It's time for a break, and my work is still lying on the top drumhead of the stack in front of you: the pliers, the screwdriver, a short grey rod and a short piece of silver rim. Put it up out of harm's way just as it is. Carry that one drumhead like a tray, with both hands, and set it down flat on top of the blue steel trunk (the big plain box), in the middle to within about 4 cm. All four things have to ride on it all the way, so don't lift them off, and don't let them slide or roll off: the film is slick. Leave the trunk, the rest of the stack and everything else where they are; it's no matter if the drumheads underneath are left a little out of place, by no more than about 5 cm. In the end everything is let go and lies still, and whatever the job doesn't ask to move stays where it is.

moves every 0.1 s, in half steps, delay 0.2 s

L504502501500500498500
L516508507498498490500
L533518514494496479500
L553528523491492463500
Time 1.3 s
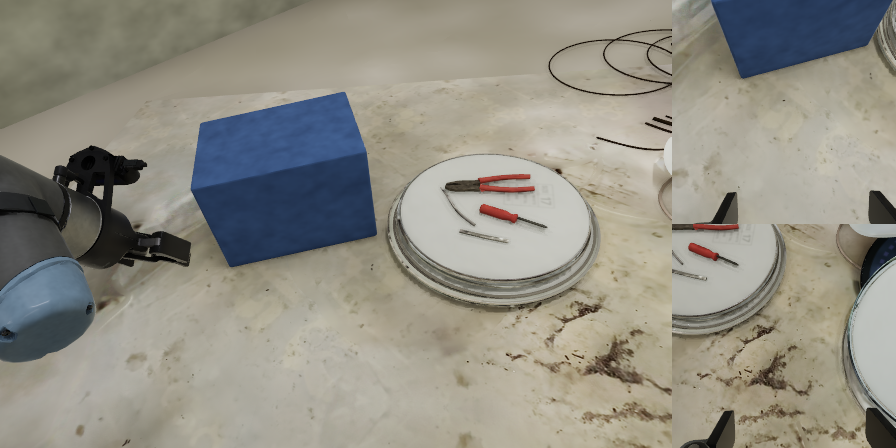C544 R610616329507589545599501483087 L417617358507589546599499486088

L577538531484488448500
L601544538479484433500
L624546542471480418500
L643544547460474406500
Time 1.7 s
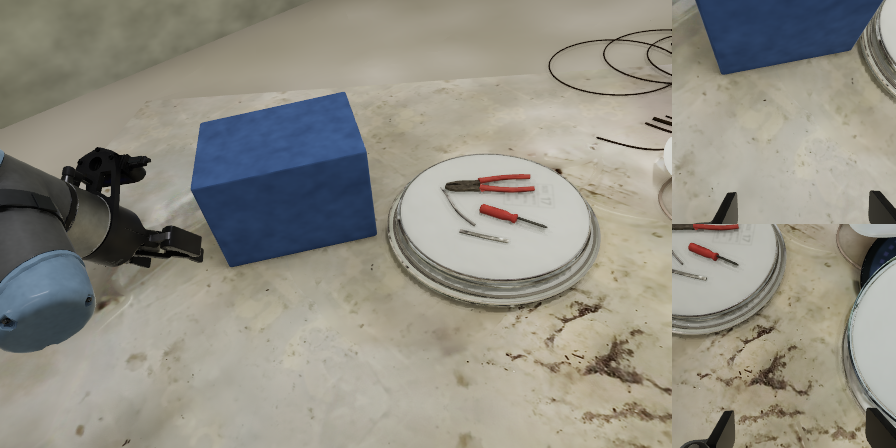C544 R610616329507589545599501483087 L424620361520588543598482490088

L657538548450468395500
L668528550437462388500
L673516554425456382500
L672506560410452378500
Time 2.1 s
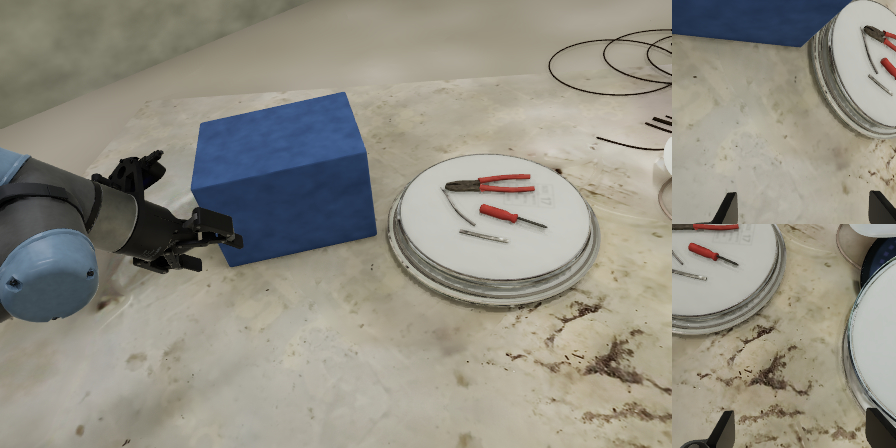C544 R610616329507589545599501483087 L442626366551580532583444506088

L667496567398448376500
L657490577384446377500
L643490590372446379500
L625494605360446381500
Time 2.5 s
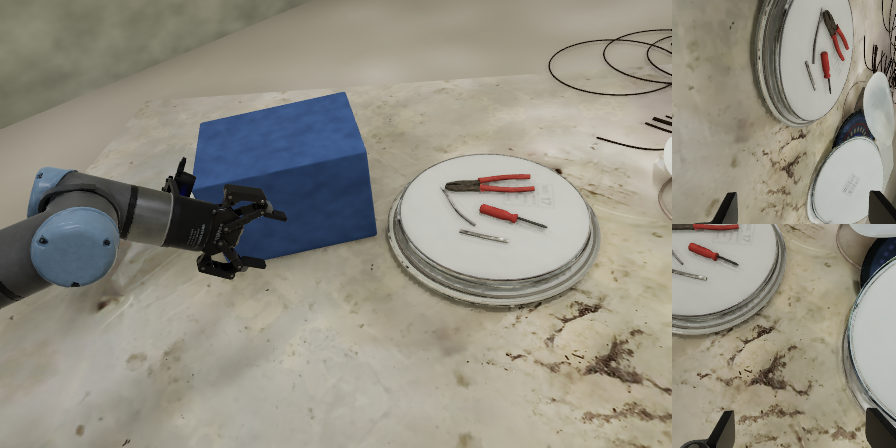C544 R610616329507589545599501483087 L463627374582554520541421546088

L607506618353446385500
L589524632346448390500
L573546643342448395500
L560572650341450401500
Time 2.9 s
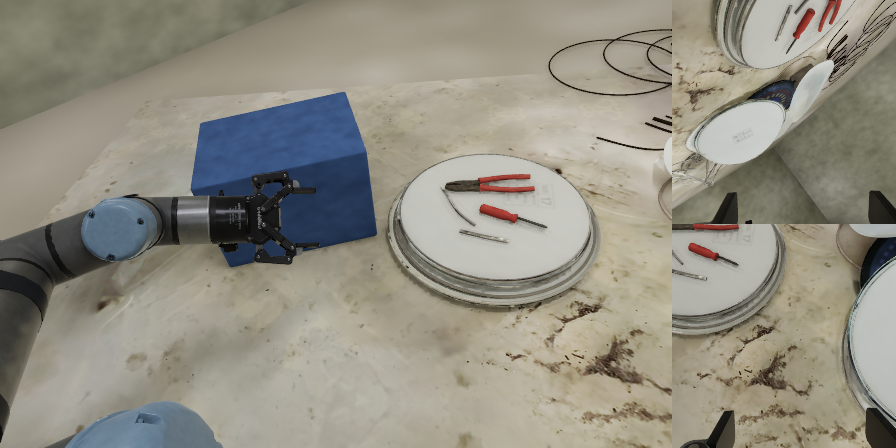C544 R610616329507589545599501483087 L478626386596519519492454588088

L548600650341452407500
L537628646344452415500
L529652637349454422500
L523670622359456428500
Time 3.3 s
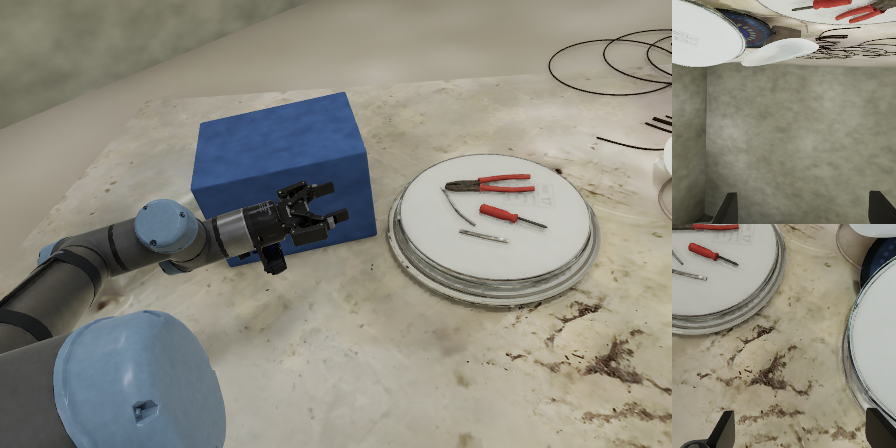C544 R610616329507589545599501483087 L485635404594496534468526591088

L518682607368456437500
L512686587380458443500
L509682570391462451500
L506670552405464461500
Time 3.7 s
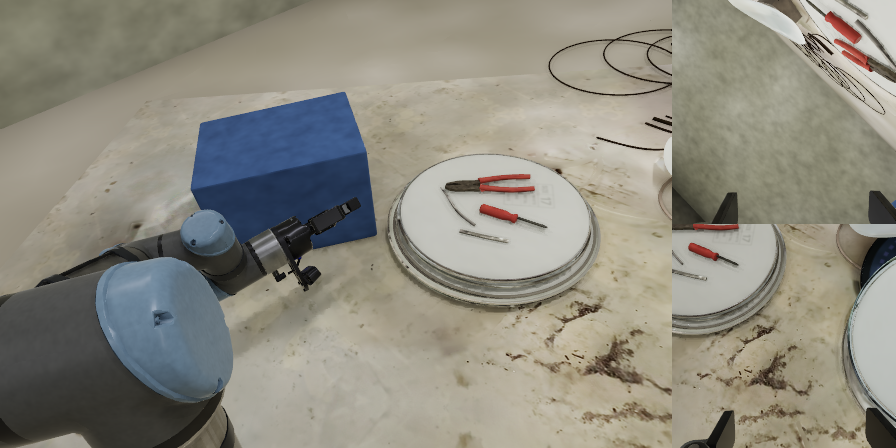C544 R610616329507589545599501483087 L488655418584496554470580552088

L503652536421470468500
L502624524438476475500
L501592516456482484500
L499560508472488489500
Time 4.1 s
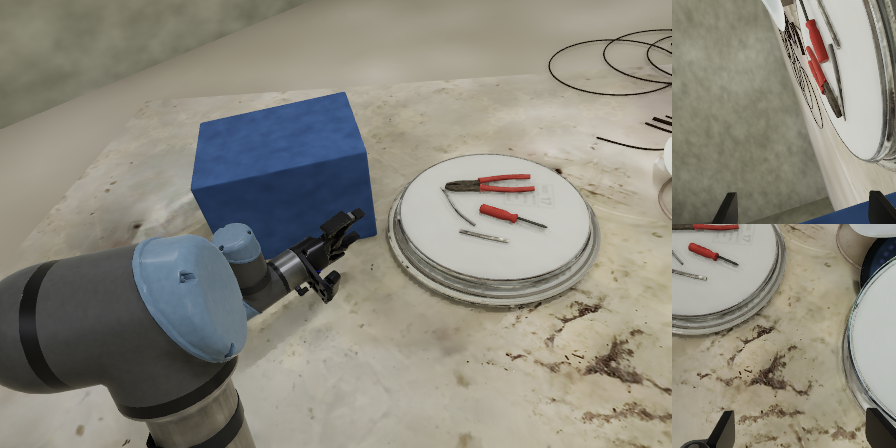C544 R610616329507589545599501483087 L489675424576506565480597514088

L501534504485494495500
L500518502491496498500
L500508502
L500504502
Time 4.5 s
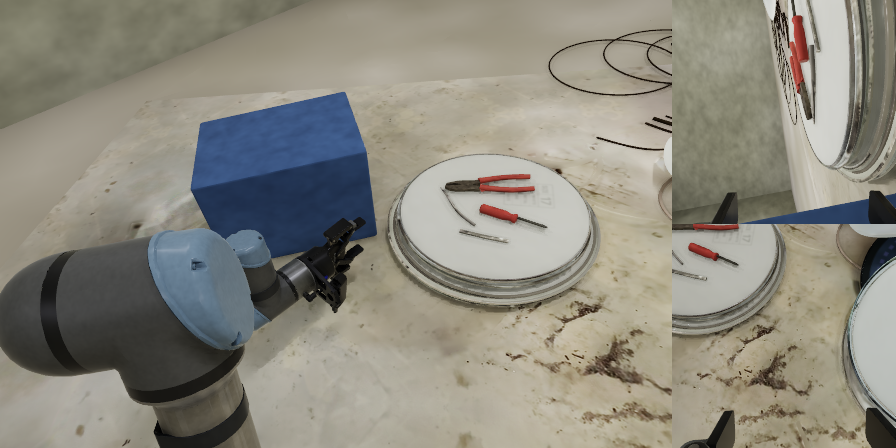C544 R610616329507589545599501483087 L489681425573510568484599502088

hold
hold
hold
hold
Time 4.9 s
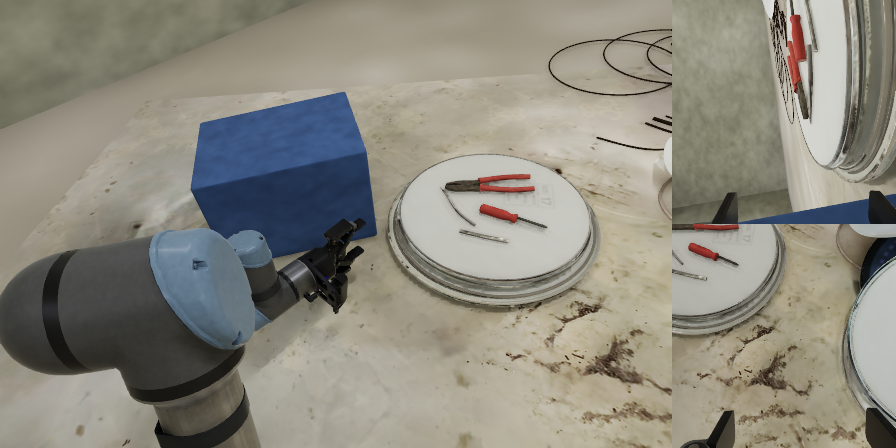C544 R610616329507589545599501483087 L489682425572511568484599501088

hold
R499498504
R498490521
R494478544502500500500
R492462577504500499500
R488450612506498499500
R483440648508498499500
R479436683510498498500
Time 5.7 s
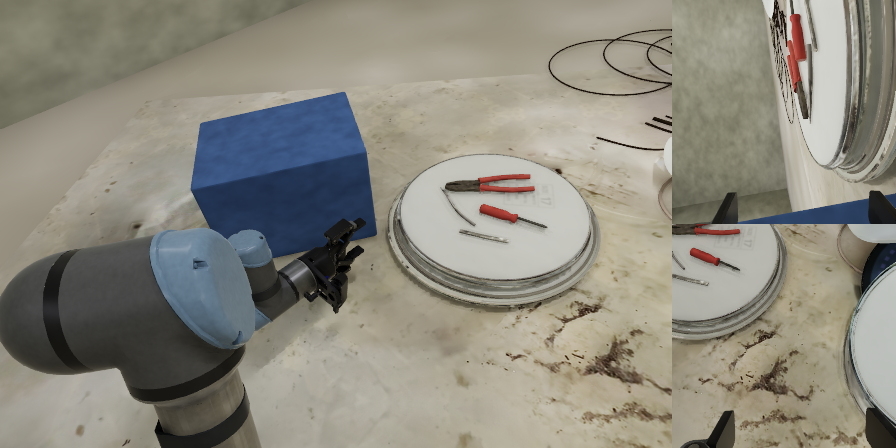C544 R609614335507589546599501483087 L489682425572511568484599501088

R475436716512498498500
R473442749512498498500
R478458699510498498500
R476468720510498498500
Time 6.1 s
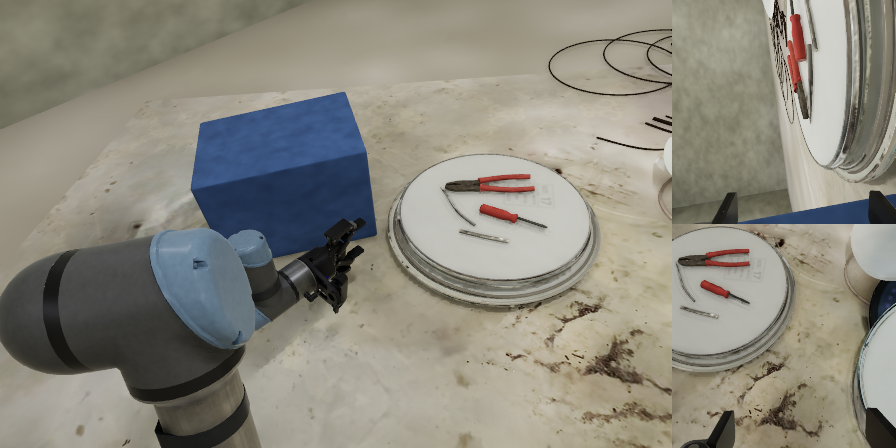C544 R606606358507587549599501484087 L489682425572511568484599501088

R474482745512498498500
R469498784514498497500
R476504732512500498500
R473526753512500498500
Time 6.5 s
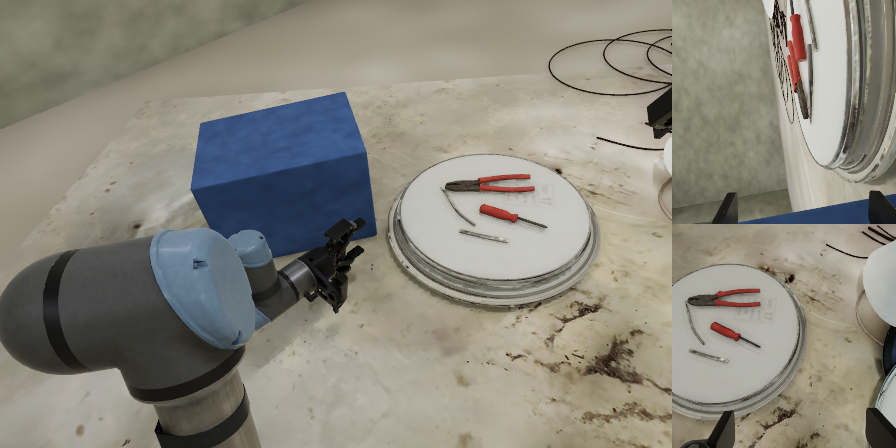C544 R603602386507584553599501485087 L489682425572511568484599501088

R473550771512498500500
R477546718510498498500
R476570744512498498500
R475598759512498498500
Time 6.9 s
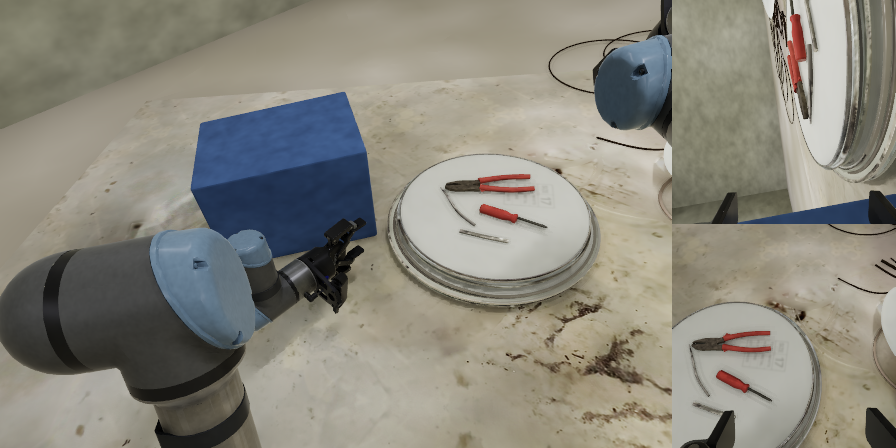C544 R599605417507582557599501486087 L489682425572511568484599501088

R480584709510500498500
R479612728512500498500
R478640736514500497500
R483618686510498498500
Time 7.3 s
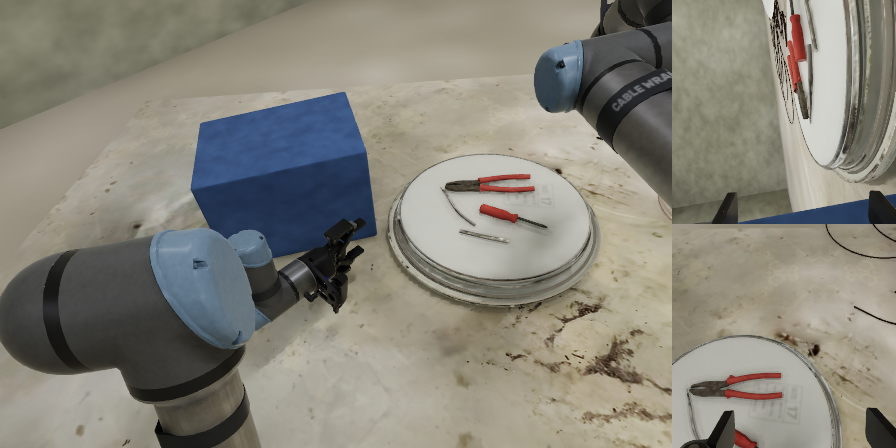C544 R596615445508579561599501487087 L489682425572511568484599501088

R484648698512498498500
R486672698512498498500
R490642654510500498500
R491668658510500498500
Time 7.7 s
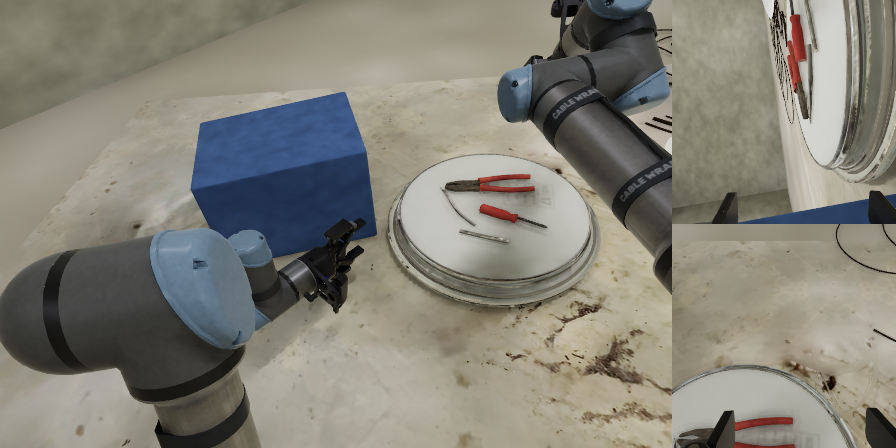C544 R594632470508576565599501487087 L489682425572511568484599501088

R491686652512500498500
R491710652512498498500
R495670615510498498500
R497676604510498498500
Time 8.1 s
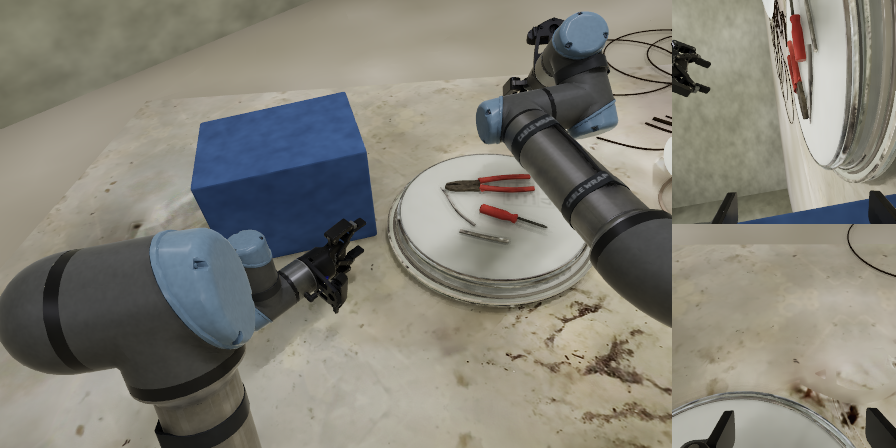C544 R592652489508573568599501488087 L489682425572511568484599501088

R498676590510500498500
R499680582510500498500
R499676571508500499500
R500660557508500499500
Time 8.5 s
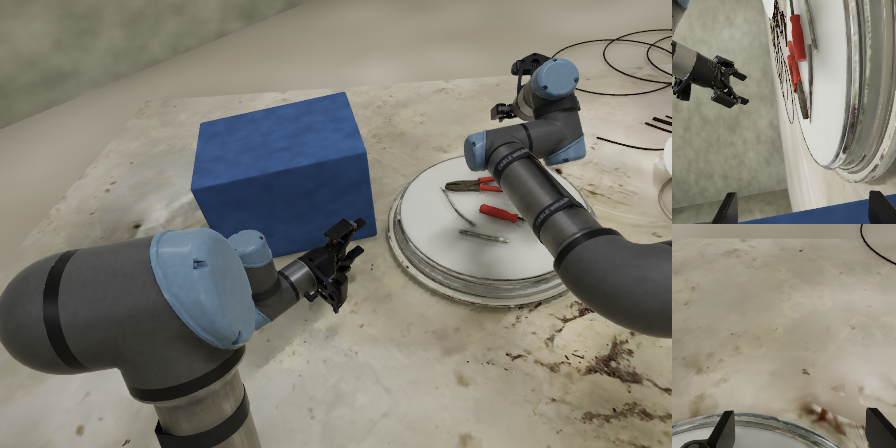C544 R592674502508570571599500488087 L489682425572511568484599501088

R502632542506500499500
R503598528
R503564516
R504536509
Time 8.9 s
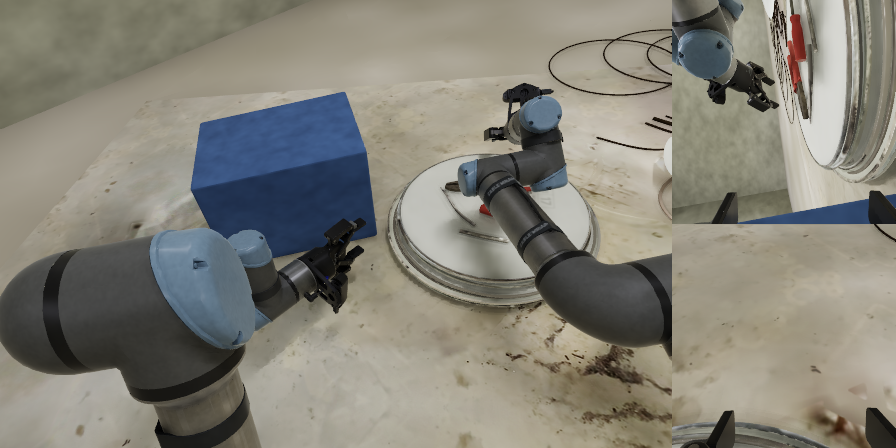C544 R591692508508568573599500488087 L489682425572511568484599501088

R503520504
R502510502
R504506501
R504504501
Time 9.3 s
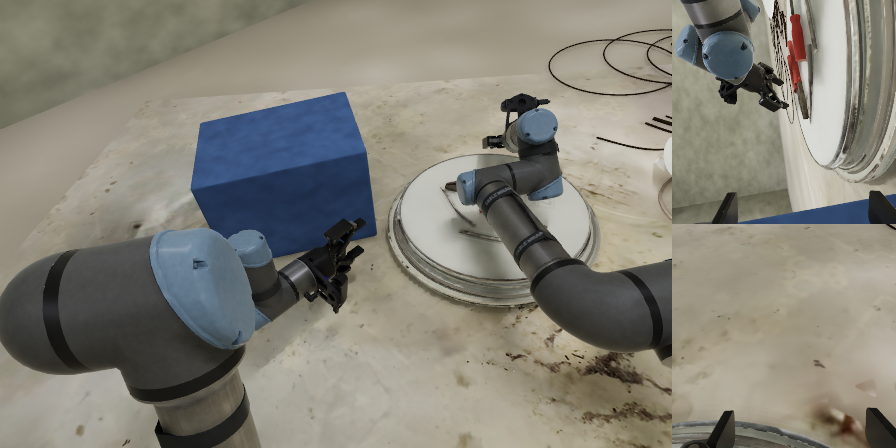C544 R591696509508567573599500488087 L489682425572511568484599501088

R502502502
hold
hold
hold
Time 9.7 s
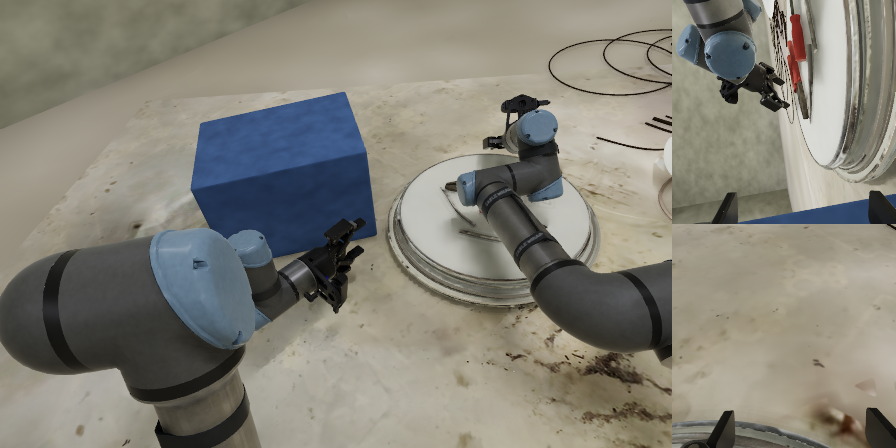C544 R592697510509567574599500488087 L489682425572511568484599501088

hold
R502508498500500500460
R503516495500500500460
R503520495500500500460
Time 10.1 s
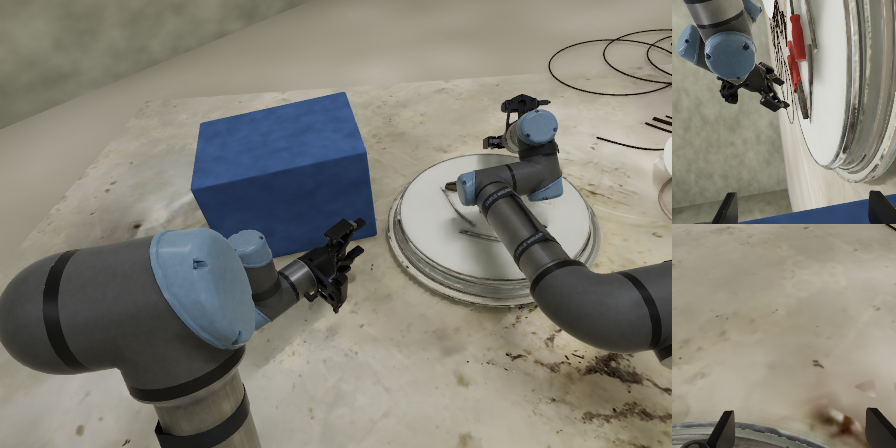C544 R592697510509567574599500488087 L489682425572511568484599501088

R503520495
R502516498500500500460
R502512498500500500460
R497508492500500500460
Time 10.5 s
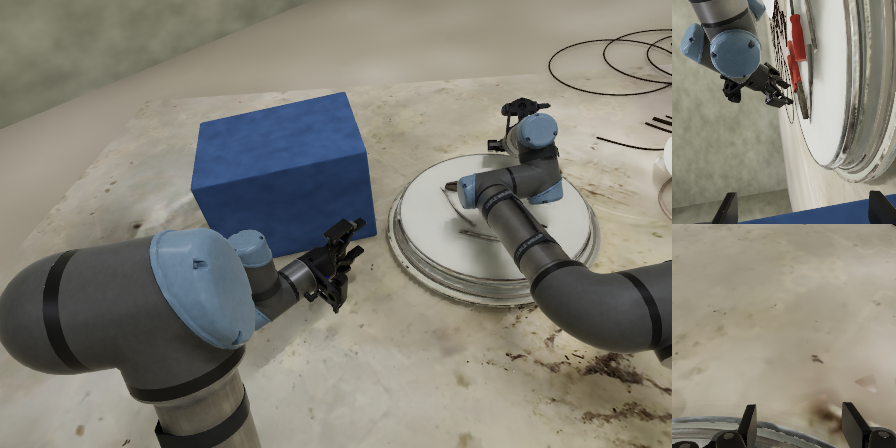C544 R592699509509567573599500488047 L489682425572511568484599501088

R493508485500500500460
R490502479500500500460
R487494476500500500474
R486492478500500500488
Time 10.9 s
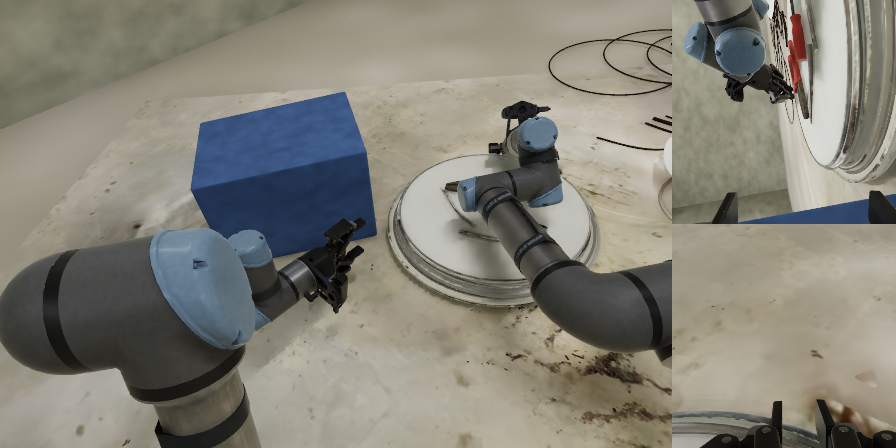C544 R592701508509567573599500488012 L489682425572511568484599501088

R486494478500500500493
R486494478
R486496480
R486496480
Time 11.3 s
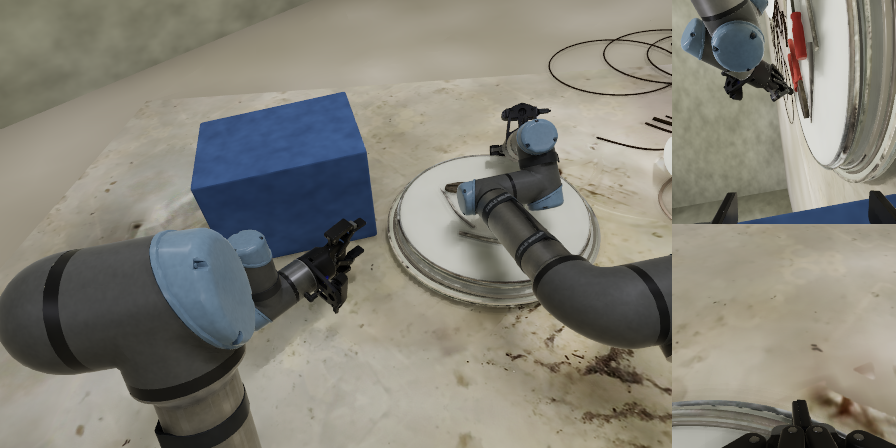C544 R591701505509567573599500488000 L489682425572511568484599501088

R487500484
R487502486
R490504488
R490506488
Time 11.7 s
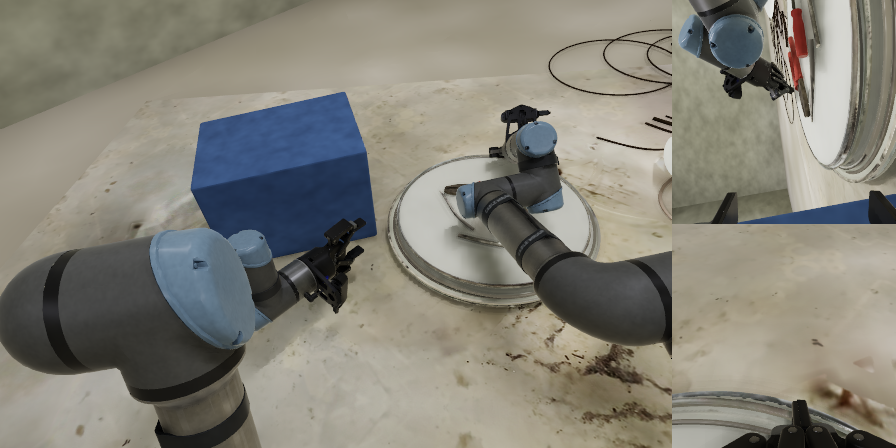C544 R591700503509567573599500488000 L489682425572511568484599501088

R490508490
R490508492
R490508492
R490506490
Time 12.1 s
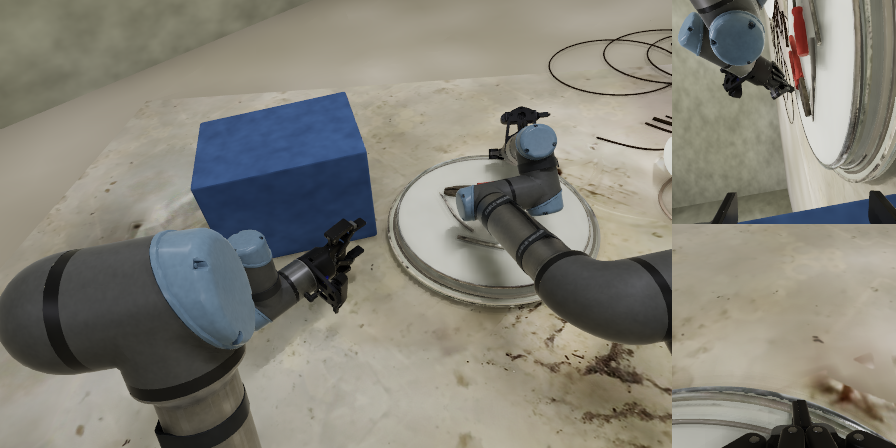C544 R590701502509567574599500488000 L489682425572511568484599501088

R490506490
R488506490
R488506490
R488506490
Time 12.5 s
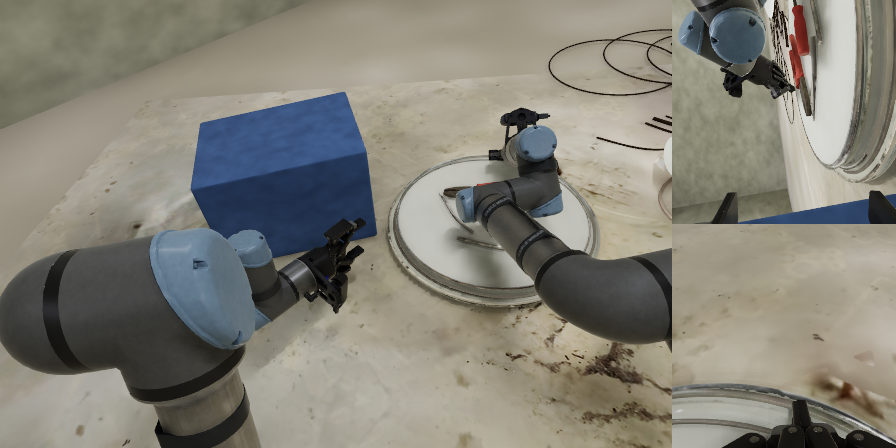C544 R590701502509567574599500488000 L489682425572511568484599501088

R488504490
R490504490
R490504490
R490506490
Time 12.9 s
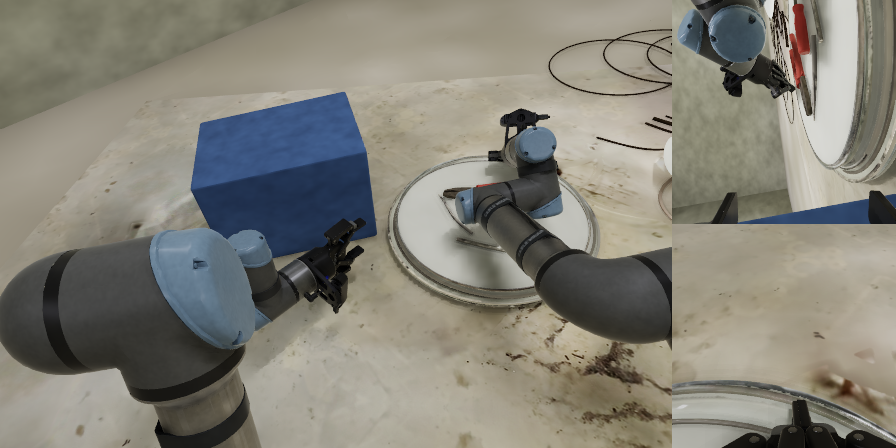C544 R589701501510567574599500488000 L489682425572511568484599501088

R490506490
R490506492
R491506494
R491506494
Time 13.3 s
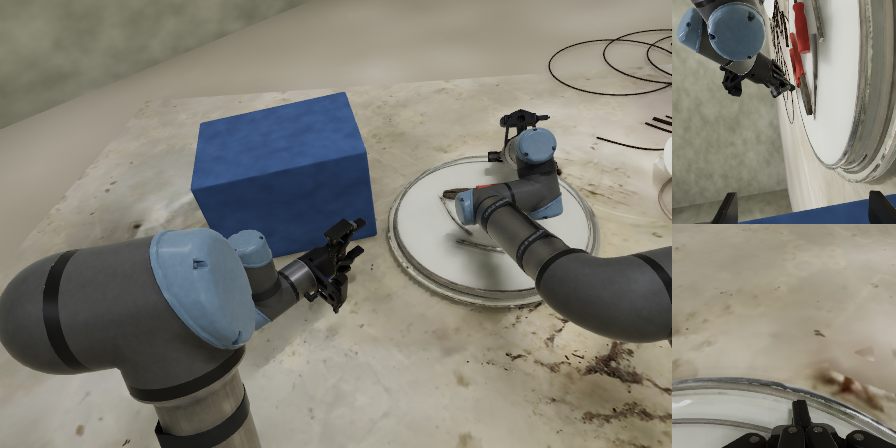C544 R589701500509567574599500488000 L489682425572511568484599501088

R491506496
R491506496
R491506498
R493506497
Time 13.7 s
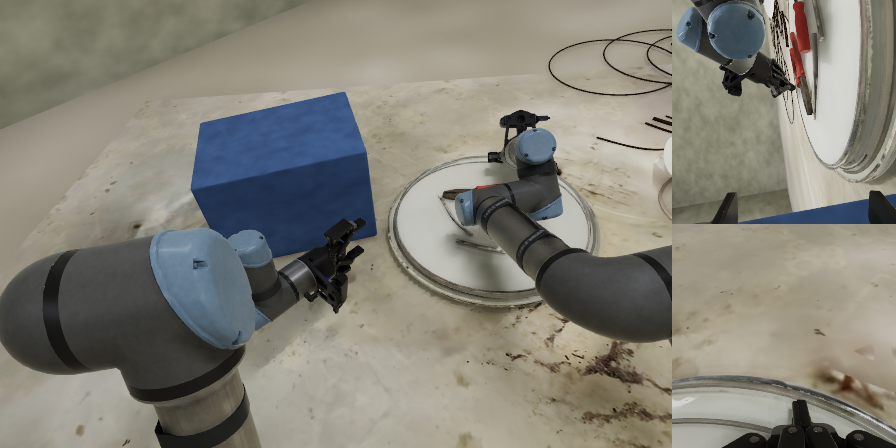C544 R589701500510567574599500487000 L489682425572511568484599501088

R493504497
R493504497
R493506497
R493506497
R493506497
R491506498
R487504486 L500502500500500500460
R483504475 L500504498500500500460
R477504464 L498504498500500500460
R476504458 L498506498
R473504454 L498506498500500500460
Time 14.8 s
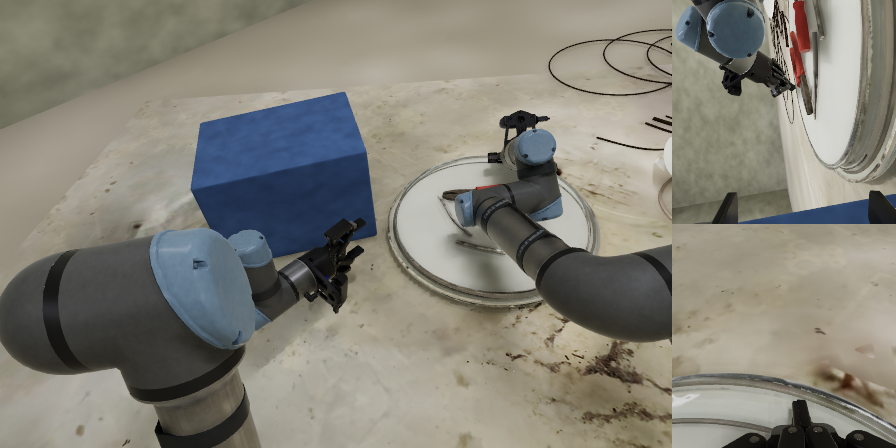C544 R588701498509567574599500488000 L489682425572511568484599501072

R473504452 L500508498500500500472
R473504452 L500508498500500500481
R479504461 L500508498500500500481
R479504461 L500508498500500500495
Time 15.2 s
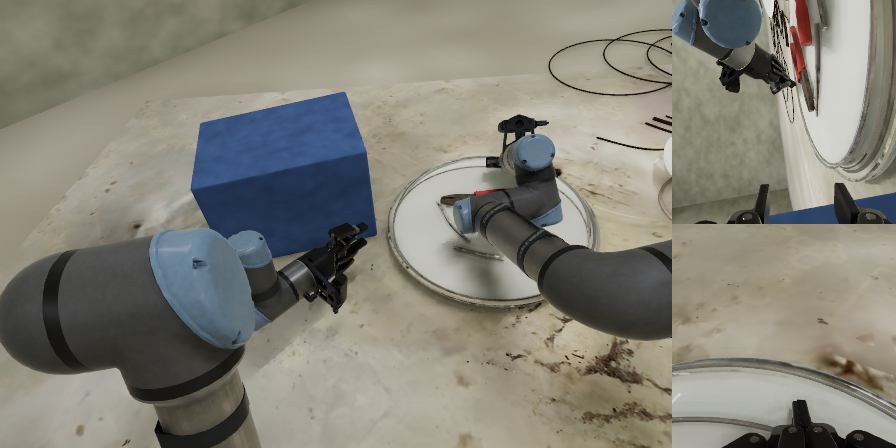C544 R586701493509567574599500488000 L488682425572511568484599502033

R478506459 L500508498
R476506458 L500508498
R475506454 L500508498
R473506452 L497508496
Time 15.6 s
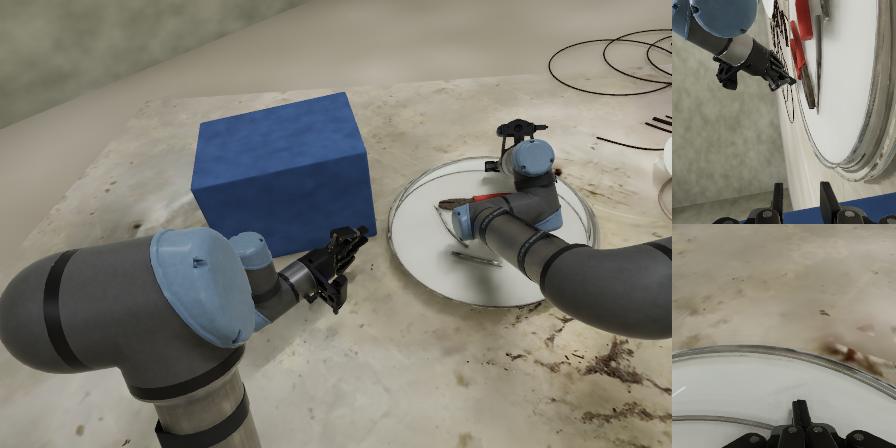C544 R584700489509567574599500488000 L488683425572510568484599502028

R475506452 L497508496
R474506450 L498506498
R482496467 L498508498
R489486482 L498508498
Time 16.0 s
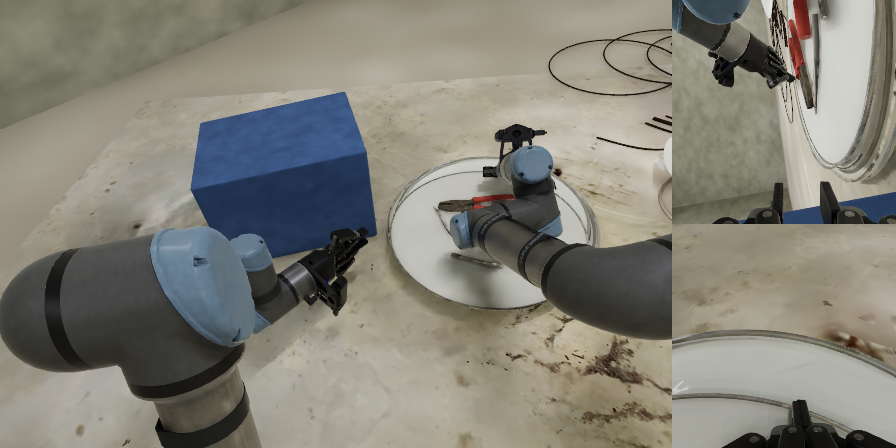C544 R582700484509567574599500488000 L488684425572510568484599502028

R495476497 L498508498
R499476504 L498506498
R499468504501512508528 L497508496
R498460502505524513528 L497510496
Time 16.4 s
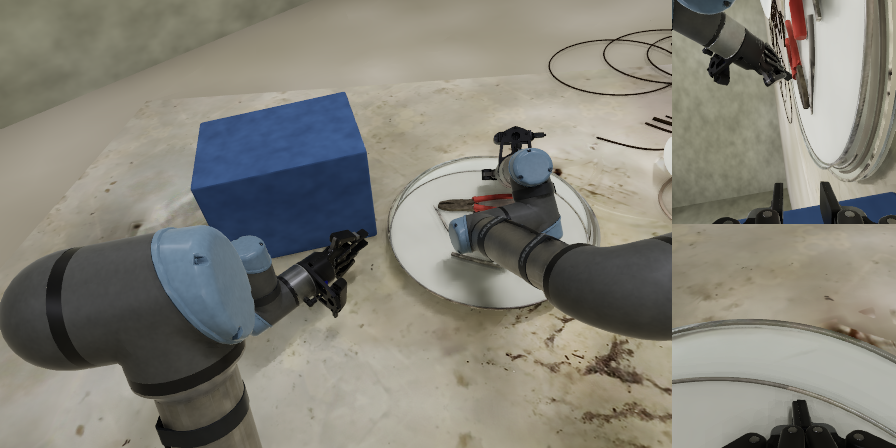C544 R581700481509568573599499488000 L488685424572511568484599502028

R498452500506538521528 L497514496
R495450497506546523528 L497516496
R495448495507550527516 L495516497
R495448495507550527500 L495516495
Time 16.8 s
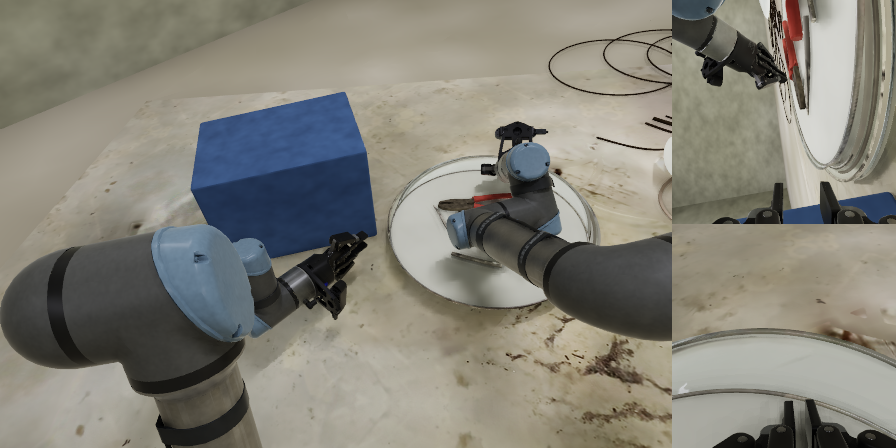C544 R581696482513567573597505477026 L487686424572511568484599502028

R495458497506540521500 L495512497
R495460497506538519500 L497512496
R495462497505536517500 L497510496
R495464497505534517500 L497510496
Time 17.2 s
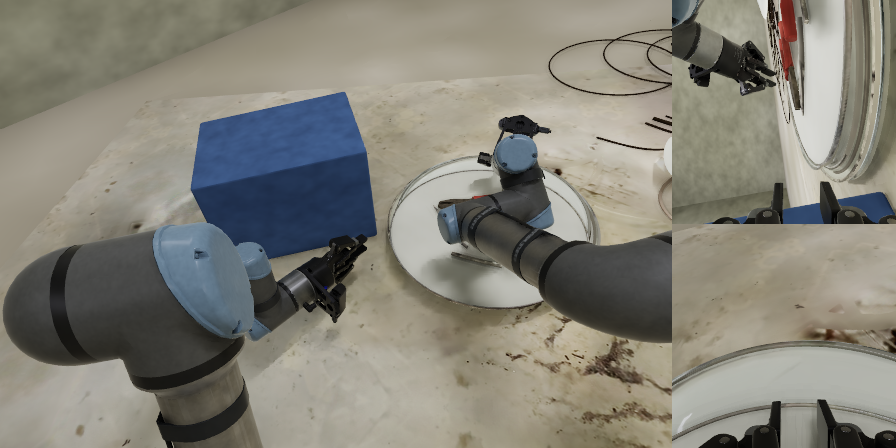C544 R581691481521568571590516459028 L487688424572511568484599502028

R495464497505532517500 L498510498
R495466497505530517500 L498510498
R495468497505530515500 L498508498
R495470497505526513500 L498508498
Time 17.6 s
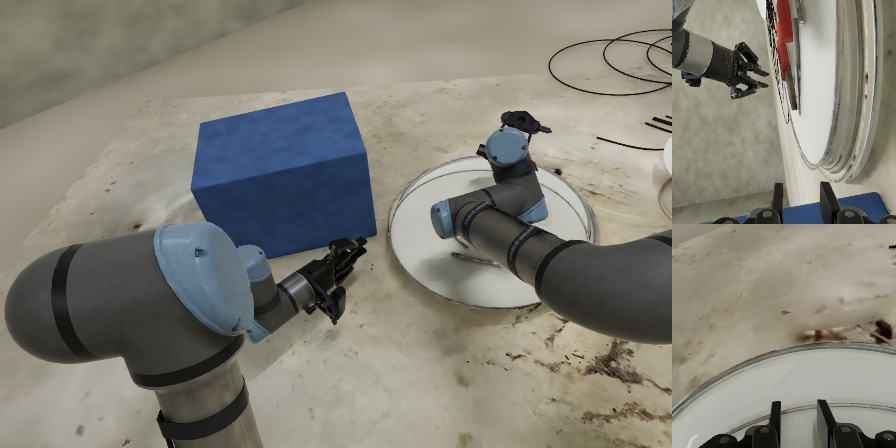C544 R581688481526568569582522447028 L487690423572511568484599502028

R495472497505524513500 L498506498
R495472497504522511500 L498506498
R495474497504520511500 L498506498
R495476497504520509500 L498506498
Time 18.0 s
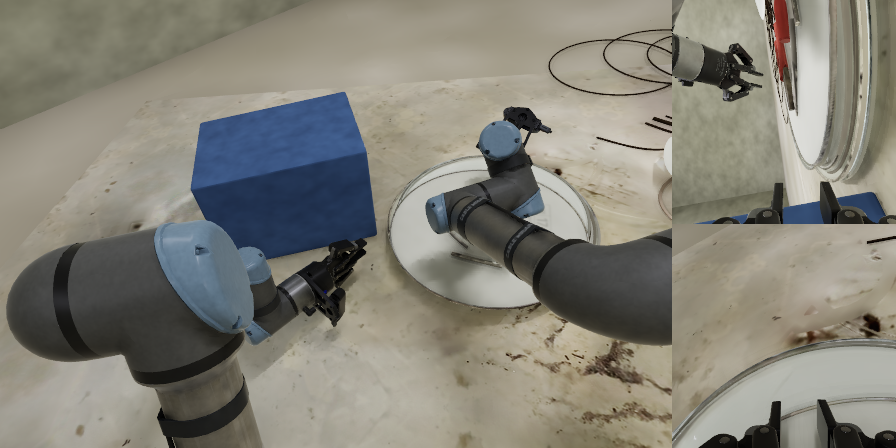C544 R581685480530569566574527438028 L486691423572511568484599502028

R496476499502518510500 L498504498
R496478499502516510500 L498504498
R496480499501512508500
R496482499503512508500 L500502500
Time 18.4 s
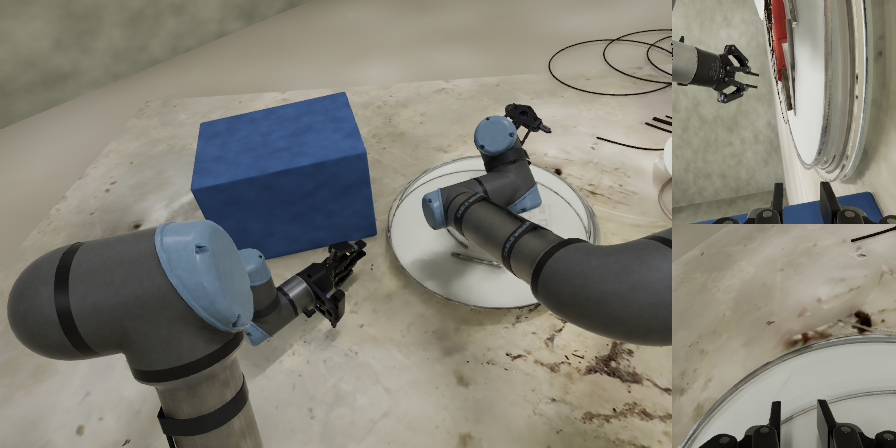C544 R581683480532569564567531433028 L486692423572511568484599502028

R496482499503510506500 L500502500
R494482499503510506500
R494482499503510506500 L500502500
R494482499503510506500 L500502498
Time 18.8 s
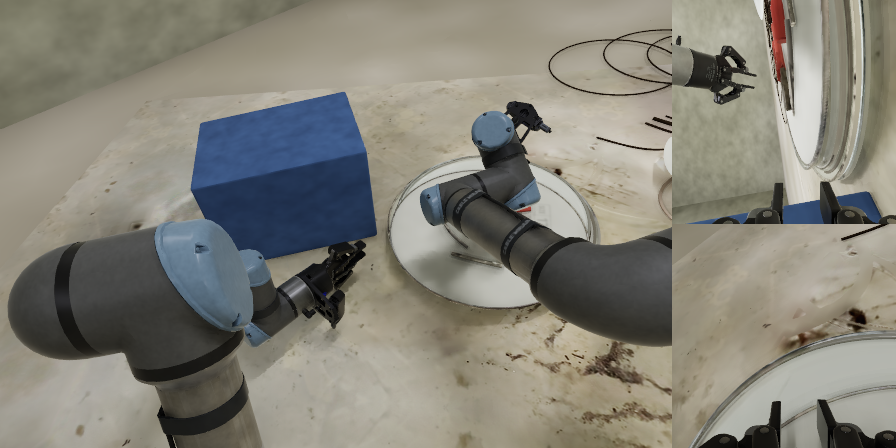C544 R581682480534570563563533430028 L486692423572511568484599502028

R496484499503510506500 L500504498
R496484499501510506500
R496484499501510506500
R496484499501510506500 L498504500
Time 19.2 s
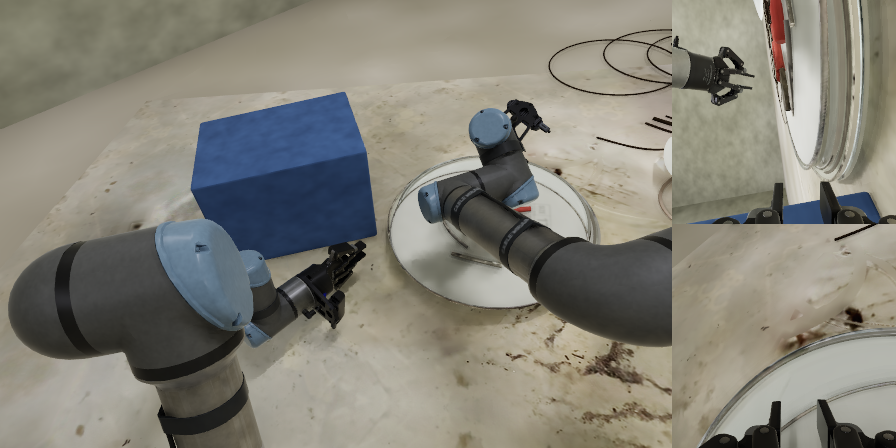C544 R581681480535570562560535428028 L486692422572511568484599502028

R496482499503510506500
R496484499503508506500
R496486499503506504500
R496488499
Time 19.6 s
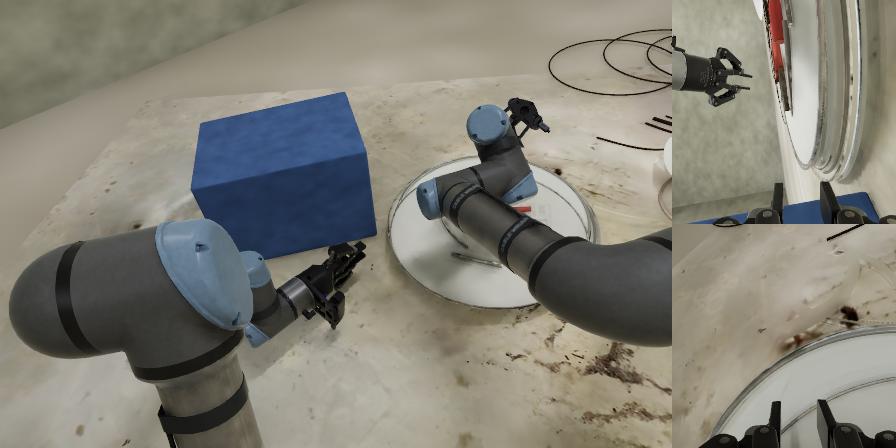C544 R581680480536571561556536425028 L486693422572511568484599502028

R496490499
R496490499
R496490499
R496492499
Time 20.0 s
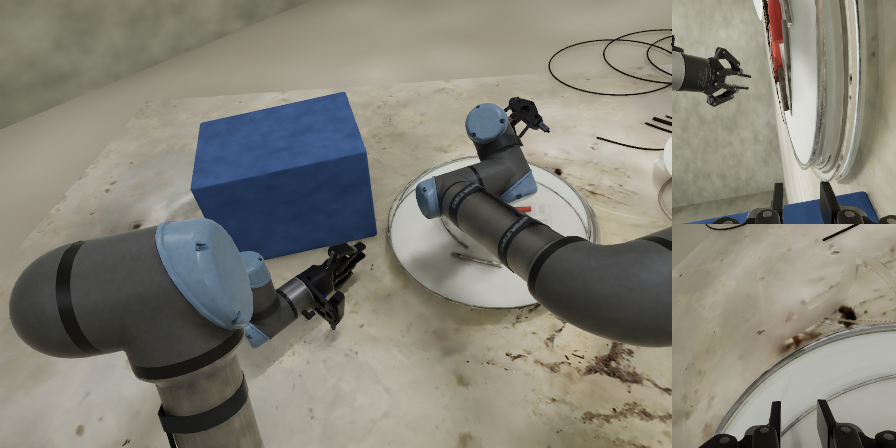C544 R581680480536571561554537424028 L486693422572511568484599502028

R496494501
hold
hold
hold
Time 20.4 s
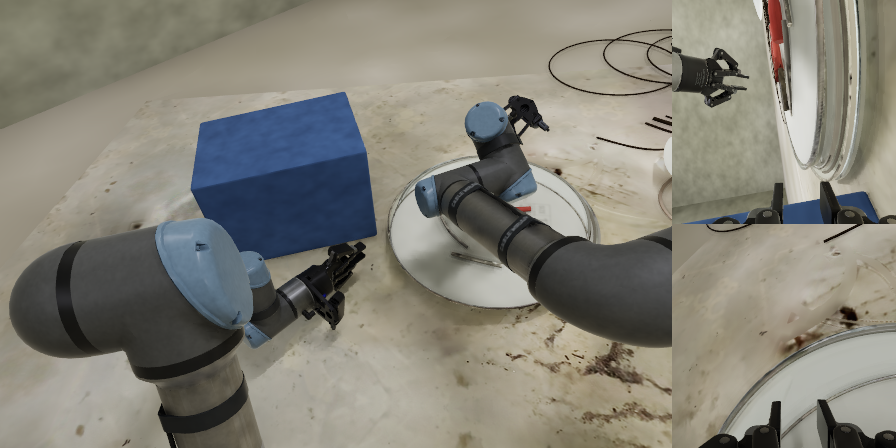C544 R580679480536571561554537425028 L486693422572511568484599502028

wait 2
R506508509497490496472
R510516519492478491472
R510520521492474489472
R515528526490466488490
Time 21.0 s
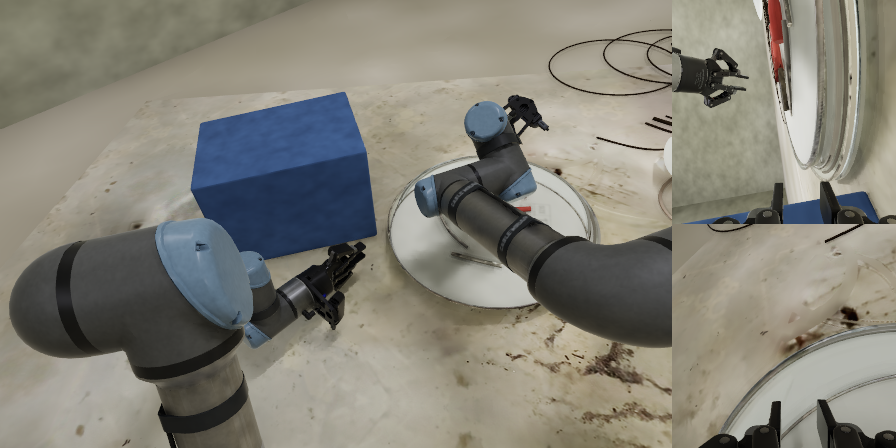C544 R580678480535571561556537426028 L486693422572511568484599502028

R514532530489462486483
R513530526490466488500
R513532528489462486500
R513534528489460484500
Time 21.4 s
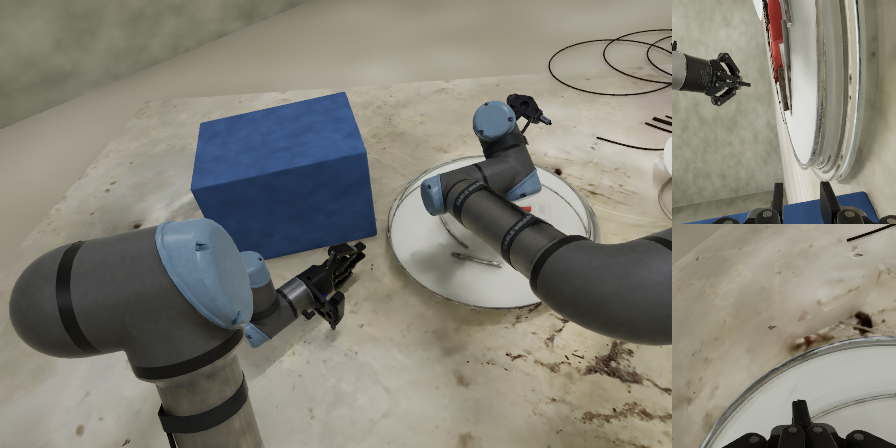C544 R581681483530571563568530433000 L486693422572511568484599502028

R513532526489464486500
R513534526489462486500
R513538526487460486500
R510536523489466486500
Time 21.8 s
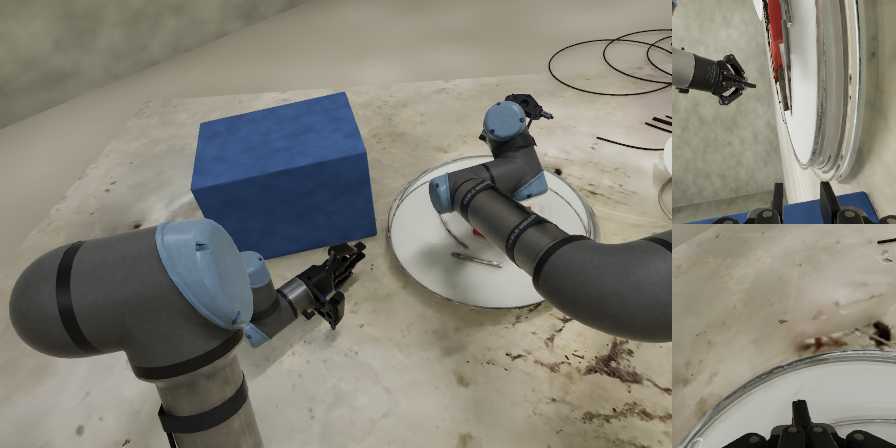C544 R582684487525572564579523443000 L486693422572511568484599502028

R510538523489462486500
R510542521489462484500
R509540517489464486500
R509542517489462486500
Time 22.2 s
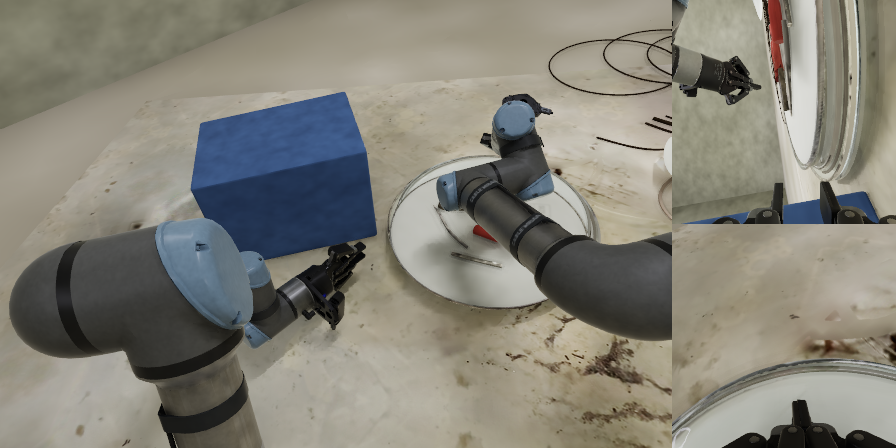C544 R583688490519574564588516456000 L486693422572511568484599502028

R509546515487460486500
R508542513489464486500
R506546511487462486500
R506548509487462484500
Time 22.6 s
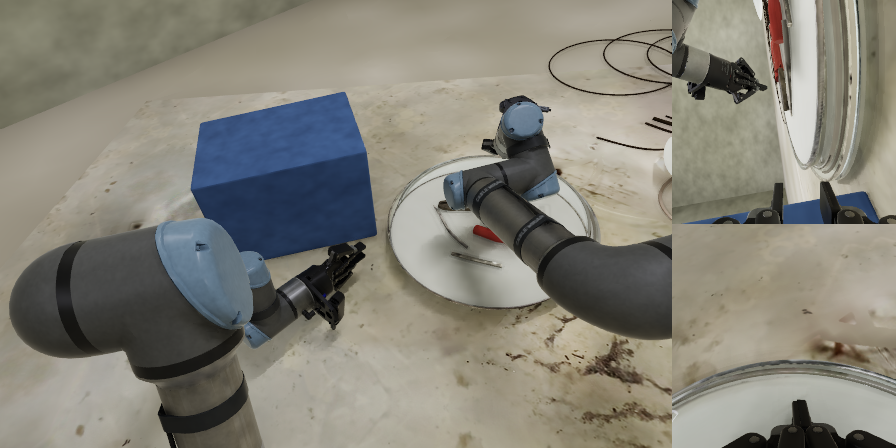C544 R584692492513576564595508470000 L486693422572511568484599502028

R505544507489466486500
R505544503492474489500
R502544502495484493500
R501540494497490496500
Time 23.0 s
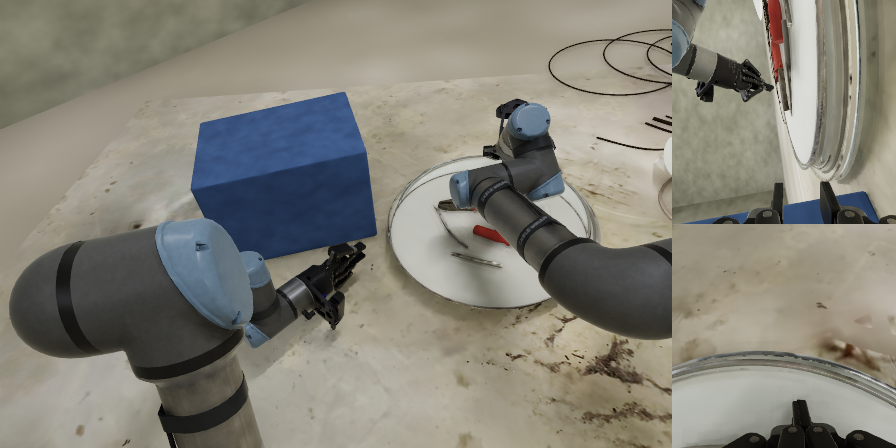C544 R584697493509578562599501484000 L486693422572511568484599502028

R498536490
R494528481
R493524473
R488514468
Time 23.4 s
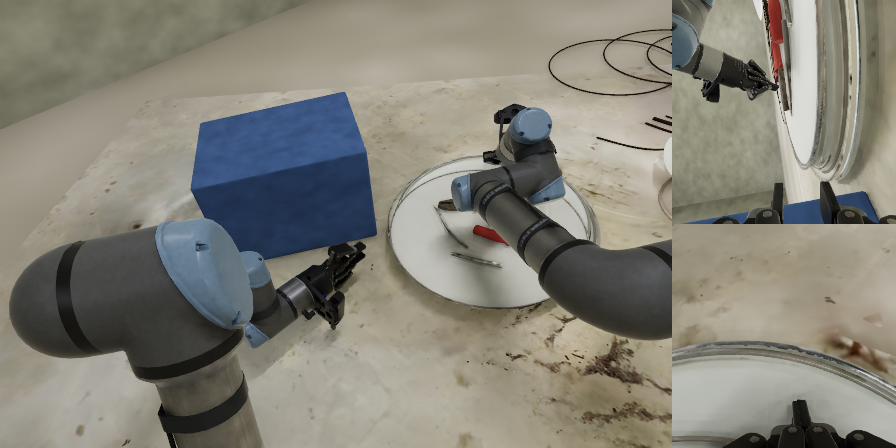C544 R584701492507579561599500488000 L486693422572511568484599502028

R486508466
R486508466
R486508470
R487508472
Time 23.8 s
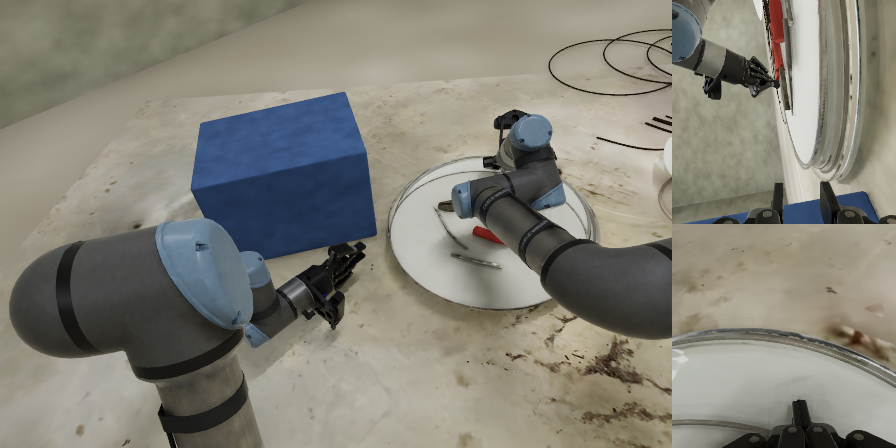C544 R583701489507578562599500489000 L486693422572511568484599502028

R489510474
R489510476
R490510477
R490510479
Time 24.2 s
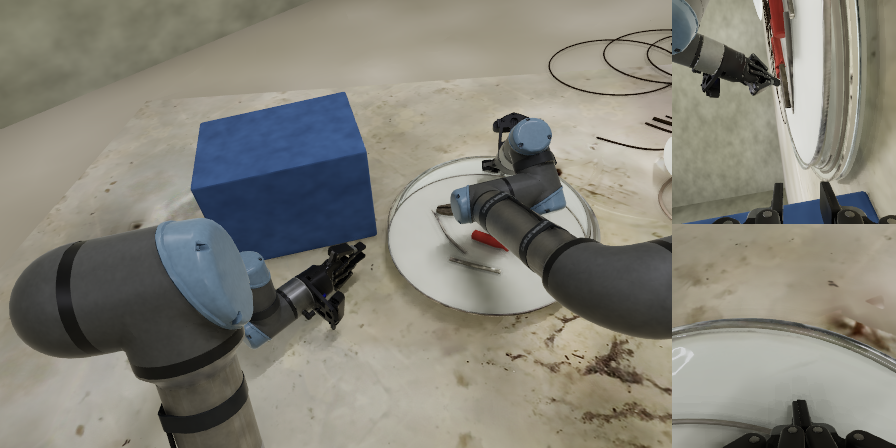C544 R582701486507578562599500489000 L486693422572511568484599502028

R490510481
R492510481
R493510483
R493508485
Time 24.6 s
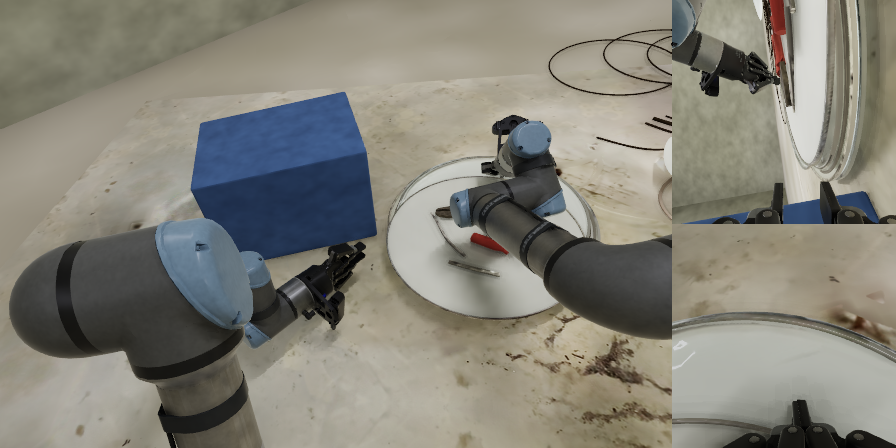C544 R581701484507578562599500488000 L486693422572511568484599502028

R493508485
R494508487
R494508487
R494510487
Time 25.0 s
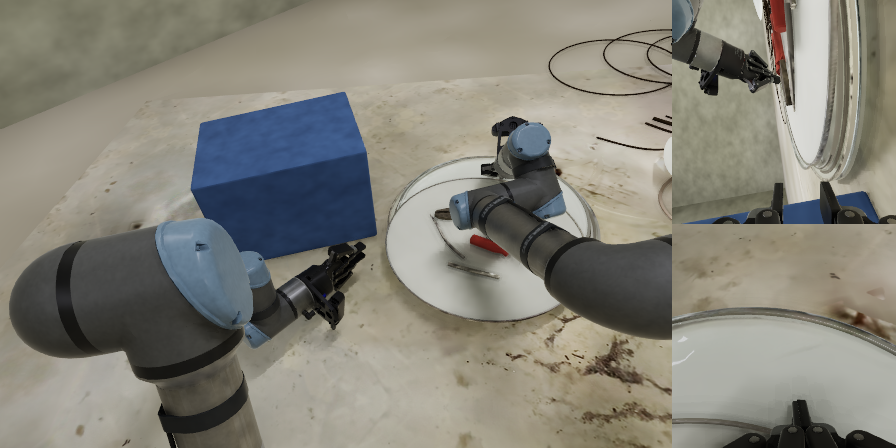C544 R580701483507578562599500489000 L486693422572511568484599502028

R494510489
R496510489
R496510489
R496508489
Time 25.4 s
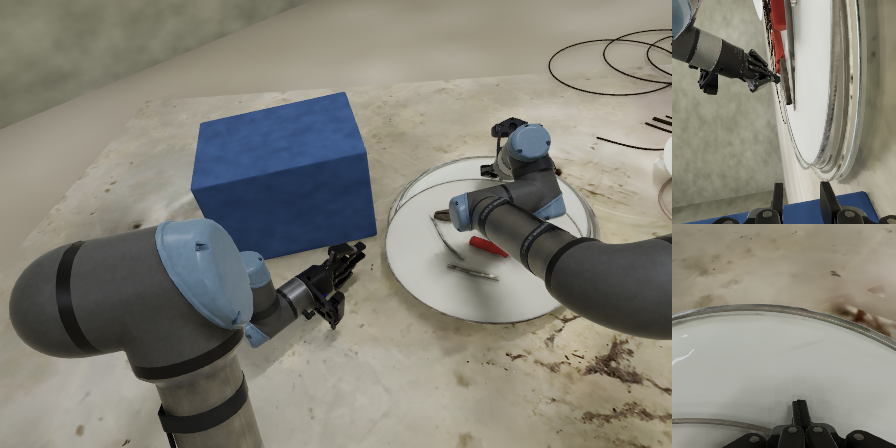C544 R580701482507578562599500489000 L486693422572511568484599502028

R496508489
R494508489
R494508489
R496508491
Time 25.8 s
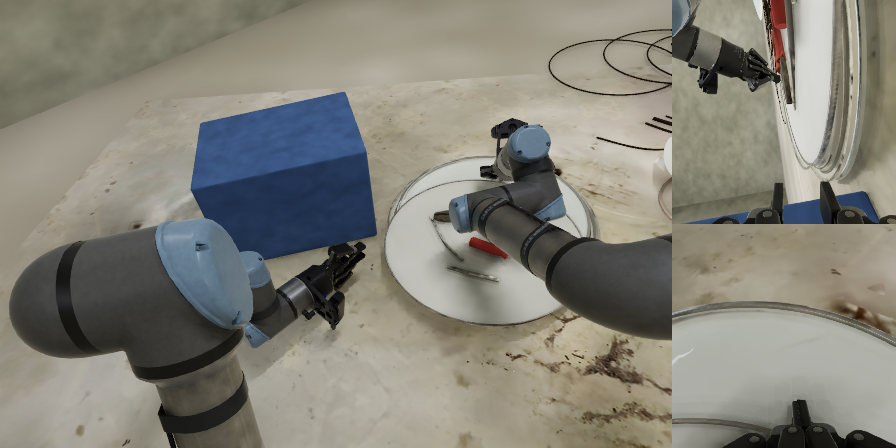C544 R580701481507578562599500489000 L486693422572511568484599502028

R497508492
R497508492
R497508494
R497508494
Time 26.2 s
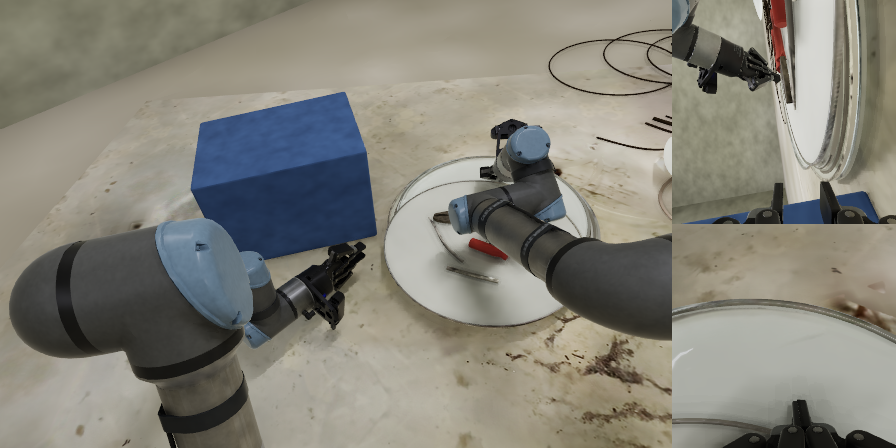C544 R579701480507578562599500489000 L486693422572511568484599502028

R497508496
R497508496
R499508496
R499508496
R499508496
R497508496
R497508496
R497508496
R500498502 L501502496
R503488506 L503502493
R504478511 L504502489500498500500
R506474513 L506502489
R506470509503514506528 L508504486500496500500
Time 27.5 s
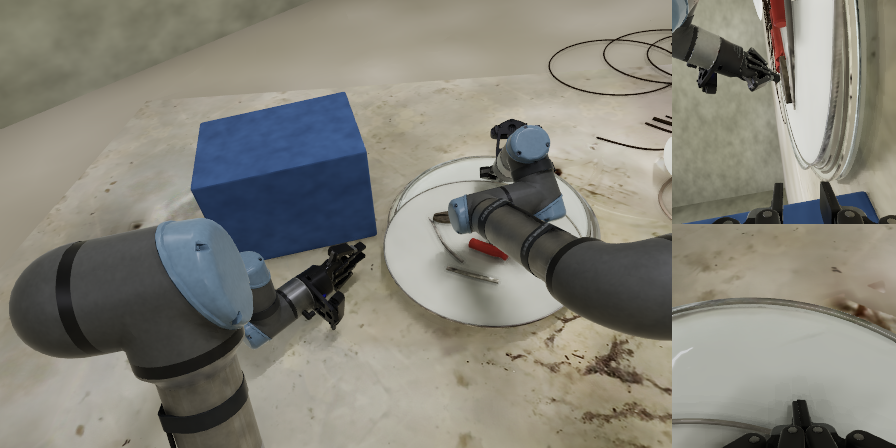C544 R579700480507579561599500489000 L486693422572511568484599502028

R507472505506528511528 L509504482500494500500
R504474499511542516528 L509506480500492500500
R502470498514548520528 L510506478500492500500
R499472496516552521517 L510506478500492498500
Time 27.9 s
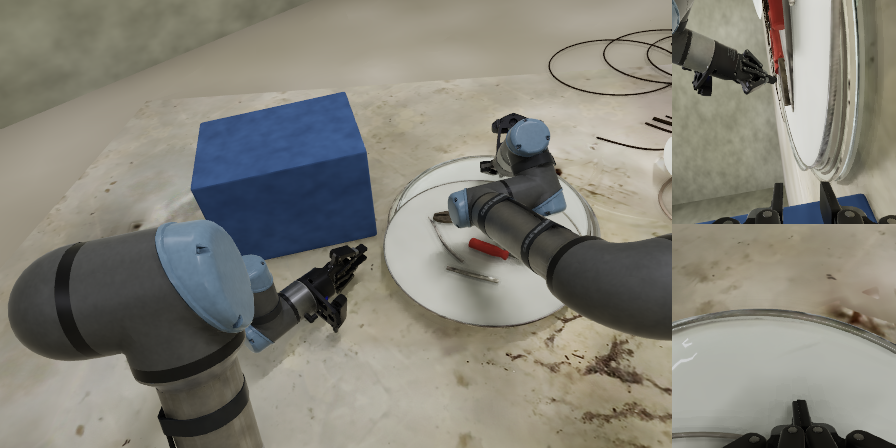C544 R580697481509578562598503482011 L487693420571511570484599501028

R499474494516554521500 L510506478500492498500
R499480496511542516500 L509506482
R499480496511540514500 L507504482
R499482496511538514500 L507504484500496500500
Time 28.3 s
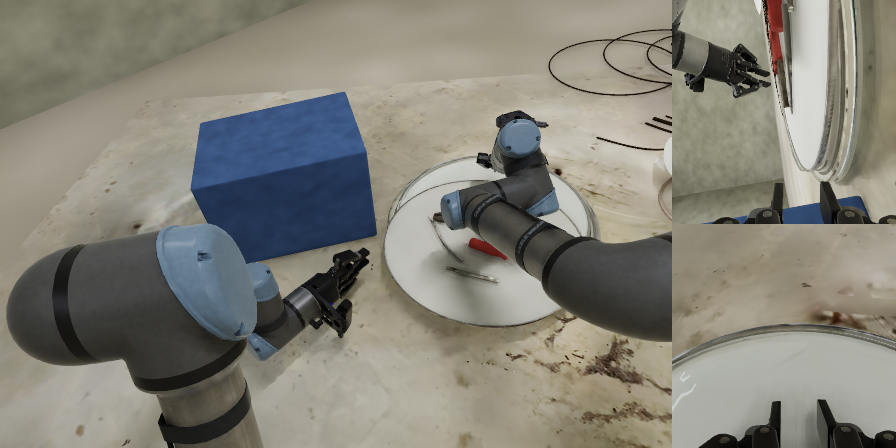C544 R580694481516575564591513462028 L488694418569510572484599501028

R501484494508534513500 L507504484
R501484494510534512500 L507504484500496500500
R501486494508532513500 L507504484500496500500
R501486496508532513500 L506504487500494500500
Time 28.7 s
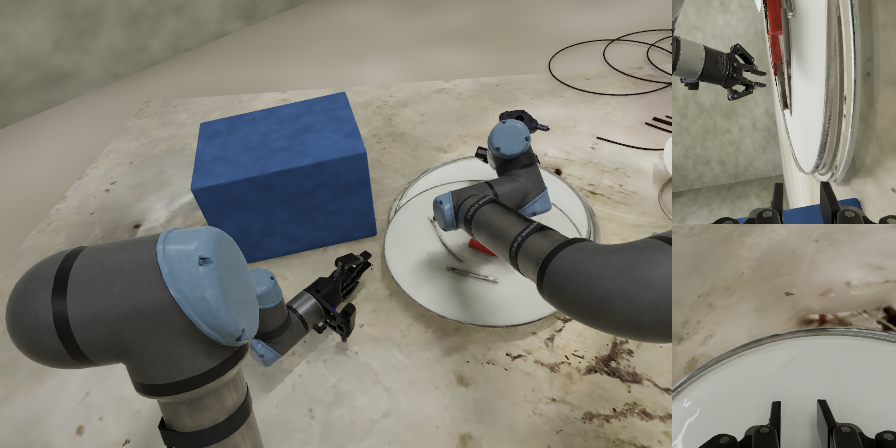C544 R580691481522573564584519449028 L488694416567510573484599501028

R499488496508528511500 L506504487
R499488496508526511500 L506504489
R500486498508524509500 L504504489
R500488498506522509500 L504502491500498500500
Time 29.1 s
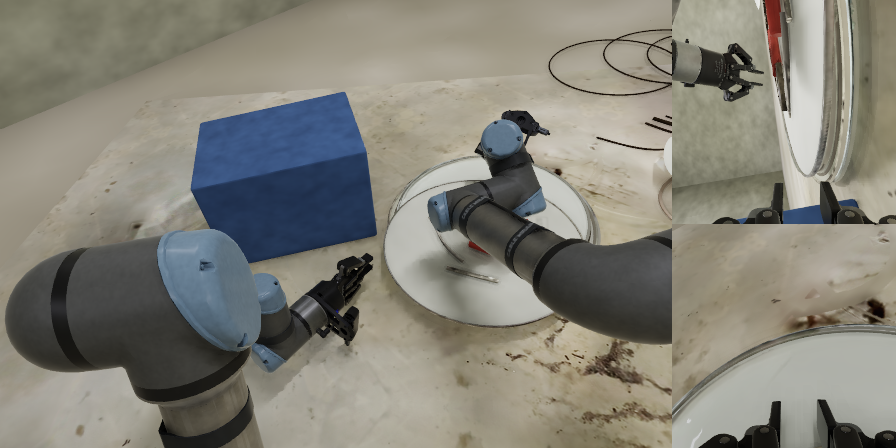C544 R580690480527572564576525440028 L489695415566510575484599500028

R500488498505520507500 L504502491
R500490498505518507500 L504502491500496500500
R500490498505518507500 L504502491
R500492498505514505500 L503502493
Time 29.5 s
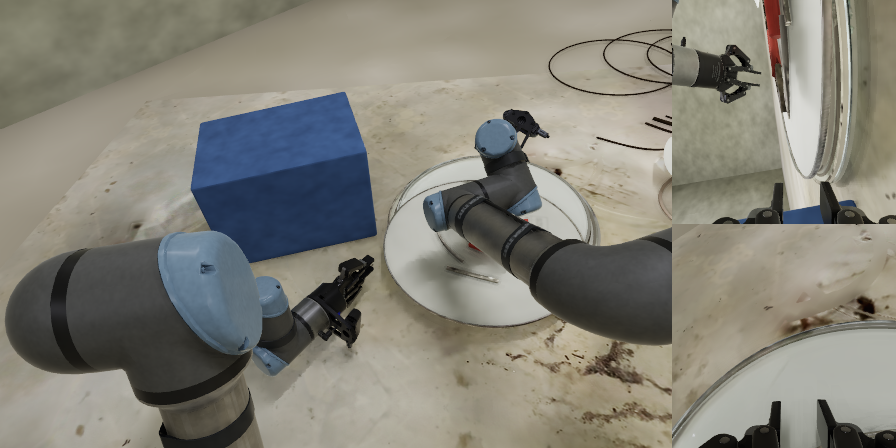C544 R580689480530572563569529434028 L490695414565510575484599500028

R500492498505514505500 L503502493
R500492498503514506500 L503502493
R500490498503514506500 L503502493
R500490498505516505500 L503502493498498500500
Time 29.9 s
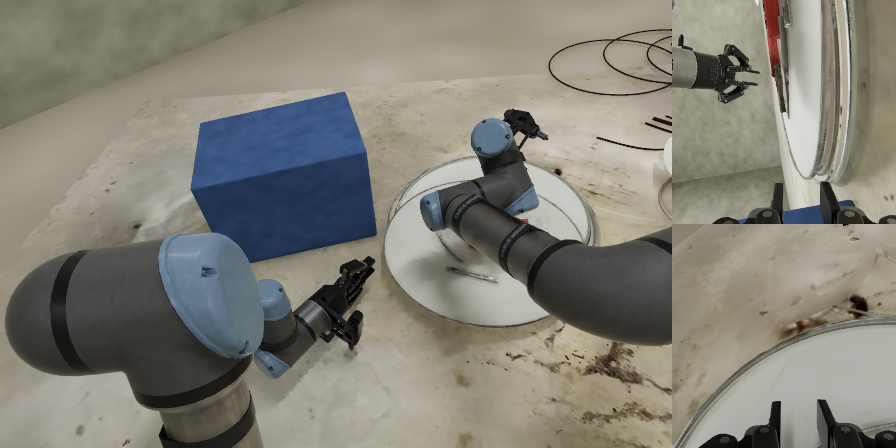C544 R580688480532571562564532430028 L490695413564510576484599500028

R500490500505516507500 L503502493
R500490500505516507500 L503502493
R500490500505516507500 L502502491
R500494498503512506500 L503502493
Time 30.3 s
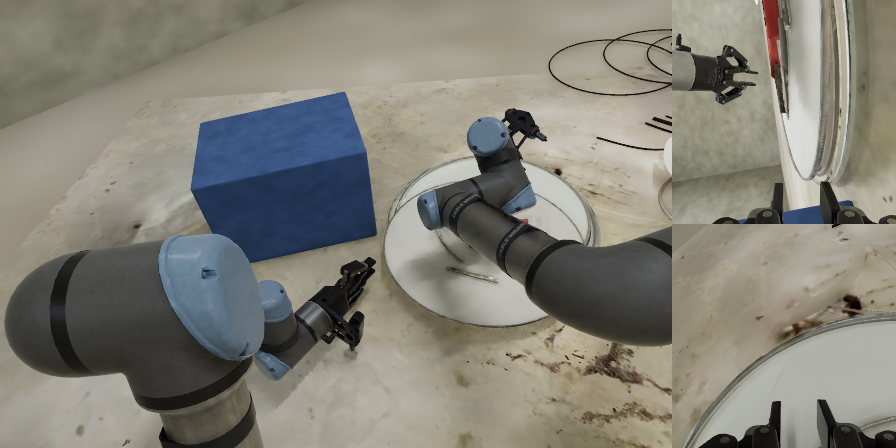C544 R580687480534571561558535427028 L490695412564511576484599499028

R500496498503508504500 L503502495
L501502496
hold
hold
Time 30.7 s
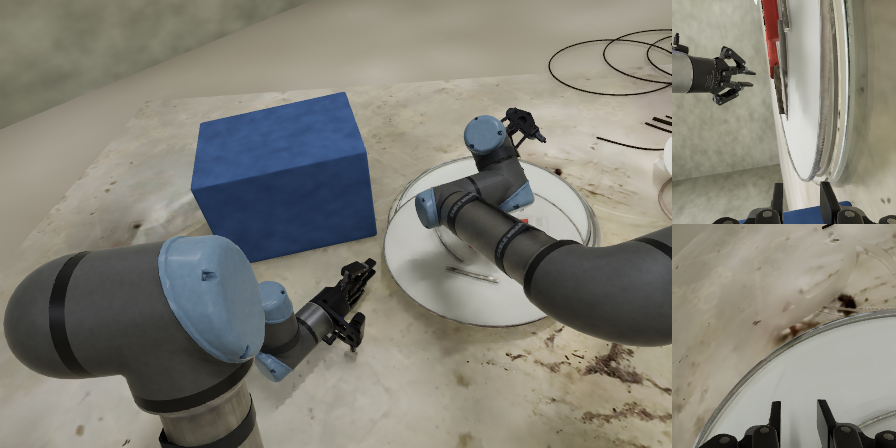C544 R580686480536571561554537425028 L491696412564511576484599499028

hold
R503502495498500498500
R511508482495502493500
R525516459487506484500
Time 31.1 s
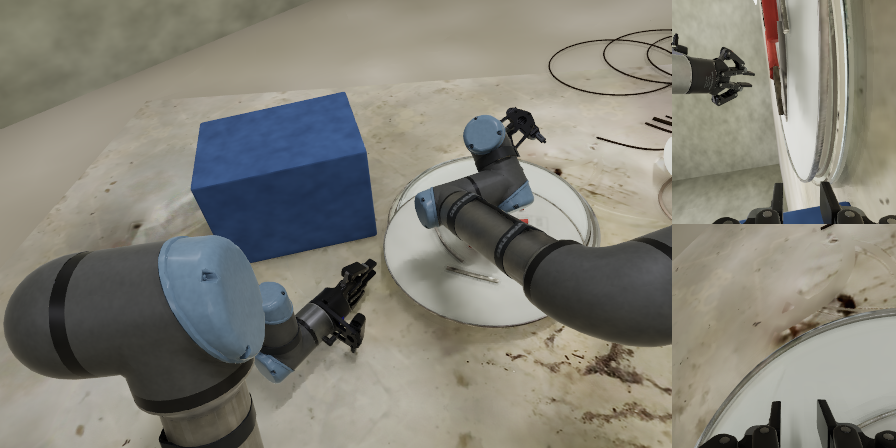C544 R580686480536571561554538425028 L491696411564511576484599499028

R540524432479510473500
R559526400473514462500
R575524368466518449500
R589516341460518438500
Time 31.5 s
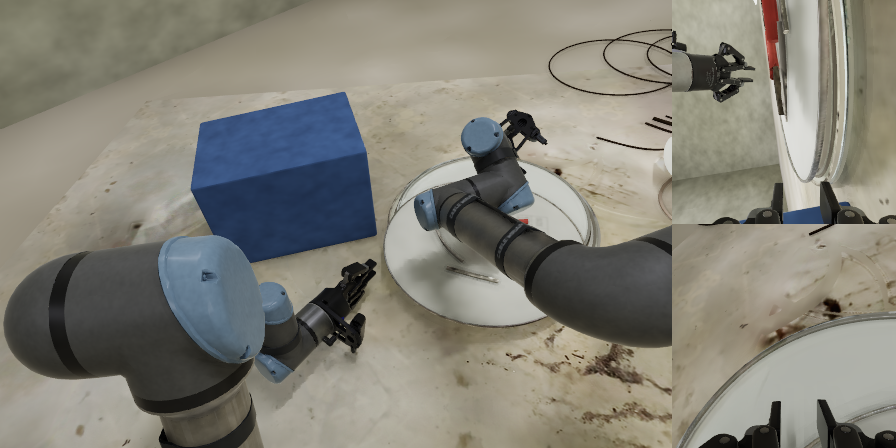C544 R583688474543571556554529421028 L491696411564511576484599499028

R600500317456516425500
R607480299451512413500
R609454289449506402500
R605430287448496394500
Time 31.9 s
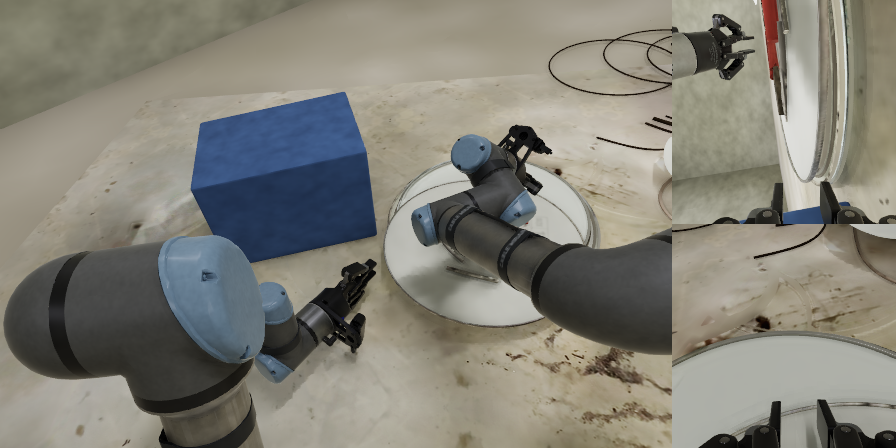C544 R594689454565565540551501414028 L491696411564511576484599499028

R594406295448486385500
R577390309448474382500
R554384327449462379500
R525388349448448382500
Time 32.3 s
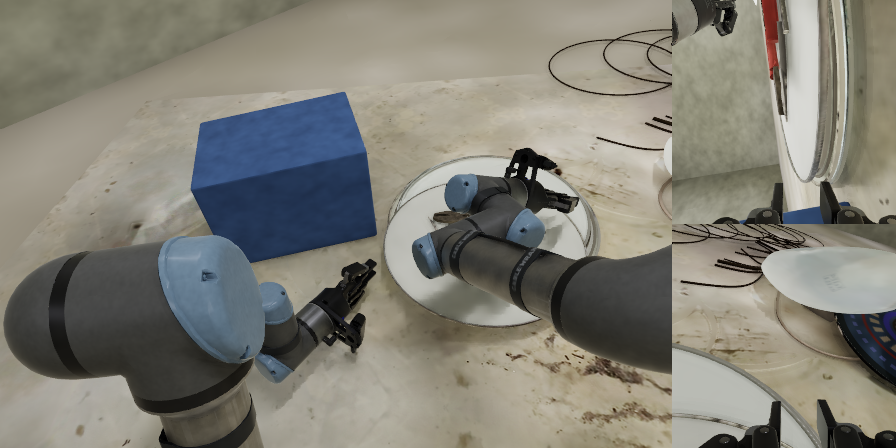C544 R607680428588536529543460419028 L491696411564511576484599499028

R496402370446436384500
R467426388445426390500
R443460399443416399500
R423496402442412407500
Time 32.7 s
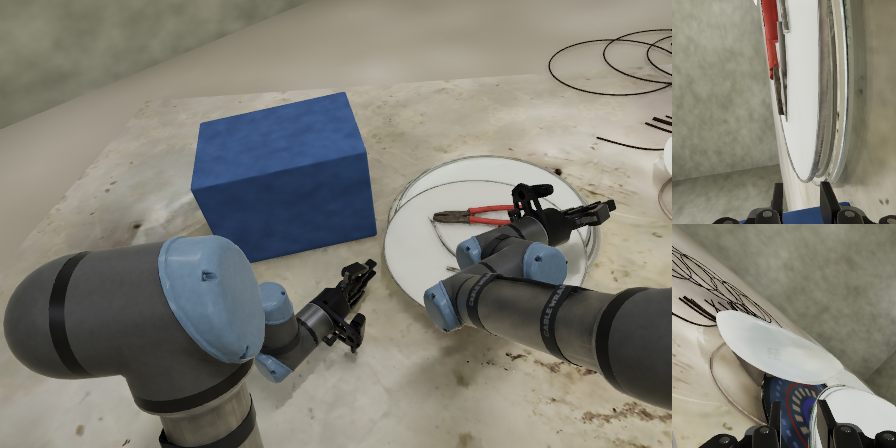C544 R610666410589499545529426440028 L491696411564511576484599499028

R408534399440408419500
R403570392438408430500
R403598382438410440500
R410618374438416450500
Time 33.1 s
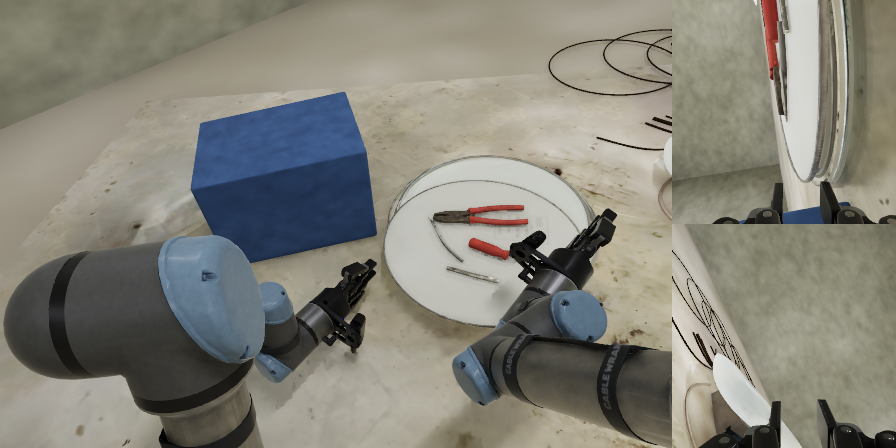C544 R601665399563483576513406469028 L491696411564511576484599499028

R419626369442424460500
R433626370445432467500
R447616378453444474500
R460598393460456481500
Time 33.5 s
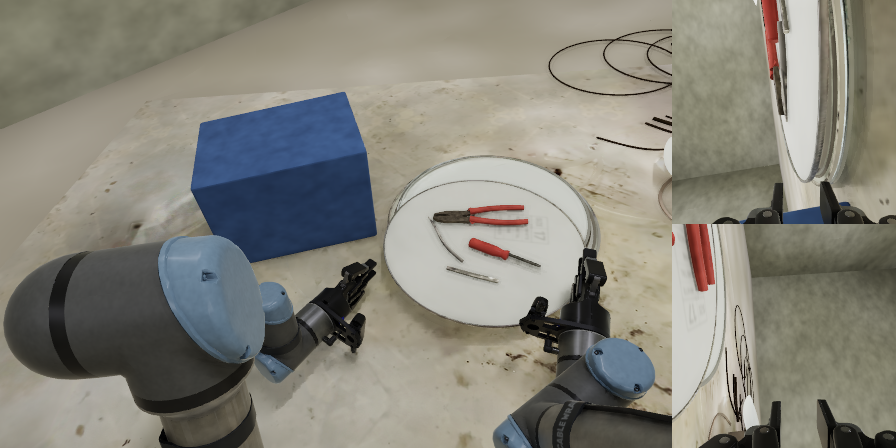C544 R590678384530496595500400495028 L491696411564511576484599499028

R473574420471468487500
R484548446480480491500
R492528469489488496500
R497516484493494497500
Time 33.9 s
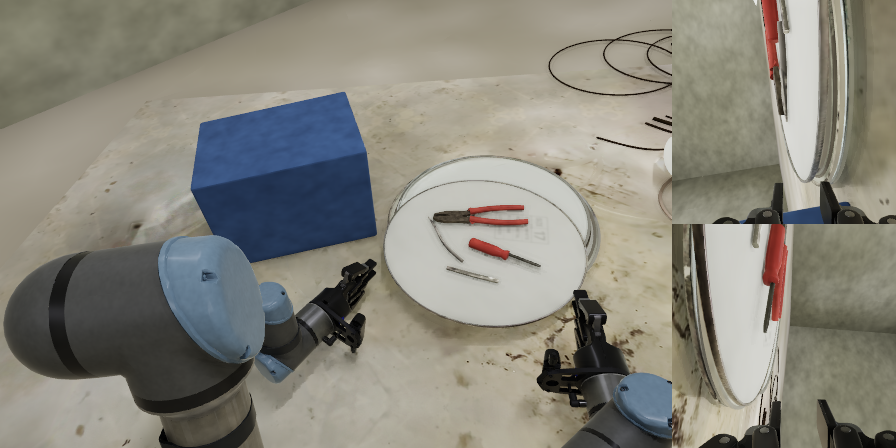C544 R585689372513509599492401510028 L491696411564511576484599499028

R501508492
R501504496
R502502498
hold
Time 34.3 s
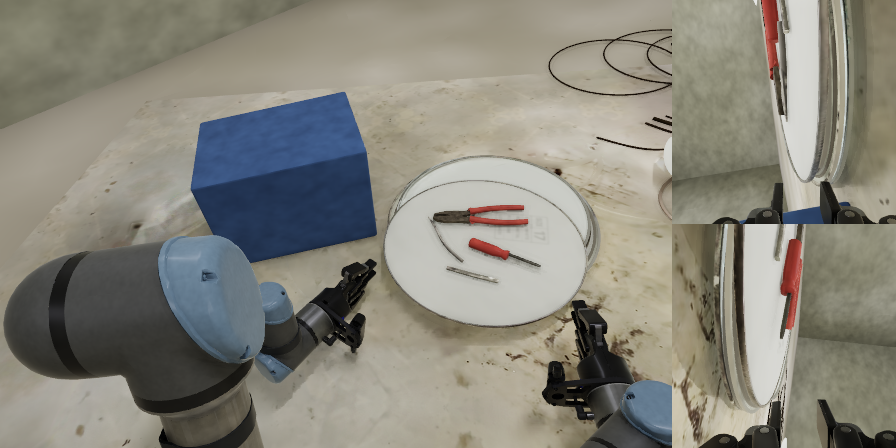C544 R585691370510511599491401512028 L491696411564511576484599499028

hold
hold
hold
R502512502 L503506504
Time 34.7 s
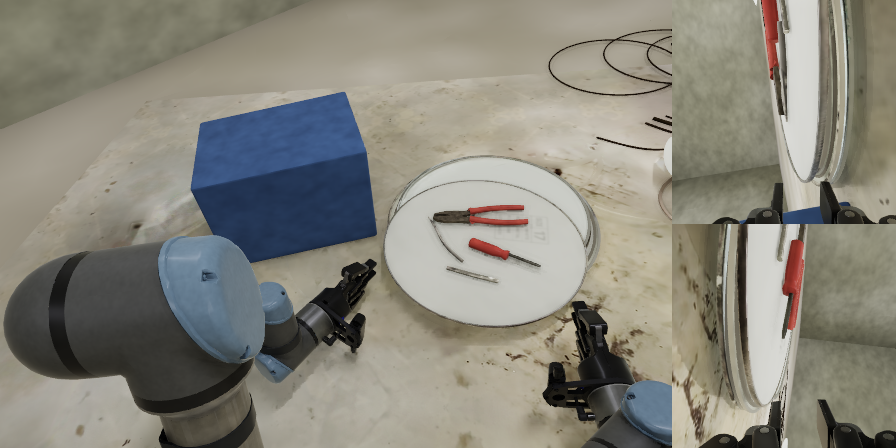C544 R585691370510512599490401513028 L491696411564511576484599499028

R501524504 L505510505
R501536506 L508516509
R501544506 L508520511
R499548508 L508522511
R499550508 L508524511
R499550508 L510524510
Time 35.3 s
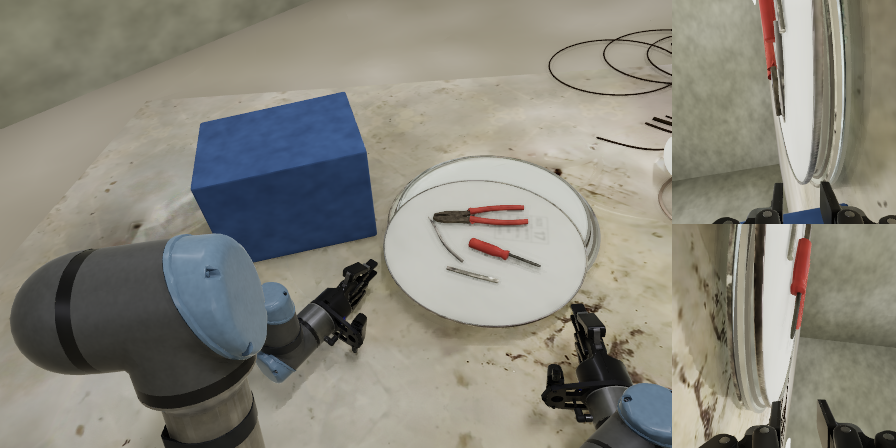C544 R585695371511512599490401513028 L491697412564511576484599499028

R499546508 L510524510
R501536516 L515520517
R501526528 L520516523
R501518538 L524512530
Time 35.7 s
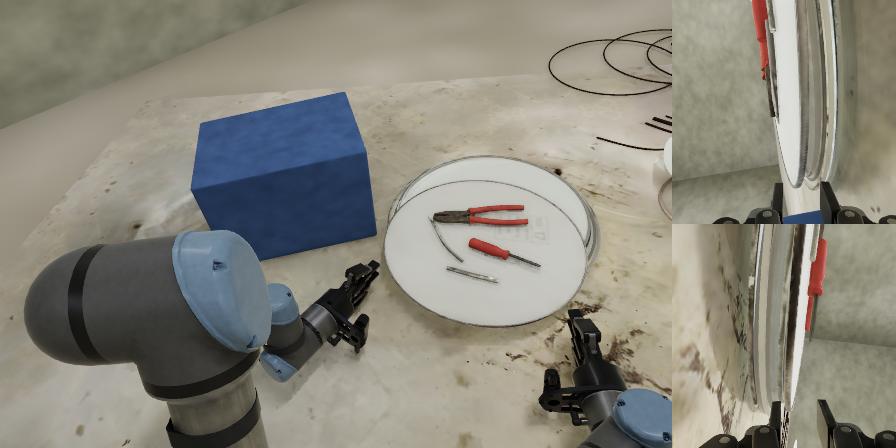C544 R585701372511512599490401513028 L492700414564511576484599499028

R500512535 L521510527
R501508538 L524508528
R501504540 L526506530
R504502544 L529504533
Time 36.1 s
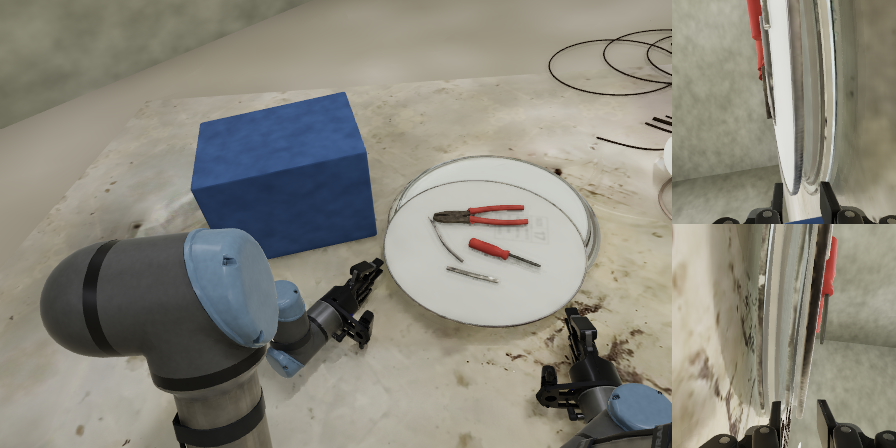C544 R586703375511512599490401513028 L495701417564511576484599499028

R504502546 L529504533
R504500544 L529502533
R504500542 L526502532
R501500540 L524502528
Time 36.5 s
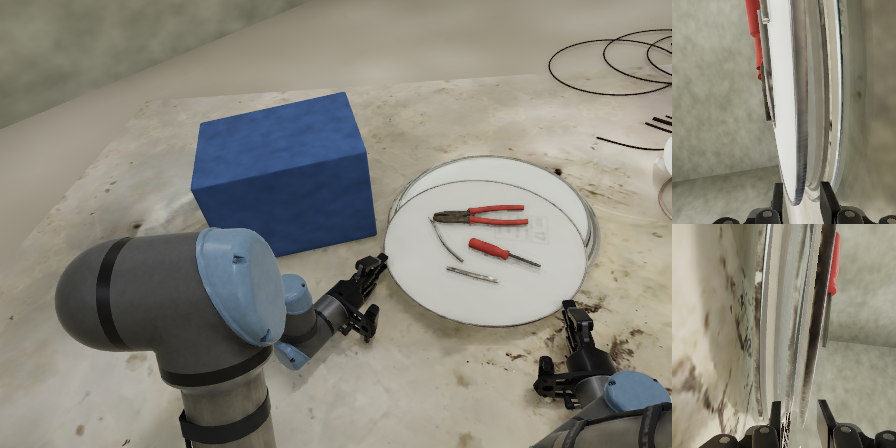C544 R586703381511512599490401513028 L498701421564511576484599499028

R502500534 L521502525
R500502524500500500472 L515502517500498500471
R499502516500500500472 L510504510500498500471
R498502511500500500472 L505504505500498500471
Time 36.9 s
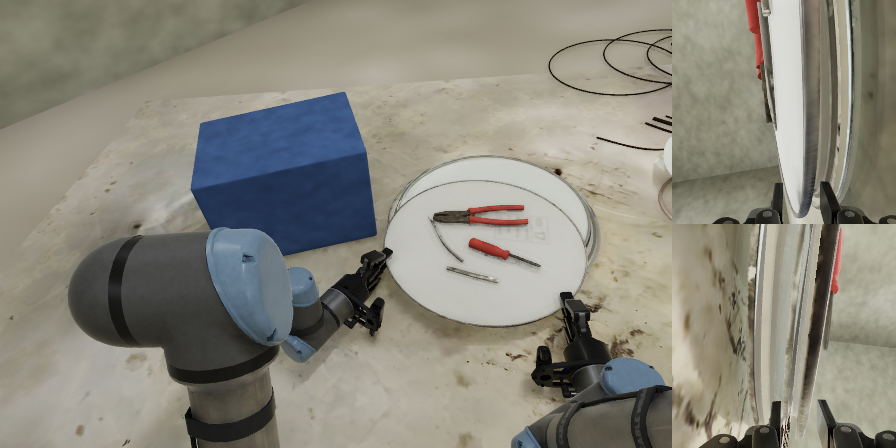C544 R587703385511512599490401513028 L501701424564511576484599499028

R499500506 L502504502
R499500504500500500483 L502502502500500500487
R498502502500500500490 L502502502500500500491
R498502502500500500490 L502502500500500500491
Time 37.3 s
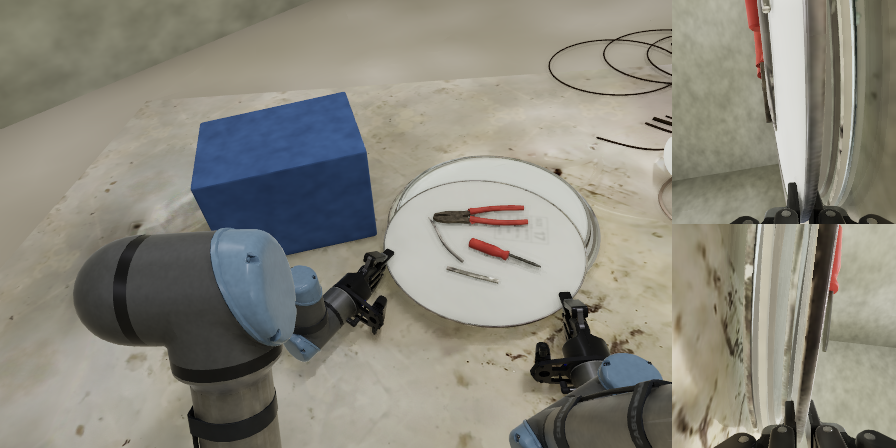C544 R587703386511512599490401513010 L501702425563511577484599499010

R498502500500500500490 L502502500500500500491
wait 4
R498488500507500503490 L500490498501500494491
R498478500513498506490 L500480498502502487491
R498468500518498509490 L502470498505502481491
R498460500523498512490 L502464498506502477491
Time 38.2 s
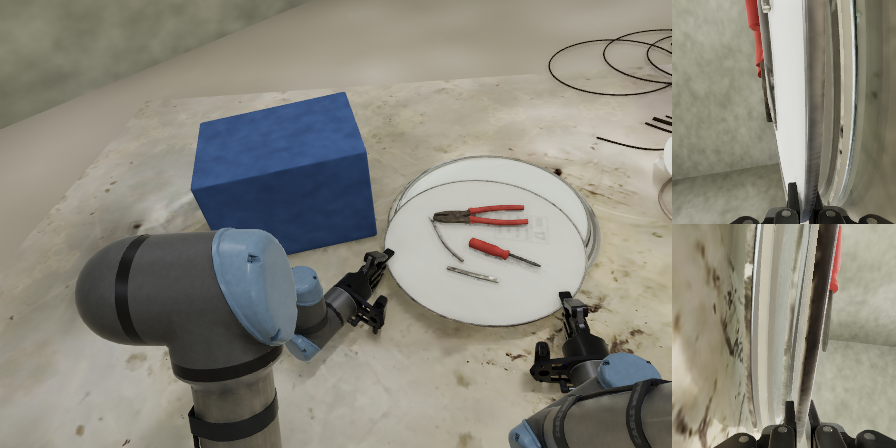C544 R587703386511511599491401512010 L502701425563510577485599500009

R498456500523498512491 L502460498505502475492
R498454500525500514492 L502456498505502473492
R498464500518500511492 L501466496504500479493
R498474500514500508493 L502474498503500485493
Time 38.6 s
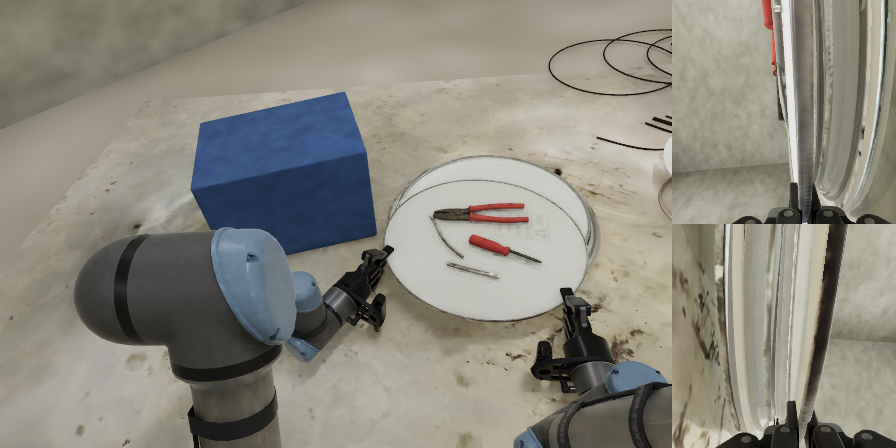C544 R587698386510502599495400503007 L502697425564502577495600502007

R498484500507500505493 L502484498502500491493
R498492500 L502490498
R498494500 L502492498
R498496500 L500494498
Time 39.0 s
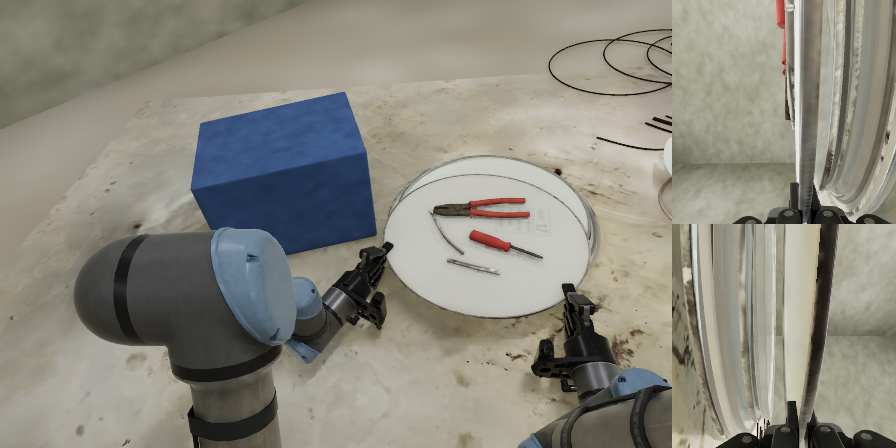C544 R587696386511498599498400498007 L502695425564497577501600503007

R498496500 L500496498
R498496500 L500496498
R498496500 L502496498
R498496500 L502496498
R498496500 L502496498
R498496500 L502496498
R498496500 L500496498
R498496500 L500496498
R498496500 L500496498
R496484499 L499484496
R495474495 L499472494
R494462491 L499462492
R494462491 L499462492
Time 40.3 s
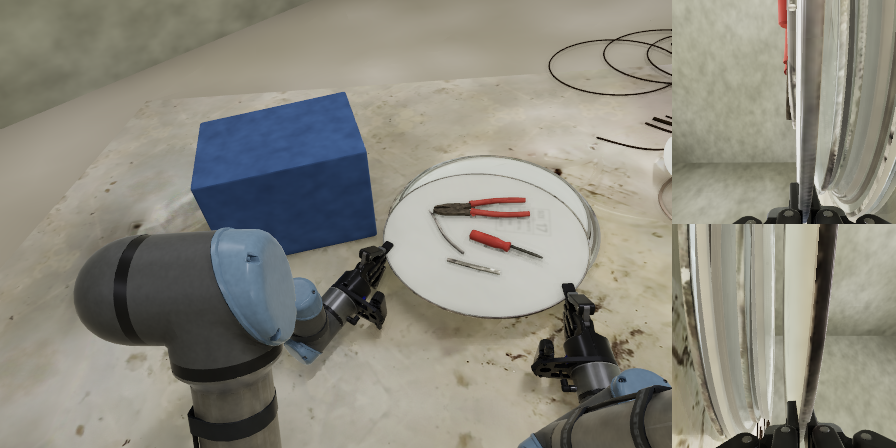C544 R587695386511498599498400498007 L502694425563497577502600503007

R492458489 L499460492500504500493
R490456490502502500493 L497458492
R490454488 L497454492
R490452488 L497452492
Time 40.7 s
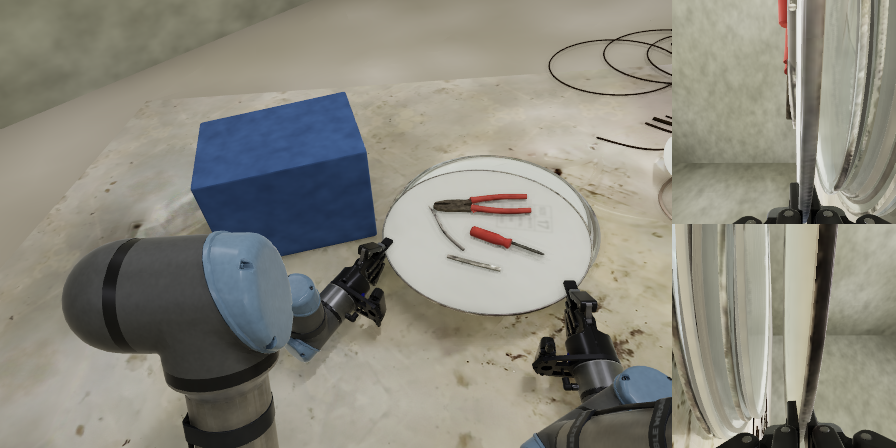C544 R586691385511498599498400498007 L501690425564497577502600503007

R489450486502504500493 L499450494500504500493
R489450486 L499450494
R489450486 L499450494500506500493
R489448486500504502493 L499448494500506500493
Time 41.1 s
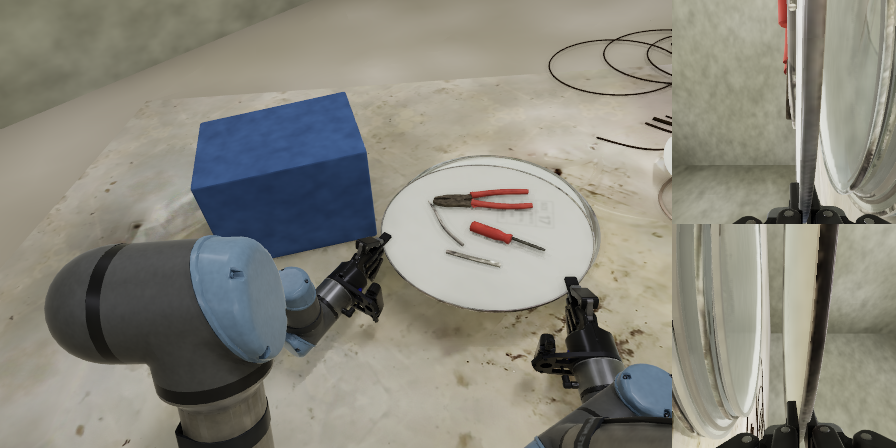C544 R585686383512497599498400497007 L501685424565497576502600503007

R492458487 L499458494
R490458488 L499458496
R490458488502504502493 L499456496502506500493
R489454486 L499454496502506500493
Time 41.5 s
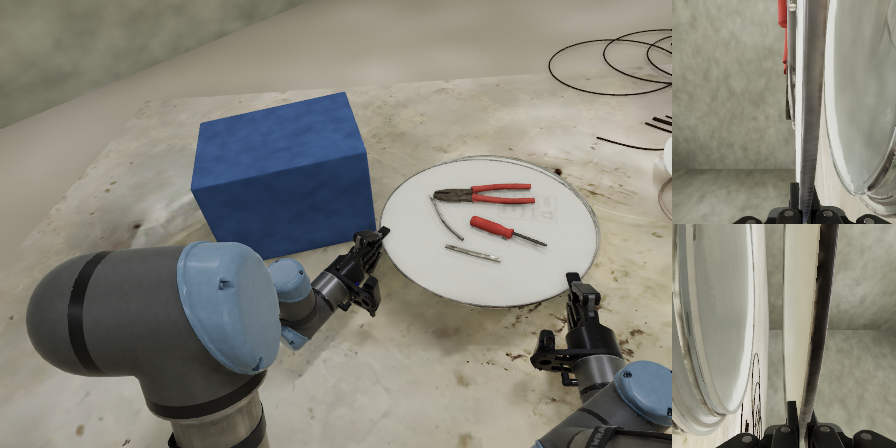C544 R584680382514497599498400498007 L501679424566497575502600502007

R487452486502504500493 L499452496502506500493
R487452484 L499450496500506500493
R487450484500504500493 L499450496500506500493
R487450484500504500493 L500450498500506500493
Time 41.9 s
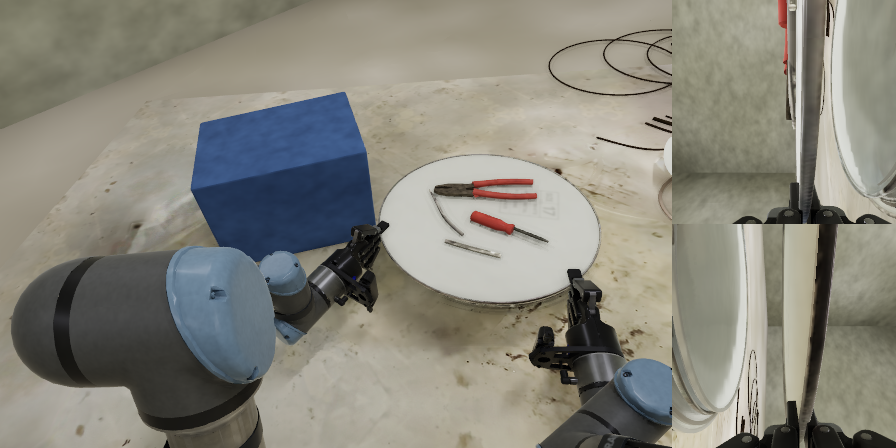C544 R583675380516497599498400497007 L500675424567497574502600503007

R487450484500506500493 L500450498500506500493
R488458488 L498458498502506500493
R488458488 L498458498502506500493
R488456488502504502493 L498456498502506500493
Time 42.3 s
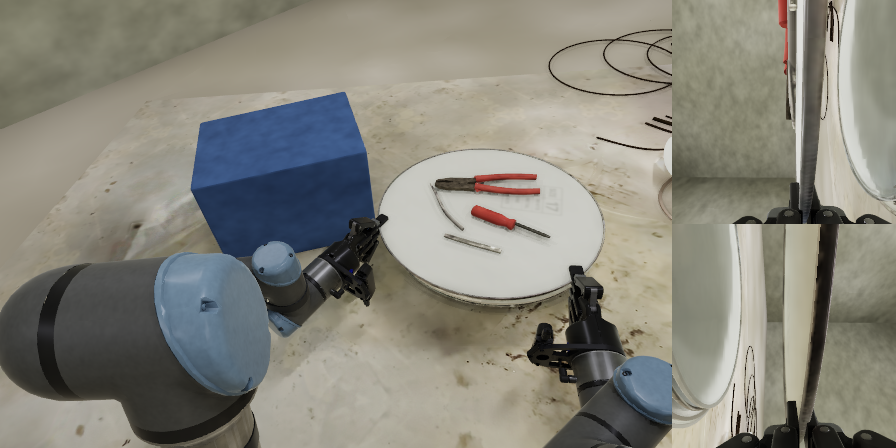C544 R582670378518497598498400498007 L500669423569497572502600502007

R485454486 L498454498500506502493
R485452486502504502493 L498452498500506502493
R483450487502506502493 L496450499500506502493
R483450487 L496450501500506500493
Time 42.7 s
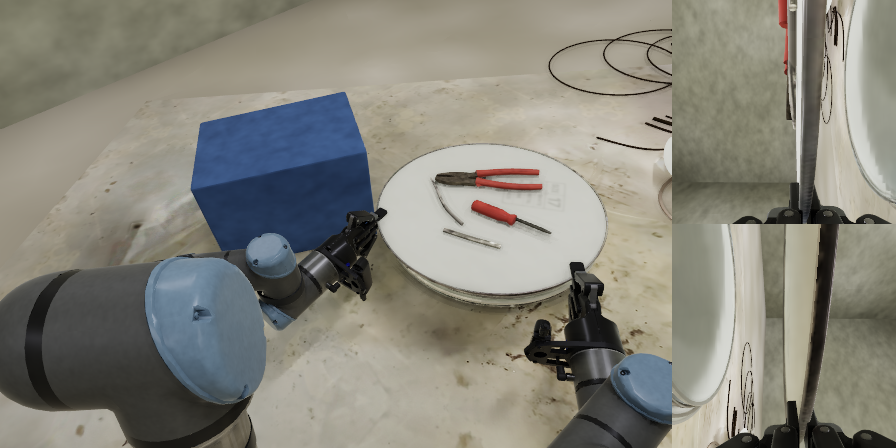C544 R581666376520497598498400498007 L500665423571497571502600502007

R483450487500506500493 L496450501502508500493
R485450486 L498450498502508500493
R488458488500504500493 L498458498500506500493
R484458491502504502493 L496458499
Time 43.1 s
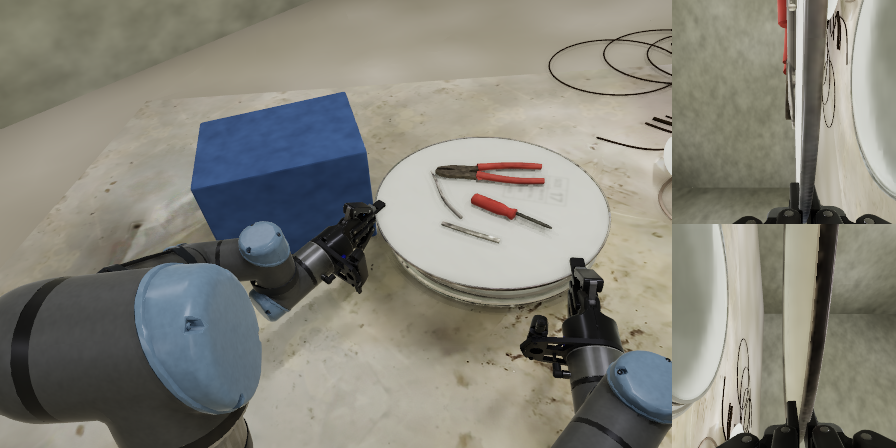C544 R579660374522497597498400498007 L500659424572497569502600503007

R482458491 L492458499500504500493
R479456494502504502493 L488456502
R477454494 L488454502502506500493
R477452494500504500493 L486452503
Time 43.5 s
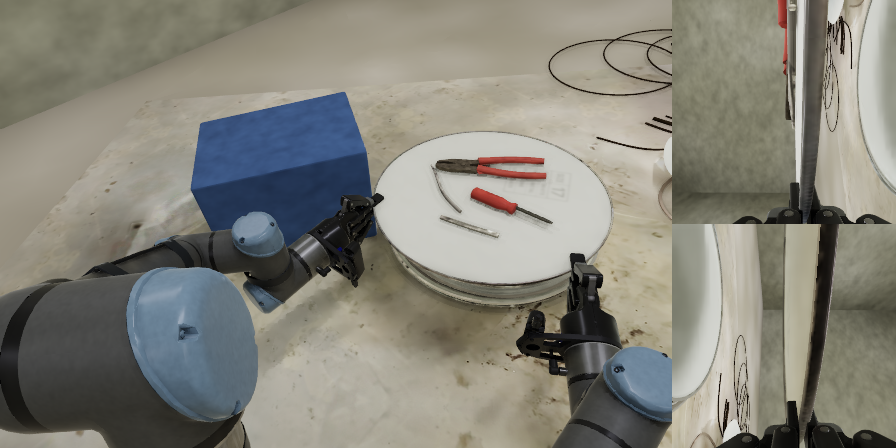C544 R577656373524497597498400497007 L499655424574497568502600502007

R477452494 L486452503502506500493
R477450494500504500493 L486452503
R477452494 L486452503500506500493
R481460495 L488460502
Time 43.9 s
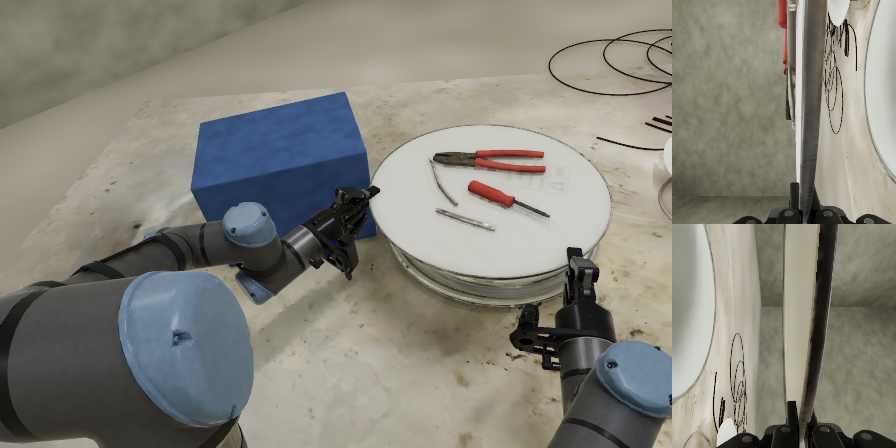C544 R575651372526497597497400498007 L497650425575497566502600503007

R477462498502504502493 L484462503
R474464501 L480462504
R468462504 L475462507
R467462506 L471460507
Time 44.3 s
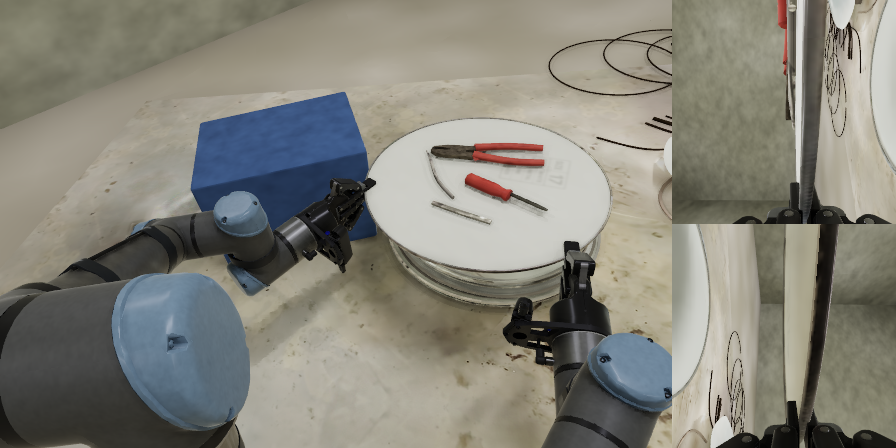C544 R572646372527497596497400498007 L496645425576497565502600502007

R465460508 L469460508
R465460508 L469460508
R465462508 L469460508
R463462509 L469460508500502500493
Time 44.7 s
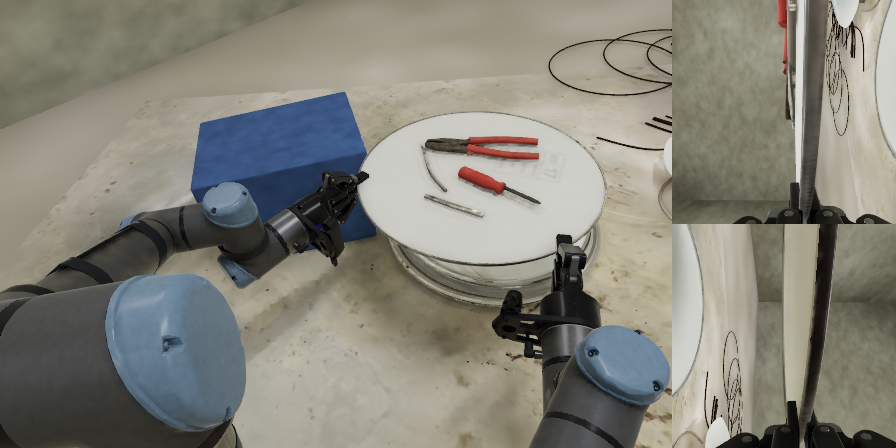C544 R569642373528497596498400497007 L492641426576497565502600502007

R471470507 L475468507
R469472510 L471472507
R468476514 L469474508
R464476517 L463476509
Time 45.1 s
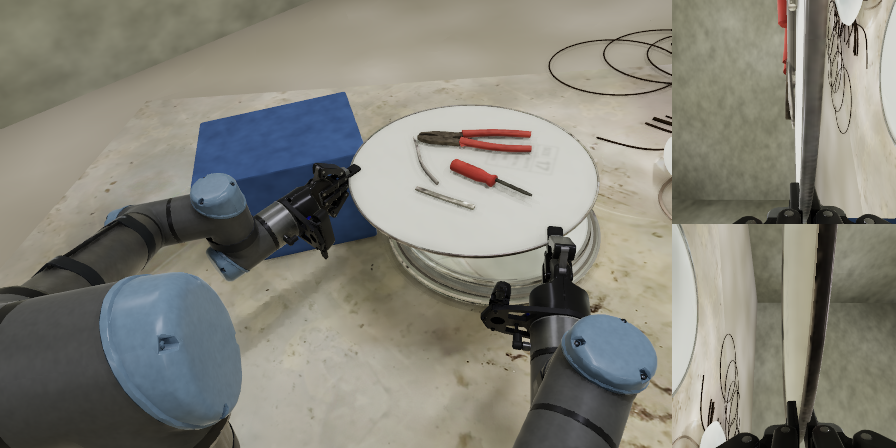C544 R565638373528497596498400497007 L489637428576497564502600502007

R461478519 L459476510
R461478519 L459476512502498500493
R461478519500498500493 L457474512
R461478521 L457474512
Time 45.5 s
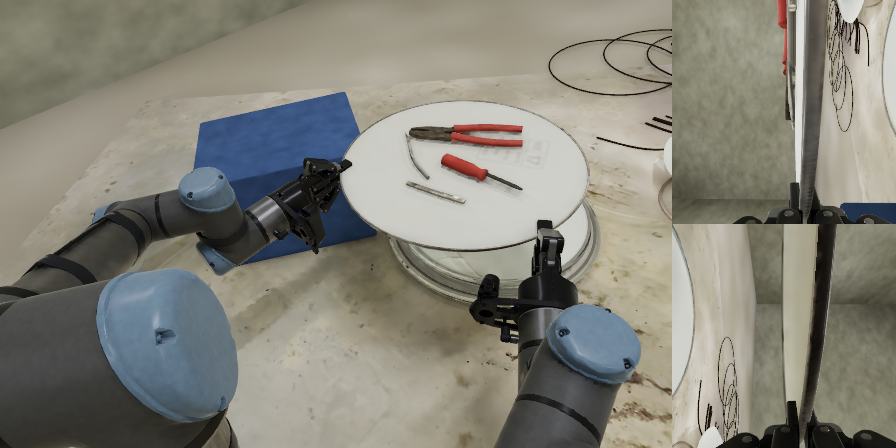C544 R561636375528497596498400497007 L484635429576497564502600502007

R459478522 L457474512
R467482518 L465478508
R467482518500496500493 L465480508500498502493
R465484521 L463482509
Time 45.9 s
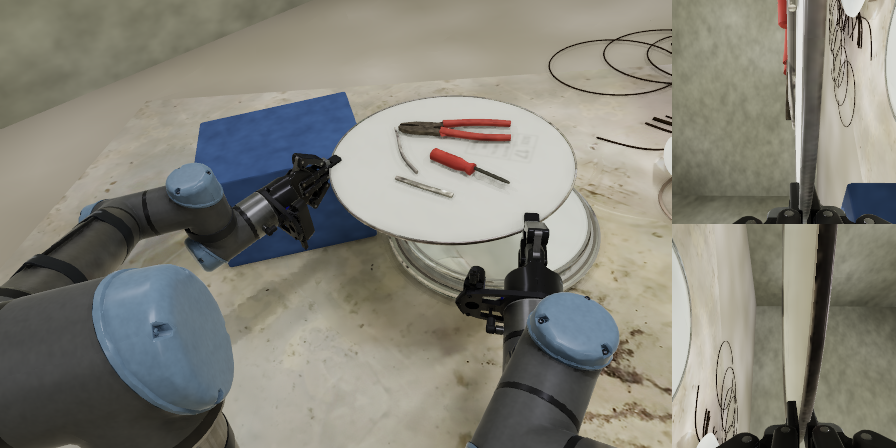C544 R556633378527497596498400497007 L479632431576496565502600503007

R463484521 L459482510
R460484524500496502493 L457482512500496500493
R460484524 L455482512
R458484526500496502493 L455484512
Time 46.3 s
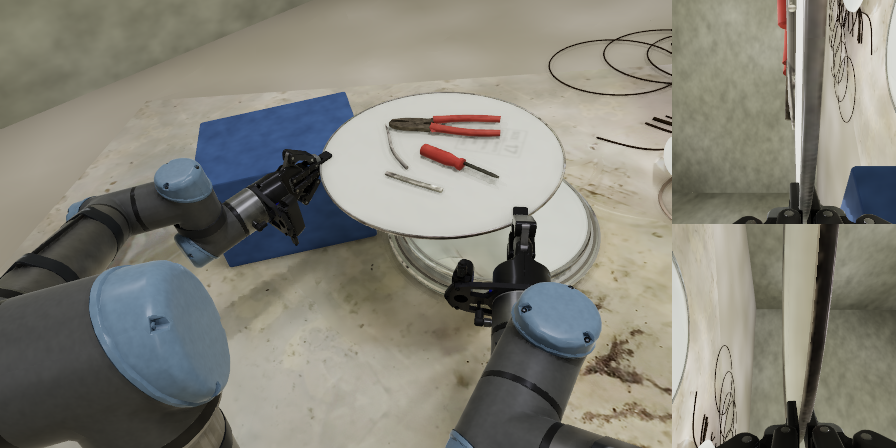C544 R552632380526497596497400497007 L475631432575497566502600503007

R458484526 L454484513
R458484526500494500493 L454484513500498500493
R465488521 L463488511
R465488521 L463490511500498500493
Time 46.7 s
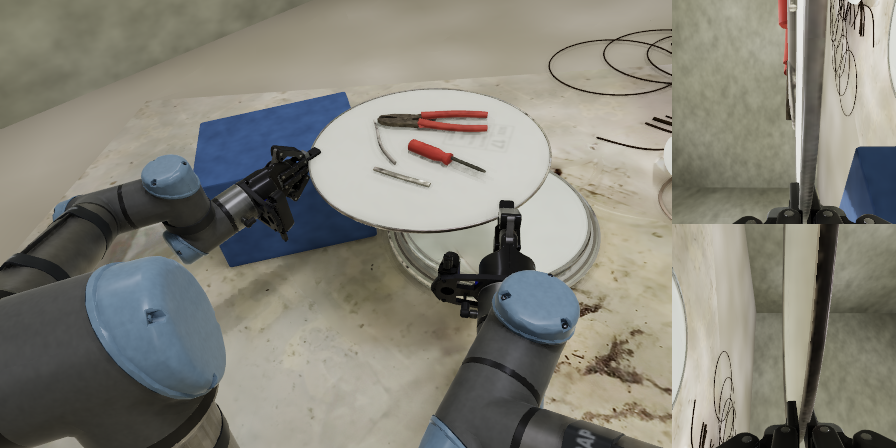C544 R547630383525497597498400497007 L469629434574497567502600503007

R466490523 L461490511500496500493
R462488525500496502493 L459490512
R460488528 L455490512
R460488528500496502493 L455490512500496500493
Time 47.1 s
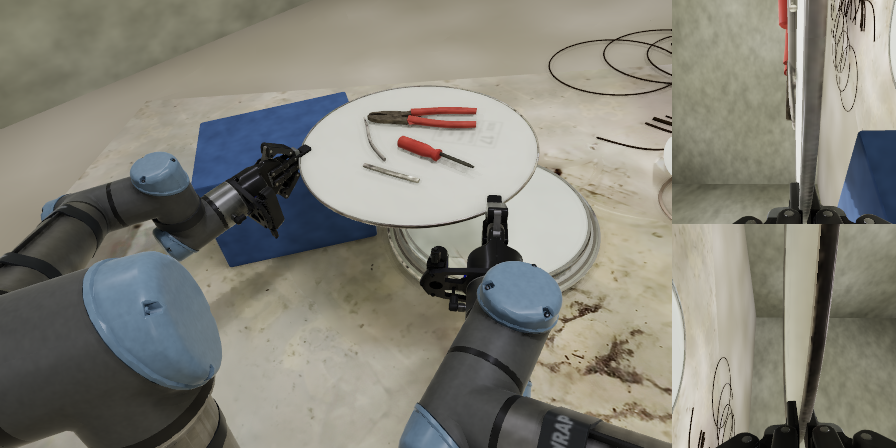C544 R543629386524497597497400498007 L464628436573497568502600503007

R460488528502494502493 L455490512
R460488528 L455490512
R458488528 L455490512500496500493
R466488523 L463492511
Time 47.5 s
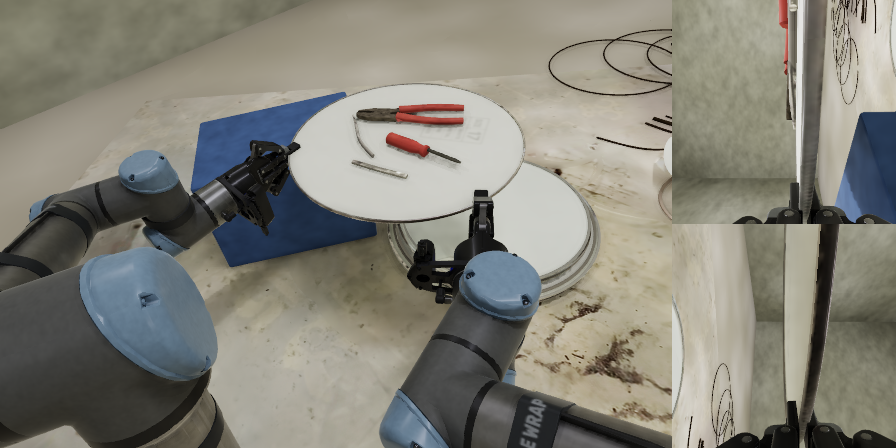C544 R539628389522497598498400497007 L459627438572497569502600503007

R466490525500496500493 L461492511
R466490525 L461492511
R462490527500494500493 L459492512500498500493
R460490528 L457492512500496500493
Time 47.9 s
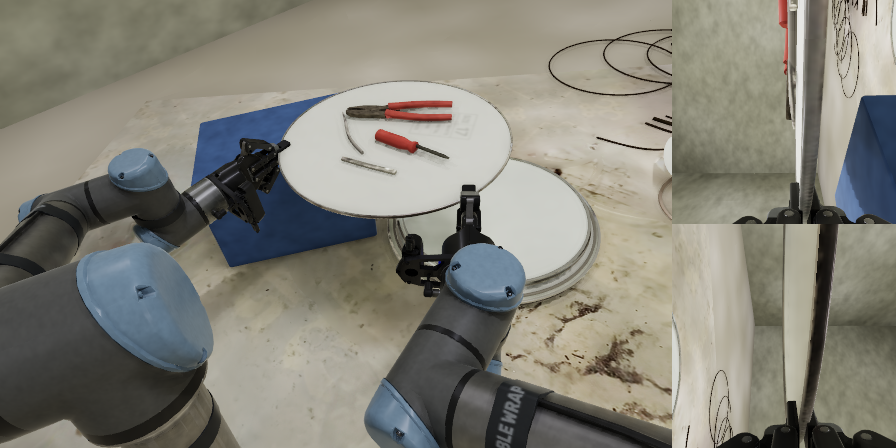C544 R535627392521497598498400497007 L454626439571497570502600503007

R461490530 L455492512
R459490530500494500493 L454492513
R459490530 L454492513500496500493
R459490530 L454492513
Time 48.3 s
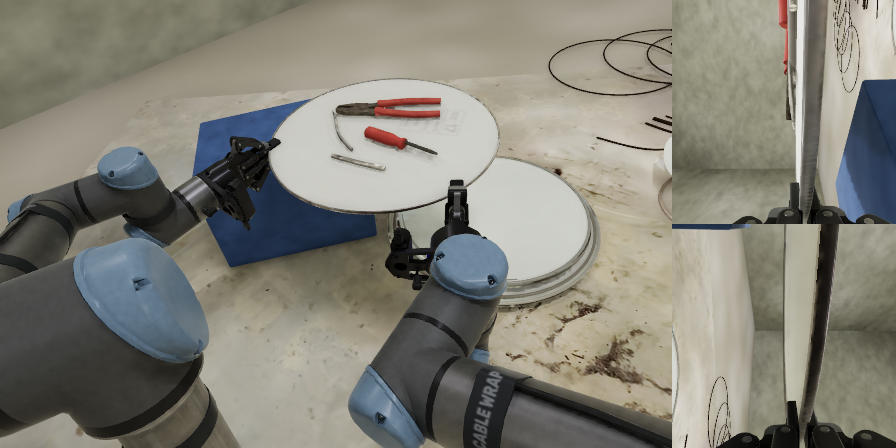C544 R530626395519497598498400497007 L449625441570497571502600503007

R466492525500496502493 L463492511
R466492525 L463492511500496500493
R466492525500494502493 L463494511
R464492527 L459494512
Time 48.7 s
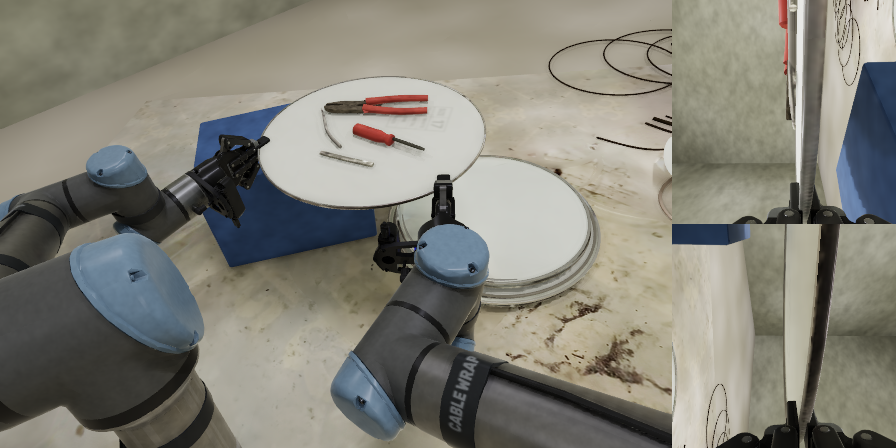C544 R525625398517497598498400497007 L443624443569496572502600503007

R461492530500494502493 L457494512500496500493
R459490530 L456494514
R459490530502494500493 L456492514
R459490530 L456492514500496500493
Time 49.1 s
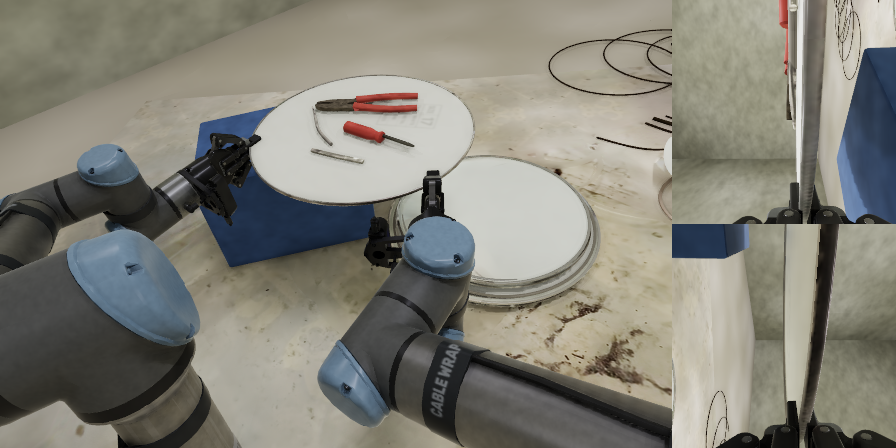C544 R521625401515497599498400498007 L438624445567496574502600503007

R459490530 L454492513
R466492527500496500493 L463494511
R466494527 L463494511500496500493
R466494527500496502493 L463496511
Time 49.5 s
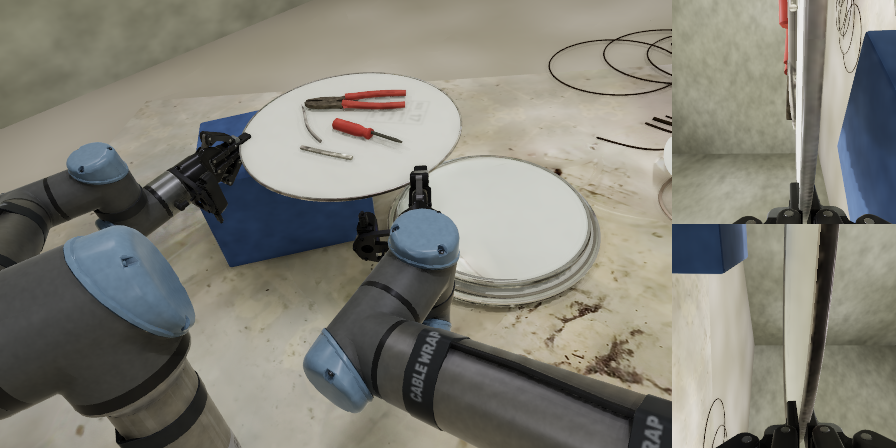C544 R516624404514497599498400497007 L433623447566496575502600503007

R465494529500494502493 L461496511
R461494530500494502493 L457496512500496500493
R461494530500494502493 L455496512
R459494530 L456496514
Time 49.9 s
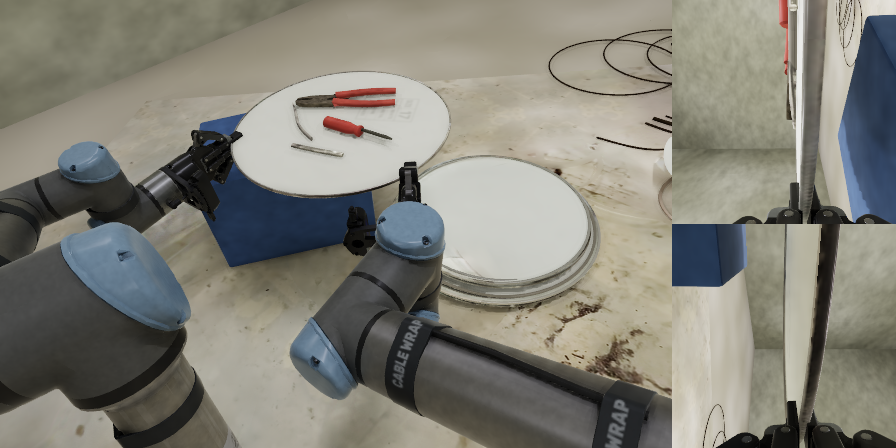C544 R512624408512497599498400497007 L428622448565496576502600503007

R459494530500494500493 L456496514500496500493
R459492532 L456494514
R466494527 L463496511
R466494527 L463496511500496500493
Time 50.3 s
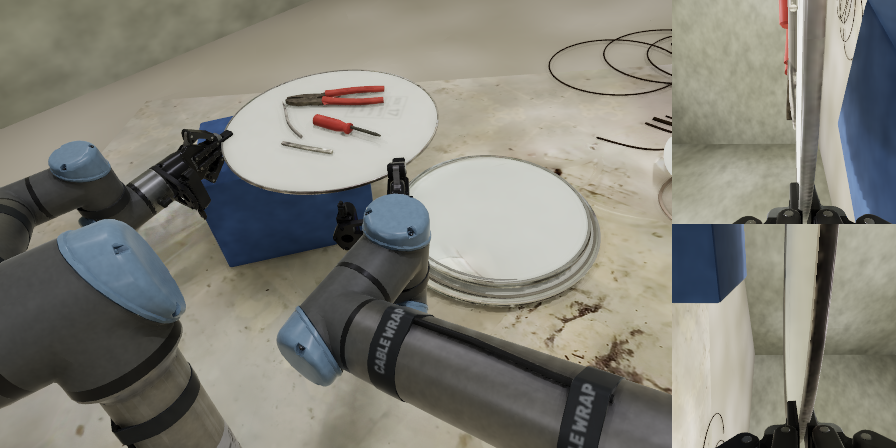C544 R508623411510497599498400497007 L423622450564496577502600503007

R466496527502496502493 L463498511
R465496529 L462498513
R461496530502494502493 L458498514500496500493
R459496532 L458498516
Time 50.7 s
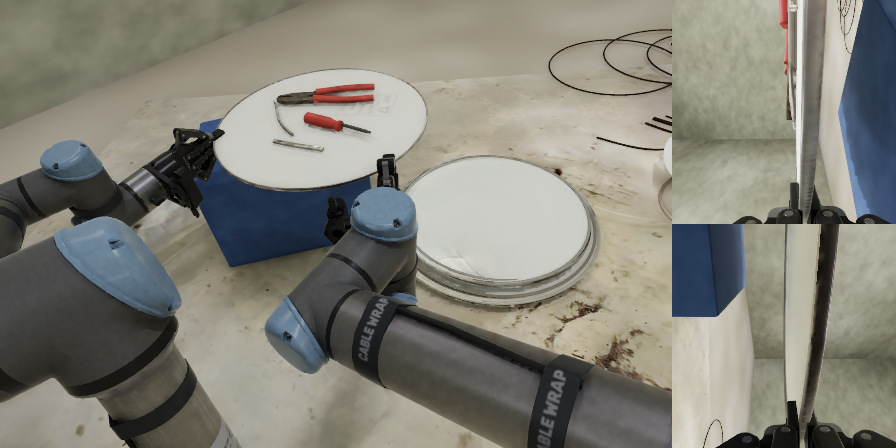C544 R504623414509497600498400497007 L418622452562496578502600503007

R459496532 L456498516
R459496532500494500493 L456500516498496500493
R459496532 L456500516
R466498527 L465500510
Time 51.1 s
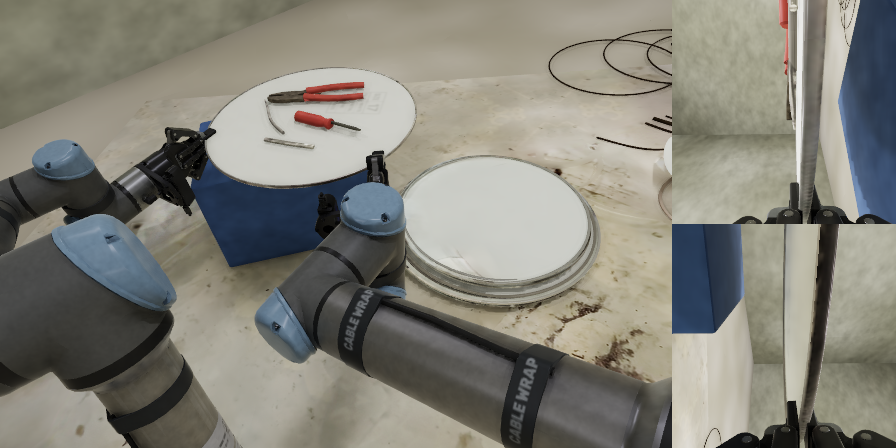C544 R499623418507497600498400497007 L413622454561496579502600503007

R466500527 L466500512500496500493
R466502527500496500493 L466502512
R465504529 L464504515
R463506531500494502493 L462506517
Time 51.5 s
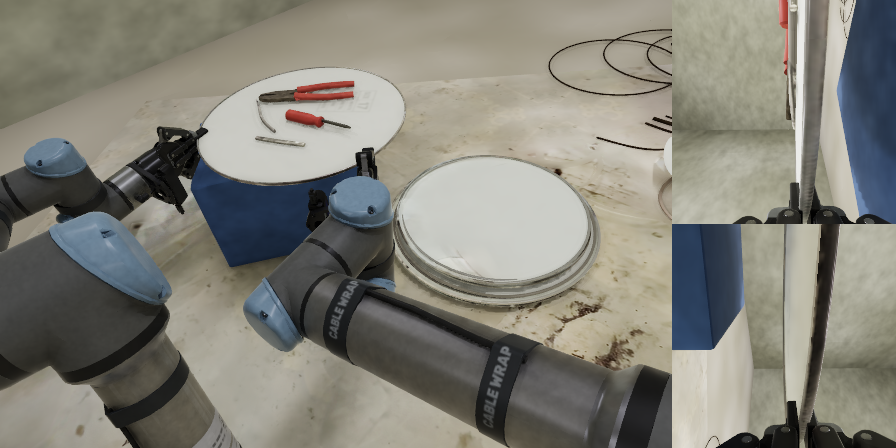C544 R495623421506497600498400497007 L408622456560497580502600503007

R461506532 L461508517500498500493
R461506532 L461508517
R461506532500494502493 L459508518500496500493
R461506534 L459508518
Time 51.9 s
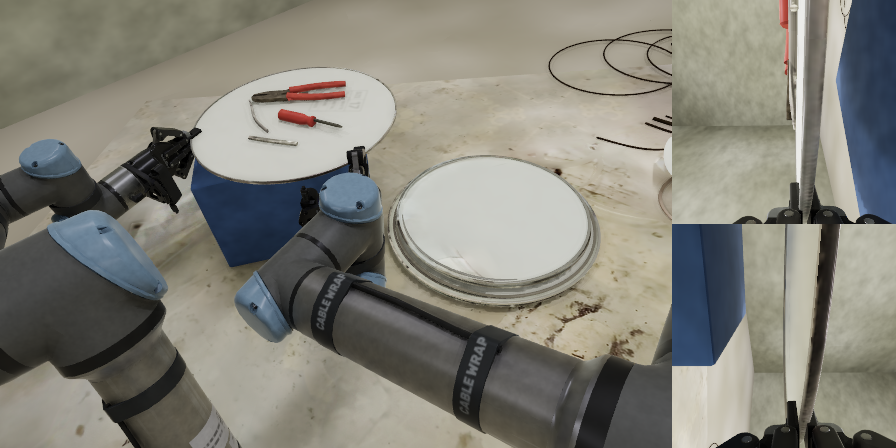C544 R491624424504497600498400497007 L403623458559496581502600503007

R468504526 L468506512
R470508526 L470510514
R470510526 L470512516
R469514528 L469516518500498500493
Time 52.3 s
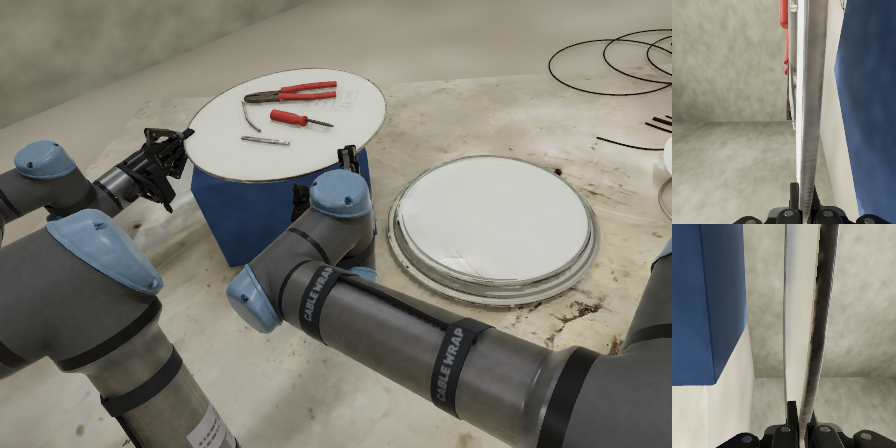C544 R486625428503497600498400497007 L399624461558496582502600503007

R469518530500496500493 L469520520
R467520530 L467520520
R467520532 L467522520
R467520530 L467522520500498502493
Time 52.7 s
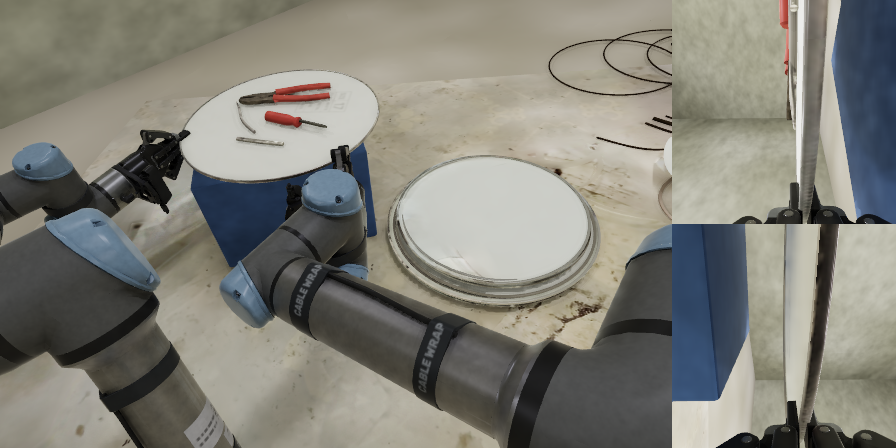C544 R483628431502497600498400497007 L395626463557496582502600503007

R467520530 L467522520
R474516525 L475518517
R474518525 L475520517
R474520525 L477522518
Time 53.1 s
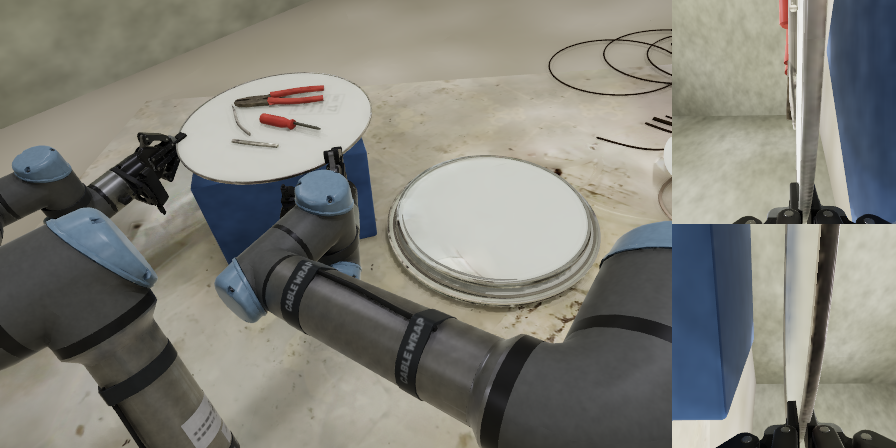C544 R479630435501497600498400497007 L391629466556497583501600503007

R474522525502498502493 L477524518
R476522525 L477524518
R476522525 L479522518
R478518522 L479522518
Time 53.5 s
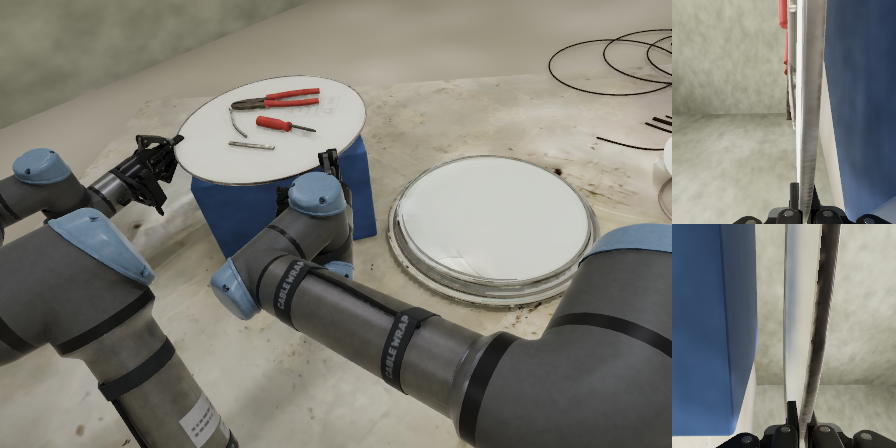C544 R476633437501497600498400497007 L388632468556497583501600503007

R480516522 L481520516
R481514520 L482518513
R483514517 L484516513500498500493
R484512515 L486514511
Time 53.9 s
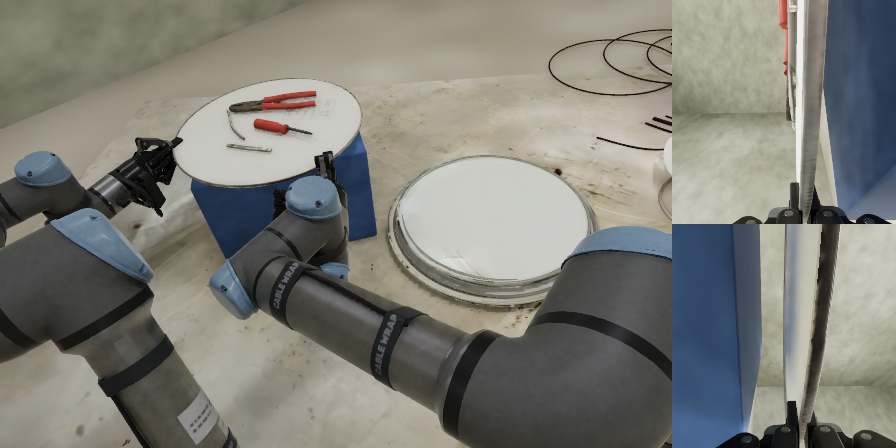C544 R474636440501497600498400497007 L386635471556497583501600503007

R486510515 L488514510
R488508512 L489512508
R488508512 L491510508
R490506510 L491508506
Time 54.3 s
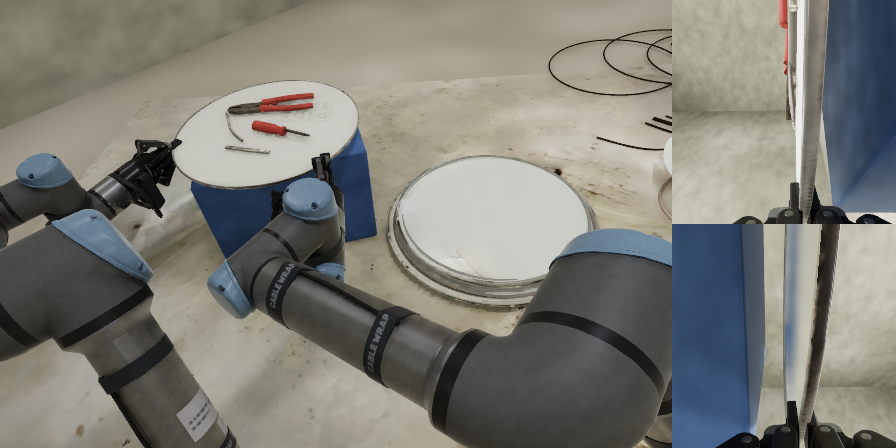C544 R472638442501497600499400497007 L384637472555497583501600503007

R490506510 L493508505
R492504510 L495508505
R493504507 L495506505
R493504507 L496506503
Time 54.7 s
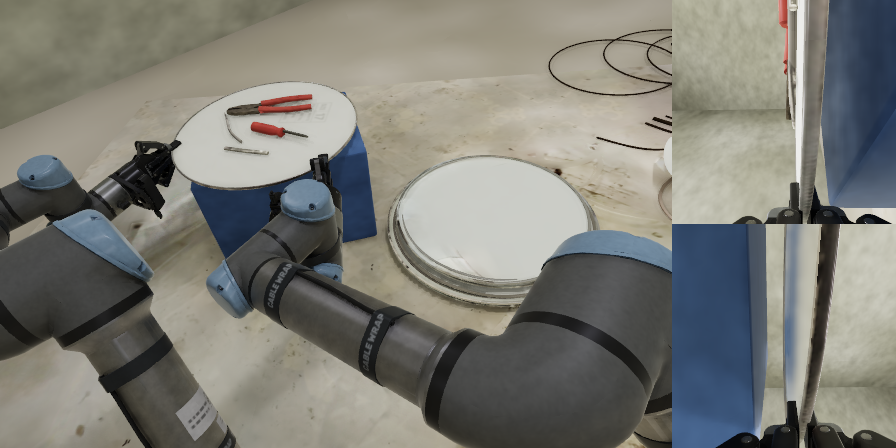C544 R471639443501497600499400497007 L383638473555497583501600503007

R493504507 L496506503
R493502507 L496504503
R493502507 L496504503
R495502505 L496504503
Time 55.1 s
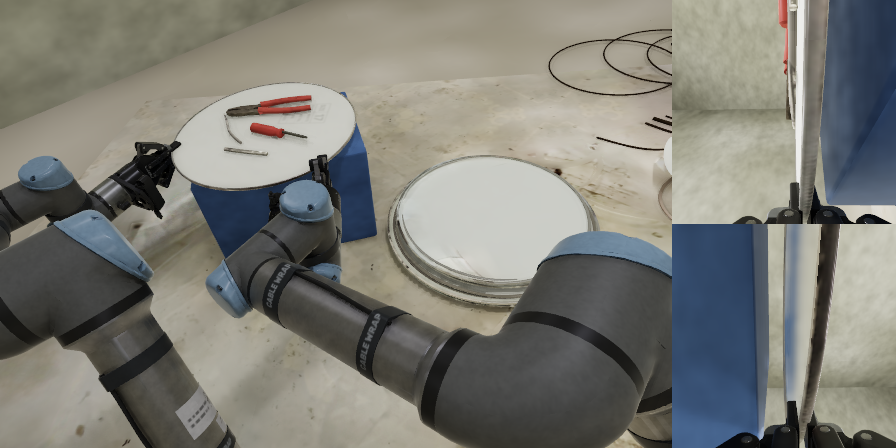C544 R471640443501497600499400497007 L382639474555497583501600503007

R495502505 L496504503
R495502505 L496504503
R495502505 L496504503
R495502507 L496504503
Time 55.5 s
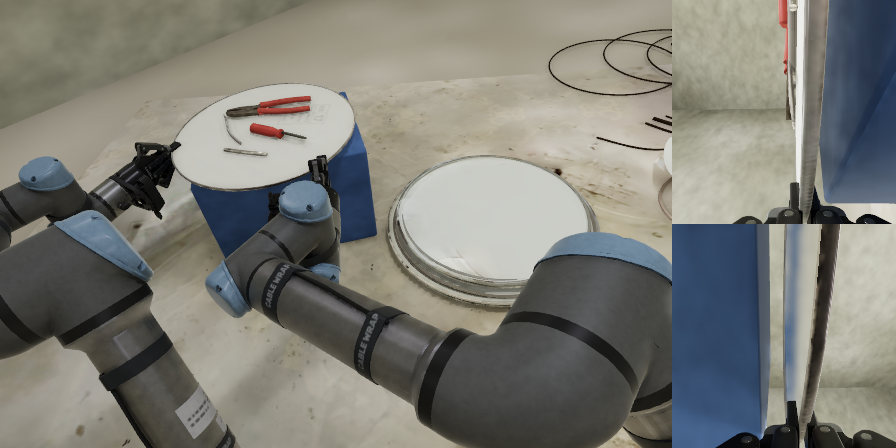C544 R470641444501497600499400497007 L382639474555497583501600503007

R493502507 L496504503
R493502507 L496504503
R495500505 L498504500
R496498503
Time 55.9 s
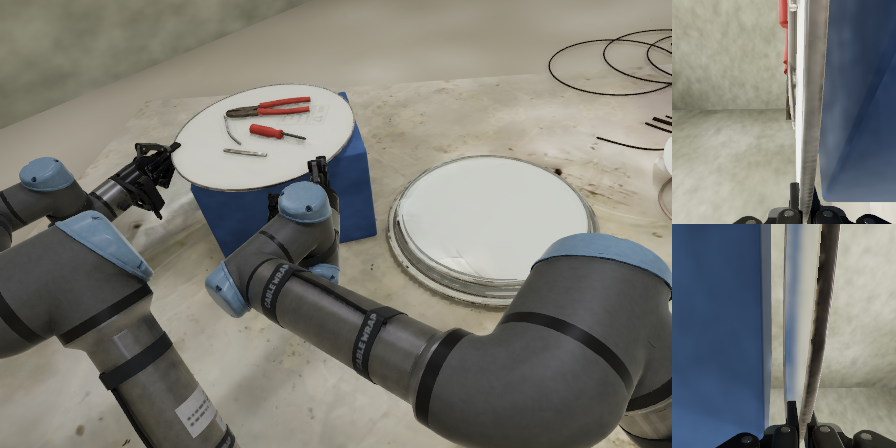C544 R470642445501497600499400497007 L381640475555497583501600503007

hold
hold
hold
R498496502
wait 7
R501508504 L504510501
R503518508 L507522503
R506526509 L507530507
R506530509 L509534506
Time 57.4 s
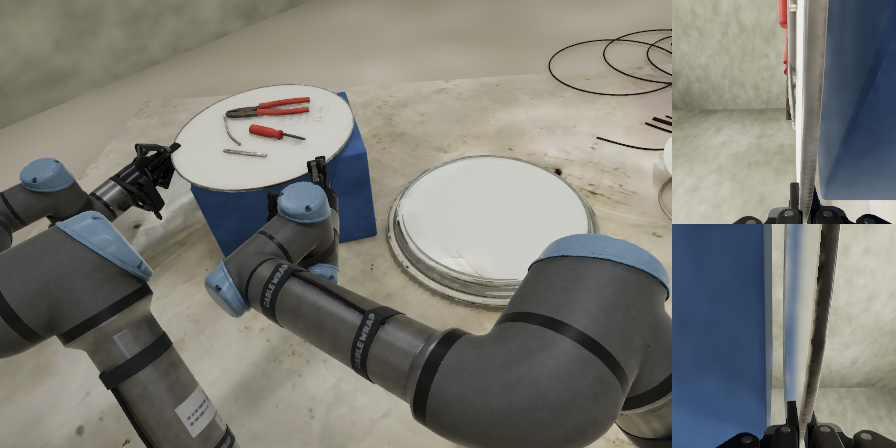C544 R469642445501497600499400497007 L381641475555497583501600503007

R505530507 L507534505
R503524506 L507528503
R503520504 L504522501
R500512502500498500528 L504516499500500500528
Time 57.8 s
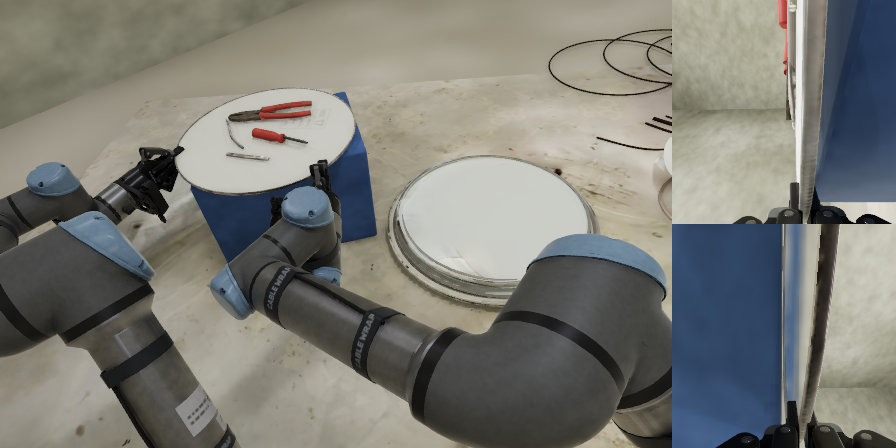C544 R470646446501497600499400497007 L382645476555497583501600503007

R500506502500498500528 L502510500500500500528
R500504502500498500528 L502506500500500500528
R500502502500498500528 L502504500500502500528
R502502502500500500520 L500502498500500500516
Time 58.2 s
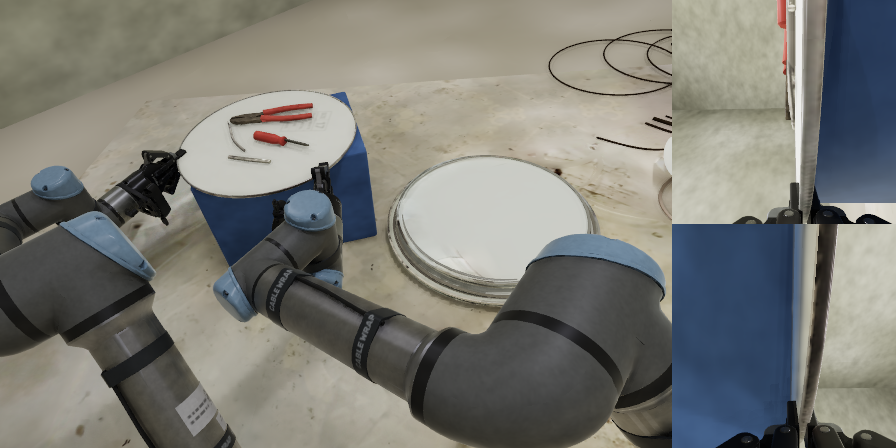C544 R470647446500497600499400497015 L382646476555497583501600504019

R502500502500500500505
hold
hold
hold
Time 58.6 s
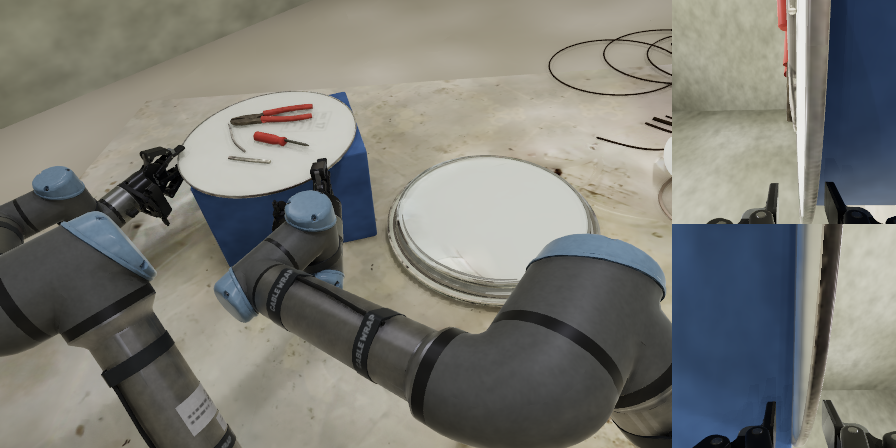C544 R470648446500497600499400497035 L382647476555497583501600504035

hold
hold
hold
hold
R500500488 L494498491
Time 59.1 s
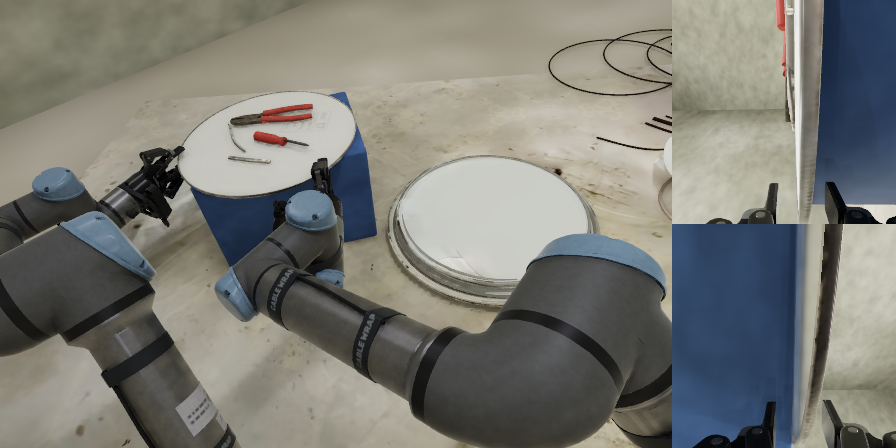C544 R470648446500497600499400497035 L382647476555497583501600503035

R500500476 L488500480
R499500464 L480500471
R498496454 L477500466
R499496451 L475500462
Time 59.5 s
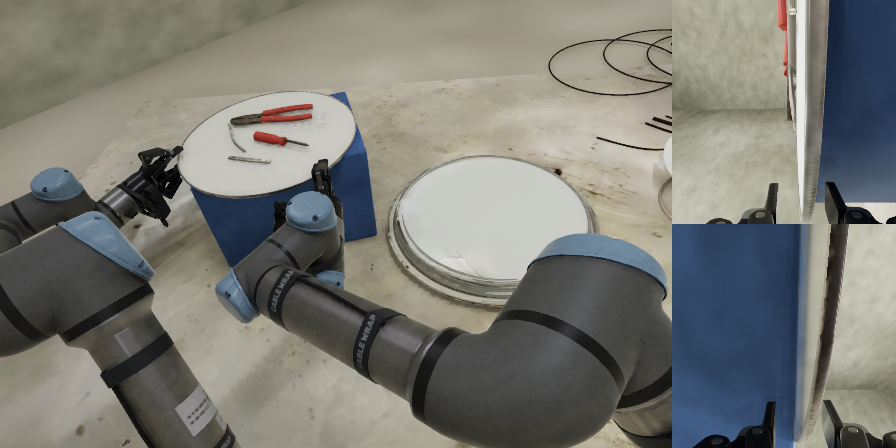C544 R470648445500497600498400497035 L381647475555497583501600504035

R499496451 L475502462
R500496453 L477502462
R498496456 L479502465
R497496464 L482502471
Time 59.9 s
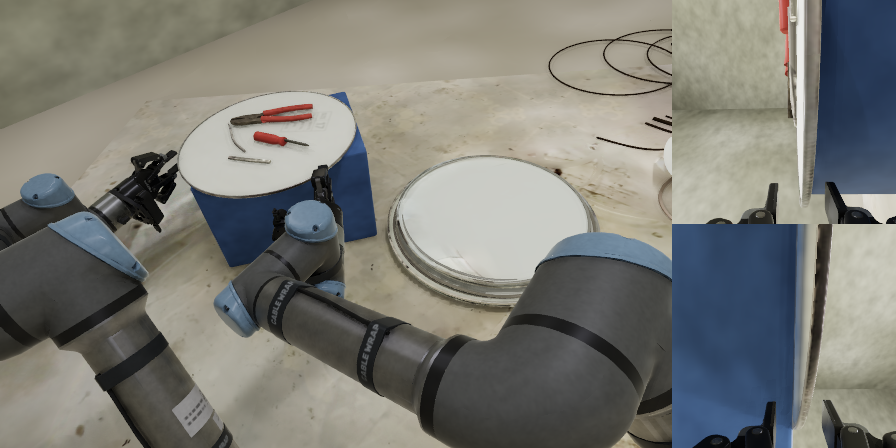C544 R470648439500497600499400497035 L378647470555497583501600504035

R498494468 L485498474
R498492470 L485496476
R499490472 L486494478
R499490474 L486494480
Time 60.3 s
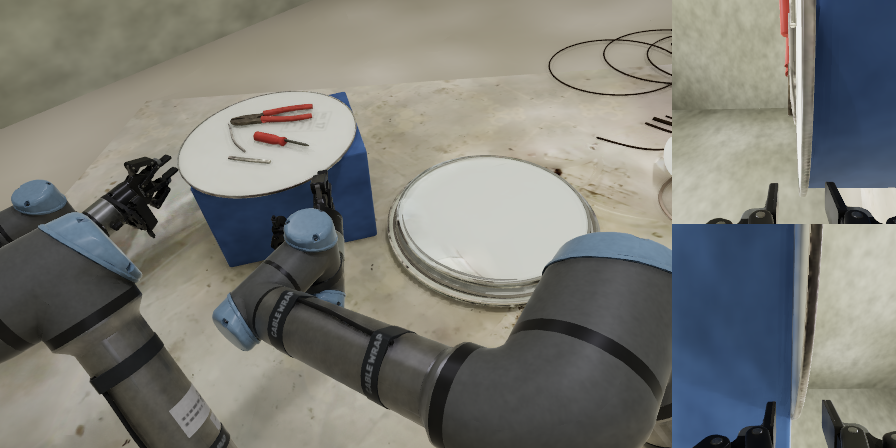C544 R470648435500497600499400497035 L376646467555497583501600504035

R500490476 L489494482
R498490478 L489496484
R498490480 L491496485
R499490482 L491496485
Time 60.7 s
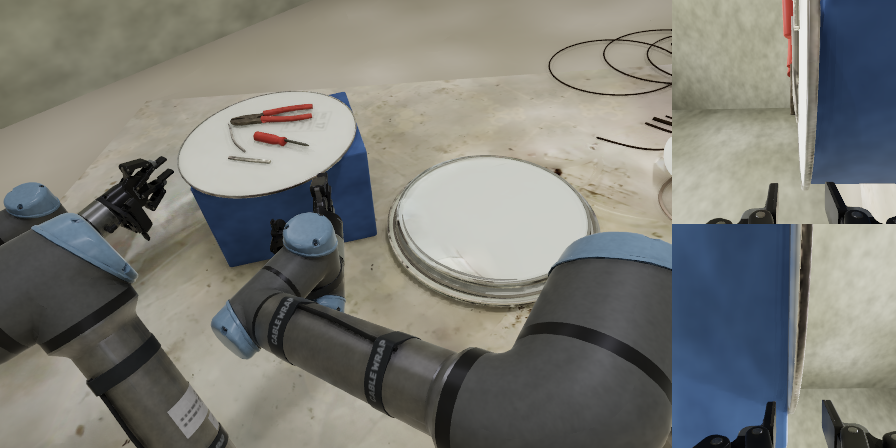C544 R470647432500497600499400497035 L374645464555497583501600504035

R499490482 L494496487
R499492484 L494496489
R497492486 L494498489
R497492486 L494498491
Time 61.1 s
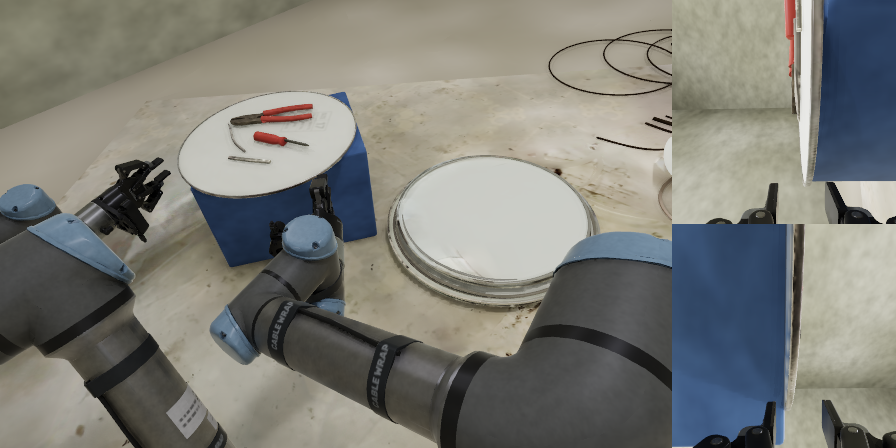C544 R470646430500497600499400497035 L373645463555497583501600504035

R498494488 L496498491
R498494488 L497498492
R498494490 L497498492
R498494490 L497498492
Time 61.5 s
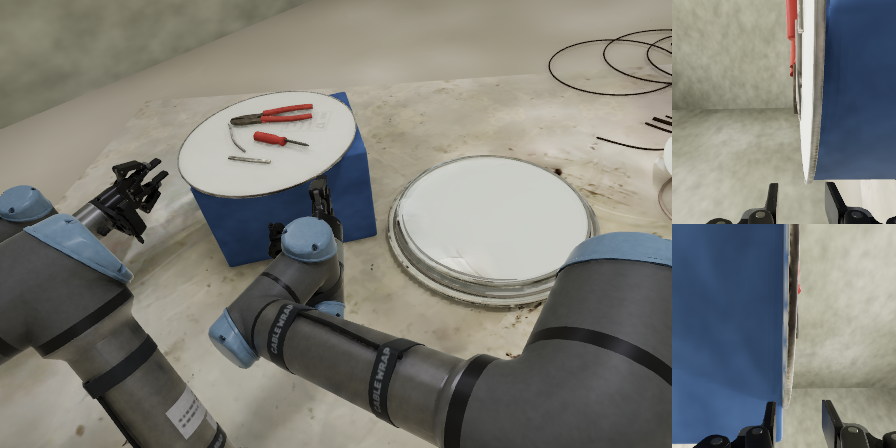C544 R470646429500497600499400497035 L372644461555497583501600504035

R498494490 L497500492
R498494490 L497500492
R498494490 L497500494
R498494490 L497498494
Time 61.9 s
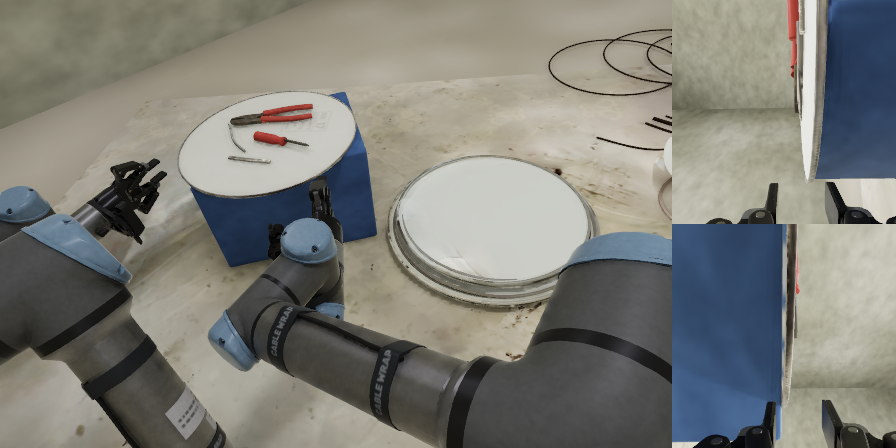C544 R470645428500497600499400497035 L372644461555497583501600504035

R498494490 L497498494
R498494490 L497498492
R499494492 L497500494
R499496494 L497500496
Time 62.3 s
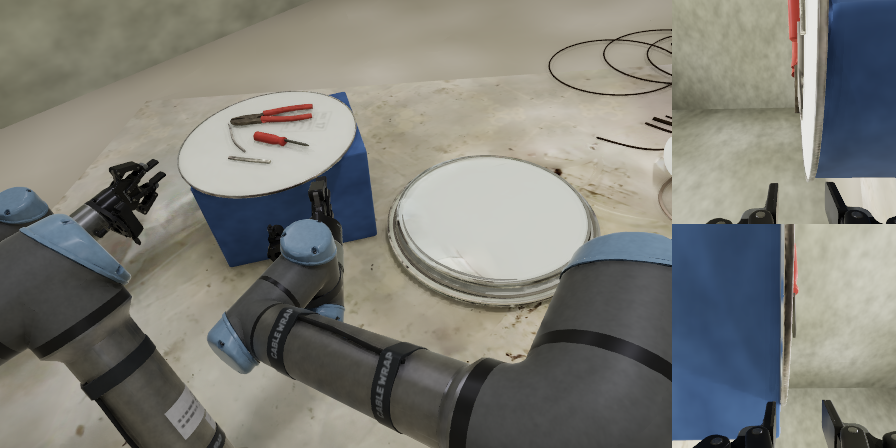C544 R470645427500497600499400497035 L371644460555497583501600504035

R499496496
R499496496
R499496496
hold
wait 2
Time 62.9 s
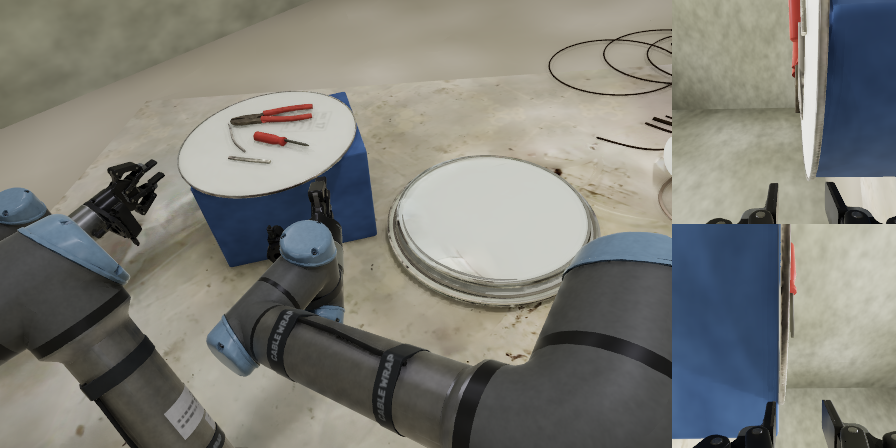C544 R470644426500497600499400497035 L371644459555497583501600504035

hold
hold
hold
hold
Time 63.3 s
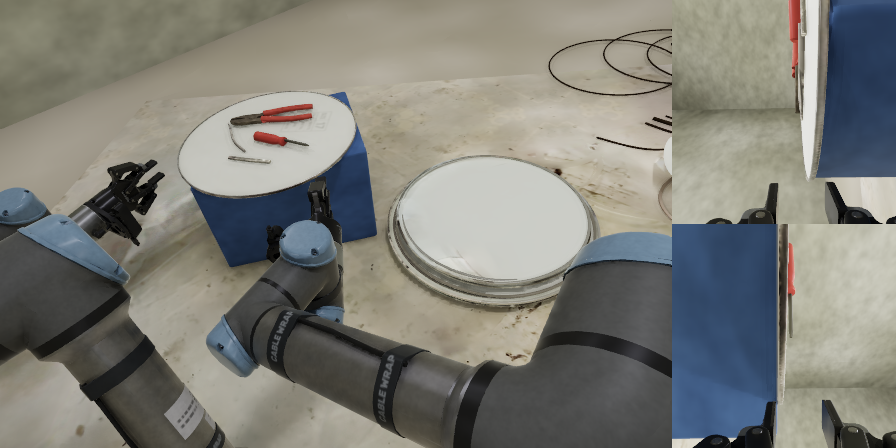C544 R470644426500497600499400497035 L371644459555497583501600504035

hold
hold
hold
hold
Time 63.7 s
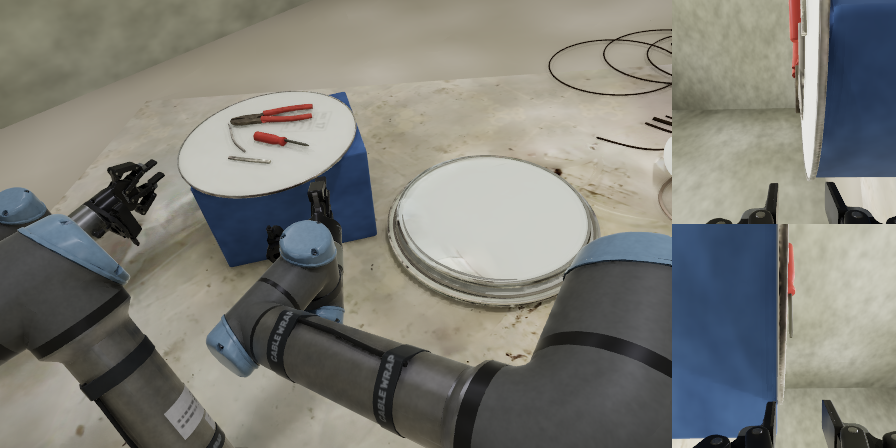C544 R470644426500497600499400497035 L371643459555497583501600504035

hold
hold
hold
hold
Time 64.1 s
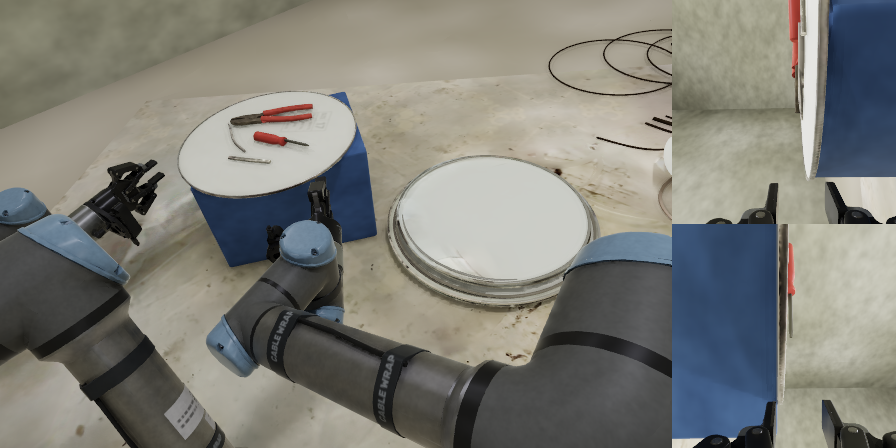C544 R470644426500497600499400497035 L371644459555497583501600504035

done
